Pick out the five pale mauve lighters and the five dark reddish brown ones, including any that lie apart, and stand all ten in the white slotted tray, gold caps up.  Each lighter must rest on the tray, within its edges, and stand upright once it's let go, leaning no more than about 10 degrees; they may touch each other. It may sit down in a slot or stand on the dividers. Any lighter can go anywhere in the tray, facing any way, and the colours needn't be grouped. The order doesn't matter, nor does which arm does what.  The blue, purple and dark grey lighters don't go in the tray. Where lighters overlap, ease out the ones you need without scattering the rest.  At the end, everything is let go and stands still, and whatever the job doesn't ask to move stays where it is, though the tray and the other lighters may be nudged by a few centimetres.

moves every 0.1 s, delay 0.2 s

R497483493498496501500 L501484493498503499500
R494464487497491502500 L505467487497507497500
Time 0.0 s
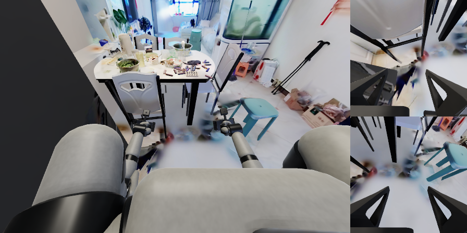C546 R587653386511565575598481502090e577600268 L448656385488568572597522495089e456600268

R487453483496489502500 L505454484497509497500
R483453480495489502500 L504454480496509497500
R479455479495489502500 L506456476495509497500
R478457478495490502500 L508456477495509497500
R476455481496490502500 L508455479496508497500
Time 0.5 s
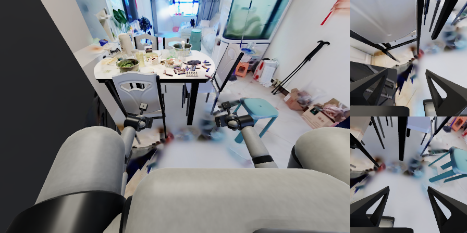C546 R581634378498571570597485518090e586598263 L450637378498572569597518483089e447598263

R474454482496490501500 L509454479496508498500
R473453484496491501500 L510452480496509498500
R471451486497490501500 L511451481496509498500
R469452487497490501500 L509448484497508499500
R468453486496490501500 L512449484496509498500
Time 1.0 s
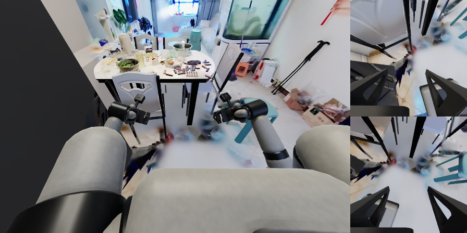C546 R569613367485578561593491534090e593593265 L453614367510578561594512469089e436591262

R472451488497490499500 L511448486496509498500e471455512
R476448489497488499500e519448522 L507446488497508501500
R487462496498495498500 L503465493498505501500
R487462498498493499500 L501463495497505500500
R487475495496496500500 L502475495497504499500
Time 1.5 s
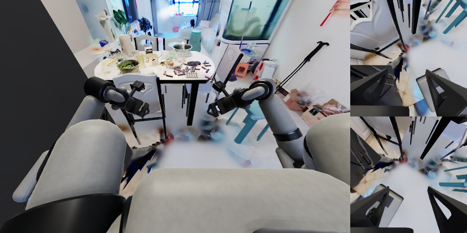C546 R551598359473581551585496552090e599585275 L456598357521582554589506456089e423581265

R486460497497495499500 L506464494496506499500e485444501
R484449499495491498500 L507452497494509499500e479426508
R484438501494488498500 L504442501494511500500
R496454506498494497500 L501458504498507500500
R499479504e505471506 L502482500
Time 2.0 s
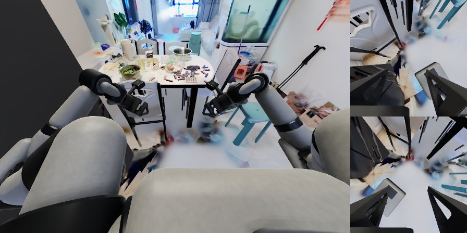C546 R540592353466586539577502564090e597574277 L453591353526586544584502446089e412567264

L505500497
R499501499 L505503497
R498498500 L505502497
R497498500 L505502497
R498498500 L504501498
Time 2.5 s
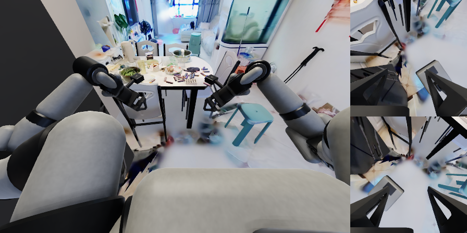C546 R543592354468587537575499567090e602568281 L455590354527586543582503443089e412561265

L502500499
hold
hold
hold
hold
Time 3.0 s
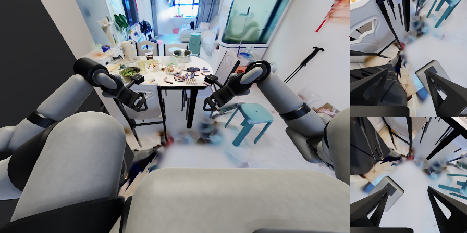C546 R542591355467587537575500567090e602568282 L455591353527587542582502443089e412561265

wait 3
B505499500
B510498500
B514497501
B518496501
B519496501
B519496501
B519496501
B518496501
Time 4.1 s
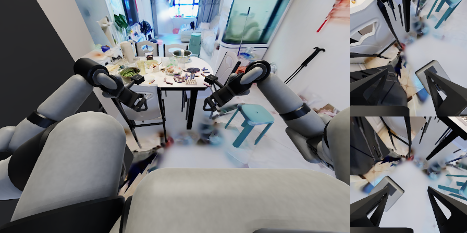C546 R543592359467587536574500567090e602568286 L456591358527586542582501443089e412562269

B518495501
B518495502
B518495501
B519496501
B519496501
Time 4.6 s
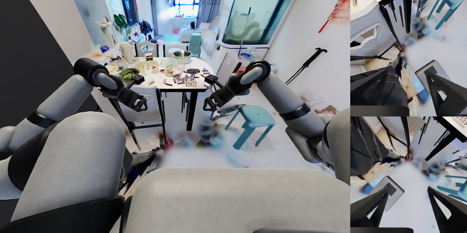C546 R543590357468587537575500566090e602566284 L457589357528586542582501442089e412560269

B519496502
B519496502
B519495501
B519495501
B518495501
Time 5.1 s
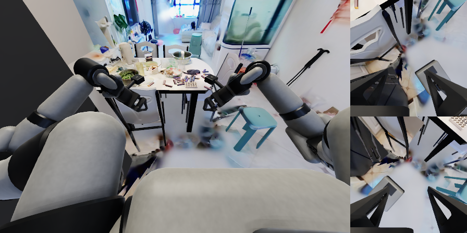C546 R545592361467587536574500567090e605569288 L458592359527586542582501444089e415562270

B518495501
B518496502
B519496501
B519496501
B519496501
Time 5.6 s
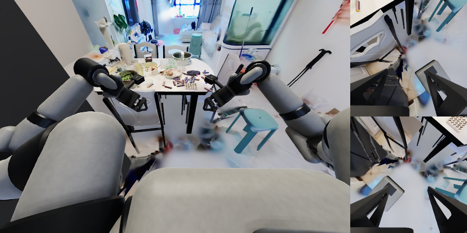C546 R542589360467587536574500568090e602565288 L455588357527586542583501444089e412559268

B519495502
B519495502
B519495501
B518496501
B518496501
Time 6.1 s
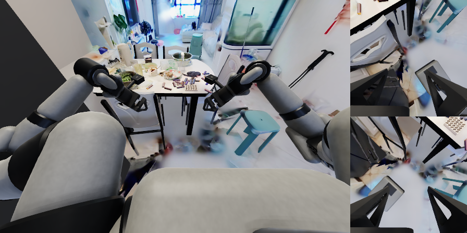C546 R542596360467587537575500567090e602572287 L455595359528586542582501443089e412566270

B518496501
B519496502
B519495502
B519495501
B519495501
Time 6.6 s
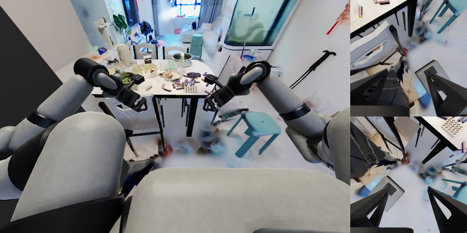C546 R543590355467587536574500567090e603567282 L456590353527586542582501443089e413560264

B519496501
B519496501
B518496502
B518495502
B518495501
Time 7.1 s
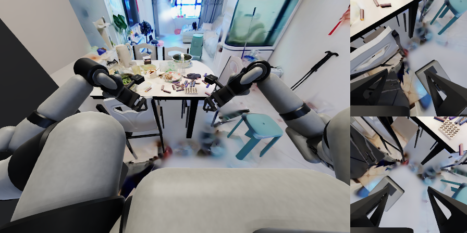C546 R545594356467587536574500567090e605570283 L458593354527586542583501444089e416564265

B519495501
B519496501
B519496501
B519496501
B518496502
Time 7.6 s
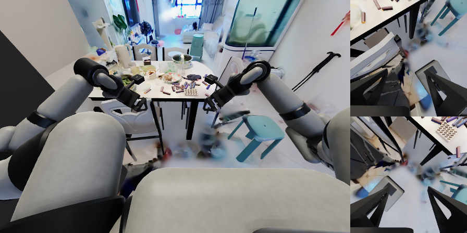C546 R543592358467587536574500567090e603568285 L456591356528586542582501443089e413562268

B518495502
B518495501
B519495501
B519495501
B519496501
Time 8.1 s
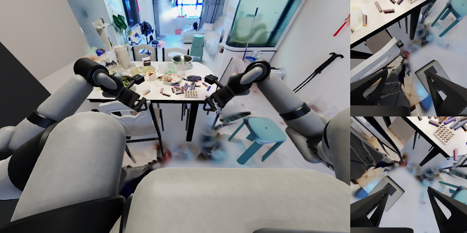C546 R542594359467587536574500567090e602570287 L455593357527586542582501443089e412564269

B519496501
B519496501
B519496502
B519495502
B518495501
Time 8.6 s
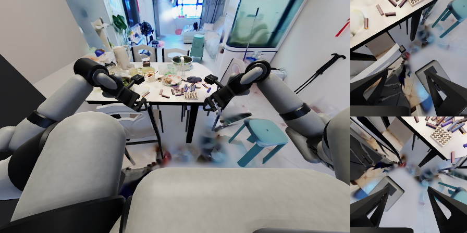C546 R542589358467587537575500567090e602566285 L455589357528586542582501443089e412559269

B518495501
B518496501
B519496501
B519496501
B519495502
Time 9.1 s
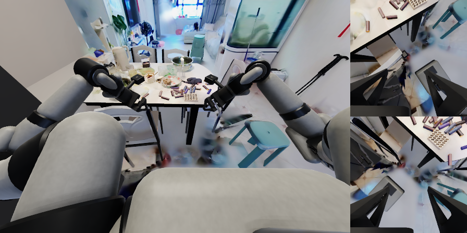C546 R544593357467587536574500567090e604570285 L457593355527586542583501444089e414563266

B519495502
B519495501
B518496501
B518496501
B518496501
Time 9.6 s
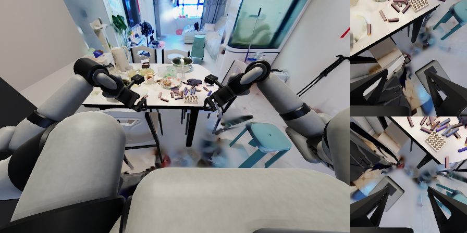C547 R544591355467587537575500566090e603567282 L457590354528586542582501443089e413561265

B519495502
B519495502
B519495502
B519496501
B519496501
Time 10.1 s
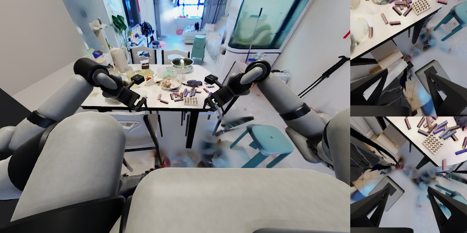C547 R545597357467587536574500567090e605574284 L458597355527586542583501444089e415567266

B519496501
B519495501
B518495501
B518495501
B518496501
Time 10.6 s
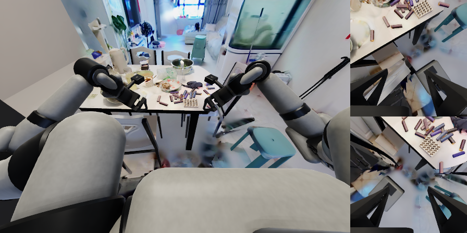C546 R544592357467587537575500566090e604568283 L458591356528586542582501443089e414562267

B519496502
B519496502
B519495502
B519495501
B518495501
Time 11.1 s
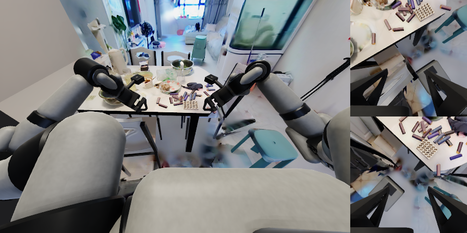C546 R544589359467587537575500566090e603565285 L457588358528586542582501442089e413559270

B518496501
B518496501
B519496501
B519496501
B519495502
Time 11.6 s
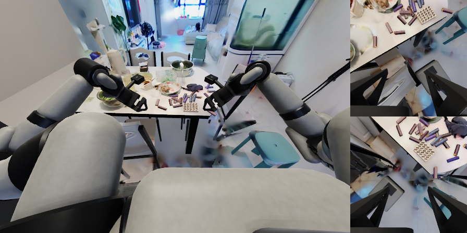C546 R543590357467587537575500567090e603567284 L457590355528586542582501443089e413560267

B519495502
B518495502
B518495501
B518496501
B519496501
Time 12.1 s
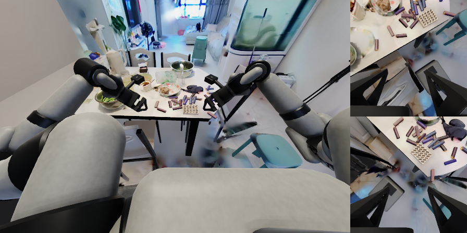C546 R544590357467587537575500566090e603566284 L457590356528586542582501443089e413560268

B519496501
B519496501
B519495501
B519495502
B518495502
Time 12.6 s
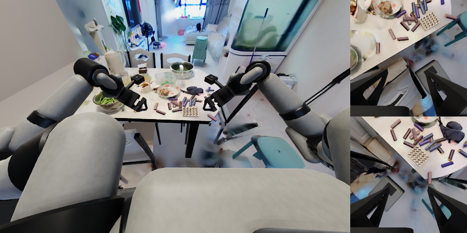C546 R544594361467587536574500567090e604570289 L457593359527586542583501444089e414564270

B518495501
B518496501
B519496501
B519496501
B519496502
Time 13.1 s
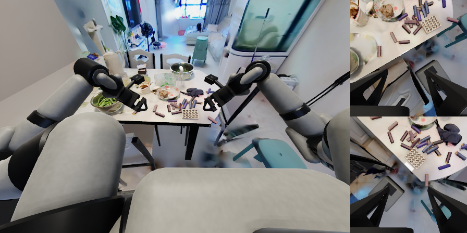C547 R543592358467587537574500567090e603568285 L457591357528586542582501443089e413562268

B519495502
B519495502
B518495501
B518495501
B518496501
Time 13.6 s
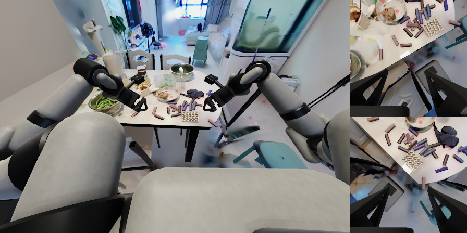C546 R544593359467587537575500566090e603569285 L457592358528586542582501443089e413563270

B519496501
B519496501
B519496501
B519495502
B518495502
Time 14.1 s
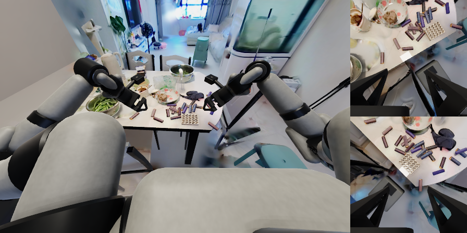C546 R541590356467587537575500566090e600566283 L454589355528586542582501443089e410560267

B518495501
B519495501
B519496501
B519496501
B519496501
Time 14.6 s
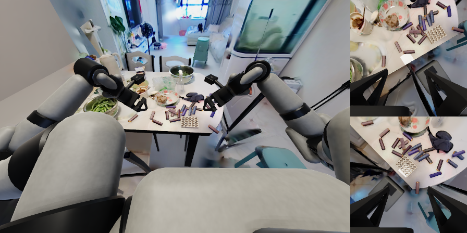C547 R543591357467587536574500567090e603568284 L456591356528586542582501443089e413561267

B518495502
B518495502
B518495501
B519496501
B519496501
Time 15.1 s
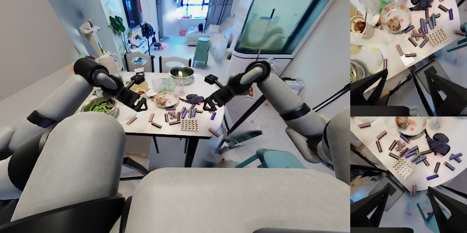C546 R542593361467587536574500567090e602569288 L456592359527586542582501443089e412563270

B519496501
B514496501
B509497501
hold
hold
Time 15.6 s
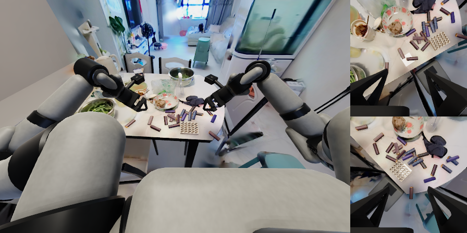C547 R547596357467587537575500567090e607572284 L461596356528586542582501443089e417566267

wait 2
B502502495
B503504489
B505505484
B505507483
B506507481
B506508481
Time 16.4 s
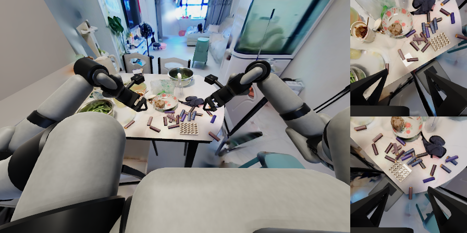C547 R545593356467587537575500567090e604569283 L458592355528586542582501443089e414563266

B506507481
B506508481
B506507481
B506508481
B505508481
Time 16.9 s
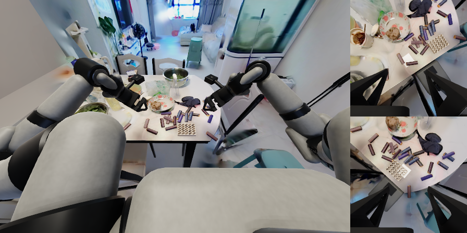C547 R544593357468587537575500566090e604570283 L458593356528586542582501442089e413563268

B505508481
B505508482
B506508482
B506507482
B506507481
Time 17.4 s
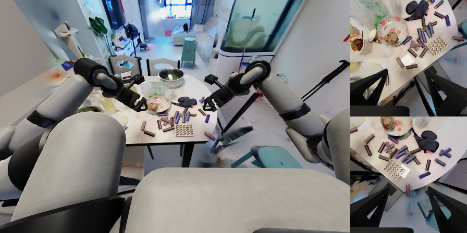C546 R543593358467587537575500567090e603569284 L456592356528586542582501443089e413563268

B506507481
B506508481
B505508481
B505508482
B505508482
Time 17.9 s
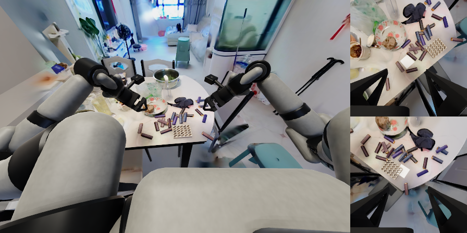C547 R545591357467587537575500566090e604568283 L459591356528586542582501442089e414561268

B506508482
B506508481
B506508481
B506507481
B505507481
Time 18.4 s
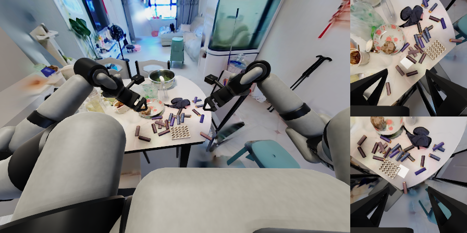C546 R543591360467587537575500567090e603567287 L457590359528586542582501443089e413561270

B505507481
B505508481
B506508482
B506508482
B506508482
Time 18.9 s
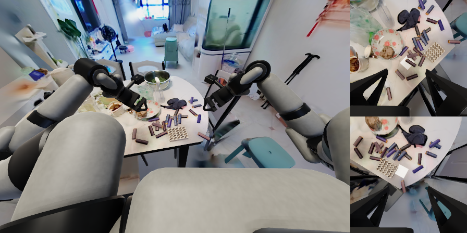C546 R548587356468587537576500565090e607564281 L462587356528586541581501442089e416557268

B505508481
B505508481
B505508481
B506508481
B506508481
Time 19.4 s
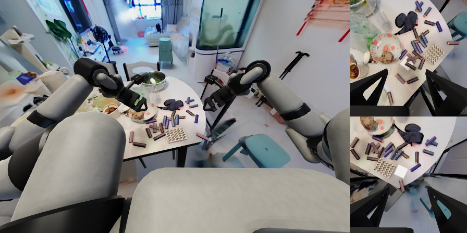C546 R546591352468587537575500566090e605567279 L459590352528586542582501442089e415561264

B506508481
B506508481
B505508482
B505508482
B505508482
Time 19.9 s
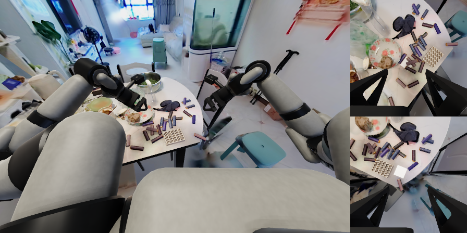C546 R545592357468587537575500566090e604568284 L458591357528586542582501442089e414562269

B506508481
B506508481
B506507481
B505507481
B505508481
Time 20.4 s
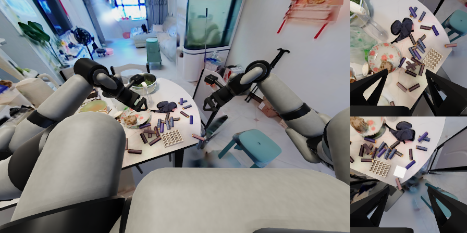C546 R542591357467587537575500566090e602567284 L456590356528586542582501443089e412561267

B505508481
B505508482
B506508482
B506509482
B506509481
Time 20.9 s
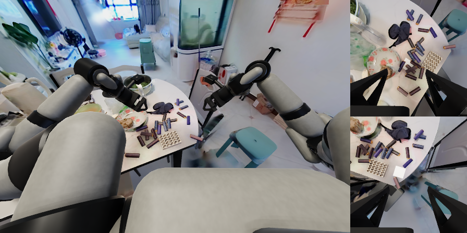C547 R542592355468587537575500566090e601568281 L456591355528586542581501442089e411562267

B506509481
B506509481
B505509481
B505509481
B505509481
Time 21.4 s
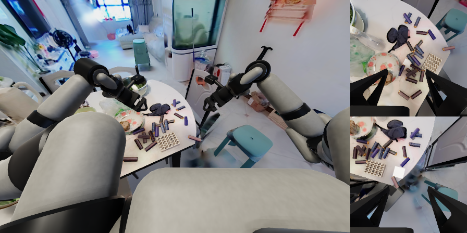C546 R545590356467587537575500566090e604566283 L458589355528586542582501443089e414560267

B506509481
B506509481
B506509480
B507509475
B507509471
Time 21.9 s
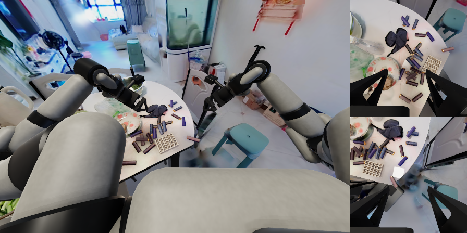C546 R540588358467587536574500567090e601564285 L454587356528586542582501443089e411558268

B505507476
B503506481
B503506488
B502505495
hold
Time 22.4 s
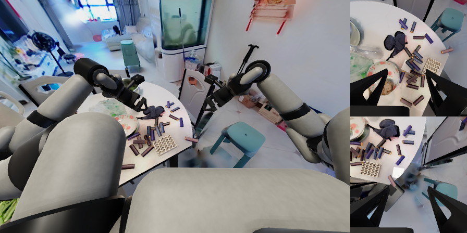C546 R543592357467587537575500567090e603568284 L456591356528586542582501443089e413562267

hold
hold
R512498504502502502460 L501504495494500504460
R524498507504503504460 L502509490489501508460
R536499509505504503461e533469474 L502508490489501509461
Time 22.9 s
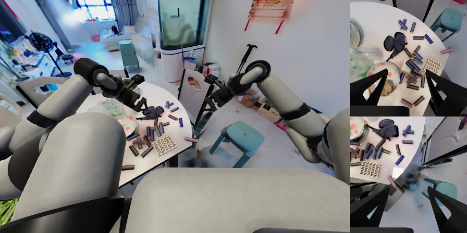C547 R544591357466587537575501567082e605566282 L458591354527587540582501443081e414560267

R538501508504503502481e531464473 L500505492491500509481e500471513
R537500508503502501500 L500506490491500508500
R536499508503502501500 L497506490493500508500
R536500508502502502500 L499509489493501507500e502480508
R539501508502503502500 L502514484490501507500e504480509
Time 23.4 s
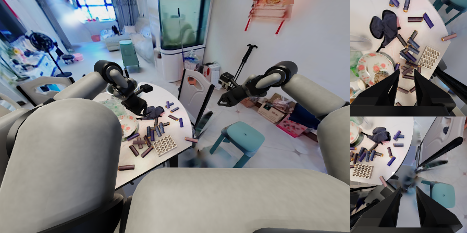C547 R560590361463581545578501563034e617555272 L460598347516596521581500441034e415552274

R525502505 L498504494495500505500
R524502504502502500500 L500502496497500505500
R529500507503501502500e508483486 L503510488494501506500e507462509
R538500509503502502500e508480485 L502514484492501508500
R526501504 L498499499498500505500
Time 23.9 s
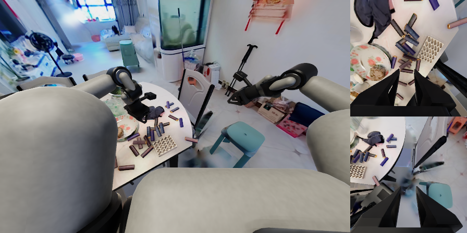C547 R574589365461577550580501561034e621549264 L461606339506600506579499439034e417544278

R522501503502502502500 L503501498497500505500
R526499506505502505500 L505513487492501507500e522468517
R529502506503503503500 L504512488493501507500
R515508499 L507508493494502508500
R501503498 L507515488491502510500
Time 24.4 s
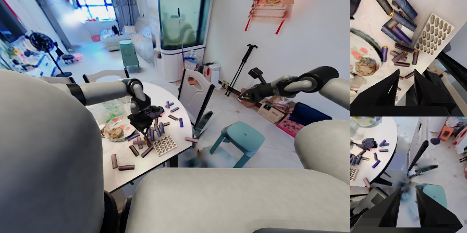C547 R589588370461571558582499557034e624543259 L461615330493599490579499439034e424530283

R498498500 L505511491493502507500
R498497500 L507507497494502506500
R498497500 L504508494492501507500e530494519
R498498500 L503510491493502507500
R498497500 L507508494493502506500
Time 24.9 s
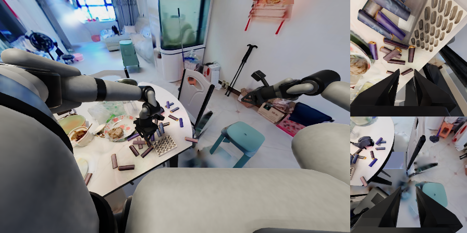C547 R592590369461572558583500555034e624543258 L462622324480595476578501438034e437525293

R499498500 L504507498493501506500
R499498500 L501508495493502507500e526501513
L501506494495501504500e523496509
L503503499
L504501507
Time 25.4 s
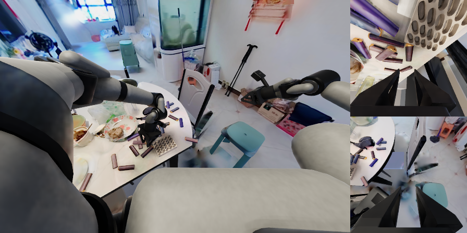C547 R592590369461572557583500556034e624543258 L463628320469588464577501436034e448527300

L501505503
L500507501e514495504
L500507500e516493504
L501500503
L503497508
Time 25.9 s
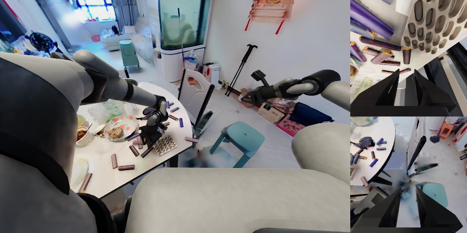C547 R591590369461572558583501556034e624543258 L464631319470588463577500436034e453527301

L500498504
L499498503
L500498502
L500498502
L500498502
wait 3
L500508501
L500516501
L500518498
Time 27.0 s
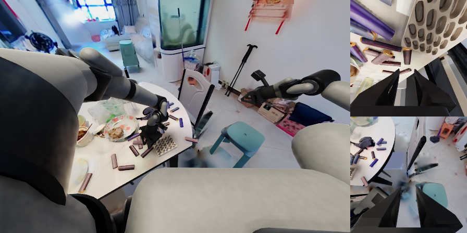C547 R591590369461572558583501556034e624543258 L464631321469588465577501436034e455526302

L502516495499501499500e512504504
L502512497e513500503
L501507498
L503506501
L502507498
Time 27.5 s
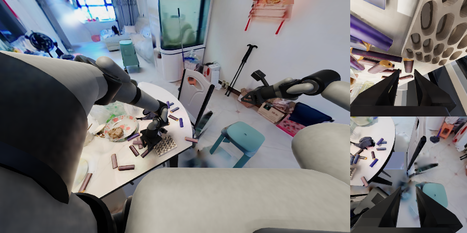C547 R591590369461572558583501556034e624543258 L463639321468588466575502434034e458529303

L502509496
L501509497
L501506497
L501502497
L502501497
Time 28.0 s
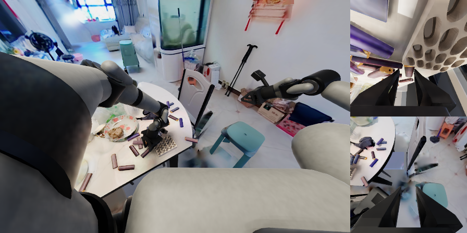C547 R591590369461572558583501556034e624543258 L463641322468588466576502435034e459531304

L501501497
L501501497
L501501497
L501500498
hold
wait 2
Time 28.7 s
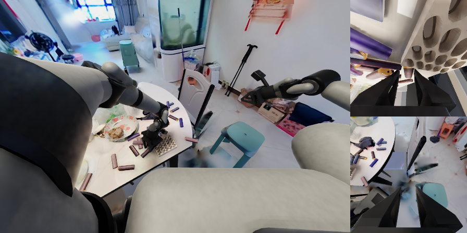C547 R591590369461572558583501556034e624543258 L463642321468588466576502435034e459532304

L501499499500500499466
L500499500500500499466
L500499501500500500481
L501499501500500500481
L500499500500500500481
L499490500
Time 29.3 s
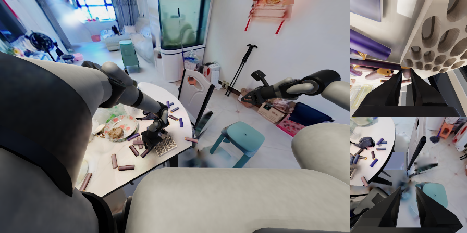C547 R591590369461572558583501556034e624543258 L463642321469588465576501435020e459531304

L499482500
L501479502504504498490
L500480504507508496490
L500484504509511493490
L497487504510512492490
L498487503509512490490
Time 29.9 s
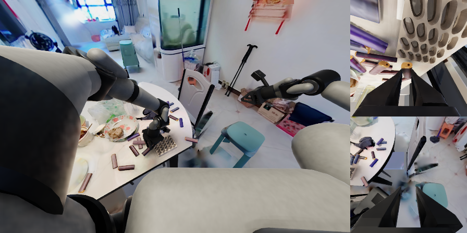C547 R591590369461572558583501556034e624543258 L466636321472592473570500429020e456524301

L501487503509513490490
L501488503508513490490
L502489502507512489490
L503489502507512489490e475488479
L504488502507513488490e474490478
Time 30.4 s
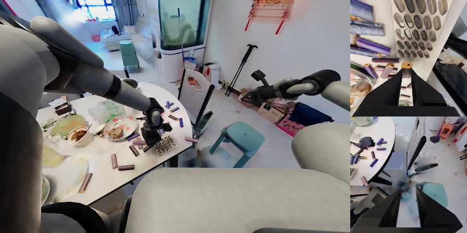C547 R591590369461572558583501556034e624543258 L469632323487599493551501414020e448513293

L506490502506512487490
L506491500504512488490
L505491501504512488490
L506491501504512487490e480498480
L506492500503512487490e479502481
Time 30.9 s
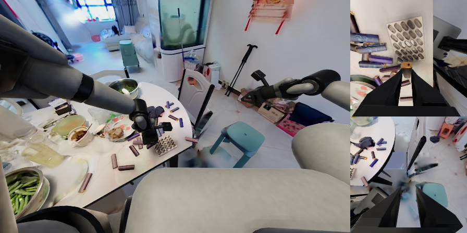C547 R591590369461572558583501556034e624543258 L473628324510599504529501404020e438509284

L508494500502512486490
L508496498501512487490
L507496499500512487490
L505497500500512487490
L506498499499512487490e488514497
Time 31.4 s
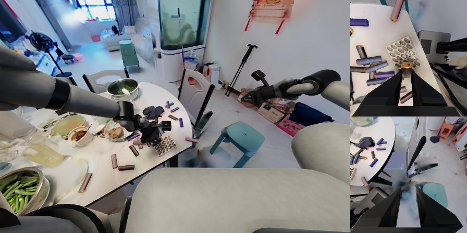C547 R591590369461572558583501556034e624543258 L479624324535593503505501400020e431510278

L509499499499513487490e490516500
L507501497498512487490
L505503496496512488490
L508502497496512487490
L508503498496512488490
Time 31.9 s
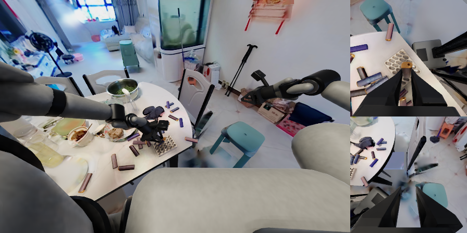C547 R591590369461572558583501556034e624543258 L484623324557582491482501402020e428516278

L509505494496512489490
L506504496497509492490
L505504497497505496490
L506504497498503497490
L507503497499503497490
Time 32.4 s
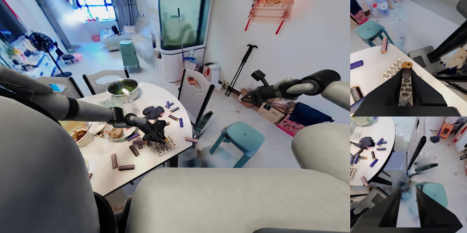C547 R591590369461572558583501556034e624543258 L488624323567569475465501406020e428525283

L506503497498503497490
L503501499
hold
hold
hold
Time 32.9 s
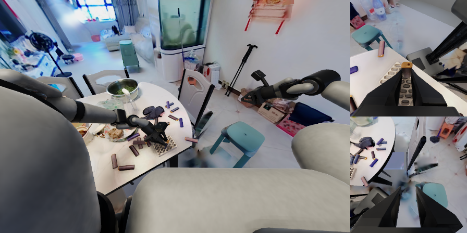C547 R591590369461572558583501556034e624543258 L490626321569566470460500408020e429529285

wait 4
L500501500
L500503499
L501505497501501500490
L501505497
L501505498
L499506499
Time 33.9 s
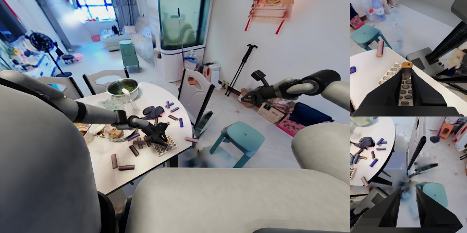C547 R591590369461572558583501556034e624543258 L490627321569566469460500409020e429530285

L500505499
L501503500
L503501499
L504501499
L505501498
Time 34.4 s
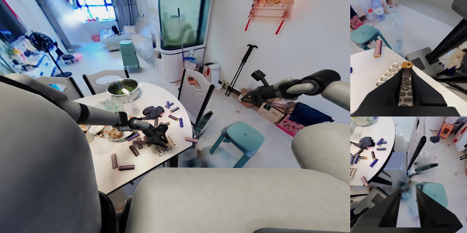C547 R591590369461572558583501556034e624543258 L491629320569566469459500409020e429531286

L505502497
L503502497499500498490
L501502498498500496490
L499504499497500494490
L497503501497500494490
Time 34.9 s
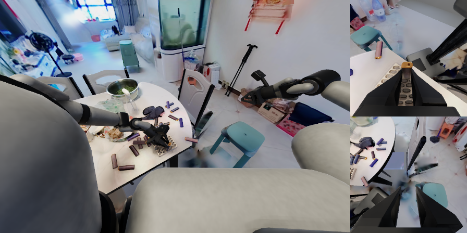C547 R591590369461572558583501556034e624543258 L493630320570564469459501409020e430533287

L497503501496500493490
L497503500496500492490
L496503501496500492490
L495503500496500492490
L496502500497499495490
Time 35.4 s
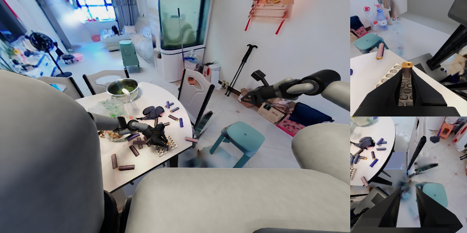C547 R591590369461572558583501556034e624543258 L491631321578553466459501409020e430540287

L499502498
hold
hold
hold
L500499500500500500516
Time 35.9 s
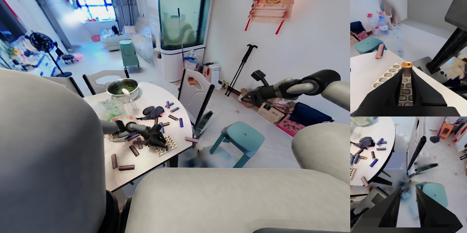C547 R591590369461572558583501556034e624543258 L490632321581547465460500408019e430545287

L500499501500500500516
L500499501500500500514
hold
hold
hold
hold
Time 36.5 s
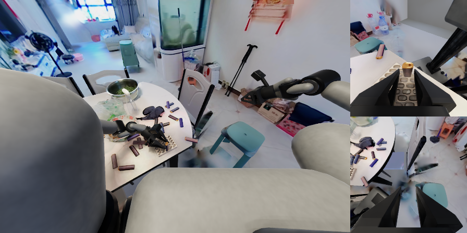C547 R591590369461572558583501556034e624543258 L490632322581547465460500408034e430544287

L492496503502499504500
L483493506503497509500
L478492509506495515500
L476492510507494518500
L477491508507495518500
L477491509508495518500
L476492509508494519500
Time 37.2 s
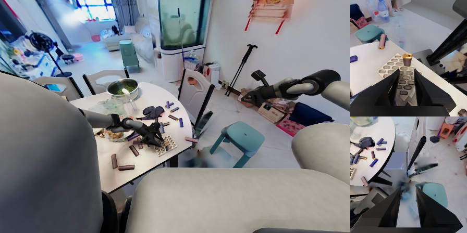C547 R591590369461572558583501556034e624543258 L483630324572564473466499406034e428533285

L476491508507494519500
L477491508506495519500
L476492508506494519500
L477493507506494519500
L477493506506495519500
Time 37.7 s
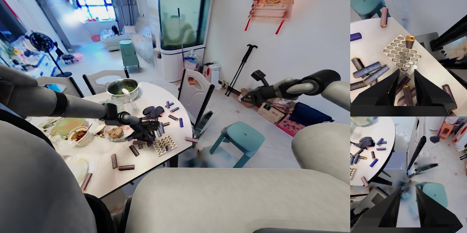C547 R591590369461572558583501556034e624543258 L471628328549586487476499403034e427519279

L478493506505495519500e501484492
L479493506504495519500e502487494
L481494505504495519500
L481494507504495520500
L486496504503496519500
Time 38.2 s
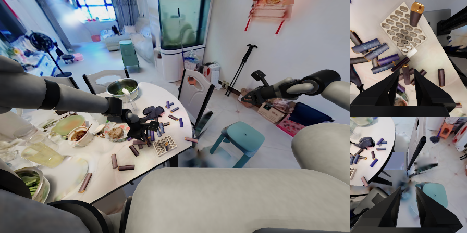C547 R591590369461572558583501556034e624543258 L460626330518598497487500401034e429511277

L488497503503496519500
L488498502502496519500
L490499501501496519500e511505516
L493500501501496518500e512509518
L496503500501496517500
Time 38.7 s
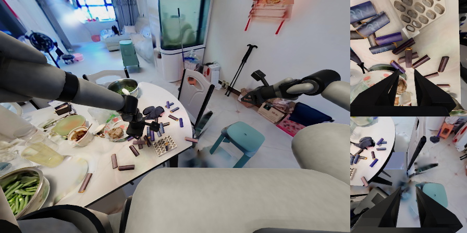C547 R591590369461572558583501556034e624543258 L451625333483598502497501400034e435509282

L500506499500498510500
L502507500500500503500
L498505502
L497506501
L498505501
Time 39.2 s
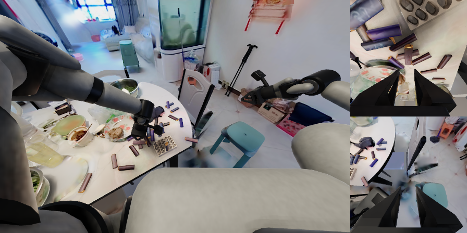C547 R591590369461572558583501556034e624543258 L450627332465594500501501400034e440513289

L498502502
L500499503
L500498503
L499498502
L498498502
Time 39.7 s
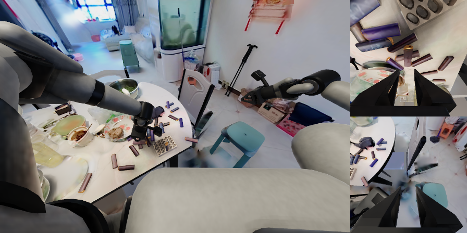C547 R591590369461572558583501556034e624543258 L450629332465594500501500400034e440515289

L498498502
L498498501
L499498501
hold
hold
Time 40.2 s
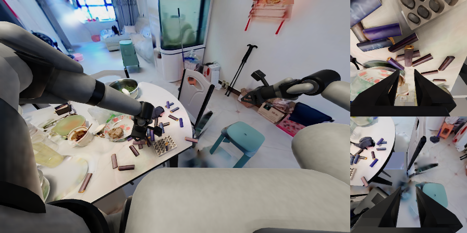C547 R591590369461572558583501556034e624543258 L450629332465594501501501400034e439515289

hold
L500507499501501497500
L501513498502502494500
L501512496501502494500
L499510497
L500509500
L501510499
L502508500
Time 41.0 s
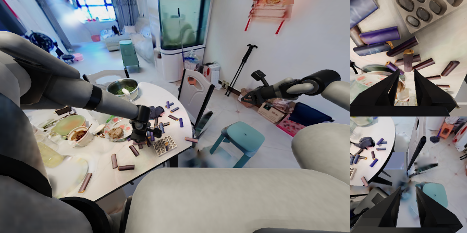C547 R591590369461572558583501556034e624543258 L449634332470595503500503400034e437518289

L503508501
L503507501
L503507500
L504505500
L503502501
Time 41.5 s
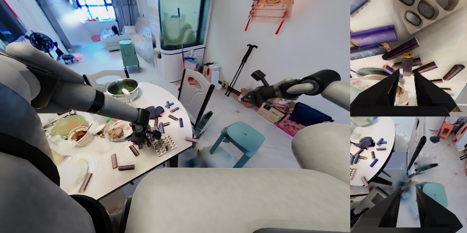C547 R591590369461572558583501556034e624543258 L448638332469595503500503400034e437521290

L502500501
L502500501
L503500501
L503500501
L502499501
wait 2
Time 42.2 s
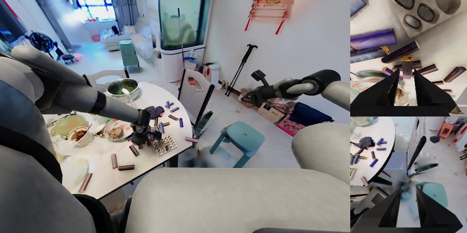C547 R591590369461572558583501556034e624543258 L449639332470595503500503400034e438522291

hold
L500499500500500500466
L500499500500500500466
L500499500500500500481
L500499500500500500481
L500499500500500500481
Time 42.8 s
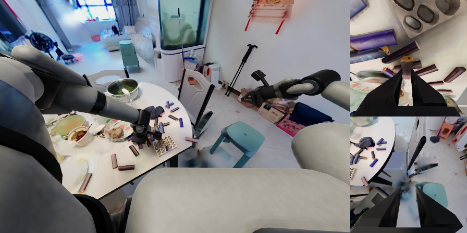C547 R591590369461572558583501556034e624543258 L449639332470595503499503400020e437521290

L500493500
L500487500
L503482501500502495490
L507480500499503489490
L507482501499504485490
L509484501499505483490
L514487500498505482490
L519486502498505482490
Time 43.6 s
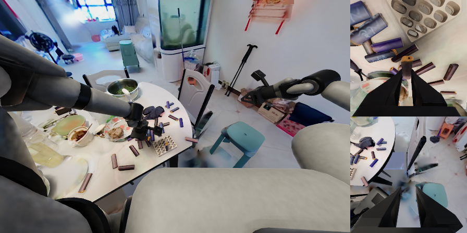C547 R591590369461572558583501556034e624543258 L454633333488599504493503400019e434515285

L521487503498505483490
L520489503497505483490
L521492502496505483490
L523494499495505483490
L525496498494505482490
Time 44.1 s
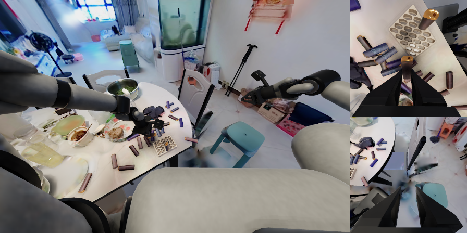C547 R591590369461572558583501556034e624543258 L467626335521598500482504402020e429514279

L526496499494505482490e493518504
L525498498494504483490e494521505
L526501495493505482490
L524503495492505483490
L523503497493505484490
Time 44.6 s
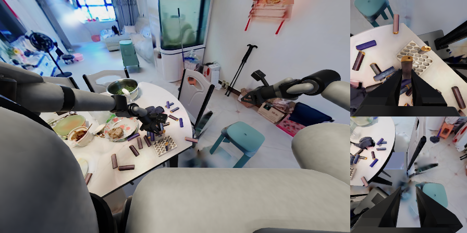C547 R591590369461572558583501556034e624543258 L481623336550586488472503404020e427522282

L518501496495504489490
L513503495495503491490
L513502497495503490490
L514502498496503490490
L511502495496502493490
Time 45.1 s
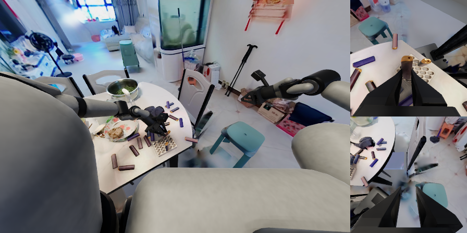C547 R591590369461572558583501556034e624543258 L489624335566571476465501406019e428532286

L508502496497501495490
L507502498498501496490
L507502498498501497490
L508502497498501497490
L507501497498501496490
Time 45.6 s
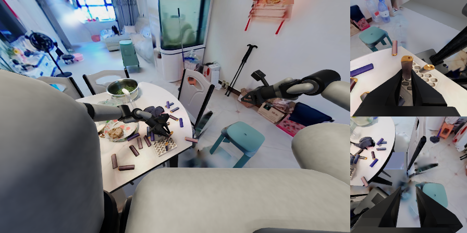C547 R591590369461572558583501556034e624543258 L493626334572563471462501407019e429538288

L505500498
L502500499
hold
L501498500
L501498499
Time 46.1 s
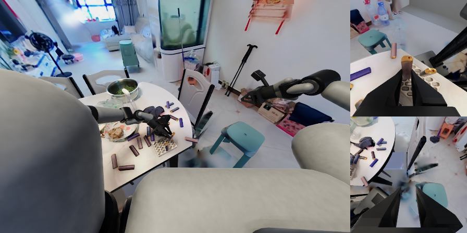C547 R591590369461572558583501556034e624543258 L495627333574560469461500408019e430541289

L501498499
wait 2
L500501499500500499490
L499503499499501498490
L498505499499501497490
L499505500499501496490
L500505499
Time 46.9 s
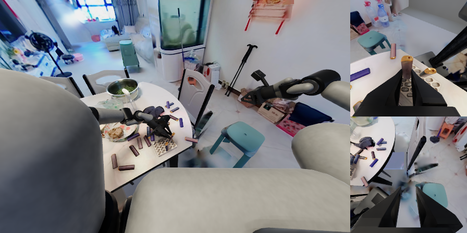C547 R591590369461572558583501556034e624543258 L495628333575558468460501408019e430542289

L501506500
L502503500
L502502500
L503501499
L504501498
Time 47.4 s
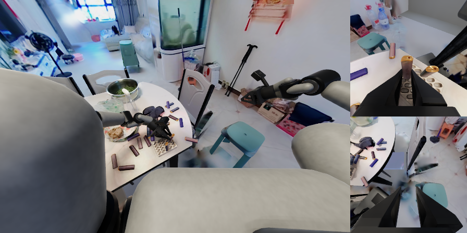C547 R591590369461572558583501556034e624543258 L496630333577555467460501408019e431546290

L505501497
L505501498
L504501498499500499490
L502503499498500498490
L500504500498500495490
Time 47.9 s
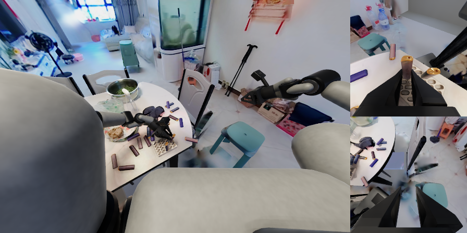C547 R591590369461572558583501556034e624543258 L497630333577555467459501409019e431547290

L498503502497500493490
L497503502496499492490
L497504501496500492490
L496504501496500492490
L495505501495500493490
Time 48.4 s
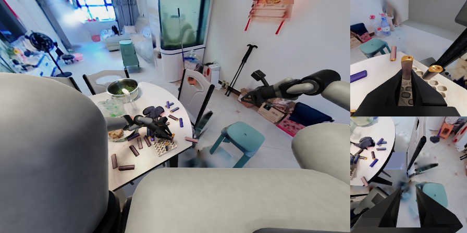C547 R591590369461572558583501556034e624543258 L497631333582544465460502408019e433553290

L496504499496500496490
L499503498
L499502498
L499502498
L499502499
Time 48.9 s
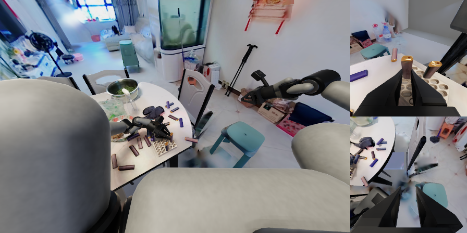C547 R591590369461572558583501556034e624543258 L495632335586535463460501408019e435559290

L499502499
L499502498
L499502498
L499502499
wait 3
L499501499500500500516
L499501499500500500516
L499501498500500501514
hold
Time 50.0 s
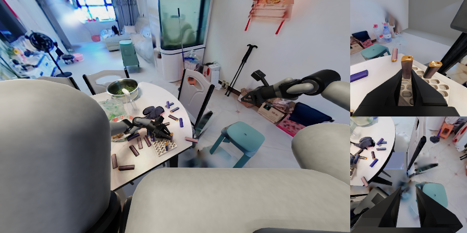C547 R591590369461572558583501556034e624543258 L495632334586535463460501408026e435560290

L500497501
L501496501
L501497502
L496494507502501504500
L490491512503501508500
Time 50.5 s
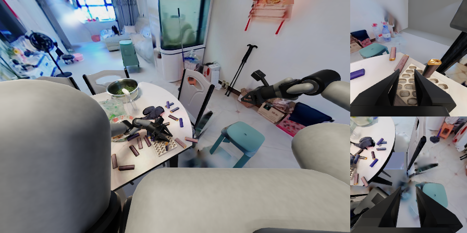C547 R591590369461572558583501556034e624543258 L495633334586535462460501409034e435559290

L491489519506501513500
L492492520509501516500
L496493520509502517500
L498492521509502517500
L500492524509502517500
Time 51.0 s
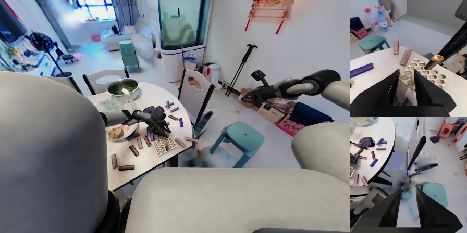C547 R591590369461572558583501556034e624543258 L492631340575555464457500410034e435550293

L504492525510502516500
L507493525510503516500
L507494525509503516500
L508494526509503516500
L509494526510503516500
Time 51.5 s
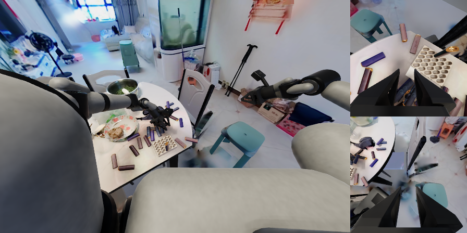C547 R591590369461572558583501556034e624543258 L491630351553580472454499411034e439539297

L509495526510502516500e517490509
L509496526510502516500e518492509
L511496525510503515500
L513494526510503515500
L510497525510502516500
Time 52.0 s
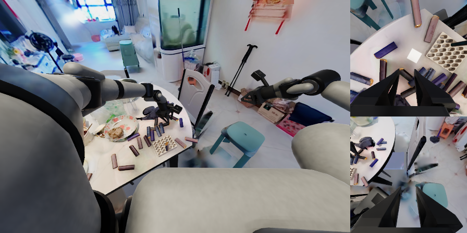C547 R591590369461572558583501556034e624543258 L493629363525596485451499413034e448533301

L508498523510502516500
L509499520511503515500
L509498520511503515500
L508499517511502515500
L507499515510502516500
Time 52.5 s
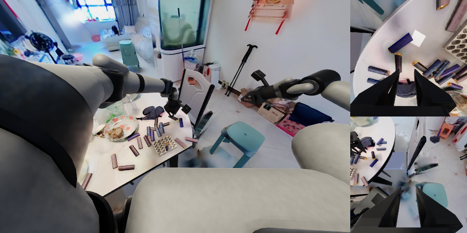C547 R591590369461572558583501556034e624543258 L498628374496600502447500415034e461531306

L506499509506502509500
L505500507506502508500
L500502508508501511500
L499502506506501509500
L507503501502501502500
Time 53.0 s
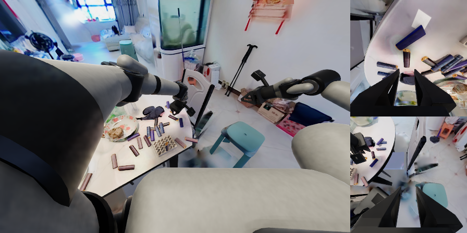C547 R591590369461572558583501556034e624543258 L499629380475595517445501417034e471532307

L501506500
L497509500
L497510500
L499508500
L502505499
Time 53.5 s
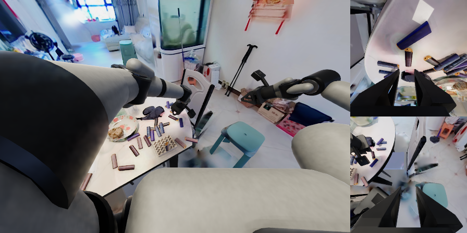C547 R591590369461572558583501556034e624543258 L500630381470593521444501417034e474534308

L502502499
hold
hold
L500510500
L500517499
L501519497
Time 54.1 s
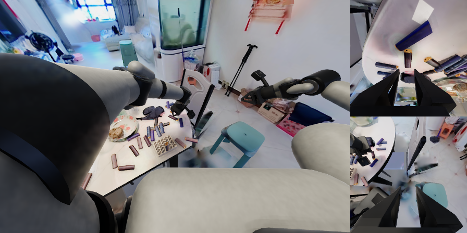C547 R591590369461572558583501556034e624543258 L500632381470593521444501417034e475535308

L502515498
L502511499499501499500
L501509499
L502508499
L503507499
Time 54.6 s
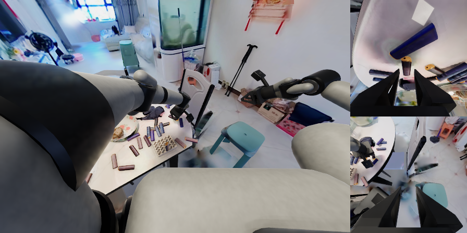C547 R591590369461572558583501556034e624543258 L499640381469593521444500417034e476540308

L504508499
L503507499
L502504499
L503501499
L502500500
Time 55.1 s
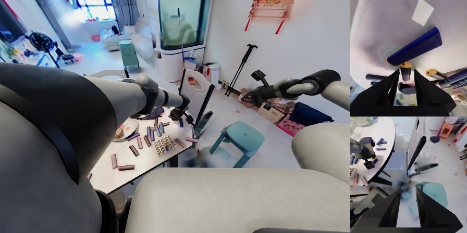C547 R591590369461572558583501556034e624543258 L499643381470593521444500417034e477543308

hold
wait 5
L501500500500500500465
L501500500500500500465
L501498500500500500480
L500498498500500500481
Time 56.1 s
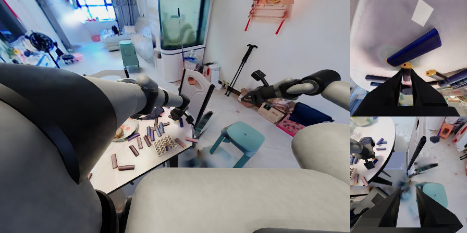C547 R591590369461572558583501556034e624543258 L499643381470593520444500417020e477543308

L498498498500500500481
L500498499500500500481
L496490500e496492500
L495481500
L493473497498498498490
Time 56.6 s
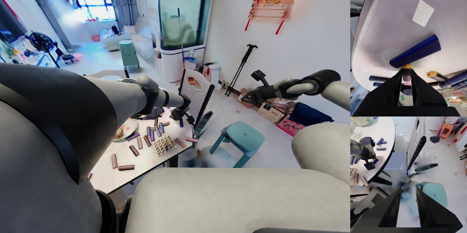C547 R591590369461572558583501556034e624543258 L501643380471594521443501418020e477542308

L490469495496497495490
L484473488493497490490
L483476483491497487490
L481479478490496486490
L481481475490496486490
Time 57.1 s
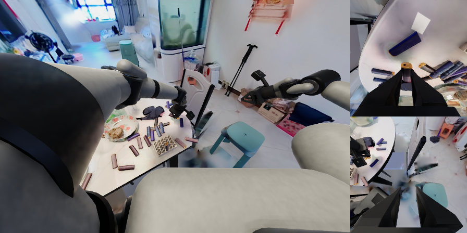C547 R591590369461572558583501556034e624543258 L500633375483598512444500417020e467533307

L481483471491497486490
L481484470492496486490
L485488480495497491490
L485490480495497491490
L487490472493498488490
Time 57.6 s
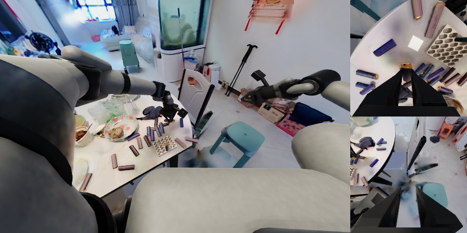C547 R591590369461572558583501556034e624543258 L492627361507600495448499415020e449526300

L489491474494498490490
L483493476495497491490
L487494468493498489490
L487496471493498491490e477500481
L485498471493497490490e477502480
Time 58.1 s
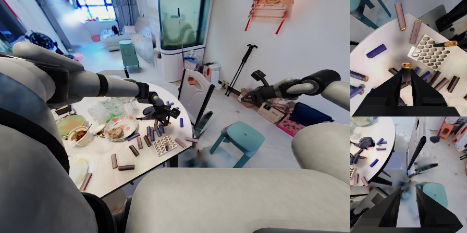C547 R591590369461572558583501556034e624543258 L488623349526595486450501414020e438523293

L488498465492497487490
L489498472493497491490
L488500471493498490490
L491499465492498486490
L493500473493498490490
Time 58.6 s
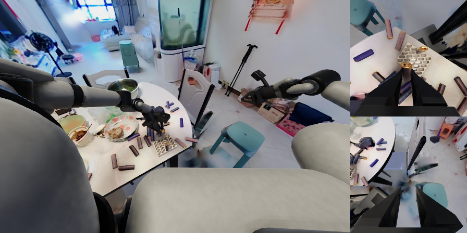C547 R591590369461572558583501556034e624543258 L482622336544587478453502412020e428524284

L491503477493497492490
L495500476493498489490
L495502477493499490490
L493503482494498492490
L497501486495498491490
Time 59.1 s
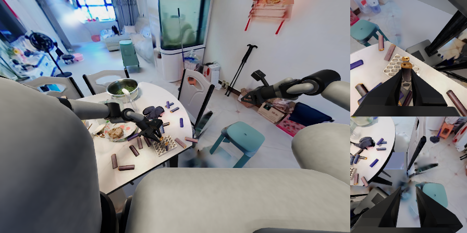C547 R591590369461572558583501556034e624543258 L482622323562573470454502411020e424528279

L499501488495498492490
L497502489495498494490
L499501492496499495490
L500502494498499496490
L501502495498499497490
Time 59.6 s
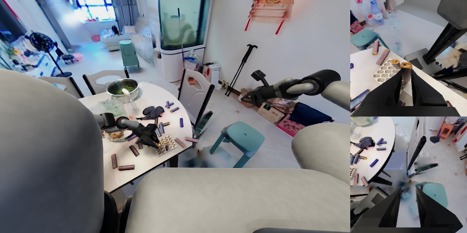C547 R591590369461572558583501556034e624543258 L481624316572561466457501410020e422532278

L502502494498499497490
L501501497
hold
L499498500
L499498501
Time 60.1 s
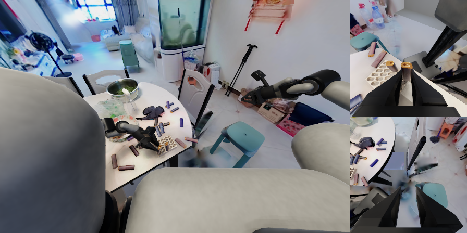C547 R591590369461572558583501556034e624543258 L482626314574557465457500410020e421535278

L499498501
L499498501
L499498500
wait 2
L500501501499500500490
L500503501
L499505503499499500490
L501505501
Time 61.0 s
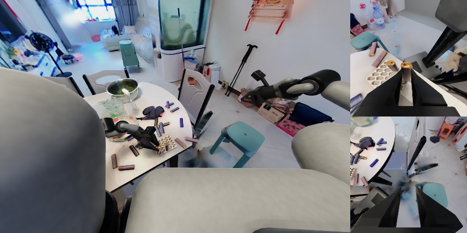C547 R591590369461572558583501556034e624543258 L481626314575557465458500409020e421535278

L502505500
L502505499
L502504498
L502503498
L503502498
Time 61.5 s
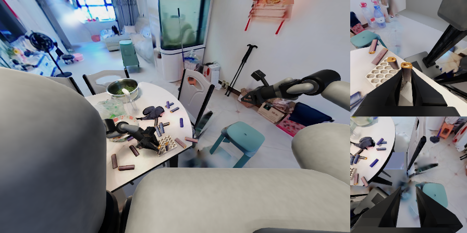C547 R591590369461572558583501556034e624543258 L481628315575556466459499409020e422537279

L504501497
L506501497
L506502497
L505502497499500498490
L503502497498500497490
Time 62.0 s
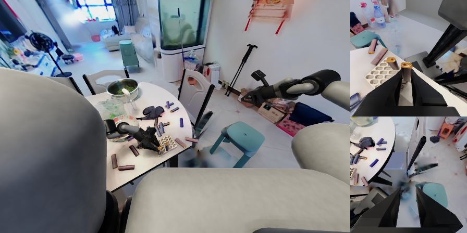C547 R591590369461572558583501556034e624543258 L482629315575556466459499409020e422538279

L501503497496500494490
L498502501496500493490
L497503501496500492490
L498503499496501492490
L497503500496501492490
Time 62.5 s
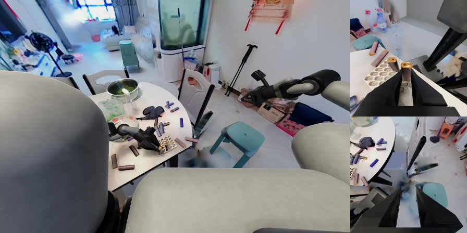C547 R591590369461572558583501556034e624543258 L482630315580548464460499408020e423543280

L497502500496501492490
L498502500497500494490
L500502497
L501500498
hold
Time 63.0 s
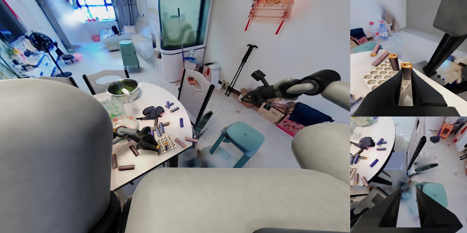C547 R591590369461572558583501556034e624543258 L480631316585536462460498409020e424551281

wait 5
L500500500500500500516
L500499500500500500516
L500499499500500500513
hold
hold
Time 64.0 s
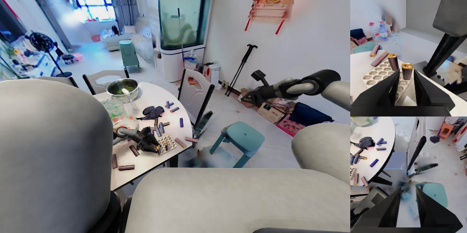C547 R591590369461572558583501556034e624543258 L481631316585536462459499409033e424551281

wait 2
L492491503501500502500
L483484508501500504500
L482481511504502510500
L487483512507503515500
L495483511509504517500
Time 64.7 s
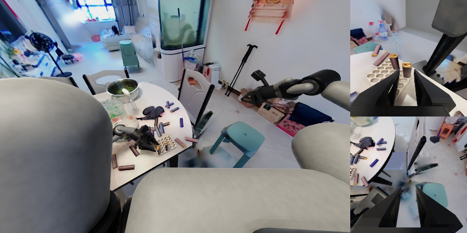C547 R591590369461572558583501556034e624543258 L477628317583539461458499409033e423548280

L498483512509503517500
L501484511510503517500
L503486511510504517500
L508486509510504516500
L511487510510504516500
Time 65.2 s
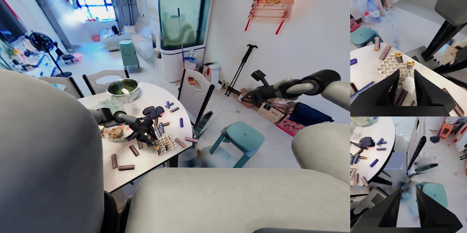C547 R591590369461572558583501556034e624543258 L476622321566566464453498412033e423531279

L514488508510504516500
L514489509511504516500
L520490508511505515500
L521491508511504516500
L522493507511504516500e511487507
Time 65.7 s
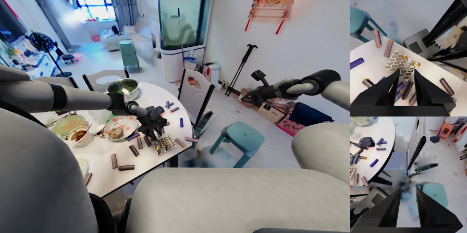C547 R591590369461572558583501556034e624543258 L482617325542587473448499415033e426518278

L523494506512505515500e513490510
L523496506512505514500
L523497506512505515500
L524500504512505515500
L524501504512506515500
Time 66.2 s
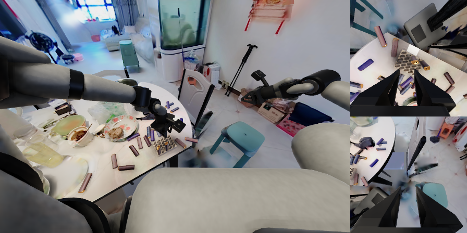C547 R591590369461572558583501556034e624543258 L492615328514598490443500418033e433513283

L523503503512506514500
L522504503512505514500
L520507502512505514500
L520509502513506514500
L517512502513506514500
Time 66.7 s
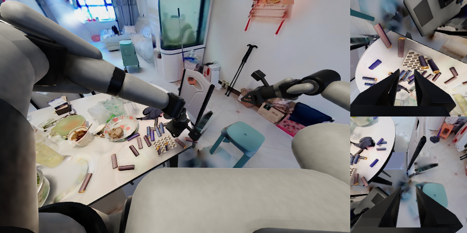C547 R591590369461572558583501556034e624543258 L502618330488599510437500422033e448512294

L515514502513506514500
L510515503510504510500
L508516499505503505500
L503513501504501504500
L500510503504500504500
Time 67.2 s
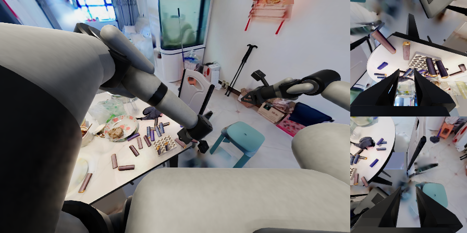C547 R591590369461572558583501556034e624543258 L510625330470591529431500428033e468518303

L502506501503501502500
L502505501
L498506502
L498507503
L499506502
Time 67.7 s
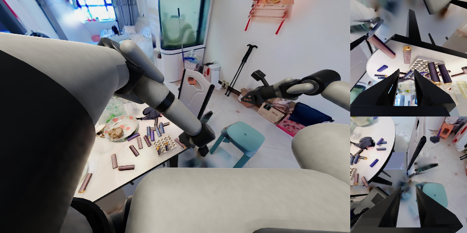C547 R591590369461572558583501556034e624543258 L510630330467588533430500428033e472523305

L499505502
L499502502
L499500502
L499499503
L499499503
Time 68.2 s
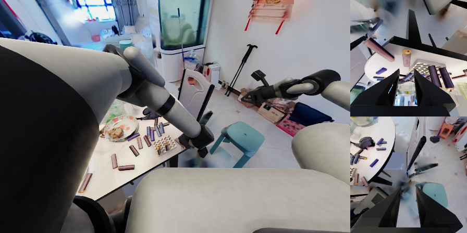C547 R591590369461572558583501556034e624543258 L510632330467588532430500428033e473525305

L499499503
L499499502
L499499501
hold
hold
hold
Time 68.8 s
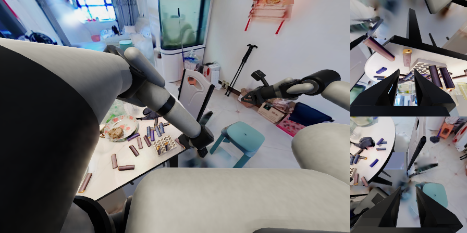C547 R591590369461572558583501556034e624543258 L510632330466588533430501428033e473526305

L499507501
L499513500
L499515499
L502511498
L502508500
L501507499
L500507499
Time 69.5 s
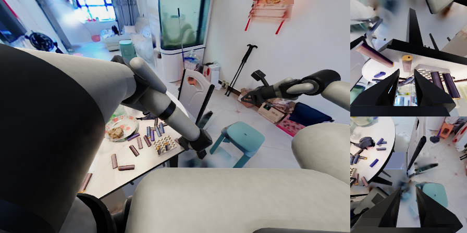C547 R591590369461572558583501556034e624543258 L510638331466588534430501428033e474531306

L500507499
L500507500
L500505500
hold
hold
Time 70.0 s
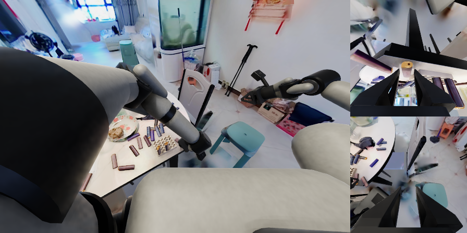C547 R591590369461572558583501556034e624543258 L510642331466588534430501428033e474534306

hold
hold
L500499500499500500466
L500499500499500500466
L500498500499500500481
L500498500499500500481
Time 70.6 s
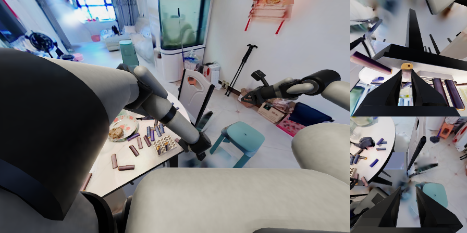C547 R591590369461572558583501556034e624543258 L510642331466588534430501428020e474534306

L501499499499500500481
L500491498
L499482498500500500490
L494473503499499498490
L487470508498498497490
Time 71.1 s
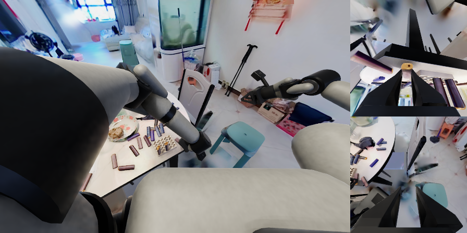C547 R591590369461572558583501556034e624543258 L510641331467588534430501429019e473533306

L481476510494495493490
L483484507489494489490
L483488508488493487490
L482488508489493486490
L482488508489494486490
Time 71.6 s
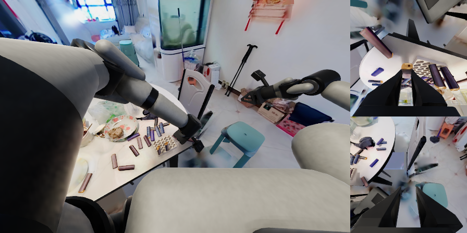C547 R591590369461572558583501556034e624543258 L506631333478595521433501426019e460522302

L481488508488494486490
L482489509489493486490
L480491509489492486490
L482495505488493485490
L483495506489493485490
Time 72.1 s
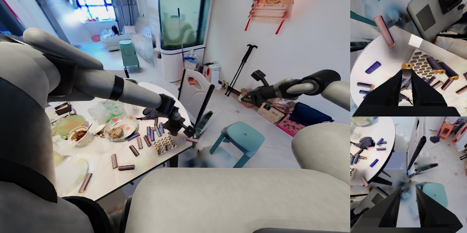C547 R591590369461572558583501556034e624543258 L499626337503600500439502421019e443519295

L484495506489493485490
L485496505489494485490
L487498504489494485490
L489499502489494485490
L492500501490494484490
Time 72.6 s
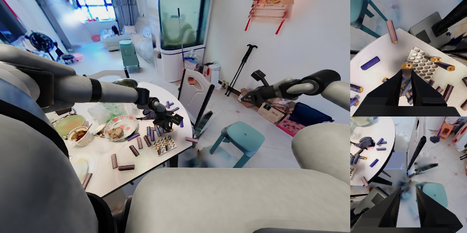C547 R591590369461572558583501556034e624543258 L492623340531593483448502415019e434524290

L494500501490494484490
L496502500490494484490
L498504499491495483490e493528498
L502505496493496487490e495523498
L503508494495497492490
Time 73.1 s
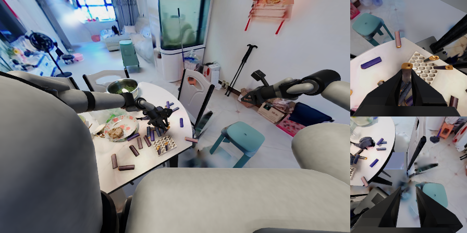C547 R591590369461572558583501556034e624543258 L490622342559576473456502410020e430534289

L505505495496499494490
L503502499497499496490
L502499501
L503497500
L502497501
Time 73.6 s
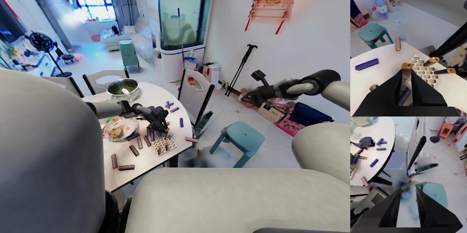C547 R591590369461572558583501556034e624543258 L490626340568567470460500408020e429541289

L502497501
L501498501
L501498500
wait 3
L502502500500501501490
L504504500500502502490
L504504500
L501504500
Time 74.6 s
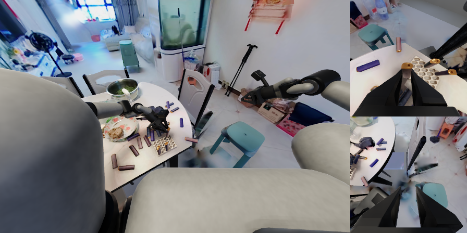C547 R591590369461572558583501556034e624543258 L491625341568566470459500409020e429541289

L498505500
L498506500
L499507500
L500505500
L500504500
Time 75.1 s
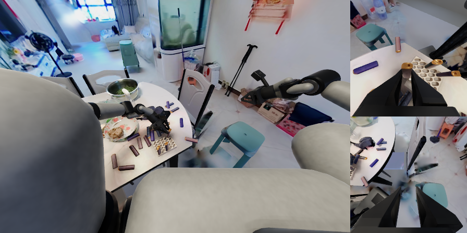C547 R591590369461572558583501556034e624543258 L492627340568567468458500409020e430543290

L502502500
L503502499
L505501498
L505502498
L504502498499501499490
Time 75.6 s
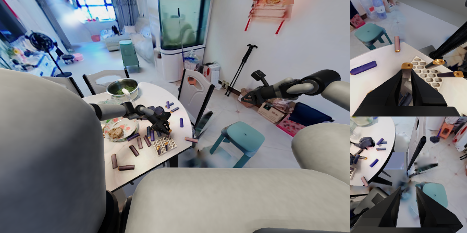C547 R591590369461572558583501556034e624543258 L493629340567567468458499409020e431544290

L502503498498501497490
L499504499497500495490
L497502501497500493490
L496503502496500492490
L497504501496500492490
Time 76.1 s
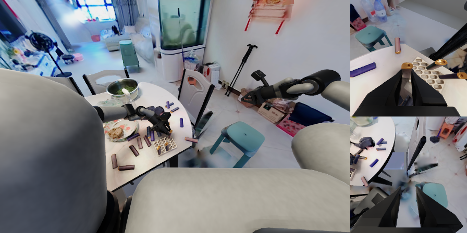C547 R591590369461572558583501556034e624543258 L494630340571562467458499409020e432547291

L497503501496500492490
L496502502496500492490
L497501502497500495490
hold
L502500499
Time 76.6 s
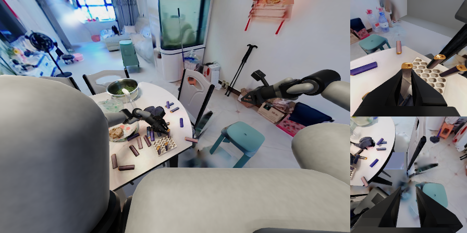C547 R591590369461572558583501556034e624543258 L491631342578550463458499409020e434555292

L501498501
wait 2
R491504496496496497500 L500499501500500500516
R482508492492492494500 L500499501500500500516
R472506490492490494500 L492495502500497500513
R467503492495490494500 L483491503500495501500
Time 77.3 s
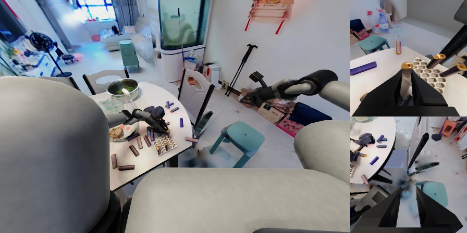C547 R590593367461576552581501559034e624543259 L492631342579549462458499409026e434556292

R472505492495492495500 L481492502500495502500
R473508491495493496500 L480492503500492502500
R471510490495492495500 L480490504500488502500
R468511488495492495500 L477490504500487503500
R468510488496493496500 L472489505500487503500
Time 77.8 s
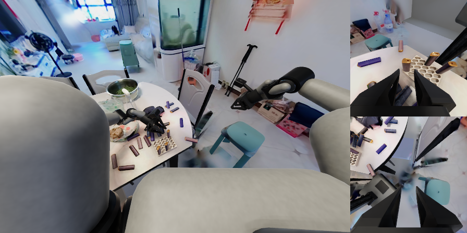C547 R577599362464585537572500569034e621546266 L486627343582549470466499406033e430552289

R468510489496493495500 L471487505500487502500
R469512489496493495500 L472487503500487503500
R468511489496493495500 L469487503500487503500
R468511488496493495500 L467485504500487503500
R468510489497493496500 L466486504500487503500
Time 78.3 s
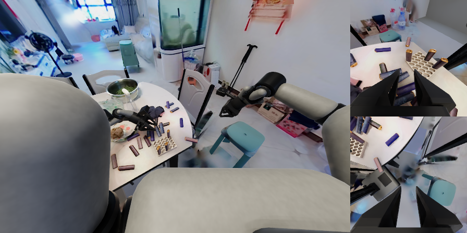C547 R562607355469592525563501577034e616551273 L473622345585551490488499401033e423544281

R470511490497493495500e485499519 L466485502500487503500
R470512490497494494500e483498520 L466485502499487502500
R472510492498494493500 L465484503499487502500
R471509492498493494500 L464485502499487503500
R470512490497493493500 L465484501499487503500
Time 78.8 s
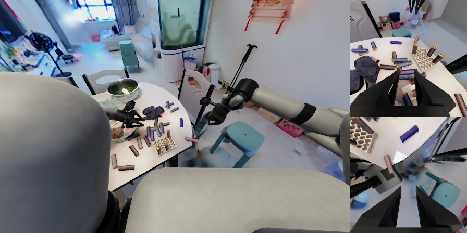C547 R547615348475596514553502585034e609554282 L457614348584553509511500401033e417535274

R470513490497493493500 L465484502499487502500
R471512491497492493500 L465484502499488502500
R474511493498492492500e472491523 L465485501499488502500
R475511493498492491500e470489523 L465485501499487502500e495487483
R478508495498492492500 L465485501499487502500
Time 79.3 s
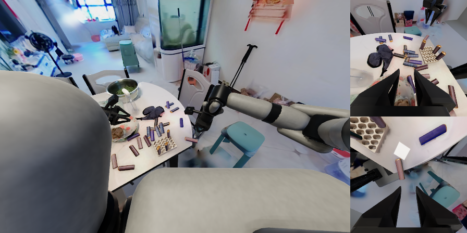C547 R533624342486599504542502591034e597556291 L440607350579556526532500405033e415527267

R481506497499492493500 L464484502499487502500
R486507497499493492500 L464487500498487502500
R491508497499496495500 L464485501499486502500
R494509499e490493505 L464483502499486502500
R499510500e495493503 L465484501499487503500
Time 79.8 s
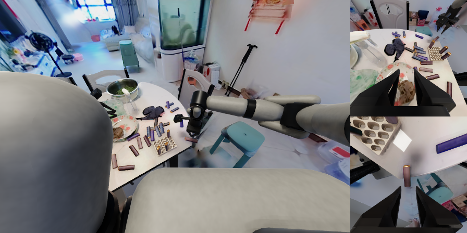C547 R524629339499600500531501595034e586552300 L423599351570557542551499414033e413522260

R502505502 L465484502499486503500
R499499503 L463483502499484502500
R499498502 L467485501499487502500
L468486500498486502500
Re497488503 L470487501498485502500
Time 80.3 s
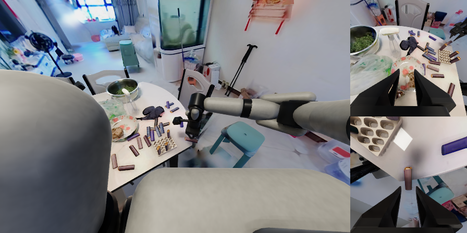C547 R524633338500600499531501595034e583551301 L407592352557560556570500429033e414517256

Re496486503 L476486501499488502500
R499497502 L480489500499489501500
R499498502 L482491500499488501500
L485492500499490501500
L490492500499492501500
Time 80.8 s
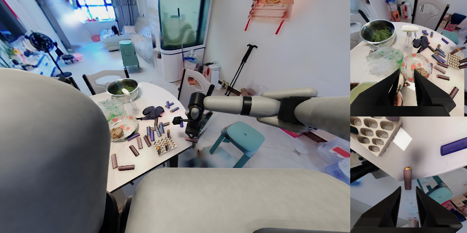C547 R524632339501600499530501595034e582548302 L394587353542562566584500446033e414514253

Re496487503 L494496499499495501500
Re496485503 L495496499499495501500
R500497502 L493497498499494500500
R499497503 L493496498499493500500
L492498498498492501500
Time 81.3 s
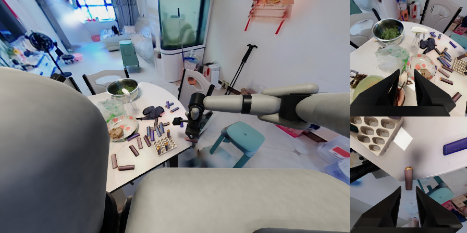C547 R524633338501600499530501595034e582546302 L390584354534563570590501456033e414512251

L493498498498493501500
Re496488502 L497498498499496500500
Re497489502 L499499497
R501498500 L499501497
L499501497
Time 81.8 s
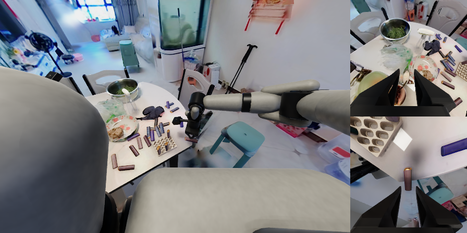C547 R524633338500600499530501595034e581544302 L387583354527564573594501465033e415511250

L500501497
L500500498
hold
hold
hold
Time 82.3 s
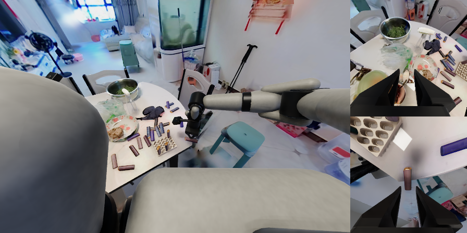C547 R524632339501600499530500595034e581543303 L387583354526564572594501465033e415511250

hold
hold
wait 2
R499508500
R497515500499499500500
R496516499
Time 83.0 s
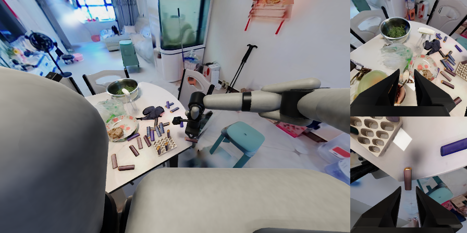C547 R524633339500600500530500595034e580543303 L387583353526564572594501465033e415511250

R496514497
R496511498499498501500
R497509498
R498508498
R497508498
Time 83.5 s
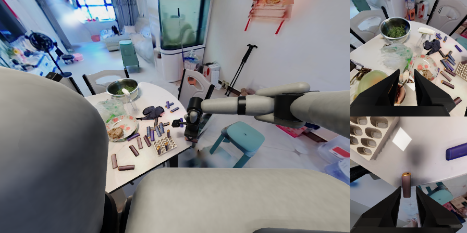C547 R523639339501600500529500596034e578546303 L387583353526564572594501465033e415511250

R498508497
R497507497
R498504498e495498501
R499502498e496497501
hold
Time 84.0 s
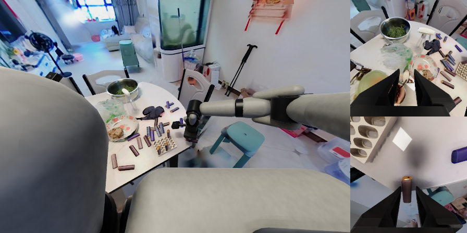C547 R522643339500600499528500596034e577548303 L387583353526564572594501465033e415511250

hold
hold
R499499500500499500466
R499499500500499500466
R499499500500500500481
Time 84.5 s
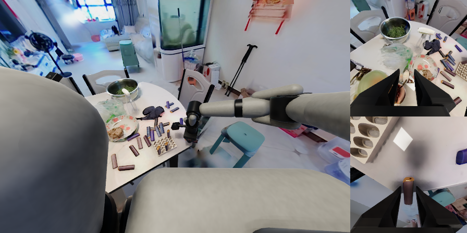C547 R522643338500600499528501596027e577547303 L387583353526564572594501465033e415511250

R500499500500500500481
R500499500500500500481
R498492499501501505490
R496485499503502510490
R497483499504503514490
R498486499505504516490
R497487497505504517490
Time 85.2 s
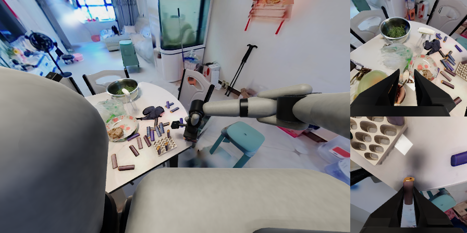C547 R520640338491600502528501596020e582546301 L387583353526564572594501465033e415511250

R496487495505504517490
R494486495506504517490
R493487495506504517490
R492488494506503517490
R491488496506503517490
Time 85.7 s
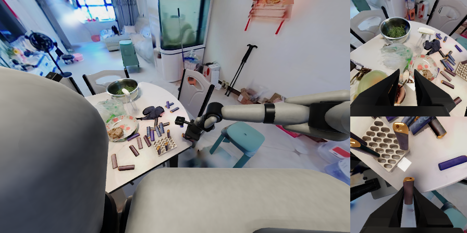C547 R516633336461591513532501595020e596546293 L387583353526564572594501465033e415511250

R491488496507504516490
R490489495507504516490
R489490495506503517490
R489492495506503517490
R489494495507503516490e508521484
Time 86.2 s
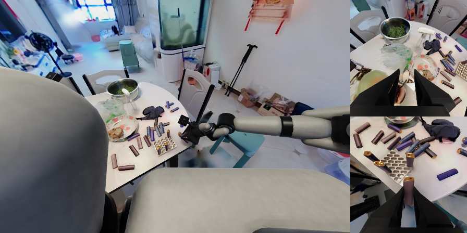C547 R509627333436573524536501593020e604549285 L387583353526564572594501465033e415511250

R487495495507503516490e506524485
R487497496506503517490
R488498498507504517490
R490500501507504515490
R490501500506503513490
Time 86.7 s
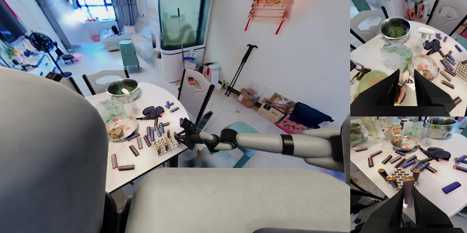C547 R501623331418546535539501592020e607559278 L387583353526564572594501465033e415511250

R491500501505502510490
R493501503503502507490
R493501503502501505490
R493501503502501504490
R493501503502501504490e495515494
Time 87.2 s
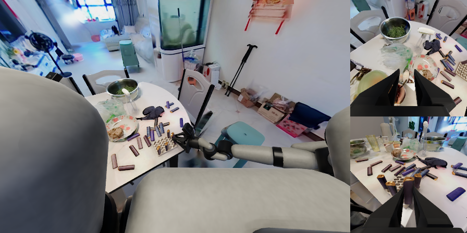C547 R497625331413528541543501590020e604569275 L387583353526564572594501465033e415511250

R496500502e497511494
R498500499
R498499498
R498498499
R499498499
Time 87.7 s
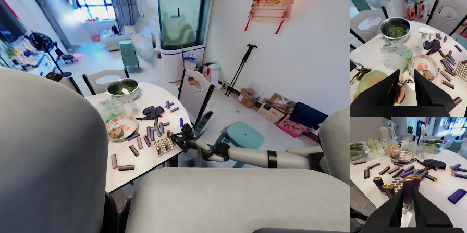C547 R496626333413523543544501590020e603573274 L387583353526564572594501465033e415511250

hold
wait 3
R500501498501499500490
R500503496501498500490
R501503496
R501502498
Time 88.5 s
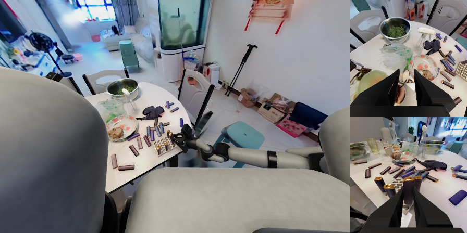C547 R495626332412523542543500590020e603574273 L387583353526564572594501465033e415511250

R500502499
R500505500
R500506500
R498503500
R498501501
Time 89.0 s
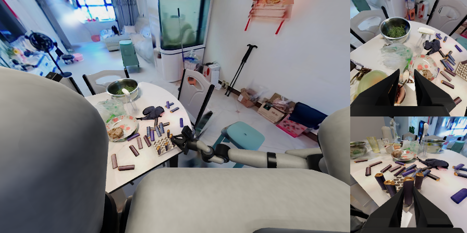C547 R496628331412523541542500591020e602574273 L387583353526564572594501465033e415511250

R497500502
R496500502
R495500502
R494500503
R497500502501500501490
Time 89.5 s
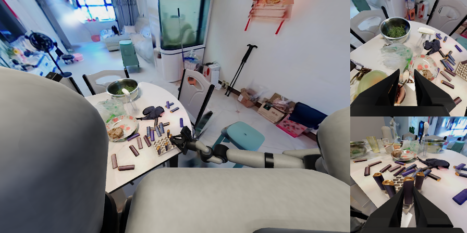C547 R494629332412522541542500591020e601576273 L387583353526564572594501465033e415511250

R499501500502500503490
R502503498502500505490
R503504498502500506490
R504505497503500507490
R505505497503500508490
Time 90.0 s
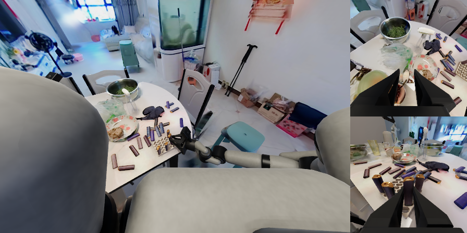C547 R494629332410516542542499591020e599579273 L387583353526564572594501465033e415511250

R506506495502500507490
R507505495502500507490
R505504496502500504490e497509490
R502505497
R500504498
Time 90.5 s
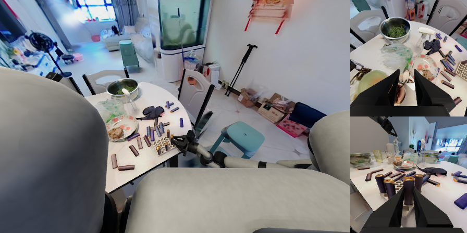C547 R496629332409499542542499591020e597584269 L387583353526564572594501465033e415511250

R501504498
R501504499
R501504499
R501504499
R500503499
R500503499
R500494500
R499486501500500500490
R504483500499501498490
R508481500498501495490
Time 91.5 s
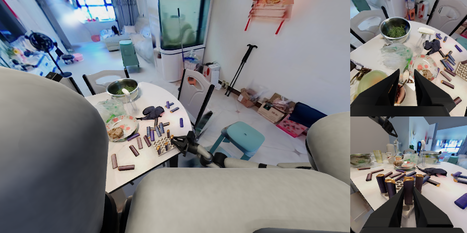C547 R496629331409500541541499591020e598584268 L387583353526564572594501465033e415511250

R509480501496501491490
R509483502494501487490
R503488504496501491490
R497493506498502496490
R494499505498502497490
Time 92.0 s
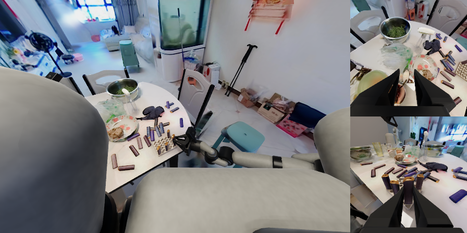C547 R498624329410518540540500592020e605574270 L387583353526564572594501465033e415511250

R492497503
R492495506
R492496507
R495497505
R498494504
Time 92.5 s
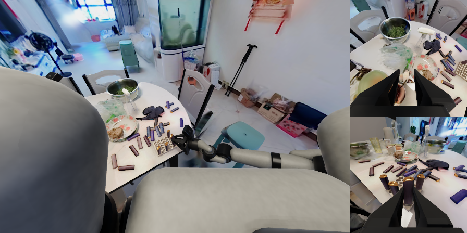C547 R496626330411524539541501591020e604573272 L387583353526564572594501465033e415511250

R499493504
R499493505
R499493505
R499493504
R499494504
R499495502
R500496501
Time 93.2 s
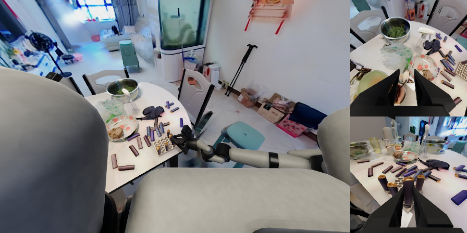C547 R495626330411524540541500591020e603574272 L387583353526564572594501465033e415511250

R500498501
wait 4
R501501502
R502503503501500500490
R501503502
R500503499
R498504498
R499507498
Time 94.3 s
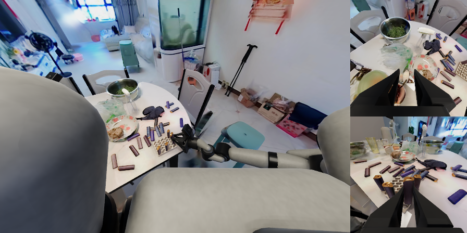C547 R496626332412523542543500590020e603574272 L387583353526564572594501465033e415511250

R498506497
R497504497
R495501498
R494501498
R493501498
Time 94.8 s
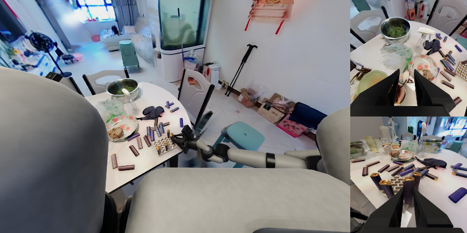C547 R496629333413523543544500590020e602576272 L387583353526564572594501465033e415511250

R493502499
R495502498501498502490
R498502496502498504490
R500503494502499505490
R501503494503499506490
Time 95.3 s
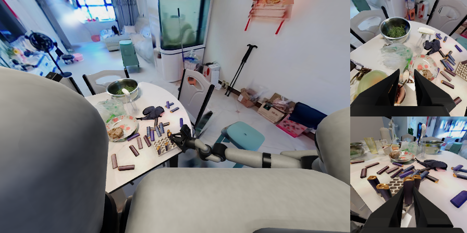C547 R494629334412520543544500590020e600578273 L387583353526564572594501465033e415511250

R502503493504498507490
R502504492504498508490
R503504492503498508490
R504505491503498507490
R503505492502498504490
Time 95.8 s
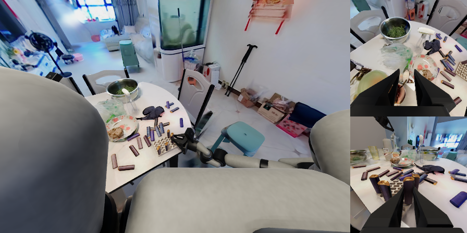C547 R496629334410505544544499590020e598582270 L387583353526564572594501465033e415511250

R500505493
R498503494
R498503494
R498503494
R499503495
R499503497
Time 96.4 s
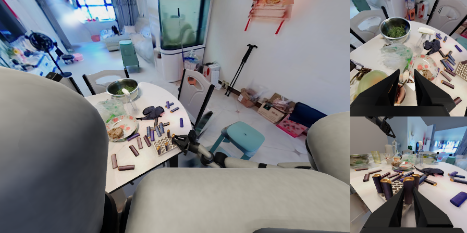C547 R497628333410498544544499590020e597585268 L387583353526564572594501465033e415511250

R500502498
R500502499
R501501499
hold
R501501499500500499516
R501501500500500499516
R501501500499500500514
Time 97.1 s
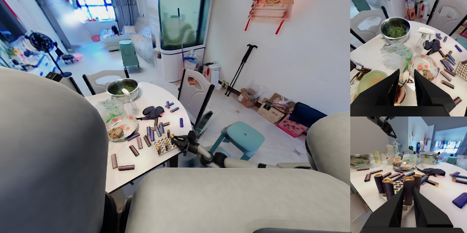C547 R496629332410498543543499590021e597585268 L387583353526564572594501465033e415511250

R499494501
R498493501
R499495502
R499496502
R506487496
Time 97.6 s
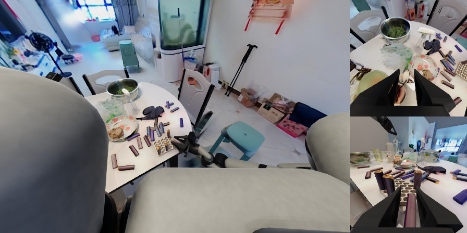C547 R497631331409500542542499591035e598585267 L387583353526564572594501465033e415511250

R513479491501501501500
R508473483500499497500
R500471479498498494500
R488471480496495490500
R482476485495494485500
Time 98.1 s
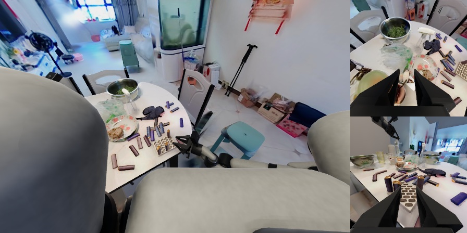C547 R499622325409502540540500592035e603579267 L387583353526564572594501465033e415511250

R478478488496494485500
R475479488497494486500
R480486491497495490500
R476485491498495491500e491500513
R472488489498495489500e485504517
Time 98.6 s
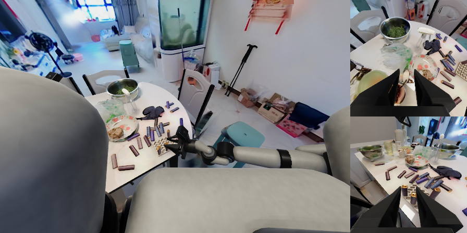C547 R488613317408527528529500596035e606567273 L387583353526564572594501465033e415511250

R471485490498495491500
R469485491499495491500
R467490489498495489500
R467489487498494490500
R466491489499494490500
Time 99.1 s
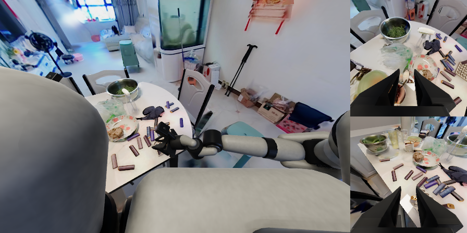C547 R475609312413546518521500598035e598569282 L387583353526564572594501465033e415511250

R466496490500494488500e456514521
R469495492500495490500e458515515
R467495492499495491500
R466504491499494488500
R471501494501495490500
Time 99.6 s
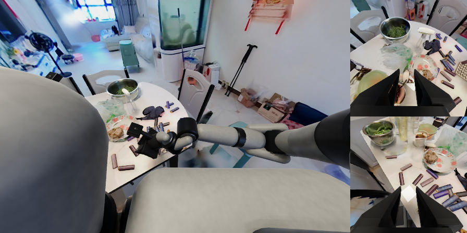C547 R459607305423563507509501600035e578573293 L387583353526564572594501465033e415511250

R471502493501495490500e455504506
R472512492501494486500e449501504
R476508493500495491500
R479510493501494492500
R483523494501493487500
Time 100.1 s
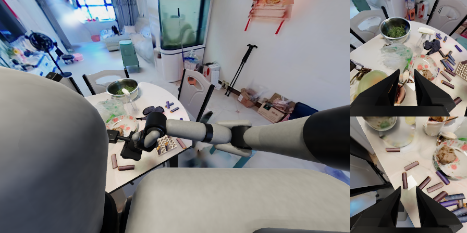C547 R446613302438579500501501600035e555574298 L387583353526564572594501465033e415511250

R488520497501494489500
R490512498502496495500
R494515499502498497500
R497518499501499497500
R496513500
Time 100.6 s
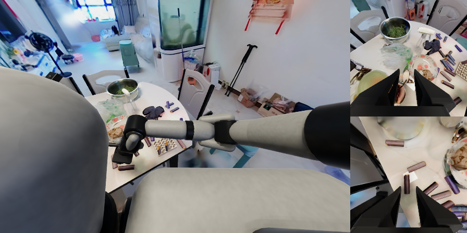C547 R440622300451587495492501600035e542570300 L387583353526564572594501465033e415511250

R495509498500498500500
R497506498
R498506500
R498506500
R499507500
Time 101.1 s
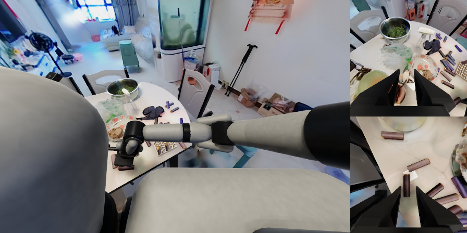C547 R439629300454589495491501600035e540570299 L387583353526564572594501465033e415511250

R499506499
R499505499
R499503499
hold
hold
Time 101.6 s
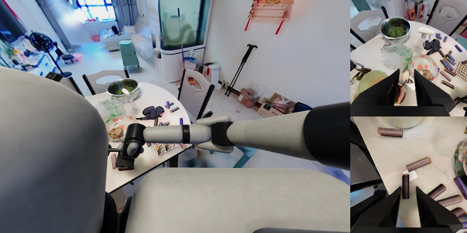C547 R439632300454589495491501600035e540570299 L387583353526564572594501465033e415511250

hold
hold
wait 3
R500507498
R500514497501500499500
R501515496
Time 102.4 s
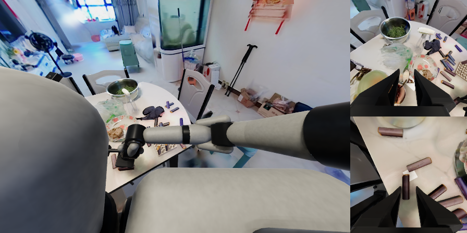C547 R439633300453588495491501600035e540570298 L387583353526564572594501465033e415511250

R499510498
R498506499
R499507499
R500506499
R500505500
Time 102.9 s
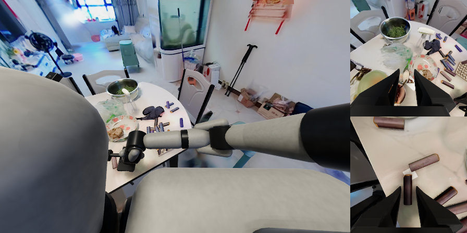C547 R439639298455589495490500600035e539573297 L387583353526564572594501465033e415511250

R500506500
R500505500
hold
R499498500
hold
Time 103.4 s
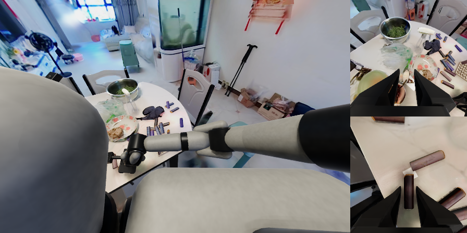C547 R439643298455589495491500600035e538574296 L387583353526564572594501465033e415511250

hold
hold
R500499501501499500466
R500500500501499500466
R500499500500500500481
R500499500500500500481
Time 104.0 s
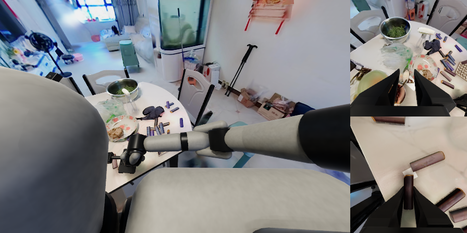C547 R439643298454589496490500600020e538573296 L387583353526564572594501465033e415511250

R501499501500500500481
R500491500
R499482501
R502478503499495500490
R506478506499490500490
R513484508500486499490
R517489510501484500490
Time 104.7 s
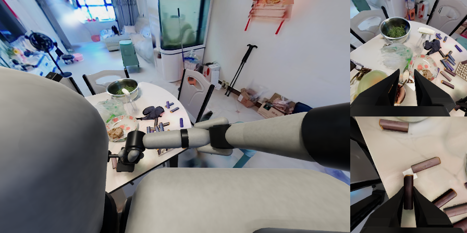C547 R439637297454589493484500599020e539570298 L387583353526564572594501465033e415511250

R521495512501483500490
R524500512501483499490
R524504513502483499490
R522506511501483499490
R515505508501490499490
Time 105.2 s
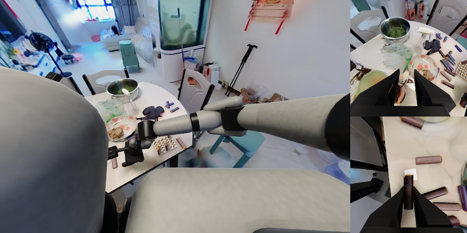C547 R447633301458588479457501590020e546557305 L387583353526564572594501465033e415511250

R512506508501492499490
R510508504500490500490
R510508505500490499490
R509506505501494499490
R505505503501496499490
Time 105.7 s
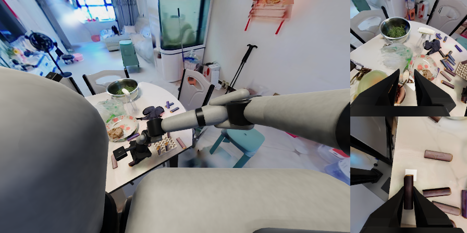C547 R453636303463588471439500579020e549552306 L387583353526564572594501465033e415511250

R503506502500496500490
R504507502500496500490
R503506500500496500490
R502507498499496499490
R501505499499497499490
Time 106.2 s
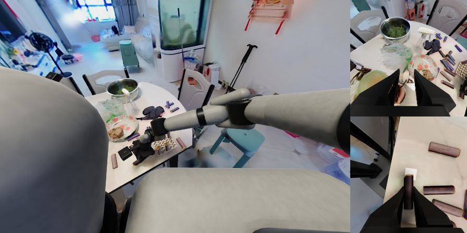C547 R455640305465589470433499574020e549552306 L387583353526564572594501465033e415511250

hold
R500499498
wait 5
R499499499500500500516
R500500500500500500516
R500500500500500500514
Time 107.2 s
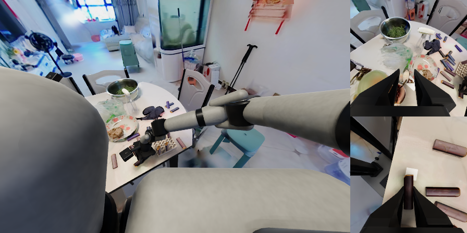C547 R456641305467589468431501572020e548552306 L387583353526564572594501465033e415511250

hold
hold
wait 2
R500487501504500497500
R499475502507500493500
R496469500511500490500
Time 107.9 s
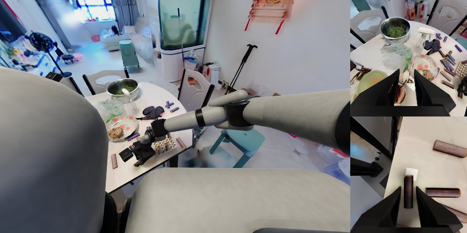C547 R456641305468589468431501572035e547551306 L387583353526564572594501465033e415511250

R495470498513500488500
R494476495513499488500
R495482495513499487500
R498493495512499487500
R497499495512499487500
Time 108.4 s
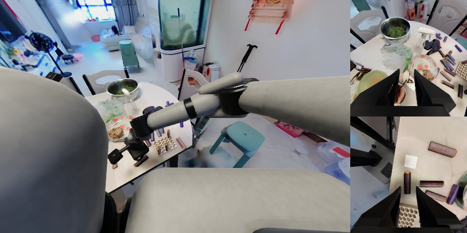C547 R455630305486598487431500572035e539540306 L387583353526564572594501465033e415511250

R499503498507500492500
R497503499502500498500
R500505501
R501507501
R499505499
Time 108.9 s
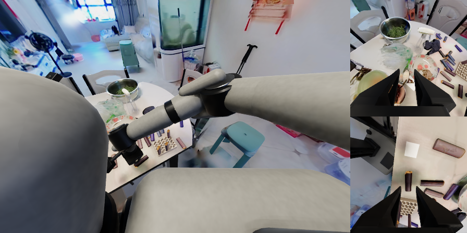C547 R454631303501600500430500572035e527537302 L387583353526564572594501465033e415511250

R499502499e502507501
R498500499e502505501
hold
R500498500
R500498500
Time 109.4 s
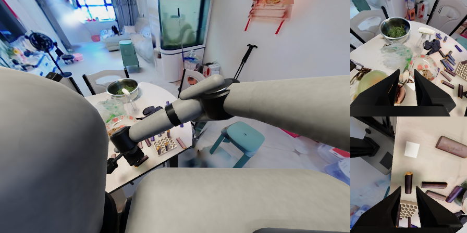C547 R454633303500600500430500571035e528540302 L387583353526564572594501465033e415511250

R500498500
R500498500
R500498500
R500498500
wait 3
R500507500
R500514501
R501516501
R500513500501500501500
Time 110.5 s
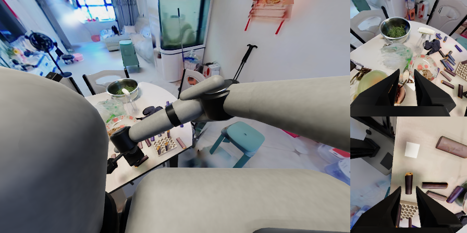C547 R455634303501600499431501572035e528540302 L387583353526564572594501465033e415511250

R497509499
R498508500
R498508501
R498508501e503511500
R498508500e503512500
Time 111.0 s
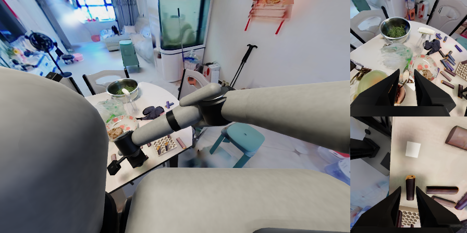C547 R456640303501600499432502573035e527545301 L387583353526564572594501465033e415511250

R500506498
R501503500
R501502501
R501501501
R501501501
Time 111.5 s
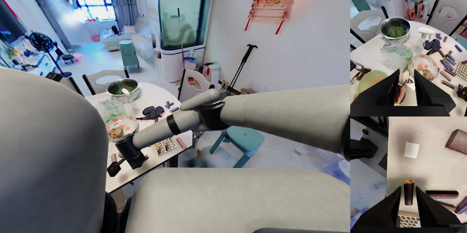C547 R454642303499600499431500573035e528548301 L387583353526564572594501465033e415511250

hold
hold
hold
hold
R501500500500500500466
R501499500500500500466
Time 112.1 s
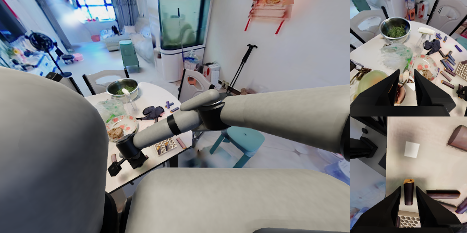C547 R455643304500600500431500573035e528548301 L387583353526564572594501465033e415511250

R500499500500500500481
R500499500500500500481
R500499499500500501481
R500487500
R500476503
R501464505498504503490
R505461503494507506490
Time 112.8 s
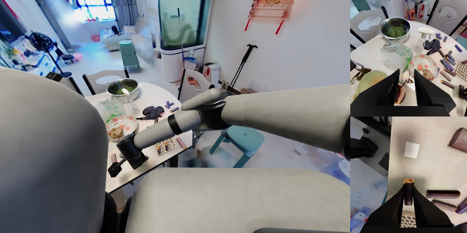C547 R455641303499600500431500572020e530547302 L387583353526564572594501465033e415511250

R512465506492510509490
R516469510492513511490
R518472511492513512490
R518473510492513512490
R520477510493513513490
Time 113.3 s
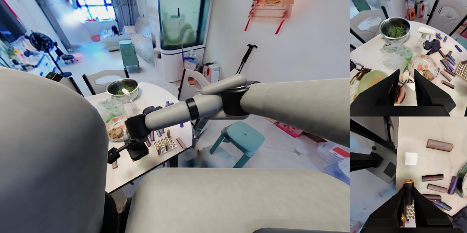C547 R458623304484598489441500581020e545543307 L387583353526564572594501466033e415511250

R522480510493513514490
R523484510493513514490
R523485511494513515490
R523487510495512515490
R525489512495513515490
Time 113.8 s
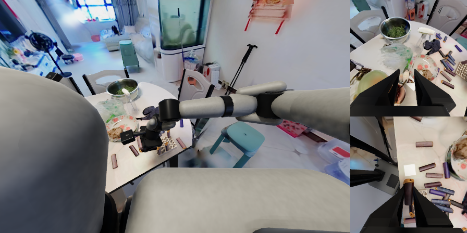C547 R468613308459589483459498591020e570548305 L387583353526564572594501466033e415511250

R525491513496513515490e548518474
R526494513497513515490e545516470
R525498512498513515490
R526499514498513515490
R525500514499513515490
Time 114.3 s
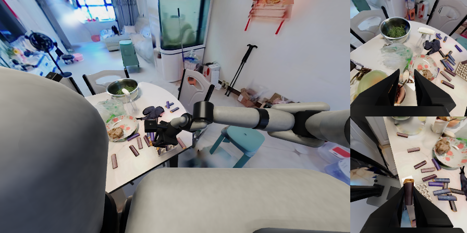C547 R480608312433573488479497598020e593555293 L387583353526564572594501466033e415511250

R524501513500514515490
R523504512500513515490
R522505513501513515490
R520507514502513514490
R519509513503513514490e509505481
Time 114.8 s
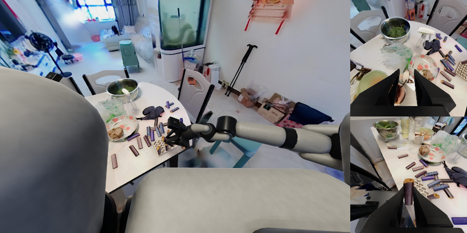C547 R490609317414552503500495600020e607559278 L387583353526564572594501466033e415511250

R517511513503514514490e505510484
R515512512504513514490
R510513510504513514490
R509513512505514514490
R503511509505512513490
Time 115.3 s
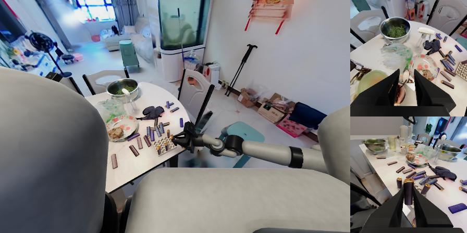C547 R498614322407527524523492597020e611565268 L387583353526564572594501466033e415511250

R500509508505510511490
R499505508505508509490
R500502507503505505490
R499501506501503502490
R499501507501503501490
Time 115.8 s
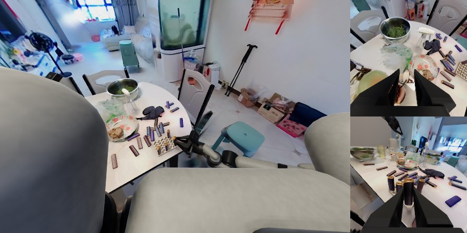C547 R499621324409509540539490591020e607577263 L387583353526564572594501466033e415511250

R499502508502503501490
R499503506
R499502507
R500499506
R501497505
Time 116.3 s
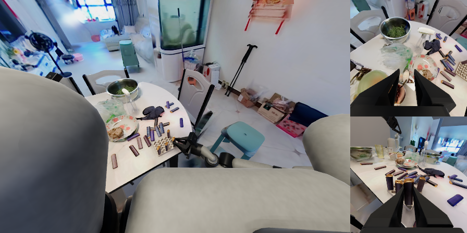C547 R498624325410507542541490591020e605580263 L387583353526564572594501466033e415511250

R501496504
R501496504
R501496504
R501496504
R501497504
R501498503
R501498501
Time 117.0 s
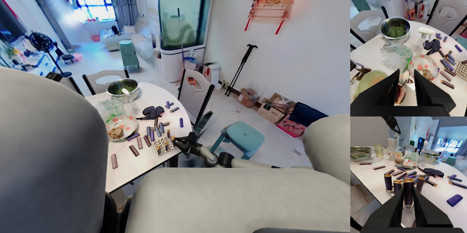C547 R498624326410507543542490590020e604581263 L387583353526564572594501466033e415511250

hold
hold
hold
R501501501500499501490
R502504501500498501490
R502506501499497501490
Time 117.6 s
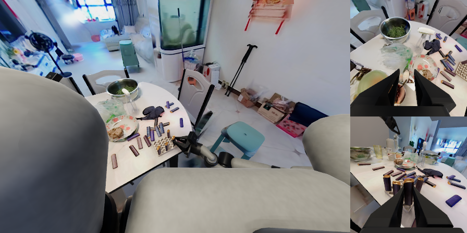C547 R498623327410506543543489590020e604581263 L387583353526564572594501466033e415511250

R500504499499495501490
R499505500499497501490
R499505500
R498503499
R497502498
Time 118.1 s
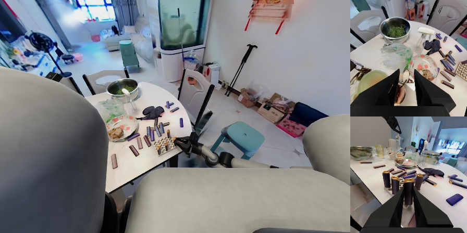C547 R500626328409505540540489591020e603582263 L387583353526564572594501466033e415511250

R497501499
R495500500
R495500500
R495501500
R497502499
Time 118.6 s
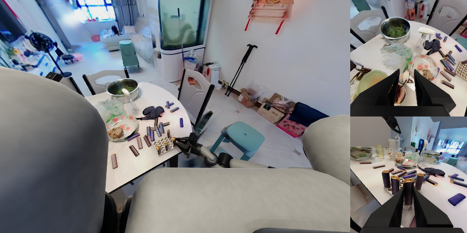C547 R499627328409504541540490591020e602584263 L387583353526564572594501466033e415511250

R498502499499499501490
R499503500498499502490
R500504500497499503490
R502505499496499503490
R503505499495499503490
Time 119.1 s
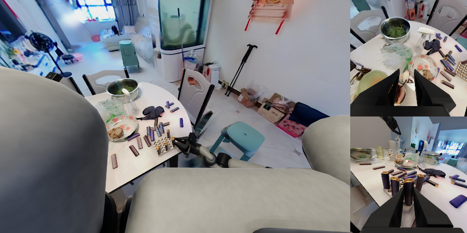C547 R498627328409502540540491591020e600585263 L387583353526564572594501466033e415511250

R503505499495499503490
R503505499495499503490
R502504499497499502490
R501504498
R501504498
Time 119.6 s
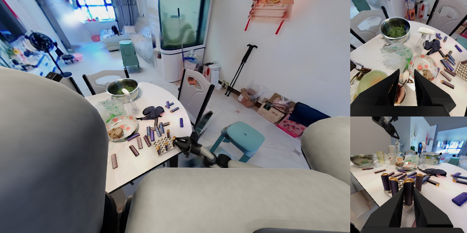C547 R499627329408498540540499592020e600586262 L387583353526564572594501466033e415511250

R501504498
R501504498
R501504498
R501503499
R501503499
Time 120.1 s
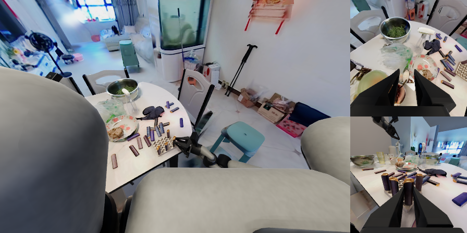C547 R499627329408497540540499592020e599587262 L387583353526564572594501466033e415511250

R500503499
R500503499
R500495500
R499486501500500500490
R505481499502500498490
R509478497504501497490
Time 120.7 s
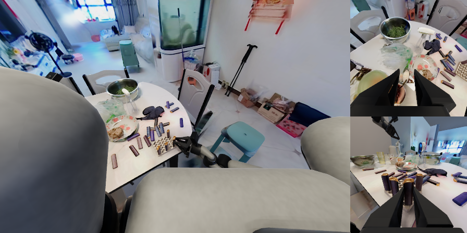C547 R499627329408498539539500592020e600586262 L387583353526564572594501466033e415511250

R506481497507501494490
R502488496508500492490
R496492498505500496490
R494494502
R492496503
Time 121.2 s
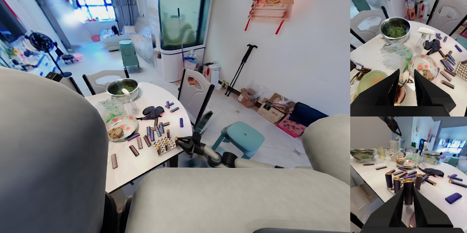C547 R502624326408505539539491592020e605580262 L387583353526564572594501466033e415511250

R491496504
R494494503
R496492502
R497492501
R497492501
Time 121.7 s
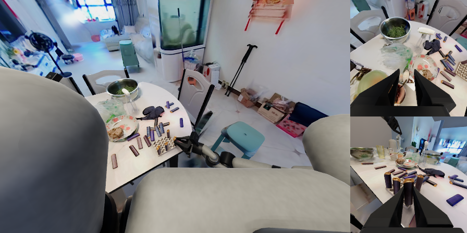C547 R500625327408506539539490592020e604581263 L387583353526564572594501466033e415511250

R497492502
R497492502
R498493502
R499495501
R499496500
R500497500
R500498500
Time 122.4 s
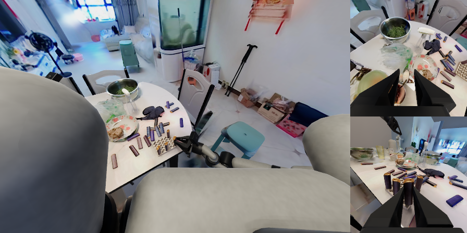C547 R500624327408505540539490591020e604581263 L387583353526564572594501466033e415511250

hold
R499501500
R497504500500499500490
R497505500
R499507500
R500507500
R499505499
R499503498
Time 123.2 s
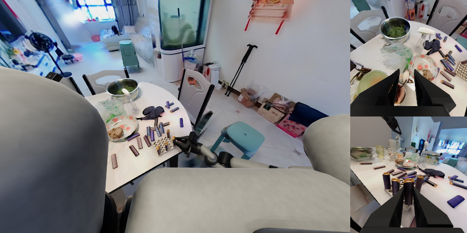C547 R499626328409505540540490591020e602583263 L387583353526564572594501466033e415511250

R499502499
R498502499
R497501500
R496501500
R496502500
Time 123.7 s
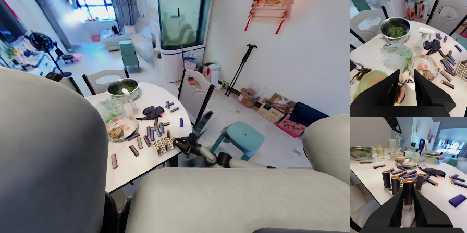C547 R498627328409505540540490591020e601584263 L387583353526564572594501466033e415511250

R497502499
R499502500499499501490
R501503500497499502490
R502504500496499502490
R503504500496499503490
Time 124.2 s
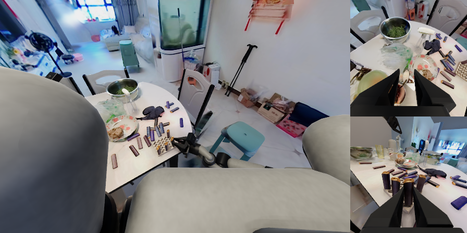C547 R497627328408504540539490592020e600585263 L387583353526564572594501466033e415511250

R503505501496500503490
R505505500496500503490
R506504499496499504490
R505505499497499502490
R503504499
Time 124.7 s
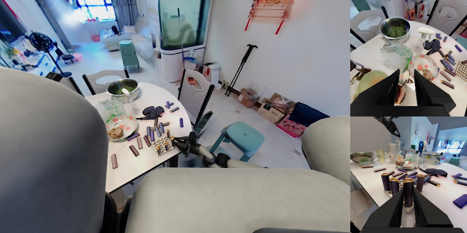C547 R497627329408500539539497592020e600586263 L387583353526564572594501466033e415511250

R501503499
R501503499
R501503499
R502503499
R502503499
R501503499
R501502499
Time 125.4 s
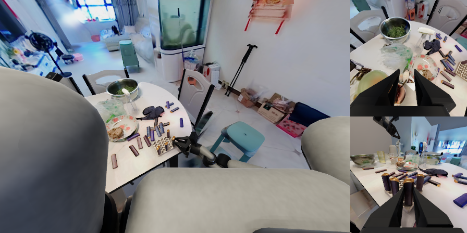C547 R498627329408498539539499592020e600586263 L387583353526564572594501466033e415511250

R501502499
R500494500
R499485501
R503481500499501497490
R506480498499502494490
R507480499497503491490
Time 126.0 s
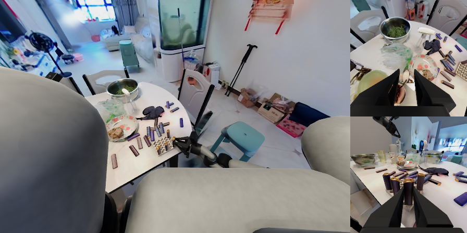C547 R498627328408501538538500592020e601584263 L387583353526564572594501466033e415511250

R507482498495503488490
R500487501497502491490
R495492504500502495490
R492496504500502497490
R490495502
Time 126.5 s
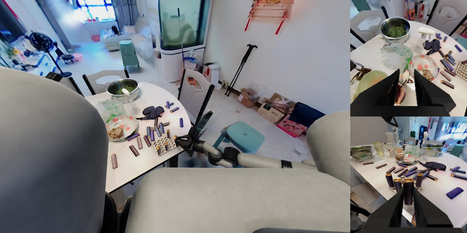C547 R501623327411520540541500591020e608574264 L387583353526564572594501466033e415511250

R490493504
R490494505
R493495505
R495493503
R497491502
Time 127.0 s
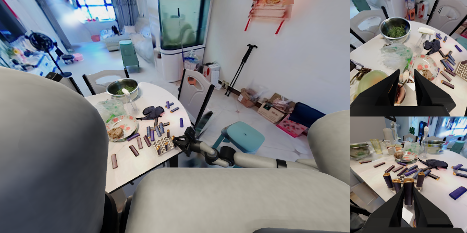C547 R498625327412523541542501591020e606576266 L387583353526564572594501466033e415511250

R498492503
R498492503
R498493501
R498495501
R499495501
R499497501
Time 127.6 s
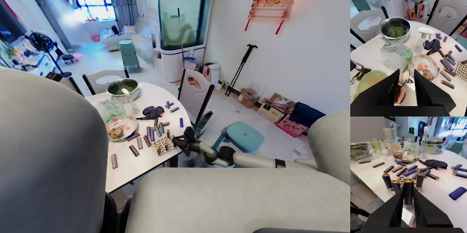C547 R498625328412523542543500590020e606576266 L387583353526564572594501466033e415511250

R500498501
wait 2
R499501500
R499504501499500499490
R498505501
R499507501498500499490
R499505500
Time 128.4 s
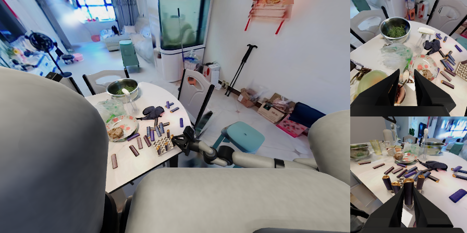C547 R497624328412522541543500591020e606576266 L387583353526564572594501466033e415511250

R500503499
R500502499
hold
R502504499
R503507498
R503505499
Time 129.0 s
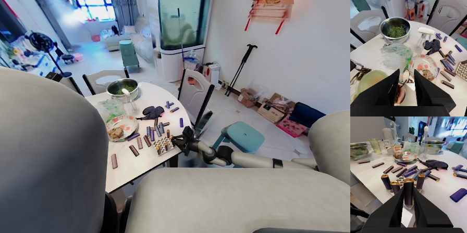C547 R497625328412523542543500590020e605577267 L387583353526564572594501466033e415511250

R501502499
hold
hold
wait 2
R500499498499499500490
R499499498499498500490
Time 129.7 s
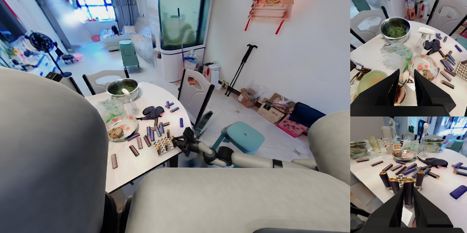C547 R498627328412524542543501590020e605577266 L387583353526564572594501466033e415511250

R499501499
R500503500
R500504501
R499503500
R497503500
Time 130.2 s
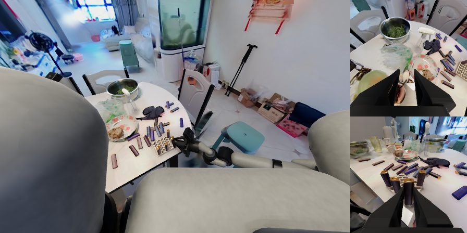C547 R497628328412524540542501591020e605578266 L387583353526564572594501466033e415511250

R496503501
R496502501
R496502502
R497502501501500501490
R499502500502500503490
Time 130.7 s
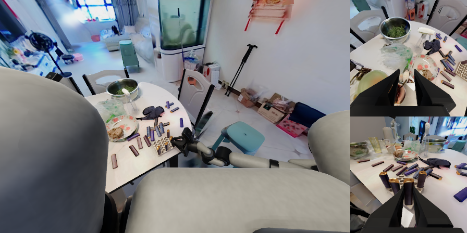C547 R496628329411523540542501591020e603579267 L387583353526564572594501466033e415511250

R501502498502500505490
R503503497502500506490
R504503496503500507490
R504503496503500508490
R504502496503500508490
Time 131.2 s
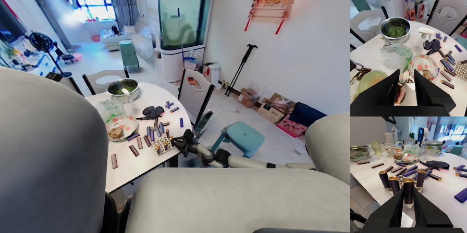C547 R496629329410514542542501591020e602582265 L387583353526564572594501466033e415511250

R505501496503500507490
R504500496502500505490
R502500498
hold
hold
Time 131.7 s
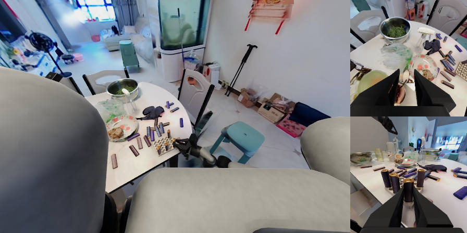C547 R499631327409502542542501591020e600586262 L387583353526564572594501466033e415511250

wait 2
R499499500500499500516 L507499498497505501500
R500499500500500500516 L514498496494511503500
R510492498500501500514 L520498495492515504500
R520486496 L522496498492517504500
R529484495498504496500 L523498499492516504500
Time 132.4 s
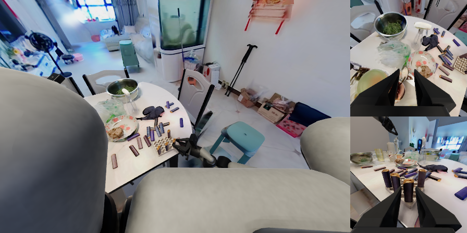C547 R499630327409502541541501591033e601585261 L389584351530570565591501458033e415510249

R533485498496506492500 L524499499493514504500
R529487499496505492500 L520499499495512503500
R531488503496506492500 L520498499496511504500
R532487503495506493500 L522499498495511505500
R533485505495506493500 L525499498495512504500
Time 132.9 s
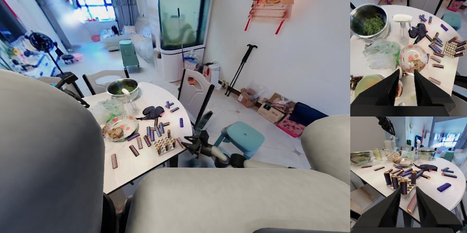C547 R512622326412509547547500588035e611572260 L398584349538579548578501437033e415509250

R535487507495506492500 L525501497495512504500
R535486507495506492500 L526501496495512505500
R534486508496506493500 L527502495495512505500
R533486510496506493500 L528502495496512505500
R533487510495506493500 L528503494496512505500
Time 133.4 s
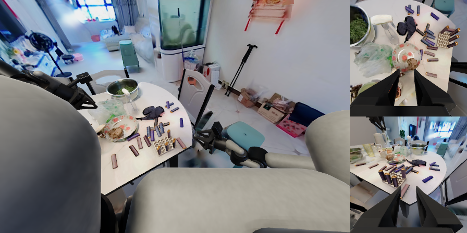C547 R527614329418522553555501584035e619553259 L410584347538586533563502423033e416508251

R533486510495505493500 L528503494495512505500
R533487510495505493500 L529503495496512506500
R532486510495505494500 L531503495497512506500
R531485511495505494500 L531503494496512506500
R531485512495505494500 L530503494496512506500
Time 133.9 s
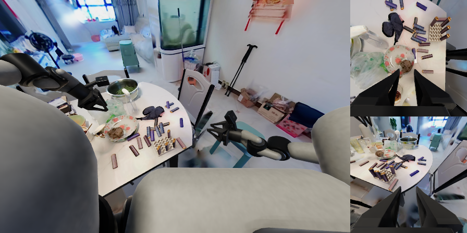C547 R544607334427535559563500578035e621536256 L423586345535592520546502411033e417507251

R532484514495505494500 L532503494497512507500
R531485513495505494500 L532504493498512507500
R530484513494505493500 L532504494498513506500
R530484514494505493500 L531504494498512506500
R529483515495505494500 L531504494498512507500
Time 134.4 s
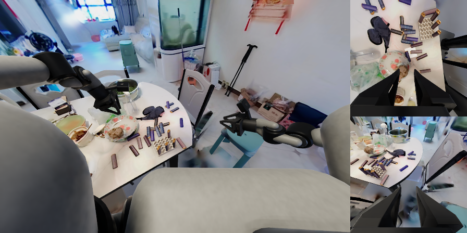C547 R559600341436547561570501572035e621522252 L438588342526596509526502404033e417507254

R530485515493507494500 L534505493498513507500e499505511
R533487515491508492500 L535505493499513508500e499506513
R528486514493507493500 L531507493499511506500
R522488511493507494500 L530511491498511506500
R518491508491507494500 L532510492499513508500
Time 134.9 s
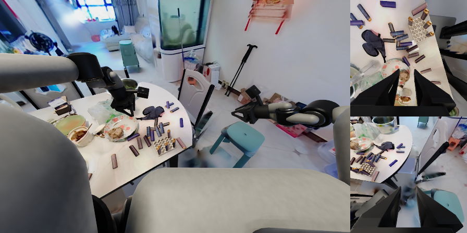C547 R574593348449561561577500564035e619514250 L454590339515599504505503400033e418508259

R514491508493506495500 L532507493499512506500
R506494505497503498500 L533505495501512506500
R503499501 L532508495501513508500
R502500500 L531507493500512506500
R502500499 L532507494501513506500
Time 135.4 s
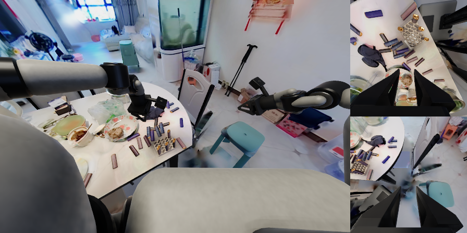C547 R580590352459571557582501558035e619513250 L468595336502600502485502401033e421511267

L531509494503513508500
L527508494502511506500
L531508493502513506500
L530511496503514508500
L526510494501511506500
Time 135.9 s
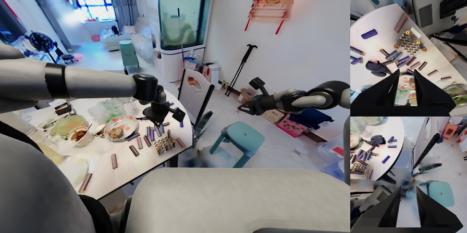C547 R580590351459571557582501558035e619513250 L483600333492600505464502407033e427513278

L526510496503512506500
L526512497505514508500
L521510495503511505500
L521510497504511505500
L521515500507514508500
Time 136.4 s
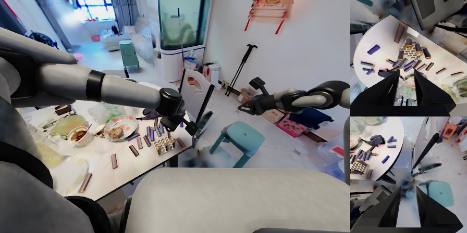C547 R581590352459571557582501557035e619513250 L496607330482598513444501417033e437516289

L528522495506518508500
L528521496507518507500
L521521500509517507500
L518522499509518506500
L512513500505511503500
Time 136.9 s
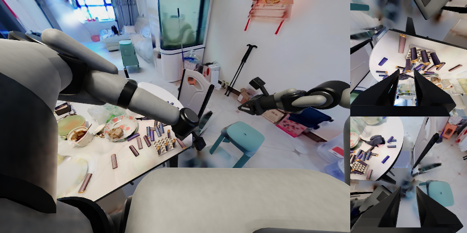C547 R581590352459571557582501557035e619513250 L506616328475592529425500434033e449519298

L508512501502504501500
L505515503502502501500
L505517500502503501500
L505515496
L505511500501502500500
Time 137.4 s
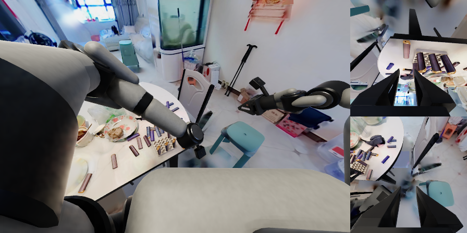C547 R581590352459571557582501557035e619513250 L510624329475588539416500445033e458523302

L502507501
L501507499
L501507500
L501508500
L500508500
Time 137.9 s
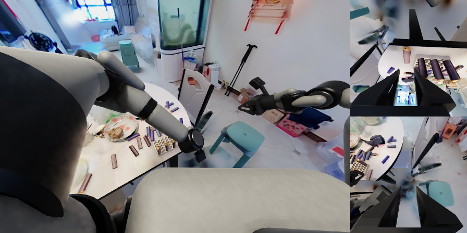C547 R581590352459571557582501557035e619513250 L511629328475588540415500447033e460527303

L501507500
L501505499
L501502500
hold
hold
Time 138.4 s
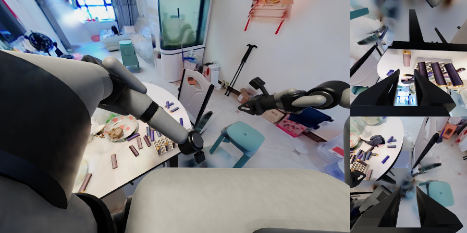C547 R581590352459571557582501557035e619513250 L511632328475588540415500447033e461530304

hold
L500509501
L500516501
L500517499
L502513498
L502510499
L501508500
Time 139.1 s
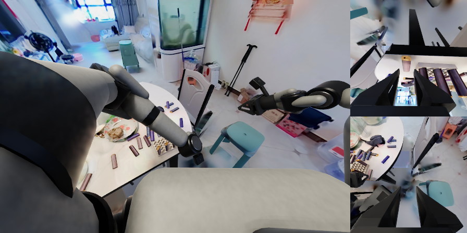C547 R581590352459571557582501557035e619513250 L511637328475588540415500447033e462534304

L500507500500501499500
L501507500
L500508499
L499507500
L501503499
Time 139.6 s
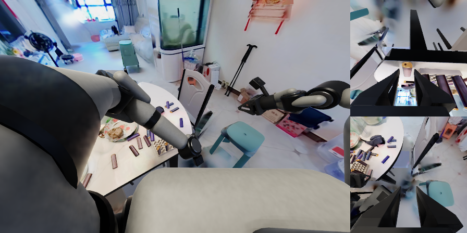C547 R581590352459571557582501557035e619513250 L511641329476588541415501448033e462537305

Le497504499
Le497503499
L500501497
hold
L500500498
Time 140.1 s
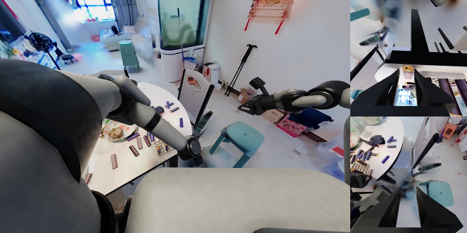C547 R581590352459571557582501557035e619513250 L512643329477588542414502449033e462539305

hold
hold
hold
hold
L500499500500500500466
L500499500500500500466
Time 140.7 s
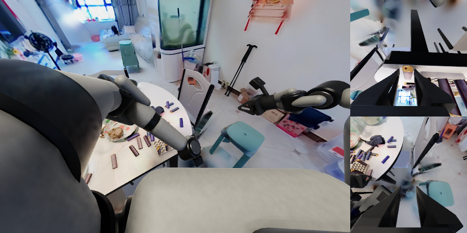C547 R581590352459571557582501557035e619513250 L512643329477588542414502449033e462539305

L500499500500500500481
L500499500500500500481
L500499500500500500481
L500488500
L499477501
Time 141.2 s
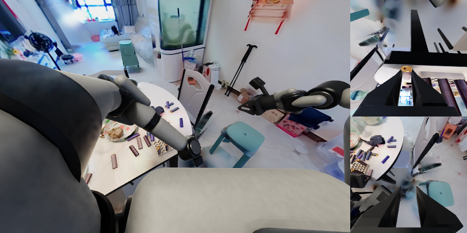C547 R581590352459571557582501557035e619513250 L512643329477588542414502449020e462538304

L497462503
L493453506
L488452505499498499490
L485455506495497497490
L482464506491494494490
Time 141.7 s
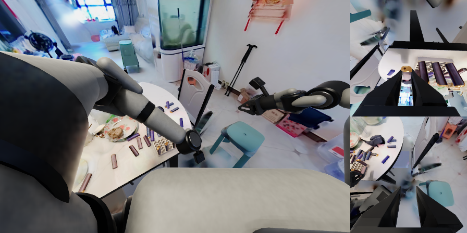C547 R581590352459571557582501557035e619513250 L511629328478589540414502449020e457528302

L480470505488492492490
L479478503487491491490
L481481503487491490490
L481485502487491489490
L481489501487492489490
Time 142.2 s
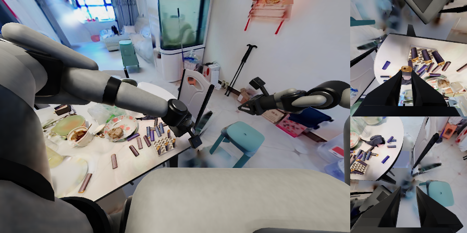C547 R581590352459571557582501557035e619513250 L504613330487597519420501440020e440517292

L479494501487491489490
L479495503488491489490
L480498502488491488490
L481500501488491488490
L482504500488491488490
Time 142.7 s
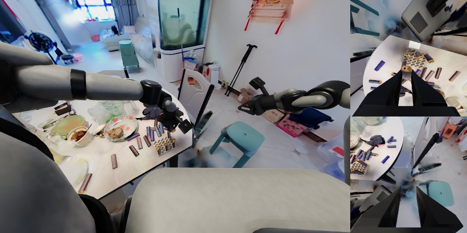C547 R581590352459571557582501557035e619513250 L496608330507600495429502430020e429517282

L484505500488492487490
L486508499488492487490
L487510499489491487490
L490512498489492486490
L492512498489492486490
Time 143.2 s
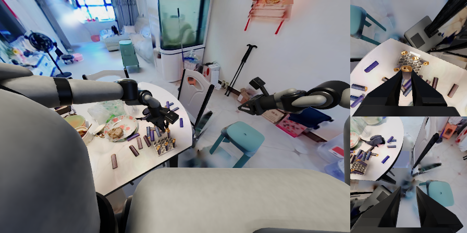C547 R581590352459571557582501557035e619513250 L489610330532592478440502420020e423522279

L494515498490492486490
L497516496490492485490
L500516496491492487490
L502515496493494489490
L504510498495495490490
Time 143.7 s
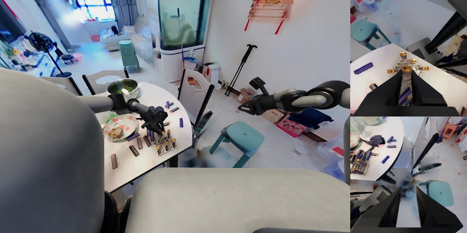C547 R581590352459571557582501557035e619513250 L486617329558576469451501413020e421531279

L503506499497497494490
L504505499
L505504500
L505505500
L504506499500499499490
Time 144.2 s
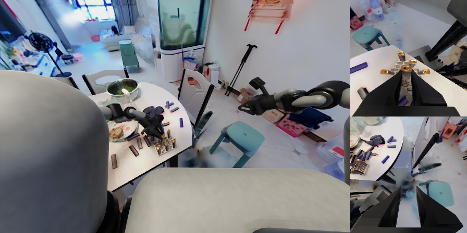C547 R581590352459571557582501557035e619513250 L486621328567567467456500410020e420537279

L504507499
L503505500
L502502501
hold
hold
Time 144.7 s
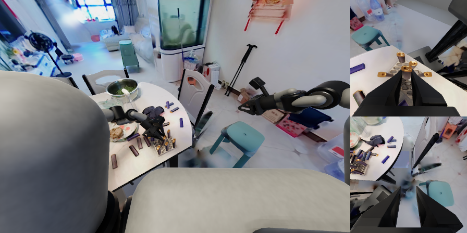C547 R581590352459571557582501557035e619513250 L487624327568566467456500410020e421539279

hold
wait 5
L500501500
L500503500500500501490
L500505500
L501505501500501501490
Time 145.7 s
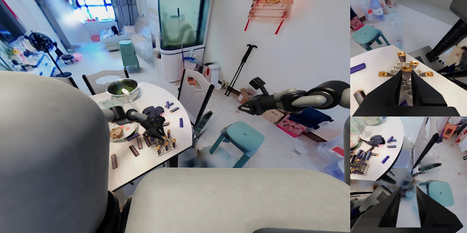C547 R581590352459571557582501557035e619513250 L487624328568566468457500410020e421540280

L500504500
hold
hold
hold
hold
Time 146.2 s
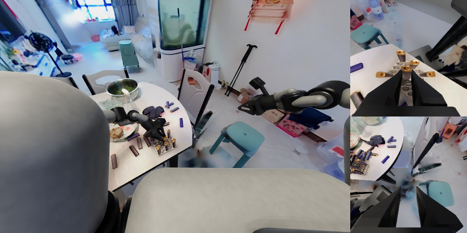C547 R581590352459571557582501557035e619513250 L487626328567567467456500410020e422541280

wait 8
L499498500
L499498499
L499501499
L500503500
L501504499
L501504498
L502504496
L503504496
L505503495
L506503495
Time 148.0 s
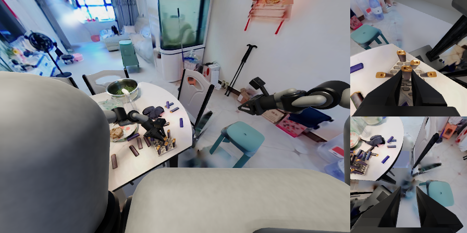C547 R581590352459571557582501557035e619513250 L488627328567567467456501410020e422541281

L503504495499500499490
L501504495497500498490
L500504496496500495490
L497504498496500493490
L497504499495500492490
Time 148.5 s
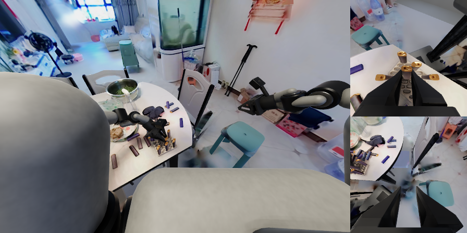C547 R581590352459571557582501557035e619513250 L489628328569565468457501410020e422543281

L496504500495500492490
L496503500495500492490
L496501500495500492490
L498500500497500494490
L501500499499500497490
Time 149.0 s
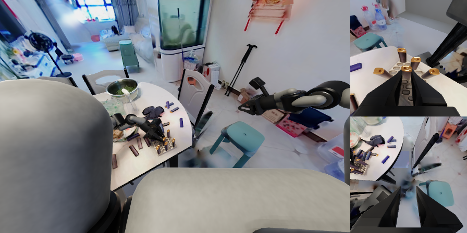C547 R581590352459571557582501557035e619513250 L486629329577553463457500410020e423550282

L502499499
L501499499
L501499499
L501499499
L501499499
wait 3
L500499500500500500516
L500499499500500500516
L500499499500501500513
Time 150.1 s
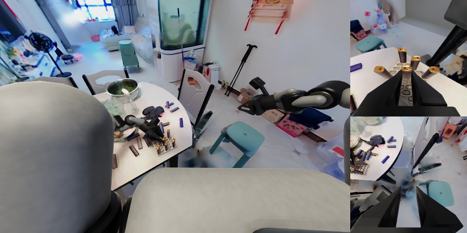C547 R581590352459571557582501557035e619513250 L486630329579549463457500410020e424553282

hold
hold
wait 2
L490494505
L480489509501499501500
L471485511504501506500
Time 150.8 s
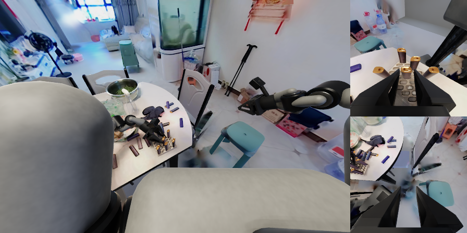C547 R581590352459571557582501557035e619513250 L486629328578549462456500410033e424552282

L465485507505505512500
L473486508505504510500
L473489504506505510500
L467493497507507513500
L477493497505505509500
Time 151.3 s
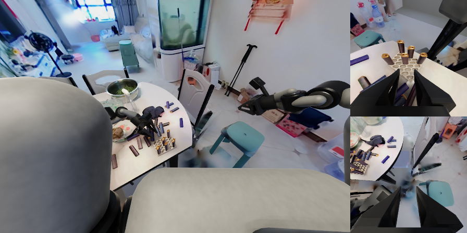C547 R581590352459571557582501557035e619513250 L473624333571560462453501412033e422545281

L477493498507504509500
L472497492508507512500
L470499488510508513500
L468500489511507514500
L473503487510507513500
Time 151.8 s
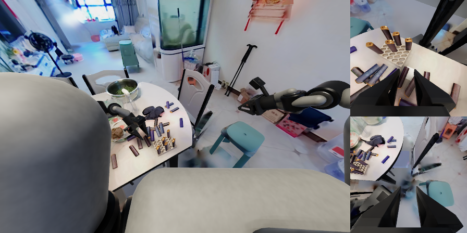C547 R581590352459571557582501557035e619513250 L460624329553576463443500418033e419538278

L477504487510507512500
L486501493507504507500
L488502494507503508500
L487504494509505510500
L491502493507504507500
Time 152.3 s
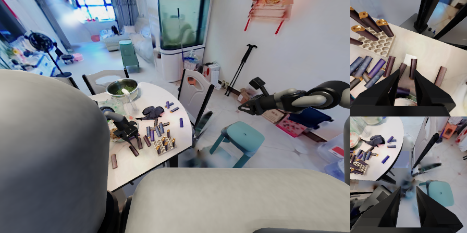C547 R581590352459571557582501557035e619513250 L449626323533590471434500425033e417529271

L492502497507503507500
L493504498508504508500
L495504497507504507500
L496503499504501503500
L498504501
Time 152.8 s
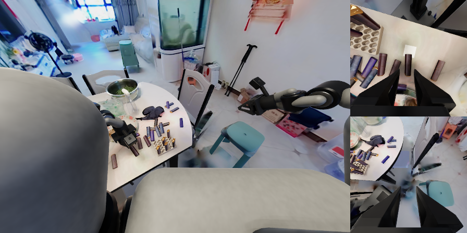C547 R581590352459571557582501557035e619513250 L445630320518596480428500431033e416526267

L499506501
L499507501
L499507501
L500504501
hold
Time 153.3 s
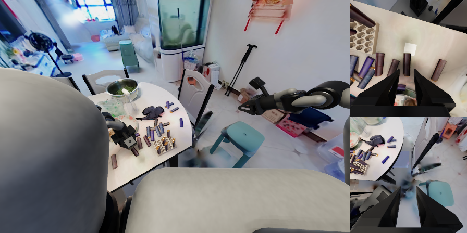C547 R581590352459571557582501557035e619513250 L444632320517597483427500431033e415526267

L498500501
L498500501
hold
hold
hold
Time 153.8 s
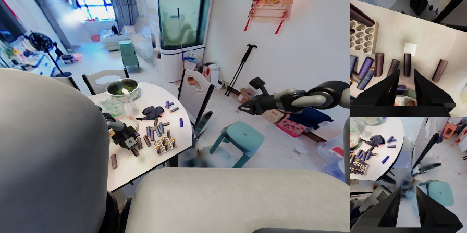C547 R581590352459571557582501557035e619513250 L444633320517597483427501431033e416526267

hold
L500507499
L500514499
L502516498
L503512499
L502509500500501500500
L501507501
L502506501
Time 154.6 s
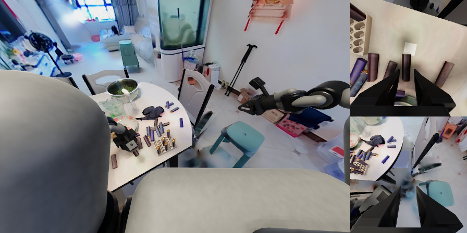C547 R581590352459571557582501557035e619513250 L444639320516597483427500431033e416530269

L501506501
L501506501
L501505501
L502502501
L502499501
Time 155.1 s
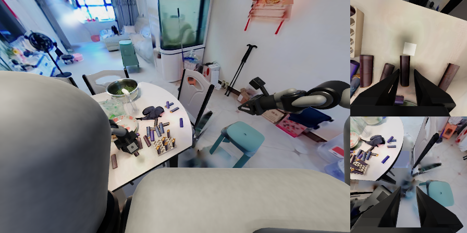C547 R581590352459571557582501557035e619513250 L443643319516597483427500432033e416532270

L502498502
L502498502
L501498502
L501498502
L501498502
L501498502
L501498501
L501499501
L500499502
L501499501
hold
L499499498
L499499498
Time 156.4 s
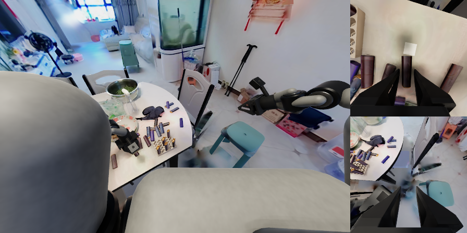C547 R581590352459571557582501557035e619513250 L444643320516597483427500432033e416533271

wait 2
L500499500499500500466
L500499500499500500466
L499499499499500500481
L500500499500500500481
L500500500500500500481
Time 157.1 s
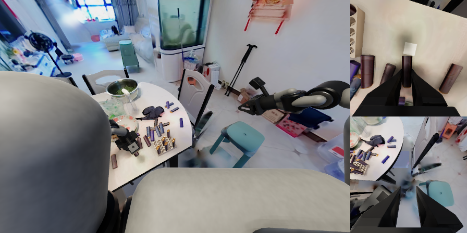C547 R581590352459571557582501557035e619513250 L444643320516597483427500431020e416532271

L499492500500506500490
L498486499500511500490
L497485500501516500490
L496487501501519501490
L495490501501520501490
L497490501501520500490
L497492501501520500490
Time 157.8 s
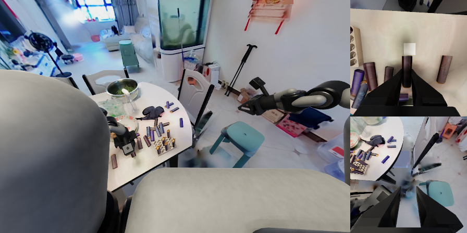C547 R581590352459571557582501557035e619513250 L443639318512597479413500451020e417531272

L497493501501520499490
L497495500501520499490
L496496500501519500490
L497498500500519500490
L499499499500520499490
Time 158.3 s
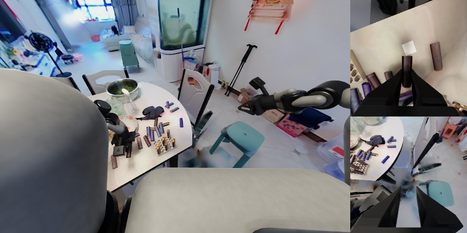C547 R581590352459571557582501557035e619513250 L440636317503597476401499485020e418532274

L500502499500520499490
L501506495499520499490
L501508495499520499490e498516500
L502508496499519499490e498515499
L502507495499512499490
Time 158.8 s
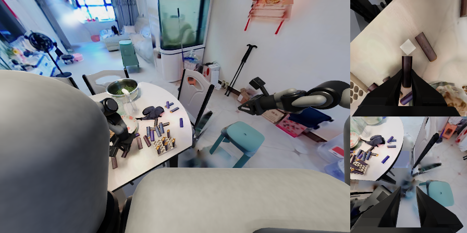C547 R581590352459571557582501557035e619513250 L437637317494597478402498520020e418534276

L502506494498507499490
L503506496499506499490
L502506499500507499490
L504507499500507499490
L504504499499505499490
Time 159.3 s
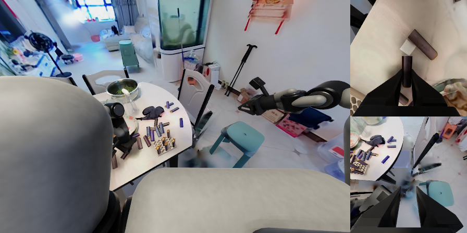C547 R581590352459571557582501557035e619513250 L436641316490597478407498537020e418539276

L504501499e503497503
L503499500e502495503
L501498502
L500498503
L500498502
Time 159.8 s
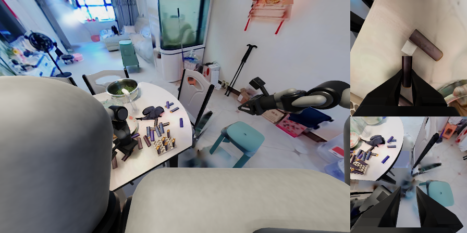C547 R581590352459571557582501557035e619513250 L437643315489597477410500543020e419540277

L500499502
hold
hold
hold
L500499500501500500516
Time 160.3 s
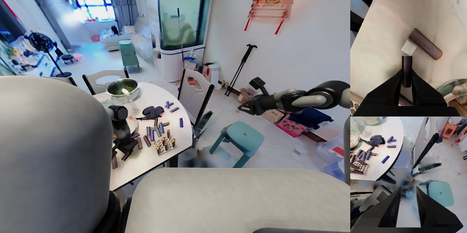C547 R581590352459571557582501557035e619513250 L437643315490597478410500543020e419540277

L500499500500500500516
L500498500500500500513
hold
hold
hold
hold
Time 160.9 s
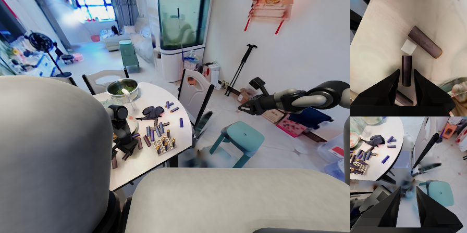C547 R581590352459571557582501557035e619513250 L437643316490597479410500543033e419540277

L500490500498500501500
L501481501497500502500
L502475506493500504500
L505475510490500505500
L506486510498479509500
L505494507507459515500e519460511
L496496504509447521500e511459498
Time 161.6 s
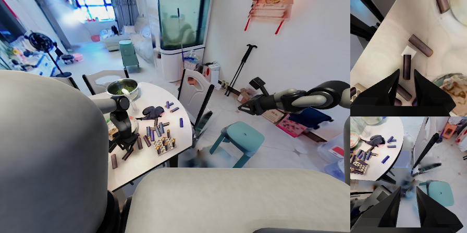C547 R581590352459571557582501557035e619513250 L439634317486594468408500538033e422537281

L491492508510443523500e501467488
L494491510510446521500
L497494502508450518500
L498498496507451517500
L498499494507451517500
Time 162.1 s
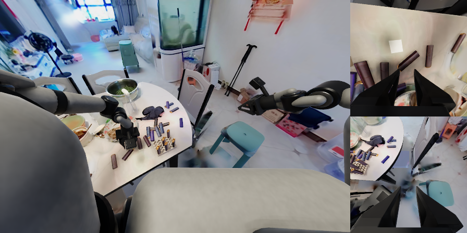C547 R581590352459571557582501557035e619513250 L439633320485594470418471450033e425523280

L499497497507451517500
L500498497507451517500
L501500497507451517500
L504501498508452516500
L508502498508453515500e498529512
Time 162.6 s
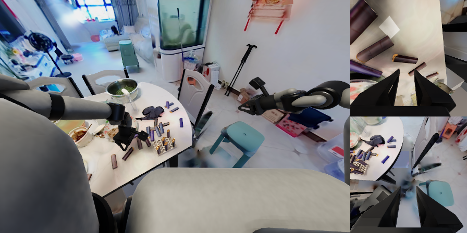C547 R581590352459571557582501557035e619513250 L436632319483593468503468405033e423522277

L506504495506452516500
L503506490505451516500
L502509486504451515500
L501510482500470509500e508504508
L494501494501478509500e508493508
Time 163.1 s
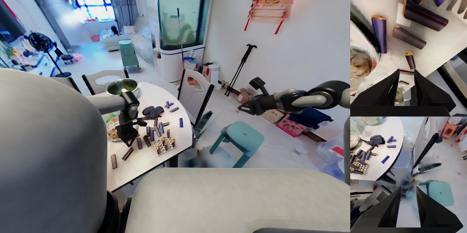C547 R581590352459571558582501557035e619513250 L439631322484595472578494438033e422537282

L494491510503488507500e505493505
L501493510503498501500
L502499501
L502500499
L502501499
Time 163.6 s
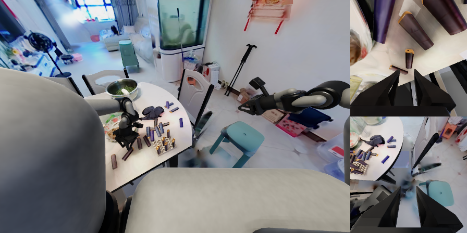C547 R581590352459571557582501557035e619513250 L438632319483593468590502457033e424537284

L502501499
hold
hold
hold
hold
L500507500
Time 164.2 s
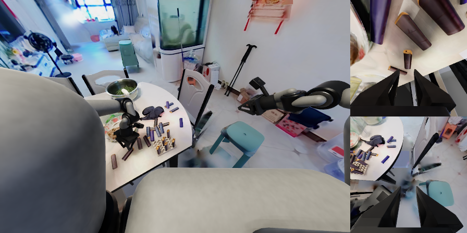C547 R581590352459571557582501557035e619513250 L438633318483593468590501457033e424537284

L501513500
L501515498
L501513499e509498509
L501510501e510493510
L500505503
L501503507
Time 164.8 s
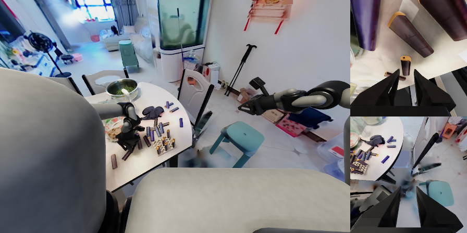C547 R581590352459571557582501557035e619513250 L439640317484593467591500457033e425539285

L499505503
L499506501e509493508
L500505500e510490508
hold
L500498503
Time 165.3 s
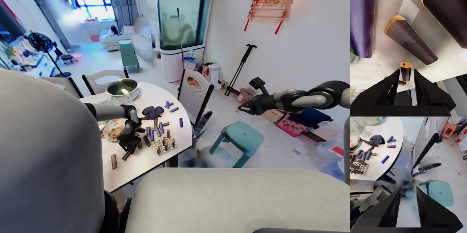C547 R581590352459571557582501557035e619513250 L439643318484593468590501457033e428539287

hold
L499499500
L499499500
hold
hold
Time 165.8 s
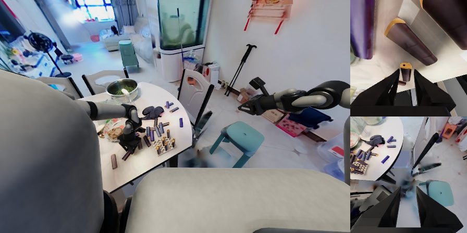C547 R581590352459571557582501557035e619513250 L439643318484593469590501457033e430538289

hold
L500499500500500500466
L500499500500500500466
L500499500500500500481
L500499499500500499481
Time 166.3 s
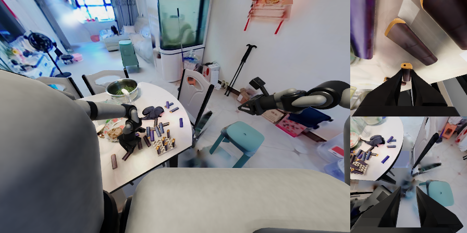C547 R581590352459571557582501557035e619513250 L439643318484593468590501457020e430537289

L500499500500500499481
L501494501503504499490
L503489502507509498490
L505487502509513495490
L503488504510514494490
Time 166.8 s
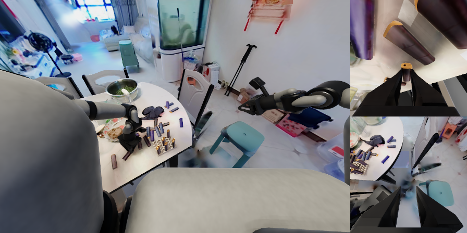C547 R581590352459571557582501557035e619513250 L440642319484595472588501453020e429536287

L503489503511514494490
L506488503511514493490
L507488503509515492490
L508488505509515492490
L509488505509514491490
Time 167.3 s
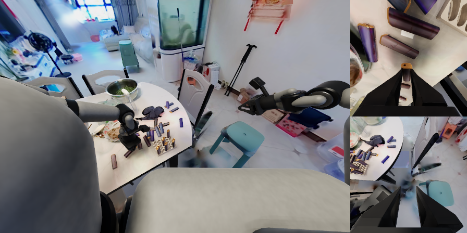C547 R581590352459571557582501557035e619513250 L444638320491599493573502432020e424527279

L511488504509515491490
L510488504508515491490
L512488504508514490490
L513488504507514490490
L513489502506515490490
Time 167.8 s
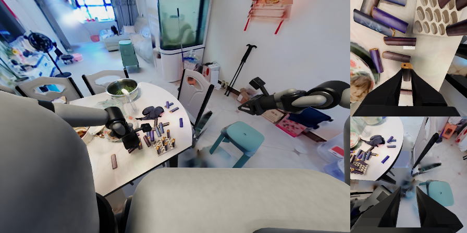C547 R581590352459571557582501557035e619513250 L449633323507599509553504415020e421519270

L514490503506515489490
L514490503506515488490
L513491502505515489490
L511493502504514489490
L511494502503514489490
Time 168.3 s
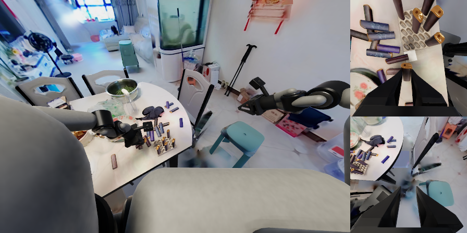C547 R581590352459571557582501557035e619513250 L459628325532594515528506404020e419517265

L512496501502514489490
L514495503502515488490
L514496502501515488490
L515497500500515488490
L516497500500515488490
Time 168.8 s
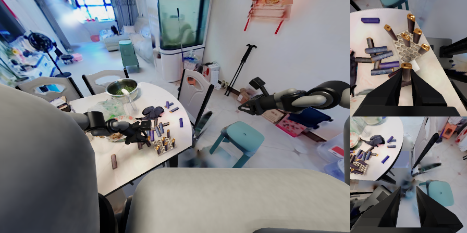C547 R581590352459571557582501557035e619513250 L465625327554584508503508400020e418519265

L515499500500515488490
L515500499499515487490
L515502498497515487490
L515502497497515487490
L515502497497514488490
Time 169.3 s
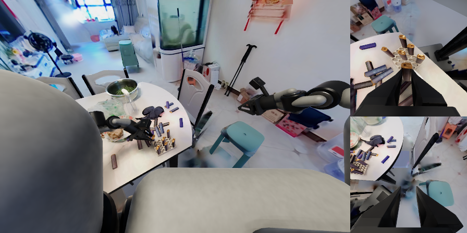C547 R581590352459571557582501557035e619513250 L472623327571570491478510403020e419528273

L512503496496513490490
L509503497497509492490
L508503498498505495490
L507503497498504496490
L507502498499504496490
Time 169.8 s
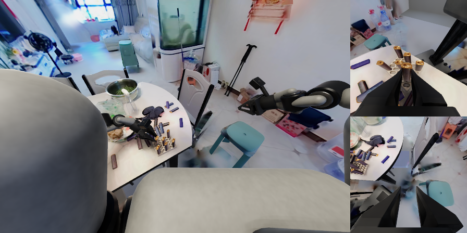C547 R581590352459571557582501557035e619513250 L478624326578556472460510409020e422539280

L507503498499503497490
L505502498
L502500500
L500498502
L500498501
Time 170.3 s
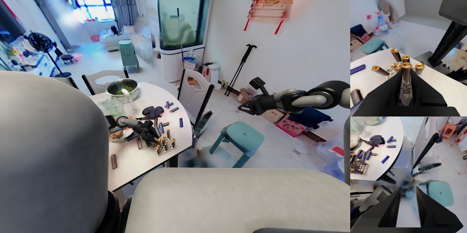C547 R581590352459571557582501557035e619513250 L481626325579552467456510411020e424543282

Le497503497
hold
hold
L498502498
L498502498
hold
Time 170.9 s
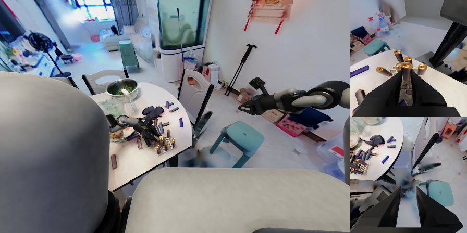C547 R581590352459571557582501557035e619513250 L481624326580551468456512411020e423544282

hold
hold
L501498501
L501498501
L500498501
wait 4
L499501499
L499504498501501499490
L498504498
L499502499
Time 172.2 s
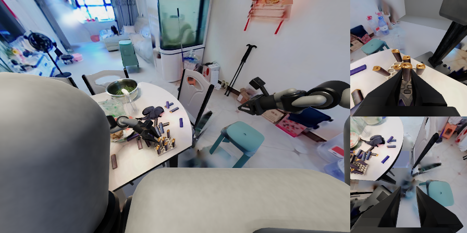C547 R581590352459571557582501557035e619513250 L481626325579551467456511411020e423544281

hold
hold
hold
hold
hold
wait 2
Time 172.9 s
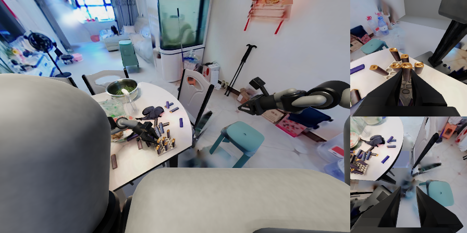C547 R581590352459571557582501557035e619513250 L480627324579551467456511411020e423545281

hold
L500499501
L501499502499501501490
L501502501
L501505500
L500504500
L501504498
L503502497
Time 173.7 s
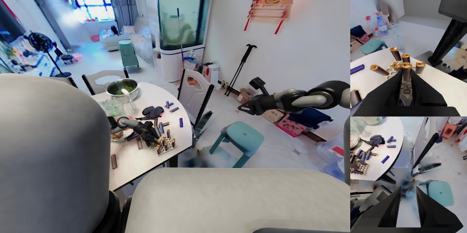C547 R581590352459571557582501557035e619513250 L480628325579552466454511412020e424546282

L504502496
L505502496
L506501495
L504502495498500499490
L502502497496500498490
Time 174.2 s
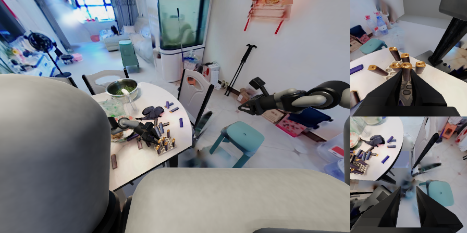C547 R581590352459571557582501557035e619513250 L481628324578552466454512412020e424547282

L501503500494499497490
L499503502494499496490
L499502503493500496490
L499502503492500495490
L499501503492500495490
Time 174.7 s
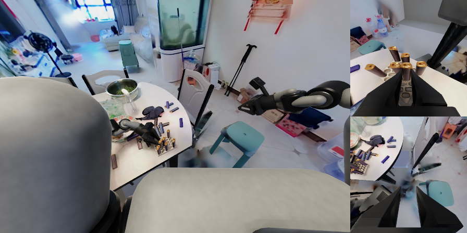C547 R581590352459571557582501557035e619513250 L482630324581546463455507411020e425551283

L498502503493500496490
L499501502495500497490
L500500500497499498490
hold
hold
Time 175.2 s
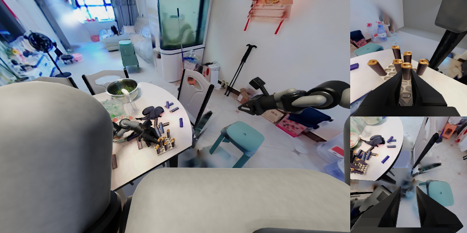C547 R581590352459571557582501557035e619513250 L481630326583537458455502411020e428557285

hold
hold
L500500499499500500516
L500500499500500500516
L500500500500500500514
hold
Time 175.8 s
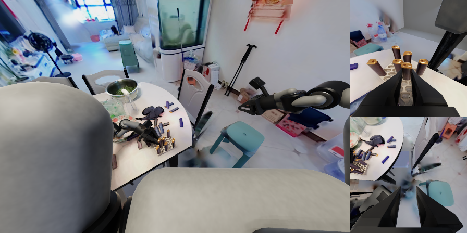C547 R581590352459571557582501557035e619513250 L481630326584536458455501411026e428557285

hold
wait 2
L490496502502502503500
L480493503504505506500
L470491501507508511500
L465490500509510513500
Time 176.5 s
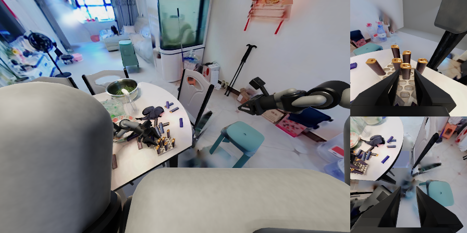C547 R581590352459571557582501557035e619513250 L479631326582537457453500412034e428556284

L463491495510510513500
L464494489509511513500
L476496491506507508500
L477494493507506507500
L472495488508508509500
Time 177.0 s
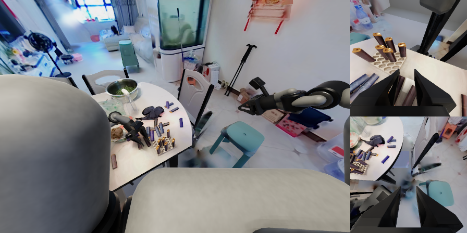C547 R581590352459571557582501557035e619513250 L462628323564559451440499420034e424547283

L476495490507507507500
L473495491508506507500
L470497486509509509500
L475496488507507507500
L473495489508506507500
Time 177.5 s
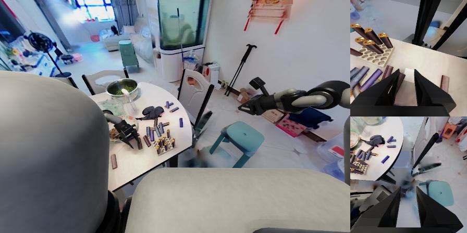C547 R581590352459571557582501557035e619513250 L450628319549573453431500428034e421539280

L471497485510509508500
L477496487507507506500
L476496488508507506500
L475498486510509507500
L483497489507507505500
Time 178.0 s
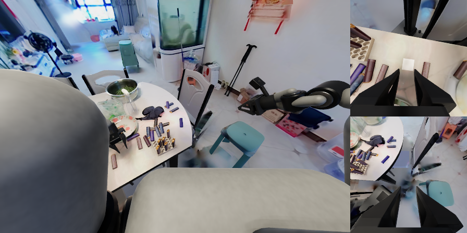C547 R581590352459571557582501557035e619513250 L436628313533585459423500437034e418532273

L482497491508506506500
L484499492510507506500
L488498493508506504500
L486500493508505505500
L490502494509506505500
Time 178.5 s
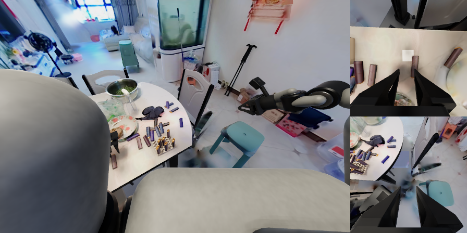C547 R581590352459571557582501557035e619513250 L427629308519593469414500448034e415526266

L493502494508506504500
L495503496504503502500
L499504498
L500506499
L501507498
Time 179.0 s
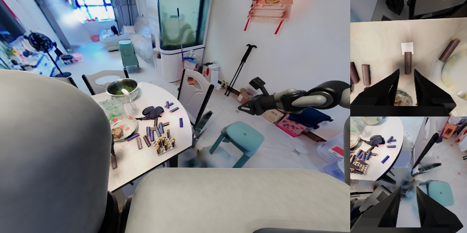C547 R581590352459571557582501557035e619513250 L422630306511597479411500455034e414522261

L501507498
L501504499
hold
hold
hold
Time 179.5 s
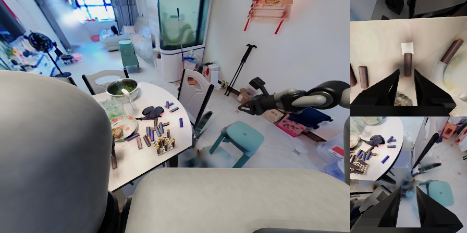C547 R581590352459571557582501557035e619513250 L423633306511597479411500455034e414524262

L500507499
L500513499500499500500
L500515497
L501512497
L500509498
L500507499500499501500
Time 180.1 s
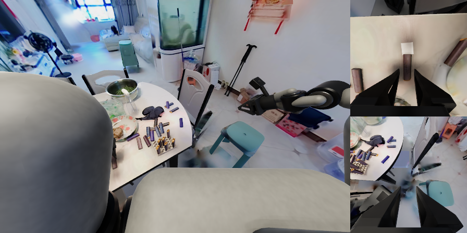C547 R581590352459571557582501557035e619513250 L422637305511597479411500454034e414526263

L500507499
L501507499
L501507498
L500505498
hold
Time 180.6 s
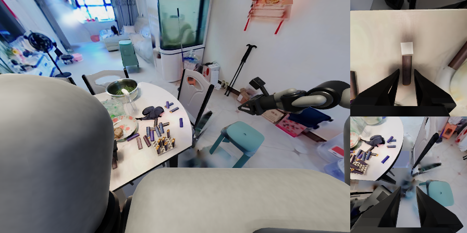C547 R581590352459571557582501557035e619513250 L422641305510597479412499453034e414528264

hold
hold
hold
L500499501500500500466
L501499500499500500466
L501499500499500500481
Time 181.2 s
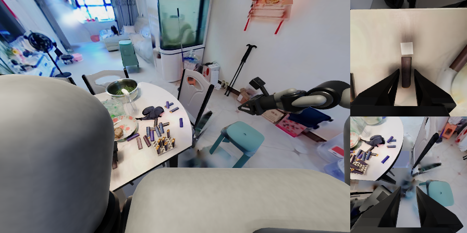C547 R581590352459571557582501557035e619513250 L422643305510597479412499453027e414529264

L501499500500500500481
L501499500500500499481
L501492500500505500490
L500486498500510500490
L500484500500515500490
L501484502501517499490
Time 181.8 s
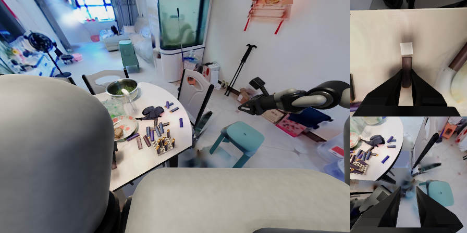C547 R581590352459571557582501557035e619513250 L422642304509597478410499457020e414529265

L500487503501518500490
L503488503501518499490
L502490503500517499490
L502491503500517499490
L503494504501518499490
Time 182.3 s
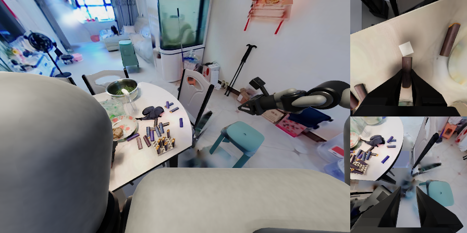C547 R581590352459571557582501557035e619513250 L421637303502597476401498485019e414527265

L503496503501518499490
L503499502500518499490
L503502500500518499490
L504506499499518499490
L504507498499516499490
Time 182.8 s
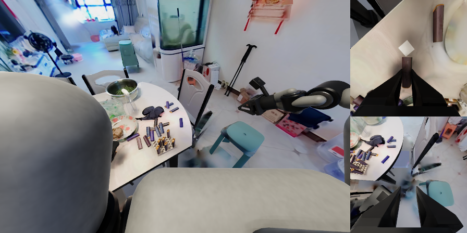C547 R581590352459571557582501557035e619513250 L421636305494597478401498517020e414528266

L504505497499510500490
L503504498499506500490
L502506497499506499490
L502507497499506499490
L502507496499505499490
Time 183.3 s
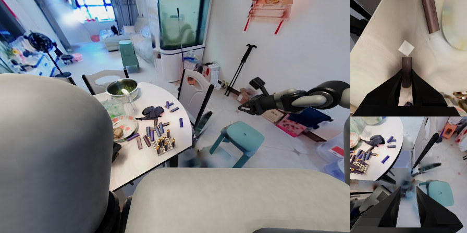C547 R581590352459571557582501557035e619513250 L421639306489597480407497537020e415530267

L503505498500503499490
L502502498
hold
L501499498
hold
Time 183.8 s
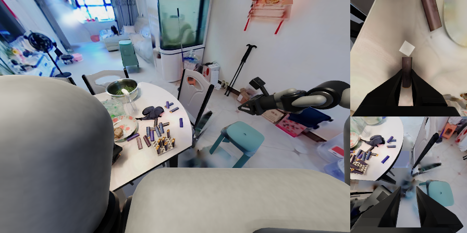C547 R581590352459571557582501557035e619513250 L421641306489597480409498542020e415532268

hold
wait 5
L500499500500500500516
L500499500500500500516
L499499500500500500514
hold
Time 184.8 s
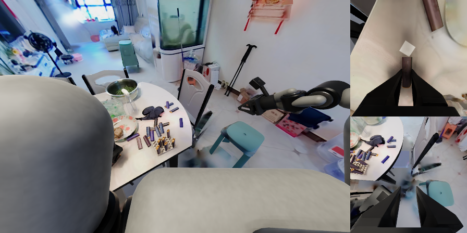C547 R581590352459571557582501557035e619513250 L422641305489597479409499542026e415532268

hold
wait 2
L503491504500496500500
L506483507500491500500
L510479514500486501500
L513478522501484501500
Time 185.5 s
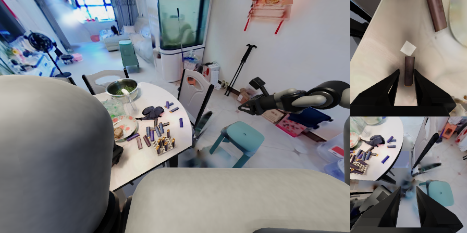C547 R581590352459571557582501557035e619513250 L424641305492597478408501539034e415532268

L516482524501483501500
L522484526500483501500
L524485528500484500500
L525486529501485500500
L515492517500491501500
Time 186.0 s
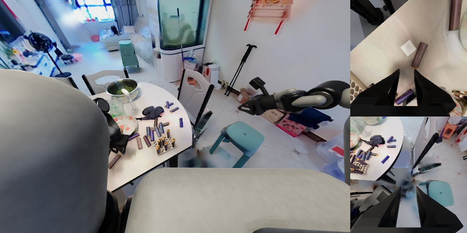C547 R581590352459571557582501557035e619513250 L433632314498597476400500509034e417529272

L515494518500490501500
L519494521500486500500
L514494517501491500500
L513495515501491500500
L511498514500488501500
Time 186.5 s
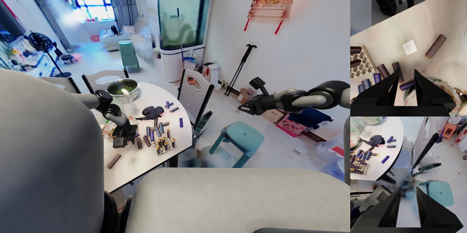C547 R581590352459571557582501557035e619513250 L443629324504597476401501487034e421529278

L509497513500490501500
L511498511500490500500
L507501509500489500500
L504502507500490500500
L502504504500495500500
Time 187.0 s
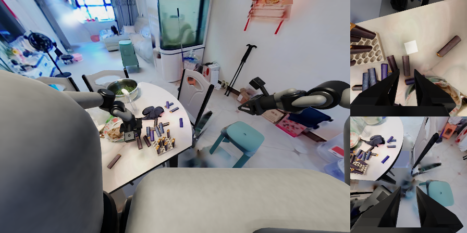C547 R581590352459571557582501557035e619513250 L449629330508597478405501469034e422529280

L500506501
L499507500
L499508500
L499506501
L500503501
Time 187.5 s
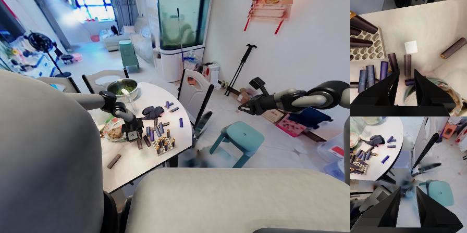C547 R581590352459571557582501557035e619513250 L450631331509597478407500464034e423530281

hold
L500500502
L500500502
hold
L500499502
L500498502
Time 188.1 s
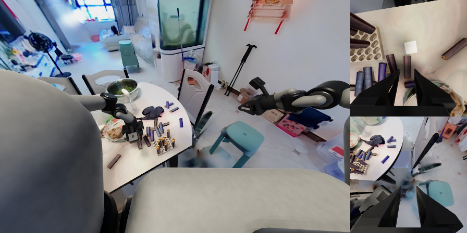C547 R581590352459571557582501557035e619513250 L450633330509597478407500464034e423531281

hold
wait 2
L500507501
L499513502500499500500
L500516500
L501513499
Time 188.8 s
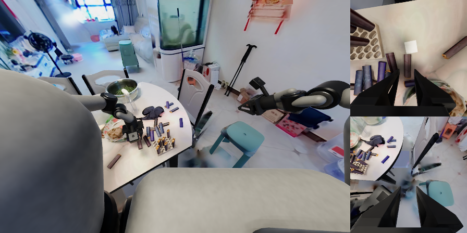C547 R581590352459571557582501557035e619513250 L449634331509597479407500463034e423532282

L501509500
L500507501
L499507501
L500507500500499500500
L501507499
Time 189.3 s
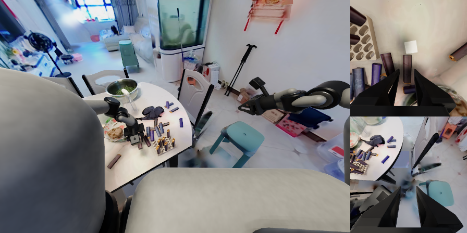C547 R581590352459571557582501557035e619513250 L449640332509597478407500462034e424536283

L500505500
hold
hold
hold
hold
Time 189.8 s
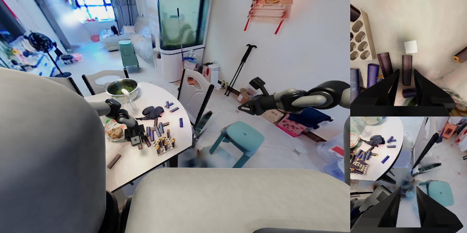C547 R581590352459571557582501557035e619513250 L449643332509597479408500461034e425538284

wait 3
L501499500500500500466
L500499499500500500466
L500499499500500500481
L500499499500500500481
L500499500500500500481
L499491500
L499484500
L498479497500506500490
L494478493500512501490
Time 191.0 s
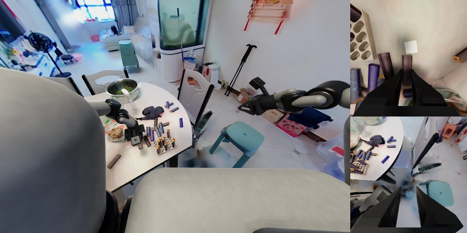C547 R581590352459571557582501557035e619513250 L450642332510597479408501461020e424537284

L491484484500516501490
L490488480500518501490
L488493476499518500490
L487494475500518500490
L487498472500517500490
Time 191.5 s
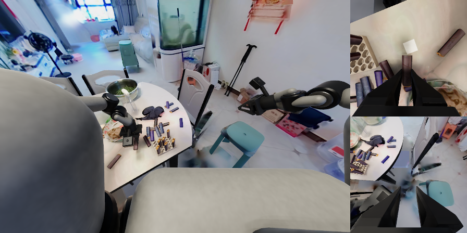C547 R581590352459571557582501557035e619513250 L446635326504597477401500484020e422532281

L486500470499517500490
L486505469498518500490
L488507472498516500490
L494505481499510500490
L495505485499509500490
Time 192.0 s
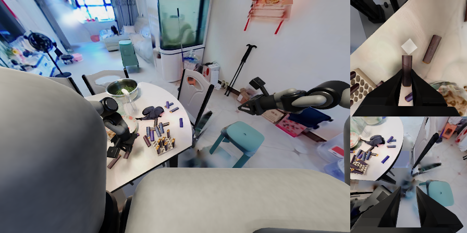C547 R581590352459571557582501557035e619513250 L440635314496598478401500517020e418530275

L495506487499510500490
L495507486499510500490
L497504489499507500490
L498505491499505500490
L498506493499505500490
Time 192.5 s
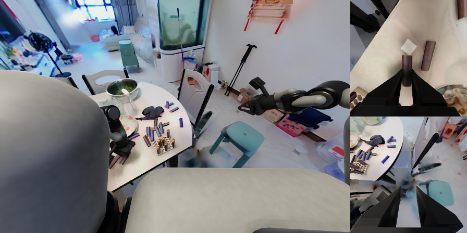C547 R581590352459571557582501557035e619513250 L437638309492598480406499533020e417531272

L500507493499504500490
L500506494499504500490
L500506494499505500490
L501504495499503500490
L503502495
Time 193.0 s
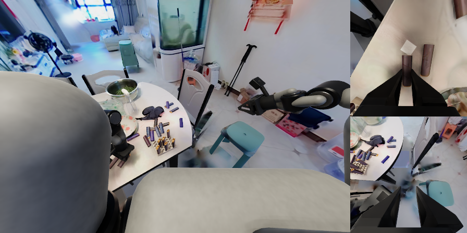C547 R581590352459571557582501557035e619513250 L435641307489597479409499541020e416533271

L503500498
L502500498
L502500498
L502500498
L502500498
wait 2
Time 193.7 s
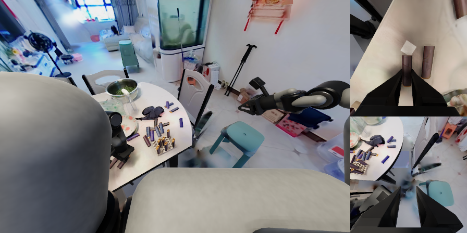C547 R581590352459571557582501557035e619513250 L435642306489597479409499542020e416533271

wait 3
L501499500500500499516
L501499501500500499516
L500499501500500500513
hold
L498499501
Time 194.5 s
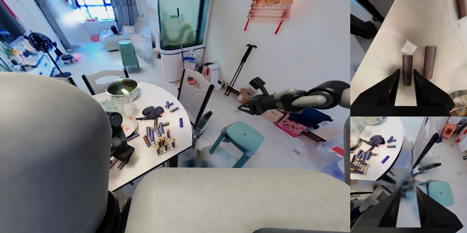C547 R581590352459571557582501557035e619513250 L436642305490597479409500542033e416533271

L498499500
L498499501
L498488501499500501500
L499477502497500502500
L502469506492500504500
L503468510490500506500
L504481512498479510500
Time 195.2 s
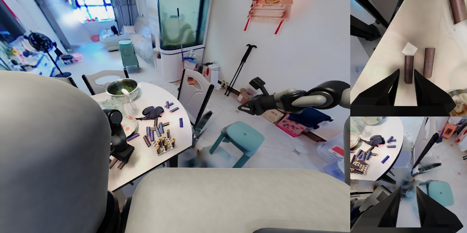C547 R581590352459571557582501557035e619513250 L436638304489596473409501542033e417532272

L502492508507459516500
L495495504509449520500
L493493506509450520500
L495492507509451519500
L499494500508451518500
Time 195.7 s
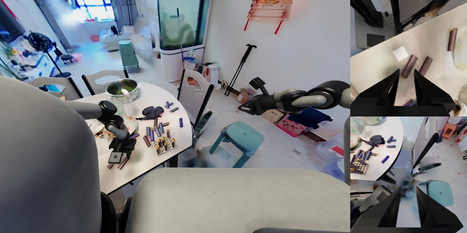C547 R581590352459571557582501557035e619513250 L438633306485593467403480486033e421524274

L498497497508451518500
L497496499508451518500
L499496499508451517500
L500496499508451517500
L501498498508452517500
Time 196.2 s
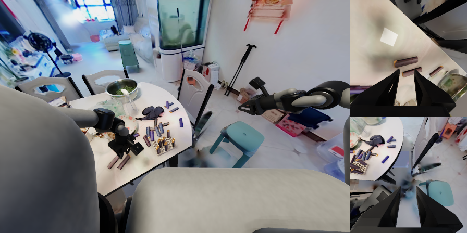C547 R581590352459571557582501557035e619513250 L437632308484593468464464414033e419519267

L503500499508452517500
L507500500508453516500
L505501498507453516500
L503503494506452516500
L501507488505452516500
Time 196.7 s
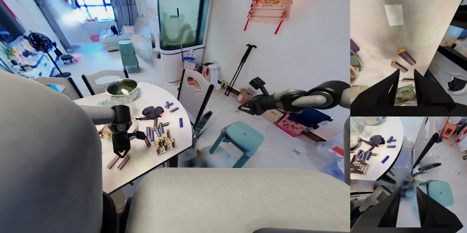C547 R581590352459571557582501557035e619513250 L436630309483594470557484419033e419525273

L498507483495467515500e534475535
L488496503493475520500e541476544
L488485531495488520500e541488545
L500490527492500511500
L508498505492501502500
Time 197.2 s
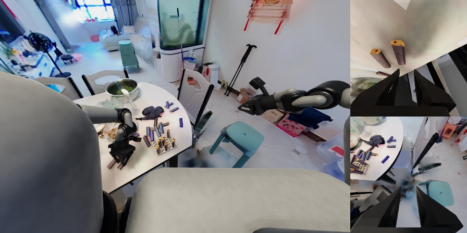C547 R581590352459571557582501557035e619513250 L435633302479587454590499457033e425532283

L505502499
hold
hold
hold
hold
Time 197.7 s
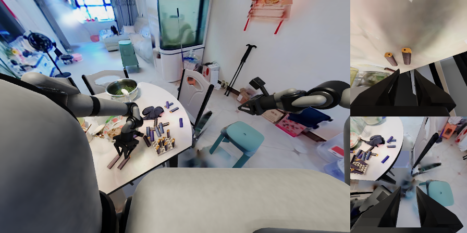C547 R581590352459571557582501557035e619513250 L437632307474582449590501456033e433534291

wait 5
L500507500
L500513501
L498515500
L501513500e511500508
L502510501e514496510
L500506505502501501500
L500505509
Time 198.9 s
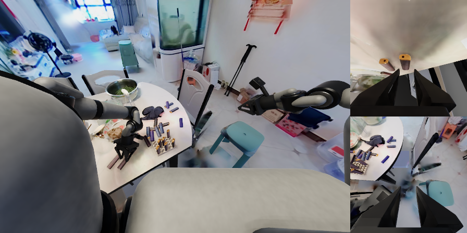C547 R581590352459571557582501557035e619513250 L437638304476581446591499459033e434537292

L499506505
L499507503e513497508
L501507502e515495509
L500501505
L502497509
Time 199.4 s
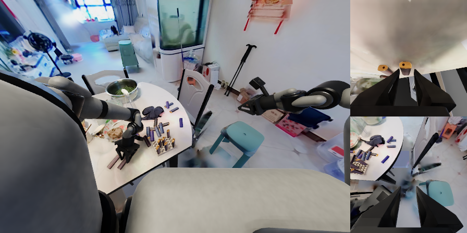C547 R581590352459571557582501557035e619513250 L436642305476581447591500459033e438537294

L500498505
L500499503
L500499503
L500499503
L500499502
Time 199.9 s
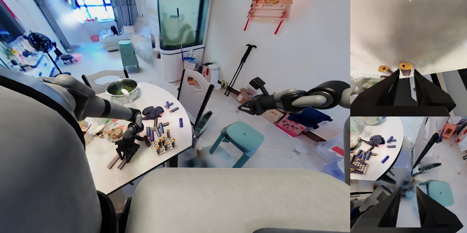C547 R581590352459571557582501557035e619513250 L436642306475582448591501458033e440536295

hold
hold
hold
L499499500500500500466
L500499500500500500466
L500499500500499500481
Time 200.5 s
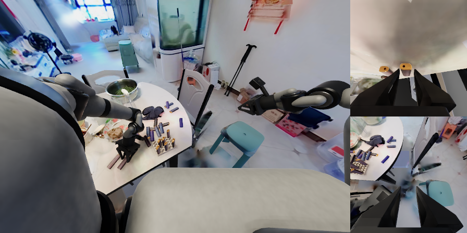C547 R581590352459571557582501557035e619513250 L437642307475582449591501458027e440536295

L499499500500500500481
L500499500500500500481
L503494501502504498490
L505489503506508497490
L507487505508512495490
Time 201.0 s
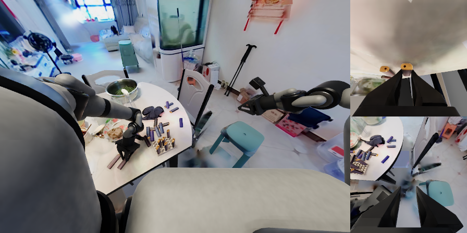C547 R581590352459571557582501557035e619513250 L437642307475583449590501457020e440535295

L502489506510514495490e494472489
L503490507510514494490e495472489
L507488508509514493490
L509488511510514492490
L509489509509514492490
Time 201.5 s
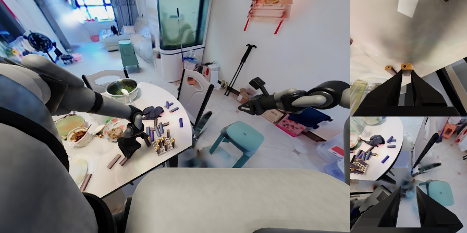C547 R581590352459571557582501557035e619513250 L440638310474591469578501438020e437524291

L509490509508514492490
L511490511508515491490
L512490512507515490490
L512490511506514490490
L513490512506514490490e490491484
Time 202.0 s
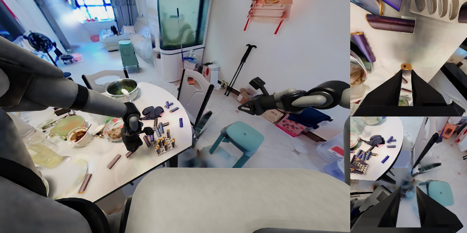C547 R581590352459571557582501557035e619513250 L447633317484598490559501419020e434515284

L515490511506514490490e489494484
L516491511505513489490
L517493510504514488490
L516492513504514488490
L513493510503514489490
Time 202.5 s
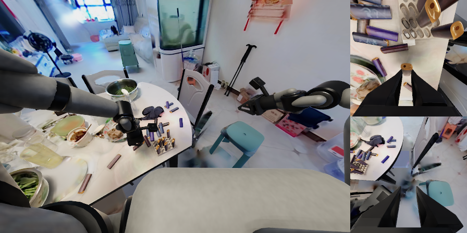C547 R581590352459571557582501557035e619513250 L455629324503600503536501407020e430511278

L513494510502514489490
L511494512502514490490e493505496
L512495511501514489490e493508498
L514497509500513488490
L512500506499513489490
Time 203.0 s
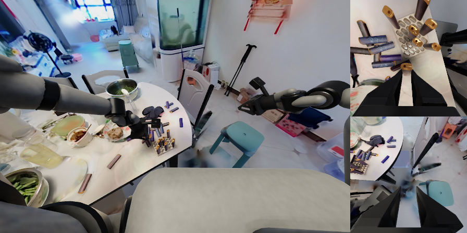C547 R581590352459571557582501557035e619513250 L465625331525597504509502400020e429511276

L514499508499514488490
L514500507498514488490
L514502505498514488490
L515503503497515488490
L513504502496514489490
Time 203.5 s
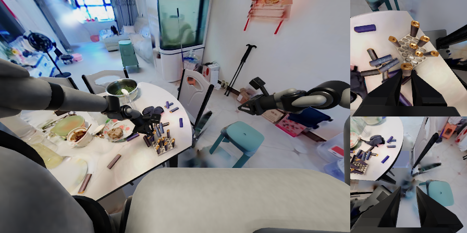C547 R581590352459571557582501557035e619513250 L472623335545589494484502401019e428516279

L508504500497508494490
L508504498497508494490
L508503498496510493490
L507504501497509494490
L507505497497506495490
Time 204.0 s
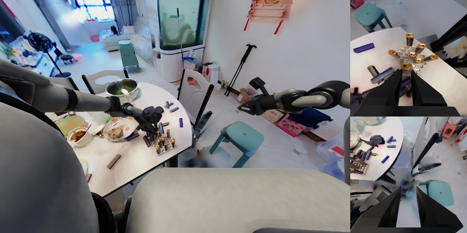C547 R581590352459571557582501557035e619513250 L477624337556580480465501407019e429524285

L507505496497504497490
L507505497498503497490
L507504498499503497490
L504503499
L501502499
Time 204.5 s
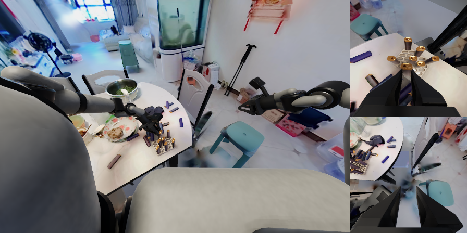C547 R581590352459571557582501557035e619513250 L480625336559575472456501410019e431530288

hold
hold
L500502499
L500504499499500501490
L501506499
L501506498
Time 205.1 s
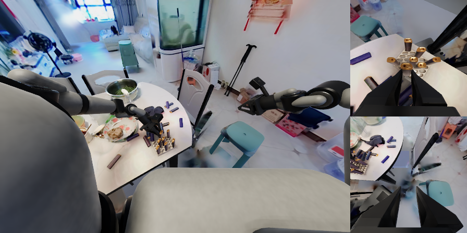C547 R581590352459571557582501557035e619513250 L481626336560574471455501411020e431531289

L500504499
L499502500
hold
hold
hold
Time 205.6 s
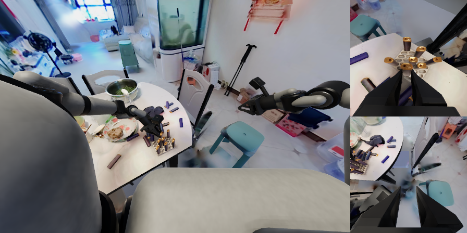C547 R581590352459571557582501557035e619513250 L481628335559575469454500411019e432532289

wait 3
L500500501
L499501502
L499504501
L500506500
L501504499
L501504497
L500504497
L501504496
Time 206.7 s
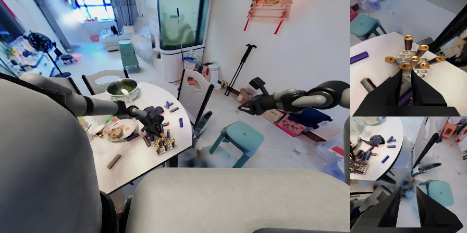C547 R581590352459571557582501557035e619513250 L482629336559575470454500411020e432534290

L502505495
L504504495
L505505494
L502505494498500500490
L499505494497500498490
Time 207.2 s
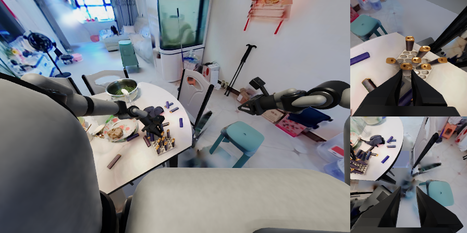C547 R581590352459571557582501557035e619513250 L483629337560575471455501411020e432534290

L498505495496500495490
L497504498495500494490
L496505499495500493490
L496505499495500492490
L495505499495500492490
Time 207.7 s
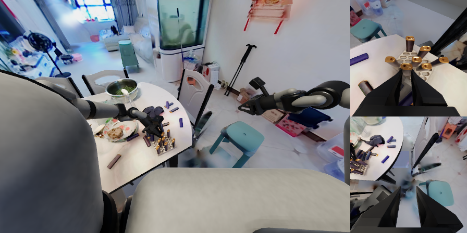C547 R581590352459571557582501557035e619513250 L483631336565569468455500411020e433539291

L495504499495500492490
L498501500497500494490
hold
hold
L501500498
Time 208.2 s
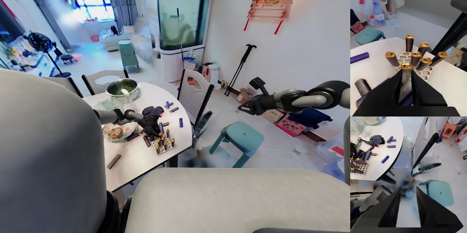C547 R581590352459571557582501557035e619513250 L481632337572559464456500410020e434547292

L500500498
L500500498
hold
hold
hold
L500499499499500500516
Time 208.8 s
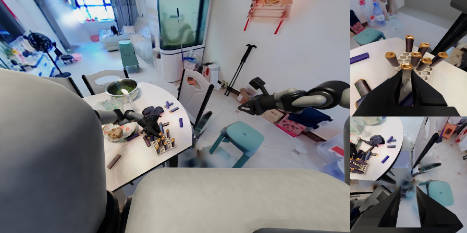C547 R581590352459571557582501557035e619513250 L481632337573558464456500410020e434547292

L500499499500500500516
L500499500500500500513
L500498502
L500498502
hold
hold
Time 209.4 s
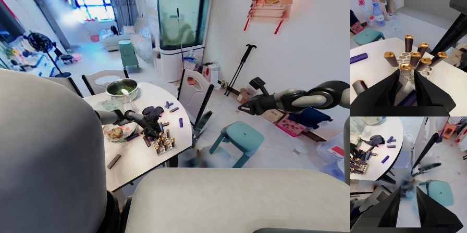C547 R581590352459571557582501557035e619513250 L481633336573558463455499411033e434547292

L490493504501499501500
L480487508501498502500
L475486508503492506500
L473485509506486510500
L475487502505485512500
L476489500504485512500
L475489499504485512500
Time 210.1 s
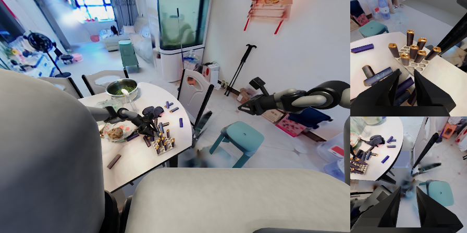C547 R581590352459571557582501557035e619513250 L472629338571566474467499406033e429539288

L474489498504485513500
L475490495503486513500
L475491494503486512500
L476492492502485512500
L475493490501485512500
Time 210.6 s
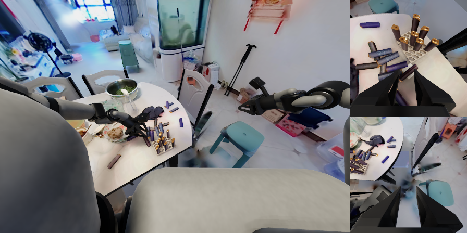C547 R581590352459571557582501557035e619513250 L461626336559581495493499400033e424523278

L477493490500485512500
L478494490500485512500
L479495488499485512500e495487479
L479496487498485511500e496490481
L479496486497485511500
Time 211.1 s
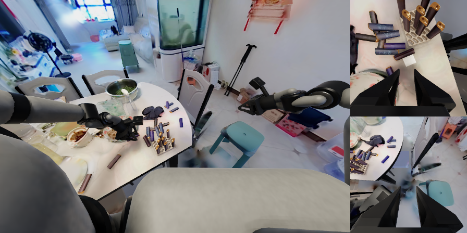C547 R581590352459571557582501557035e619513250 L449625330538592507519500402033e422513268

L480496486497485511500
L482498484496486511500
L481499484496486511500
L483499484495485510500
L484500483494485510500
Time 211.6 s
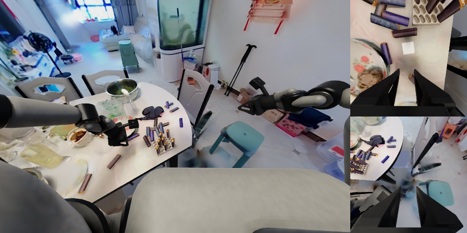C547 R581590352459571557582501557035e619513250 L438625322516598508544500410033e421510262

L485501484494486510500
L487501485493486509500
L490502485492486508500
L490502488492486509500
L489503488491486509500
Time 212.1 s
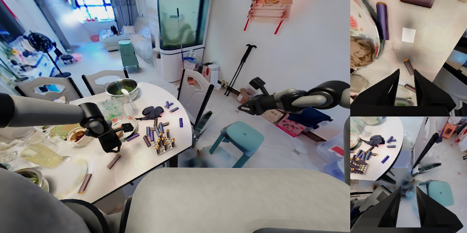C547 R581590352459571557582501557035e619513250 L429626313497600498567500426033e422510263

L490503488491486508500
L492503489491486507500
L493503490490486506500
L495505492490486506500
L496506493491488505500e501518516
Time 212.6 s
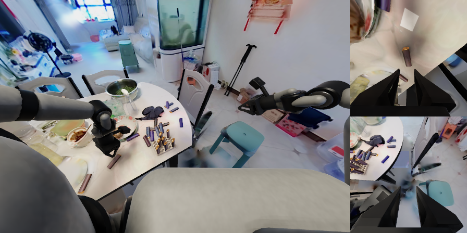C547 R581590352459571557582501557035e619513250 L424627307486597480584501446033e423514270

L499504495494493503500e499513509
L500505496497497501500
L500506498
L500506501
L500507501
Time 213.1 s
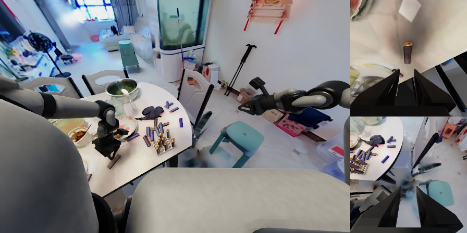C547 R581590352459571557582501557035e619513250 L422630305484593468591501458033e423520275

L501506501
L501503502
L501500503
L500499503
L500499503
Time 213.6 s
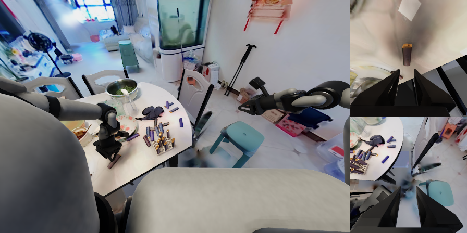C547 R581590352459571557582501557035e619513250 L422633304484593467591501458033e423522277

L500500503
L500500502
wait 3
L501507501
L501514501
L501515500
L501512499
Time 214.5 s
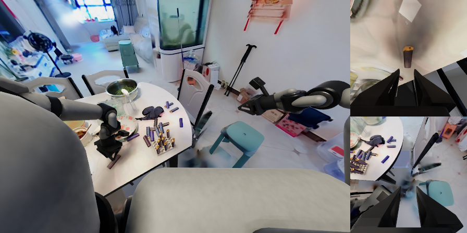C547 R581590352459571557582501557035e619513250 L422634306484593468591501458033e424523277

L500509501500501500500
L500507501
L500507501
L500507501
L500507500
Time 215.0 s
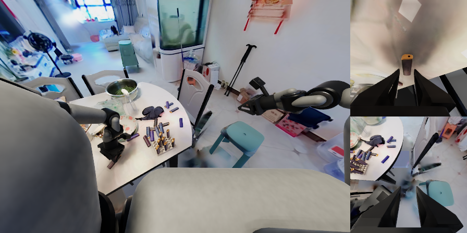C547 R581590352459571557582501557035e619513250 L422640306484593468591501458033e424527280

L500505500
L500502500
hold
hold
hold
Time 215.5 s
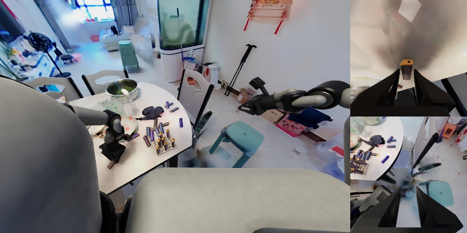C547 R581590352459571557582501557035e619513250 L423643306484593468591501458033e425529281

L500499500500500500466
L500499500500501500466
L500499500500500500481
L500499500500500500481
L501499500500500500481
L503494501503504498490
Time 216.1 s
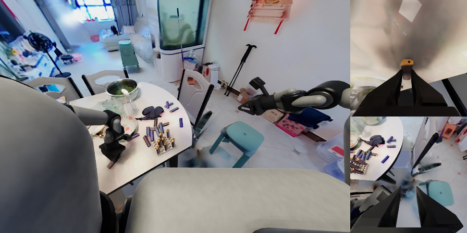C547 R581590352459571557582501557035e619513250 L422643306483593468590501457020e425528280

L505489502506508497490
L507487504509512495490
L504488503510514495490
L506488504510515494490
L508488505510515493490
L510488507510514492490
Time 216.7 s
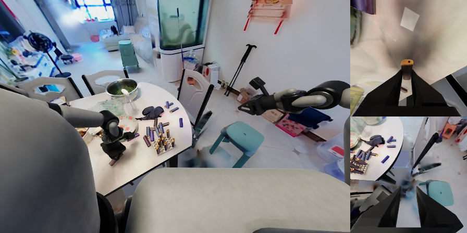C547 R581590352459571557582501557035e619513250 L426640309486598484580502440020e422522275

L510489505509514492490
L512489506509515491490
L514489506509515491490
L515489506508514491490
L516490506507514490490
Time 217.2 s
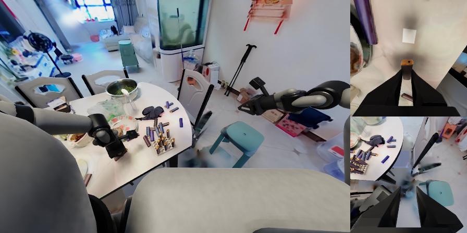C547 R581590352459571557582501557035e619513250 L432635313500600503561503421020e420515266

L516491507507515490490
L516491506506515490490
L517492505505514490490
L517492506505514489490
L515493506505514489490
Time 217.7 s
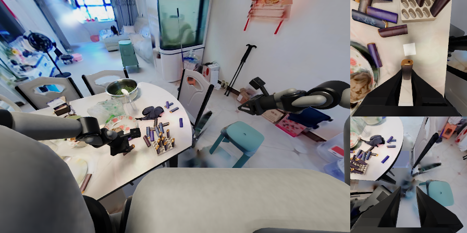C547 R581590352459571557582501557035e619513250 L443631317522597513538504407020e419513260

L514494506504514489490
L517495506503514489490
L517496507503514489490
L519497505502515488490e497513510
L519498504501516488490e497516512
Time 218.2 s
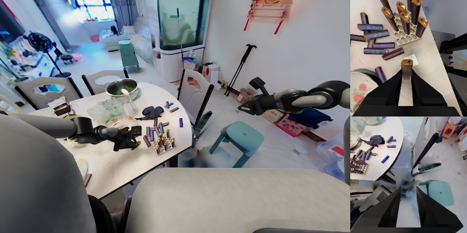C547 R581590352459571557582501557035e619513250 L452627321545589513514507401020e419515261

L518500501500515488490
L516502500499514488490
L519501501498515488490
L519500502498515488490
L518501501498515487490
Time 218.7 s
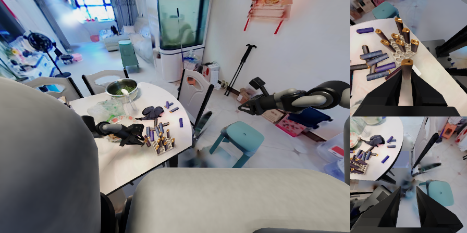C547 R581590352459571557582501557035e619513250 L462626323565576499488509401020e419523269

L516503500497514487490
L510504498497508493490
L510503497497508494490
L510500498497510492490
L509502501497508492490
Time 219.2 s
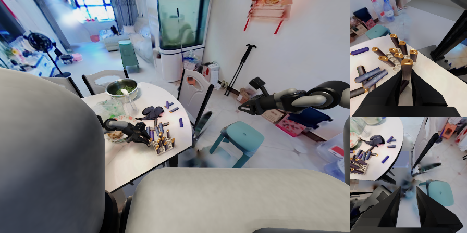C547 R581590352459571557582501557035e619513250 L469626324575563480467510406020e421534278

L510504497498506494490
L508505497498504496490
L506503498498503497490
L506502499499503497490
L504501499
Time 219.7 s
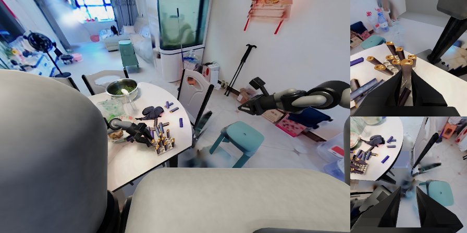C547 R581590352459571557582501557035e619513250 L473627323578554469457510410020e424542282

L502500500
hold
hold
hold
L501502501
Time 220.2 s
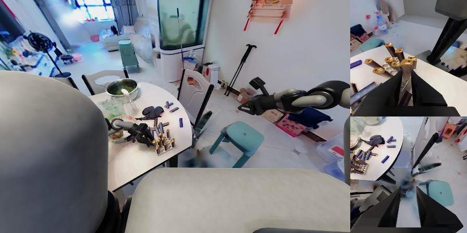C547 R581590352459571557582501557035e619513250 L474628323579552467455511411020e425544283

L501505501500501500490
L501505500
L501502499
hold
hold
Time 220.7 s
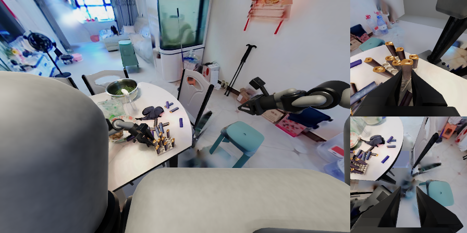C547 R581590352459571557582501557035e619513250 L475629324579552466455511411020e425545283

hold
L500501499500502501490
L500502498
L500504498
L500506498
L501505498
L502504498
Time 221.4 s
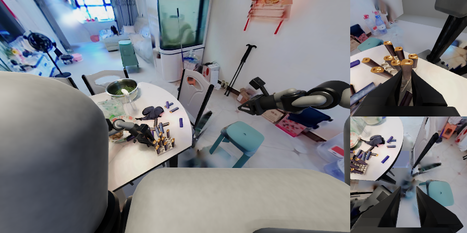C547 R581590352459571557582501557035e619513250 L475630323578552465454511412020e426546284

L502504496
L502505494
L504504494
L504504493
L502505493497501500490
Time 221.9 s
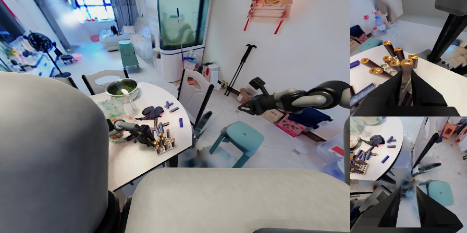C547 R581590352459571557582501557035e619513250 L476631323578552465453512413020e426547284

L500505496496501500490
L500504499494500498490
L500503502494500497490
L500503501493500496490
L499503501492500496490
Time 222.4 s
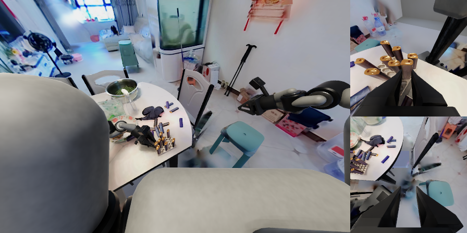C547 R581590352459571557582501557035e619513250 L476632322579548462453508412020e427550285

L498503502492499496490
L498503504492499496490
L499503502495499497490
L501502499
hold
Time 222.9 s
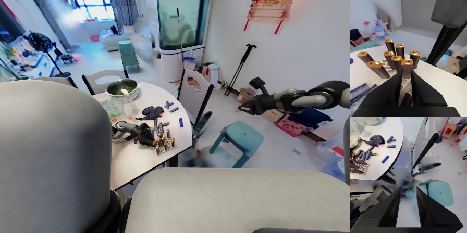C547 R581590352459571557582501557035e619513250 L475633324582538457453501412020e430557286

hold
hold
L501499500499500500516
L500499500499500500516
L501499500499500500513
hold
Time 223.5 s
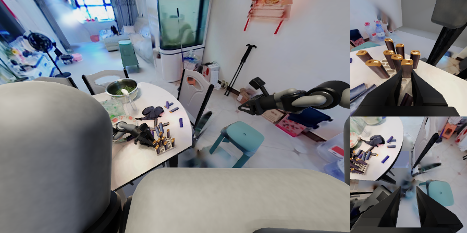C547 R581590352459571557582501557035e619513250 L475634324582537457453501412026e430558286

hold
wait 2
L491496504503502504500
L483493508505505507500
L480490512508507512500
L481490513510509515500
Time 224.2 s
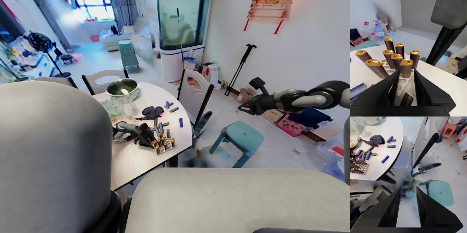C547 R581590352459571557582501557035e619513250 L474634324581539456452500412033e430557286

L484489513511509515500
L486490512511509515500
L488492511512509515500
L489491511512509514500
L490492511512509513500
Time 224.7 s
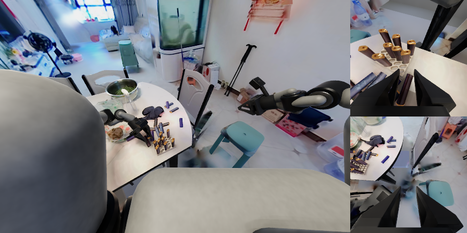C547 R581590352459571557582501557035e619513250 L466631329560565453438500421033e431546289

L490493510513510513500
L492494508513510513500
L493495508513509512500
L493496508514509512500
L493497507514509512500
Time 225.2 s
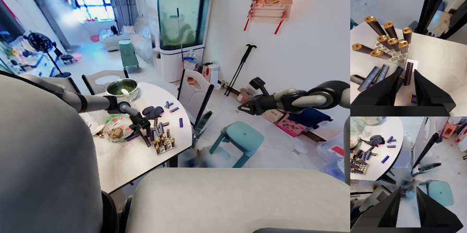C547 R581590352459571557582501557035e619513250 L463629334535585461426500433033e431534290

L495499505514509510500
L496501505514508509500
L496503502508505506500
L497504501503502502500
L497505501
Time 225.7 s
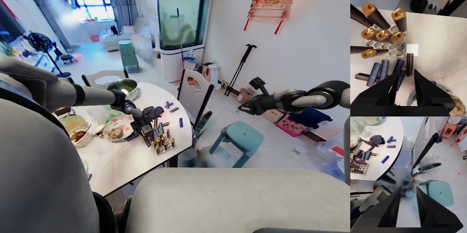C547 R581590352459571557582501557035e619513250 L461630336515597478417500445033e431525287

L497507501
L497507500
L499504499
hold
L498500501
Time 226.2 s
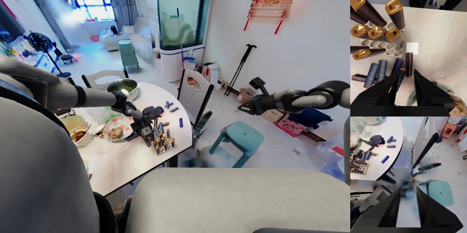C547 R581590352459571557582501557035e619513250 L460633336513597480416500445033e431526288

L498500501
L498500501
hold
hold
hold
hold
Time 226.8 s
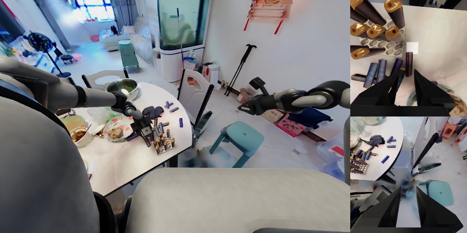C547 R581590352459571557582501557035e619513250 L460633336513597480416500445033e431526287

L499503498503500493500
L498507496506500486500
L494510492506499484500
L491509493506498485500
L495509496503499491500
L498509498
L499507500
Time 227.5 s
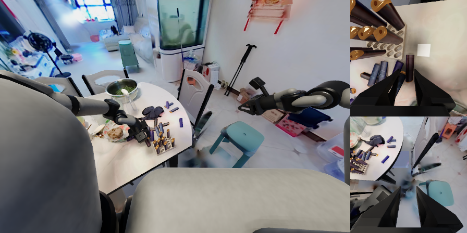C547 R581590352459571557582501557035e619513250 L460637335535593490419525446033e428530285

L503505501
L502505501
L501506500
L501506501
L501503501
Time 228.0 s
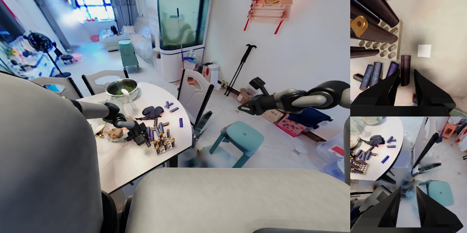C547 R581590352459571557582501557035e619513250 L459642334535593490419525446033e428534286

L501502501
L501502501
L501502501
L501502501
L501502501
L501502501
L501502501
L501502501
L500500500500500500466
L500498500500500500466
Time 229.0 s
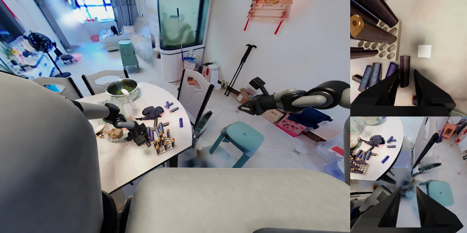C547 R581590352459571557582501557035e619513250 L459642334536593490419525446033e428534286

L501497500500500500480
L501498500500500500480
L500492501500500500480
L500487501
L500483501500494500490
L496483499500488502490
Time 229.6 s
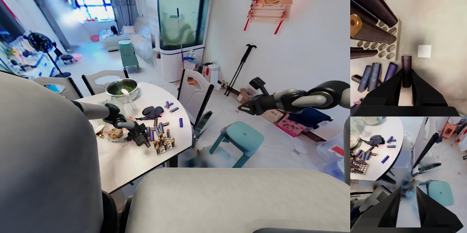C547 R581590352459571557582501557035e619513250 L459642334536593490420526446020e427534285

L492488497499483503490
L492490497498482502490
L492491497498481502490
L492492496498481502490
L492492495498481502490
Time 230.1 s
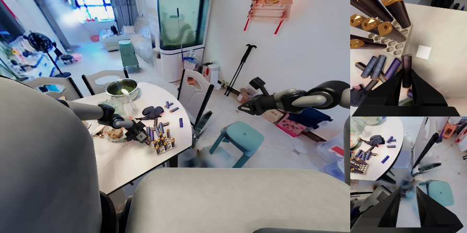C547 R581590352459571557582501557035e619513250 L458637334536593497435523428020e424528280

L491492495498481502490
L491493494498482501490
L490494494498481501490
L490495493498481501490
L490494493498481501490
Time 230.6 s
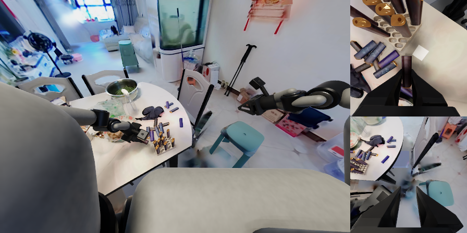C547 R581590352459571558582501557035e619513250 L454635331533594506462519409020e421523273

L490494494498481501490
L490495494498481500490
L490496493498481500490
L490497492498481500490
L490498492498481500490
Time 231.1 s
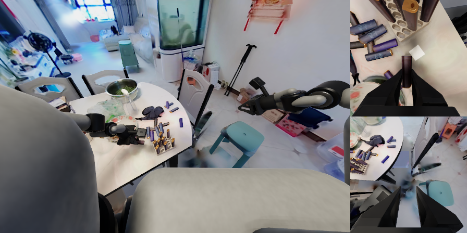C547 R581590352459571558582501557035e619513250 L449634328529595512495515401020e419520267

L490498493498481500490
L491499492498481499490e495500489
L491500491497481499490e495501489
L491502491497480499490
L491502491498480499490
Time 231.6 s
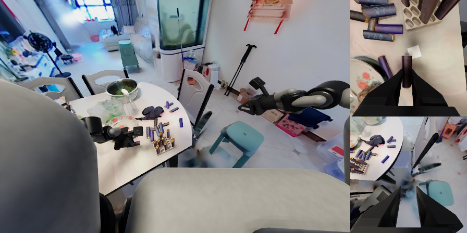C547 R581590352459571558582501557035e619513250 L443634325523596518528512405020e417519263

L493501493498481498490
L493501494498481498490
L493502495498481498490
L495503494498481498490
L495503495498481498490
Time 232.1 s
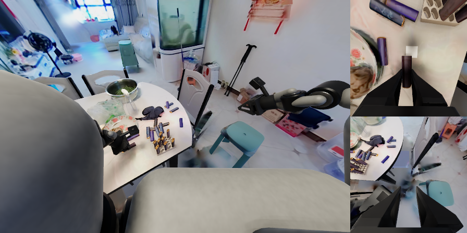C547 R581590352459571558582501557035e619513250 L438636322518596522559507420020e416520260

L496504495498481498490
L496504495498481498490
L496505495498482498490
L497502497499489499490
L499503498499493499490
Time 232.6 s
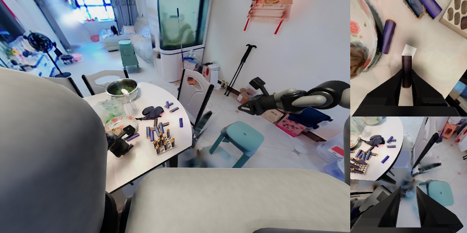C547 R581590352459571558582501557035e619513250 L436639319513596525583503444020e415522261

L499504499499493499490
L498505500500492499490
L498503500500494499490
L501501502
L502498503
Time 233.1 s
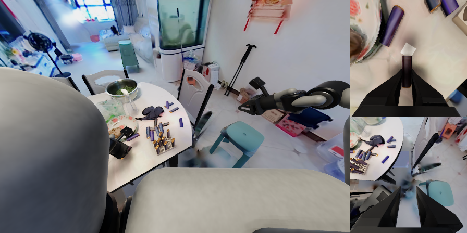C547 R581590352459571558582501557035e619513250 L434641317510596524590502456020e415524261

L501497503
L501497503
L501497503
L501498502
L501498501
hold
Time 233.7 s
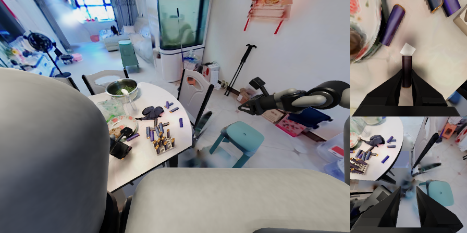C547 R581590352459571558582501557035e619513250 L434642318511596525590501457020e415524261

hold
L500499501500500500516
L500499501500500500516
L500499500500500500513
hold
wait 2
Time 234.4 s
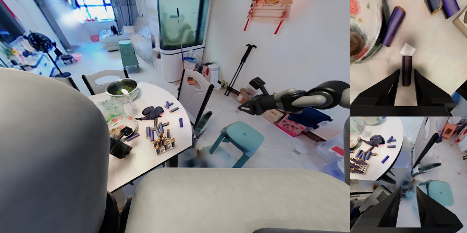C547 R581590352459571558582501557035e619513250 L435642318511596525590501457033e415524261

hold
L500490498501500500500
L499481497502500499500
L497474495506500497500
L493473492508500497500
L495484492508521505500
L497493498509542514500
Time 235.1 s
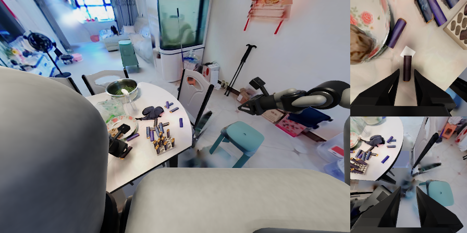C547 R581590352459571558582501557035e619513250 L434634318513594531591501458033e415520256

L501498500508549517500
L502498500508549517500
L502498502508550517500
L498499501508550518500
L499499501508549518500
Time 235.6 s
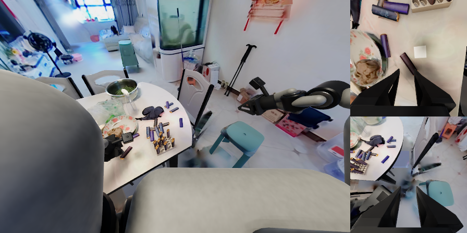C547 R581590352459571558582501557035e619513250 L434632316515593534534528410033e415515251

L500499500508549518500
L500498501508550518500e499500501
L499498502509549518500e499501501
L498500499508548518500
L501503494507549517500
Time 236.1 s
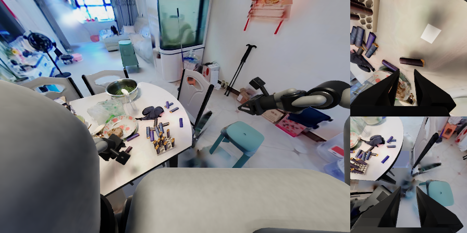C547 R581590352459571558582501557035e619513250 L434631318515593535441537428033e416514252

L500499501508550517500
L501497504509550517500
L501498502509550518500
L500499501508550518500
L500499504512528508500
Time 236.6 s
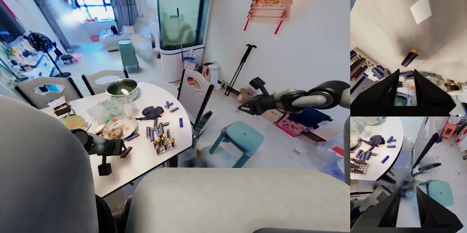C547 R581590352459571558582501557035e619513250 L434632316516593534401513510033e417514255

L501499506515507497500
L499503498514500493500
L496508491512500494500e493511490
L497505493507500497500e494508493
L498503494
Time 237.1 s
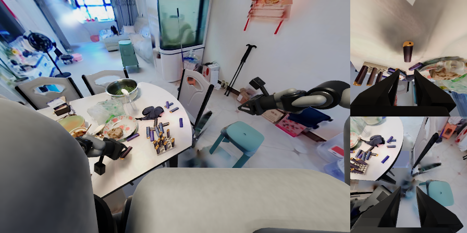C547 R581590352459571558582501557035e619513250 L435632319523584549410499543033e417515255

L503499498
L503499500
L503499500
hold
hold
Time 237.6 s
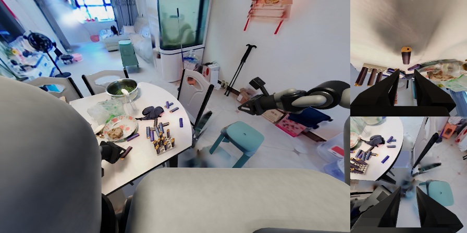C547 R581590352459571558582501557035e619513250 L433633317524582552410499543033e416517254

hold
hold
L500507498
L500513497
L499516496498501500500
L497513498
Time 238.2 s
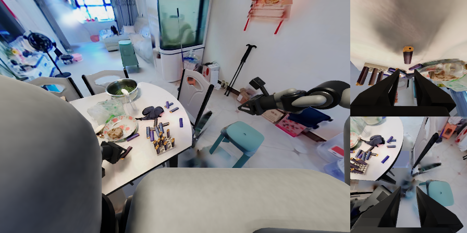C547 R581590352459571558582501557035e619513250 L435634317526581553410500543033e416518254

L497510499
L499508501
L497507501
L497507502
L497507502
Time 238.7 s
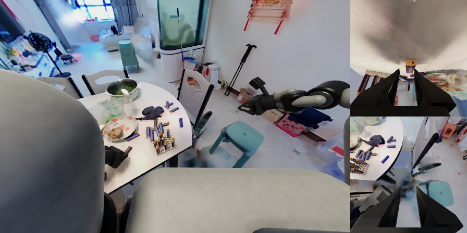C547 R581590352459571558582501557035e619513250 L435640314527582550410502544033e416521258

L498506501
L498502502
L496499504
L496499504
L496499504
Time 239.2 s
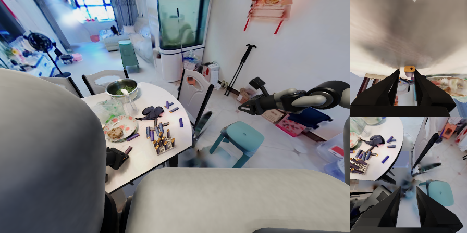C547 R581590352459571558582501557035e619513250 L435643314527582550410502544033e416523259

L496499504
L498499503
hold
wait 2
L499499500500501500466
L499499500500501500466
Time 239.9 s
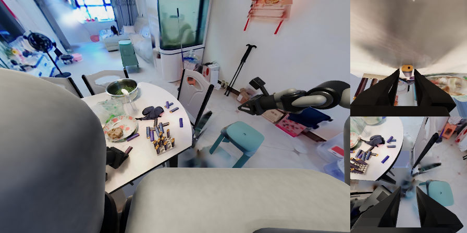C547 R581590352459571558582501557035e619513250 L434642315526582551410501544033e416523259

L500499500500500499480
L501499500500500499481
L501499500500500500481
L502494501497496502490
L505488502493492503490
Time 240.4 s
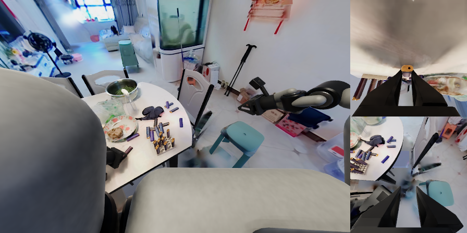C547 R581590352459571558582501557035e619513250 L434643315526582551410500544020e416523259

L507485504489489504490
L504486506488486504490
L506486509488486504490
L509486509488487503490
L513487509488487501490
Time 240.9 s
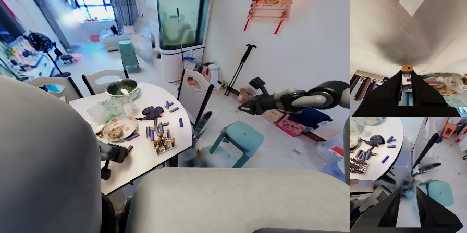C547 R581590352459571558582501557035e619513250 L436639316512591539404501527020e417519259

L515487509487487501490
L516488509487487500490
L517488510487487499490
L515489510487487499490
L513489510487487499490
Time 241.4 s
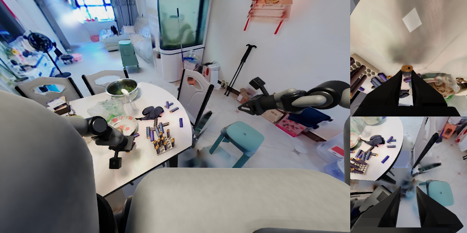C547 R581590352459571558582501557035e619513250 L442634320503598519400503501020e418517264

L516489510487487497490
L517490510487487496490
L517491510487487496490
L518492508487487495490
L519494506487487494490
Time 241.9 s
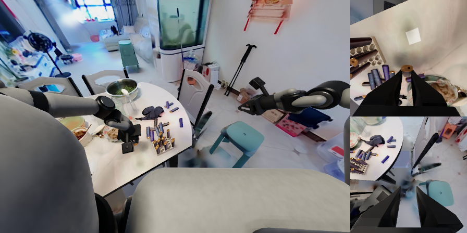C547 R581590352459571558582501557035e619513250 L450628326506600497404505474020e422519273

L518494506487487494490
L518494507488487493490
L519494506489487492490
L518496505489487491490
L518497504489487491490
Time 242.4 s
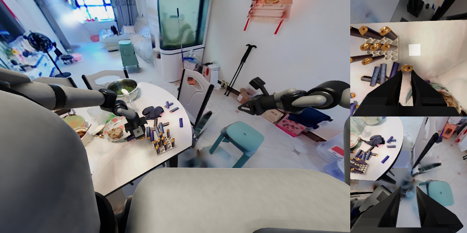C547 R581590352459571558582501557035e619513250 L459625330520596478414507449020e425523280

L517498504490487490490
L517498503490486490490
L515499503491486490490
L514500502492486489490
L508501501495492494490e496510498
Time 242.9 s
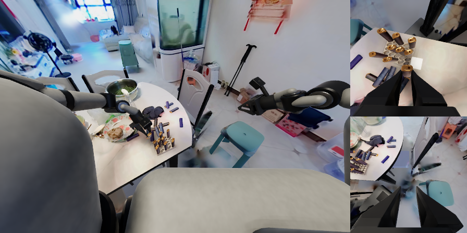C547 R581590352459571558582501557035e619513250 L468623333543585470431510429020e426529284

L506502499495492494490
L508500499495490492490
L506502498495491493490
L505502498497494496490
L506501499498495497490
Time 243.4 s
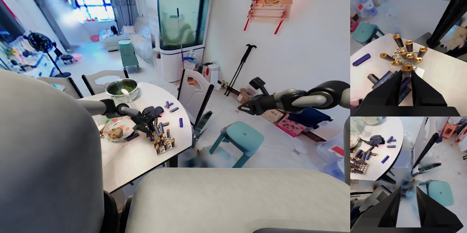C547 R581590352459571558582501557035e619513250 L473624333559575471445511417020e425534284

L506502499499495497490
L507503498499496496490
L504501497499498497490
L501500498
hold
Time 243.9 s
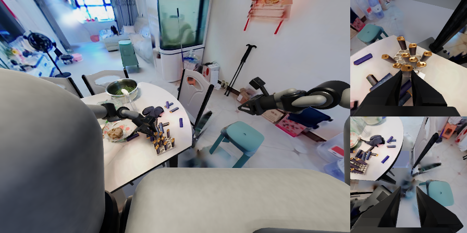C547 R581590352459571558582501557035e619513250 L475625333565571473452511413020e424536283

hold
hold
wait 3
L500502499499499500490
L500504498499498500490
L501503499
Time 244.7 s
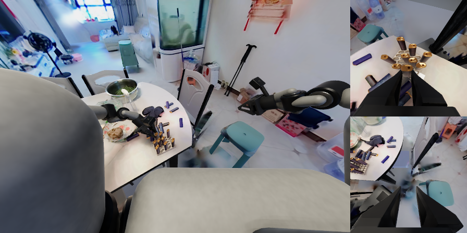C547 R581590352459571558582501557035e619513250 L476625333566570473452511413020e424536283

hold
hold
hold
hold
hold
hold
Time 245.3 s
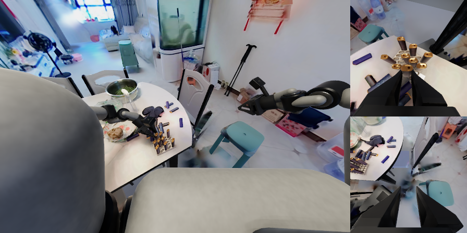C547 R581590352459571558582501557035e619513250 L476626333566570474454511412020e424537283

hold
hold
L499501499
L498503498
L499502498
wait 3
L498499501
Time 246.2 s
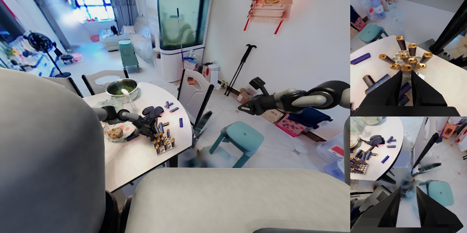C547 R581590352459571558582501557035e619513250 L476627332567570474454510412020e424537283

L497499502500501499490
L498502501
L500504501
L504502500
L504501500
L504500499
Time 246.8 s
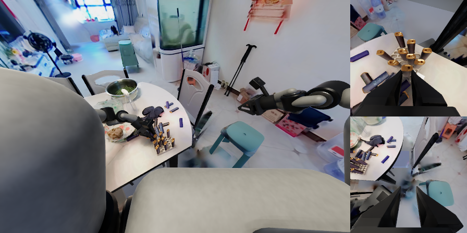C547 R581590352459571558582501557035e619513250 L474629332567570474455510411020e424538283

L506500498
L507500497
L508500496
L506500497499501499490
L503500499497501499490
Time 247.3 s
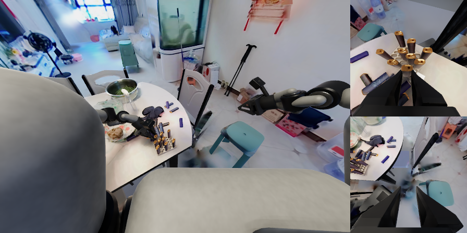C547 R581590352459571558582501557035e619513250 L475629332567570474454511412020e425539283

L502501502495500497490
L501503502494500496490
L500503502493500496490
L500503503492501496490
L499502503492501495490
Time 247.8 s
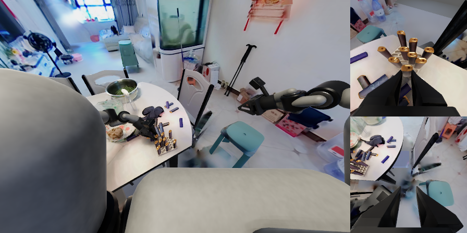C547 R581590352459571558582501557035e619513250 L476630333570565470455507411020e426542285

L499501504493500495490
L500500503496500496490
L502499502
L502499501
L502498500
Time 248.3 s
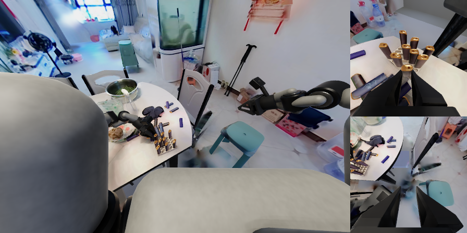C547 R581590352459571558582501557035e619513250 L475631334573557463455500411020e428549287

L501498500
hold
hold
hold
hold
hold
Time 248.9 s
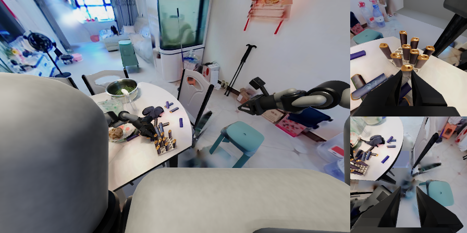C547 R581590352459571558582501557035e619513250 L475631334574557463455500411020e429549287

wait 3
L501497501
L500495501
L500494500
L499494499
L500494501
L497497500
L498499499
L498499499
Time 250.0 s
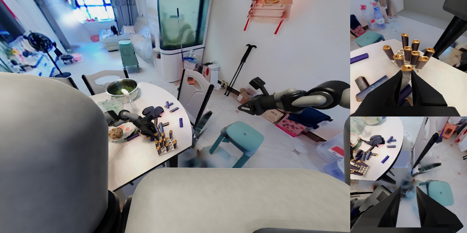C547 R581590352459571558582501557035e619513250 L476629335574556463454502411020e428549287

L498499499
L498499499
hold
hold
hold
hold
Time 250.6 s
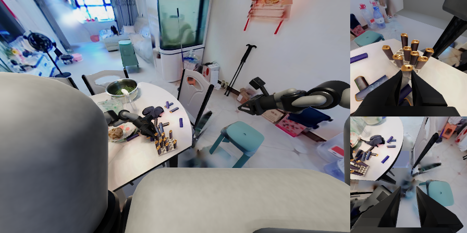C547 R581590352459571558582501557035e619513250 L476629334574556463454501411020e428548287

hold
L500493500
L500485500
L497482504505502500490
L493484506509503501490
L494489502513505502490
L498492499515506501490
L504498496510504500490
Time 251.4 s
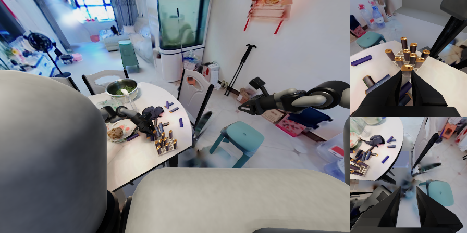C547 R581590352459571558582501557035e619513250 L474624335572560465452506413020e426543286

L506502495505502500490
L507504494502502500490
L505502497502501500490
L505502498
L506503496
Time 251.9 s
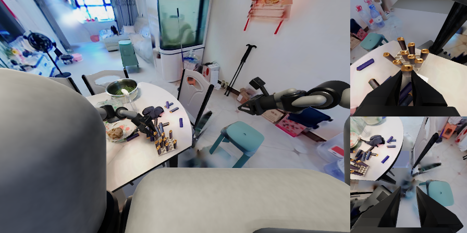C547 R581590352459571558582501557035e619513250 L476624333569565469447516417020e425540284

L505504496
L504503498
L502501499
hold
hold
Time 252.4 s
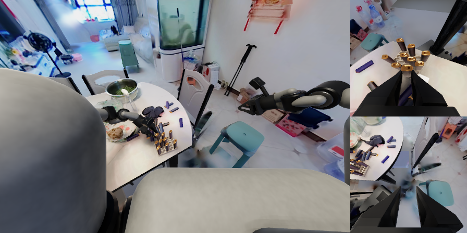C547 R581590352459571558582501557035e619513250 L477625332569565470447517417020e425540284

hold
hold
L502503500
L503506500
L501505501
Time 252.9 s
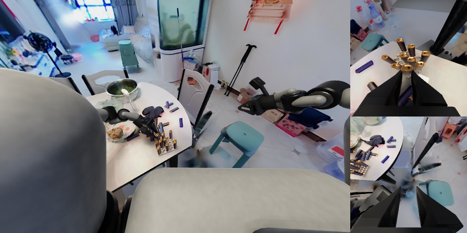C547 R581590352459571558582501557035e619513250 L478625332569565469447518417020e425541284

L501503500
hold
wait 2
L499501503501498500490
L499500504501497499490
L499500502
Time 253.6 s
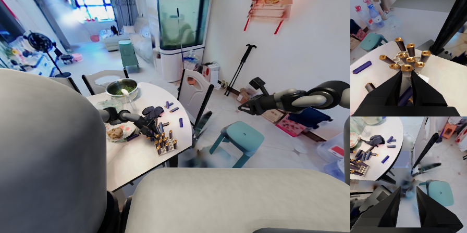C547 R581590352459571558582501557035e619513250 L478627332569565469447518417020e425541285

hold
hold
L499499502
hold
hold
hold
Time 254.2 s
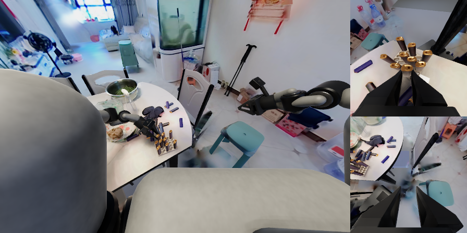C547 R581590352459571558582501557035e619513250 L478627332570565471448518416020e425542285

hold
L500500500
L500502500499500501490
L500503500
L501503499
L503502498
L503501497
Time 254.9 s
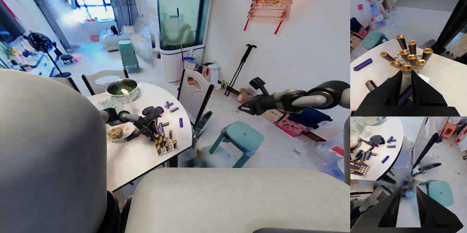C547 R581590352459571558582501557035e619513250 L478628333570565471449518416020e425542285

L504501496
L504501495
L504501495
L502501495
L500501497
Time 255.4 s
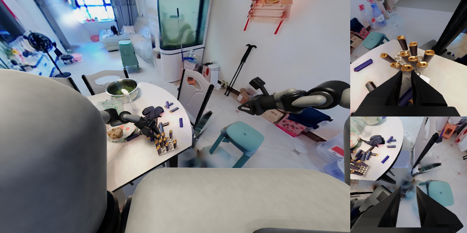C547 R581590352459571558582501557035e619513250 L479628332571565472450518415020e425542285

L500501497
L501501497
L500501497
L500501497
L500501498
L500501498
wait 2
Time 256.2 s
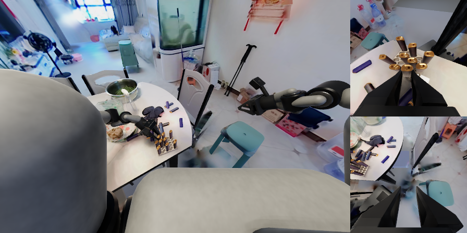C547 R581590352459571558582501557035e619513250 L479628332570565471449518416020e426543285

hold
L500500498500501499490
L501500496
L501500497498501497490
L499502499495501495490
L499502502493500495490
L502498506494500494490
L503497508493500496490
L503499508492500499490
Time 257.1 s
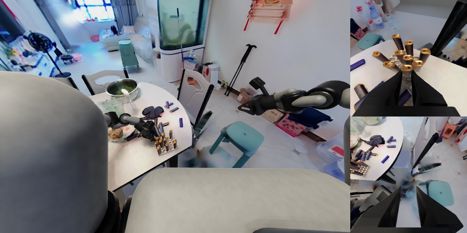C547 R581590352459571558582501557035e619513250 L478631330572560465449512415020e427546286

L503499509493500501490
L503497510494499502490
L502497508497499501490
L501497505
L501497504
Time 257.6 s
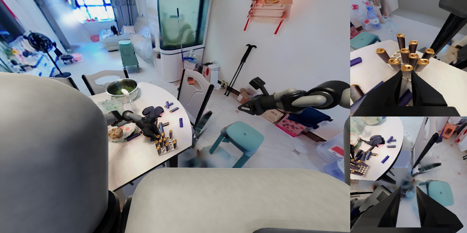C547 R581590352459571558582501557035e619513250 L479631333571556457448500414020e430550289

L501496504
L500497504
L500497504
L500497504
L501497502
L501498501
L500498501
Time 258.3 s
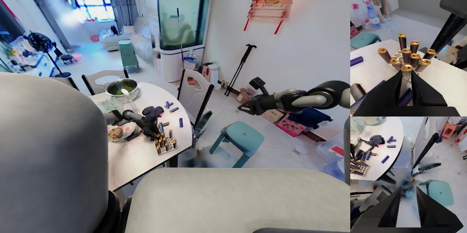C547 R581590352459571558582501557035e619513250 L479631334571557458449500414020e431550289

L500498501
L500499500500500500516
L500499500500500500516
L500499500500500500513
hold
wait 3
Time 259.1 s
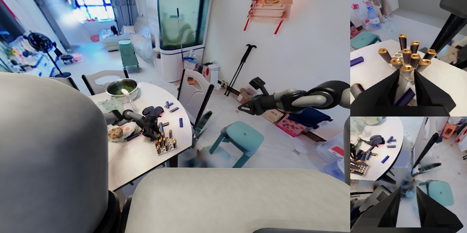C547 R581590352459571558582501557035e619513250 L479631334571557458449501414033e430550289

L489494503501501501500
L479489506501502502500
L472487504505505507500
L470487500509509512500
L466488495511511515500
L469489492512511513500
L467491486512511512500
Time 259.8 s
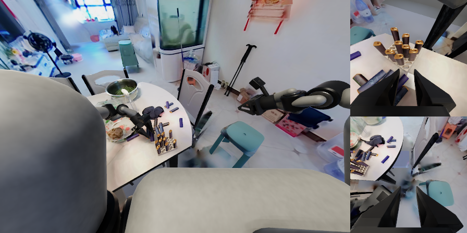C547 R581590352459571558582501557035e619513250 L467627334559568456441500420033e429544288

L465492484511510512500
L477494489507506508500
L479494489507506507500
L474496482510509508500
L479496484508507506500
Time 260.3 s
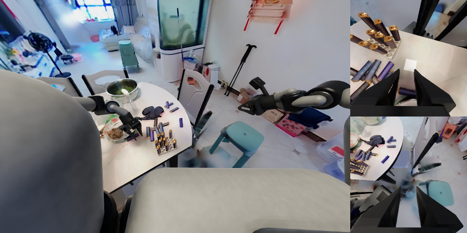C547 R581590352459571558582501557035e619513250 L453625329537584462429500430033e424531282

L474496484508505507500
L473497481510508508500
L478497482508507506500
L475497483509505506500
L474498479511507507500
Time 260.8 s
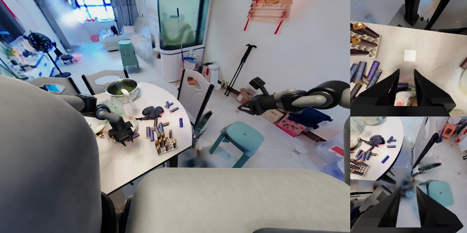C547 R581590352459571558582501557035e619513250 L442624320522593471419500442033e420523273

L476499479508506506500
L475498480509505506500
L474499479512507506500
L480499478509506505500
L476499479510506505500
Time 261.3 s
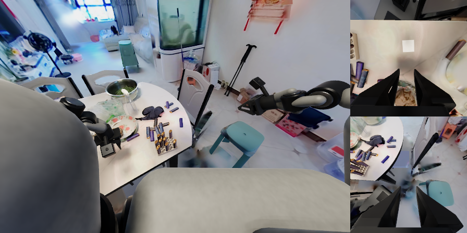C547 R581590352459571558582501557035e619513250 L429624310508599486412500452033e417516260

L477499479513508505500
L481499479510506504500
L479499478510506504500
L478499479513508504500
L485500481509506503500
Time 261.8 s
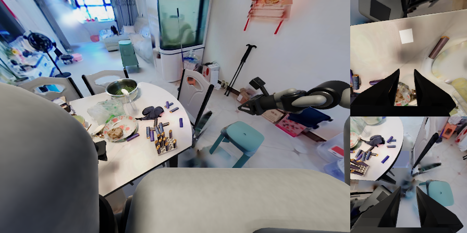C547 R581590352459571558582501557035e619513250 L417625299498600503407499463033e417510245

L482501479510506503500
L483500481516510503500
L489500482509505502500
L487501482509504502500
L487501488514509502500
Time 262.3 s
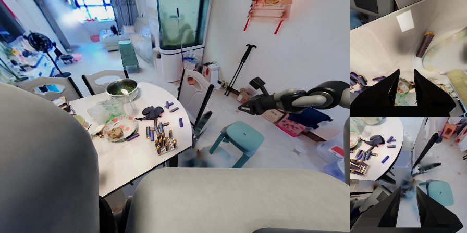C547 R581590352459571557582501557035e619513250 L408627289494597524403499477033e419507233

L490503481508506501500
L488504479508505501500
L491501489513509501500
L493504485508507501500
L496506487507506500500
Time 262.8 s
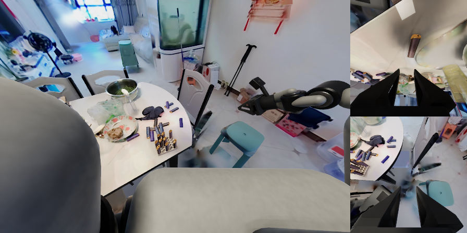C547 R581590352459571558582501557035e619513250 L402626285495589545401500489033e420507229

L498504494509507500500
L498506489507507500500
L501507491503504499500e493506517
L503508495
L505509495
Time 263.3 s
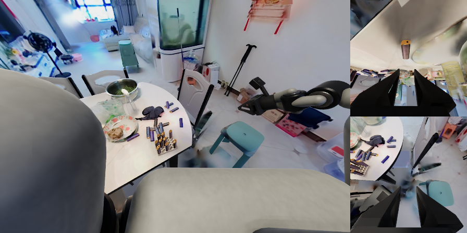C547 R581590352459571557582501557035e619513250 L397629280498581558400498498033e418510234

L505511490
L504508496
L502504499
L501501497
L500500497
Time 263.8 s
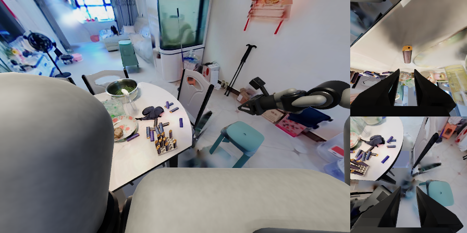C547 R581590352459571558582501557035e619513250 L399632280500581558400500500033e416512238

L500500498
L500500497
L501500497
L501500498
L500499499
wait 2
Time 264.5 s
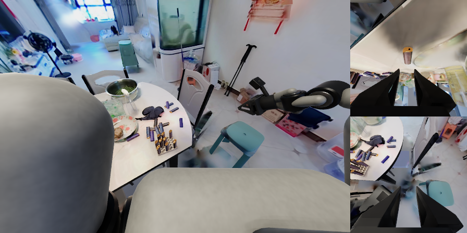C547 R581590352459571558582501557035e619513250 L399632280500581558400500500033e416513239

L501507499
L501514499
L501517497
L501513498
L500510498499499500500
L500508499
L500507500
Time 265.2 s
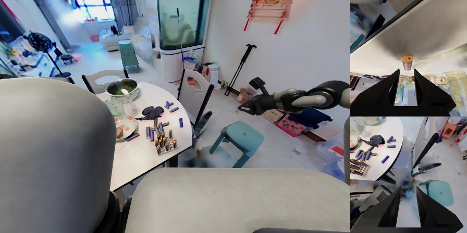C547 R581590352459571558582501557035e619513250 L399638279500582558400500500033e414518244

L499507499
L499507500
L499505501
L500502501
hold
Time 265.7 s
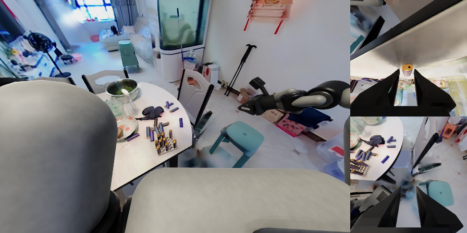C547 R581590352459571558582501557035e619513250 L399642278500582557400501499033e414521246

L499499502
L499499502
L499499502
L499499502
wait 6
L500499500500500500466
L499499500500500500466
L500499500500500500481
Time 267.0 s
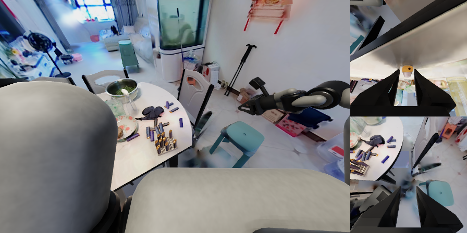C547 R581590352459571558582501557035e619513250 L399643278500582557400500499027e414521246

L500499500500500500481
L501499500500500500481
L504491502497499500490
L507482504494497499490
L512477510489494498490
L511478514486491499490
L517477524486491498490
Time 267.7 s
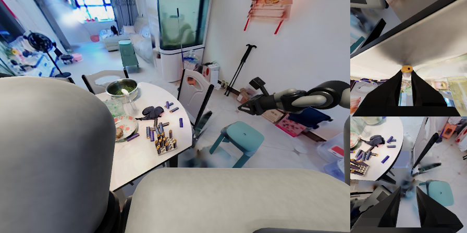C547 R581590352459571558582501557035e619513250 L401640278499587550400502496020e415517243

L521479525486491497490
L525482525487492496490
L526485523487492496490
L520490517491495497490
L524491519492496495490
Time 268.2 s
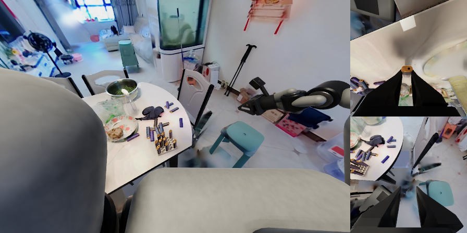C547 R581590352459571558582501557035e619513250 L410631288496597525403502478019e417508236

L526491518489494494490
L524491522491495495490
L525492522491496495490
L524493519489494495490
L524493521491495495490
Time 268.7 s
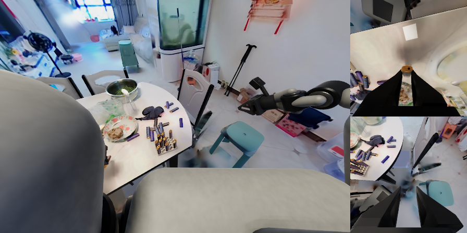C547 R581590352459571558582501557035e619513250 L422627298503600508406506466019e416510243

L526494520491495494490
L527495519490494493490
L526495520491495493490
L527497518491495493490
L528498518490494492490e499518522
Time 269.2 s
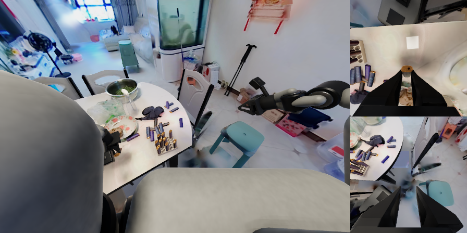C547 R581590352459571558582501557035e619513250 L435624309514599492412509454020e415515255

L526497517492495492490e499517519
L527500513491495491490
L527502511488494491490
L523499515492495493490
L528497516493494491490
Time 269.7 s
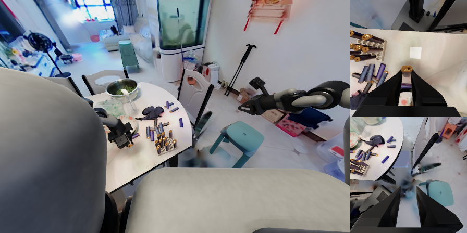C547 R581590352459571558582501557035e619513250 L447622318529594479420512442020e416523266

L529499516491492489490
L519501511494495492490
L520501508495496491490
L521501508493494490490
L516501509494494492490
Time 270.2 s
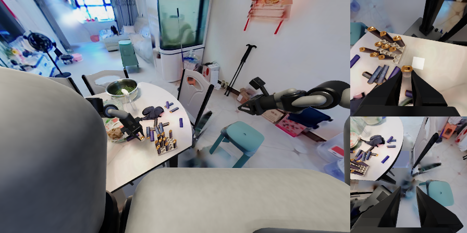C547 R581590352459571558582501557035e619513250 L460622327546585473430516431020e419530275

L517501505495495492490
L514501504495494491490
L511502503496495492490
L509502501497497494490
L509501500498498496490
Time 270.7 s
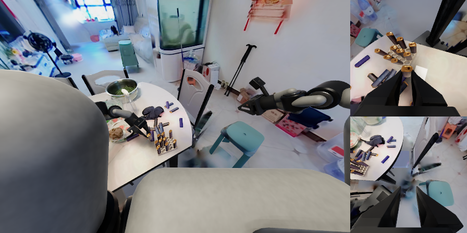C547 R581590352459571558582501557035e619513250 L467623330561574471441518421020e420537279

L508501500498498497490
L507502500498498497490
L507503500499498497490
L505503500499498497490
L503501500
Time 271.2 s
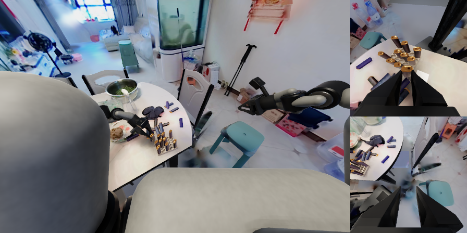C547 R581590352459571558582501557035e619513250 L471624330567569471445519419020e421540280

hold
hold
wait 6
L502501500
L503504500
L503505499
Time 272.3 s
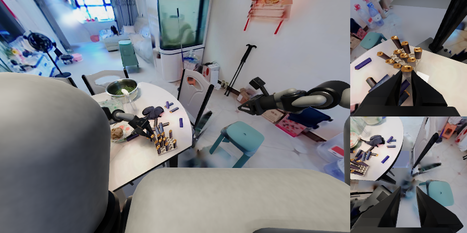C547 R581590352459571558582501557035e619513250 L472625330568567471446519418020e421541280

L501503499
hold
hold
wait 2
L498502499
L497505499501501501490
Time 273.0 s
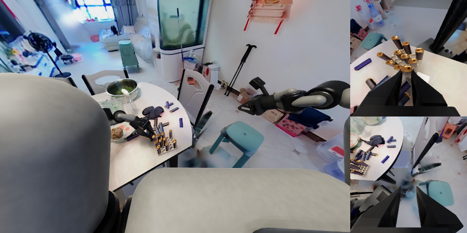C547 R581590352459571558582501557035e619513250 L473626330569567471447519418020e421542280

L498506498
L501503498
L501502497
L502502496
L503502495
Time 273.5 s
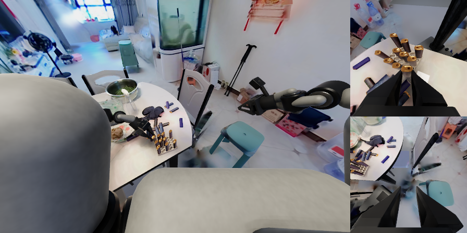C547 R581590352459571558582501557035e619513250 L473627330568568472446520418020e422543281

L503502493
L504502492
L503502494
L501501496
L500501497
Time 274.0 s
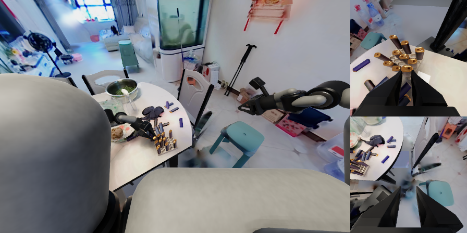C547 R581590352459571558582501557035e619513250 L474628330568567472446521418020e422543281

L500501497
L500501496
L500501496
L500500497
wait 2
L501499498
L502499497499499499490
L501500500496500497490
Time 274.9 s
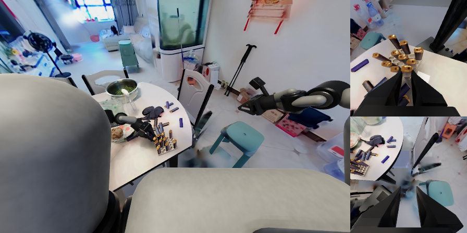C547 R581590352459571558582501557035e619513250 L474628329568567471446520418020e422543280

L499501503494500495490
L497502504493500495490
L500500505492501495490
L501500507492501498490
L502501508492500500490
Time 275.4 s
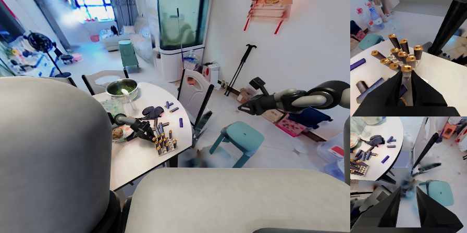C547 R581590352459571558582501557035e619513250 L474629329572561466448514416020e423547282

L502500509492500502490
L501500509492500504490
L501499507496500503490
L501498505
L499498503
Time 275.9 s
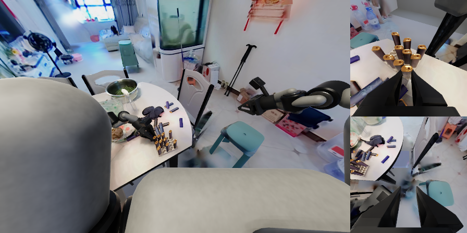C547 R581590352459571558582501557035e619513250 L474631331570556457447501415020e427551285

L498498503
L498498503
L499498503
L499498503
L499498502
L499498502
L500498501
hold
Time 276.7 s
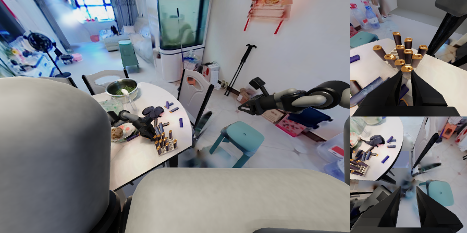C547 R581590352459571558582501557035e619513250 L474631331570557457447500415020e427551286

hold
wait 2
L500499500500500500516
L500499500500500500516
L500499500500500500513
hold
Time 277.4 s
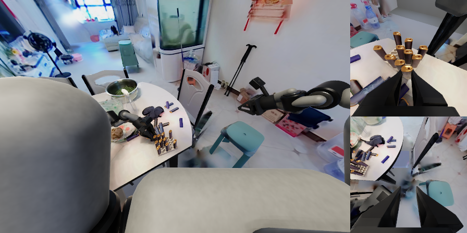C547 R581590352459571558582501557035e619513250 L474630332570557457447500415026e427551286

hold
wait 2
L492495505
L483490510
L477481515501499502500
L476475514503500504500
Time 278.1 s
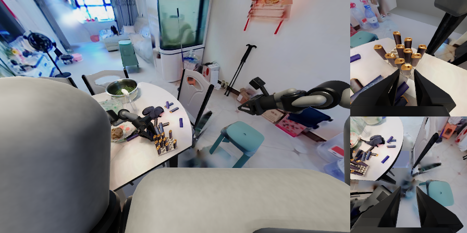C547 R581590352459571558582501557035e619513250 L472629333569558457447500415033e427550286

L478463516505500506500
L477455516507500508500
L484455511507500509500
L489460505506500510500
L494478501503500506500
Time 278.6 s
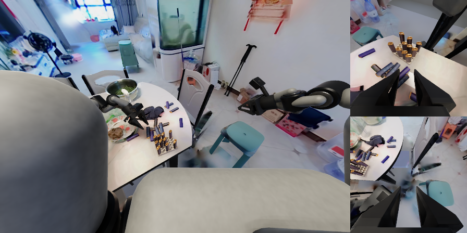C547 R581590352459571558582501557035e619513250 L461613341563567461447501415033e424541285

L497491501
L499502498
L500503497
L500503497
L500503498
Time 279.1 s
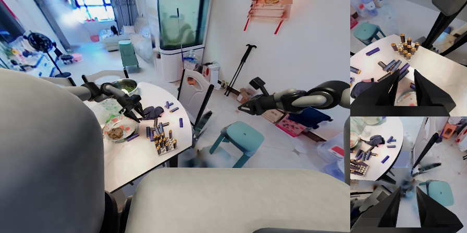C547 R581590352459571558582501557035e619513250 L459604342558573464447501415033e423531282

L500502498
hold
hold
hold
hold
hold
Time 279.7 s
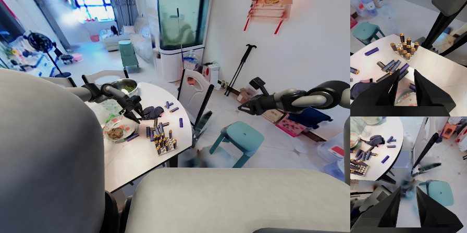C547 R581590352459571558582501557035e619513250 L459605342558573464447501415033e423532282

hold
hold
hold
hold
hold
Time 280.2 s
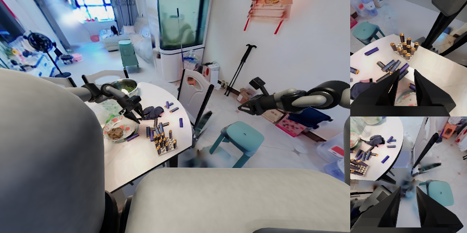C547 R581590352459571558582501557035e619513250 L459605342558573464447501415033e423532282

hold
hold
hold
hold
hold
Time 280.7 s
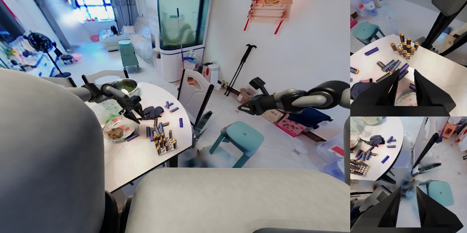C547 R581590352459571558582501557035e619513250 L459605342558573464447501415033e423532282

done
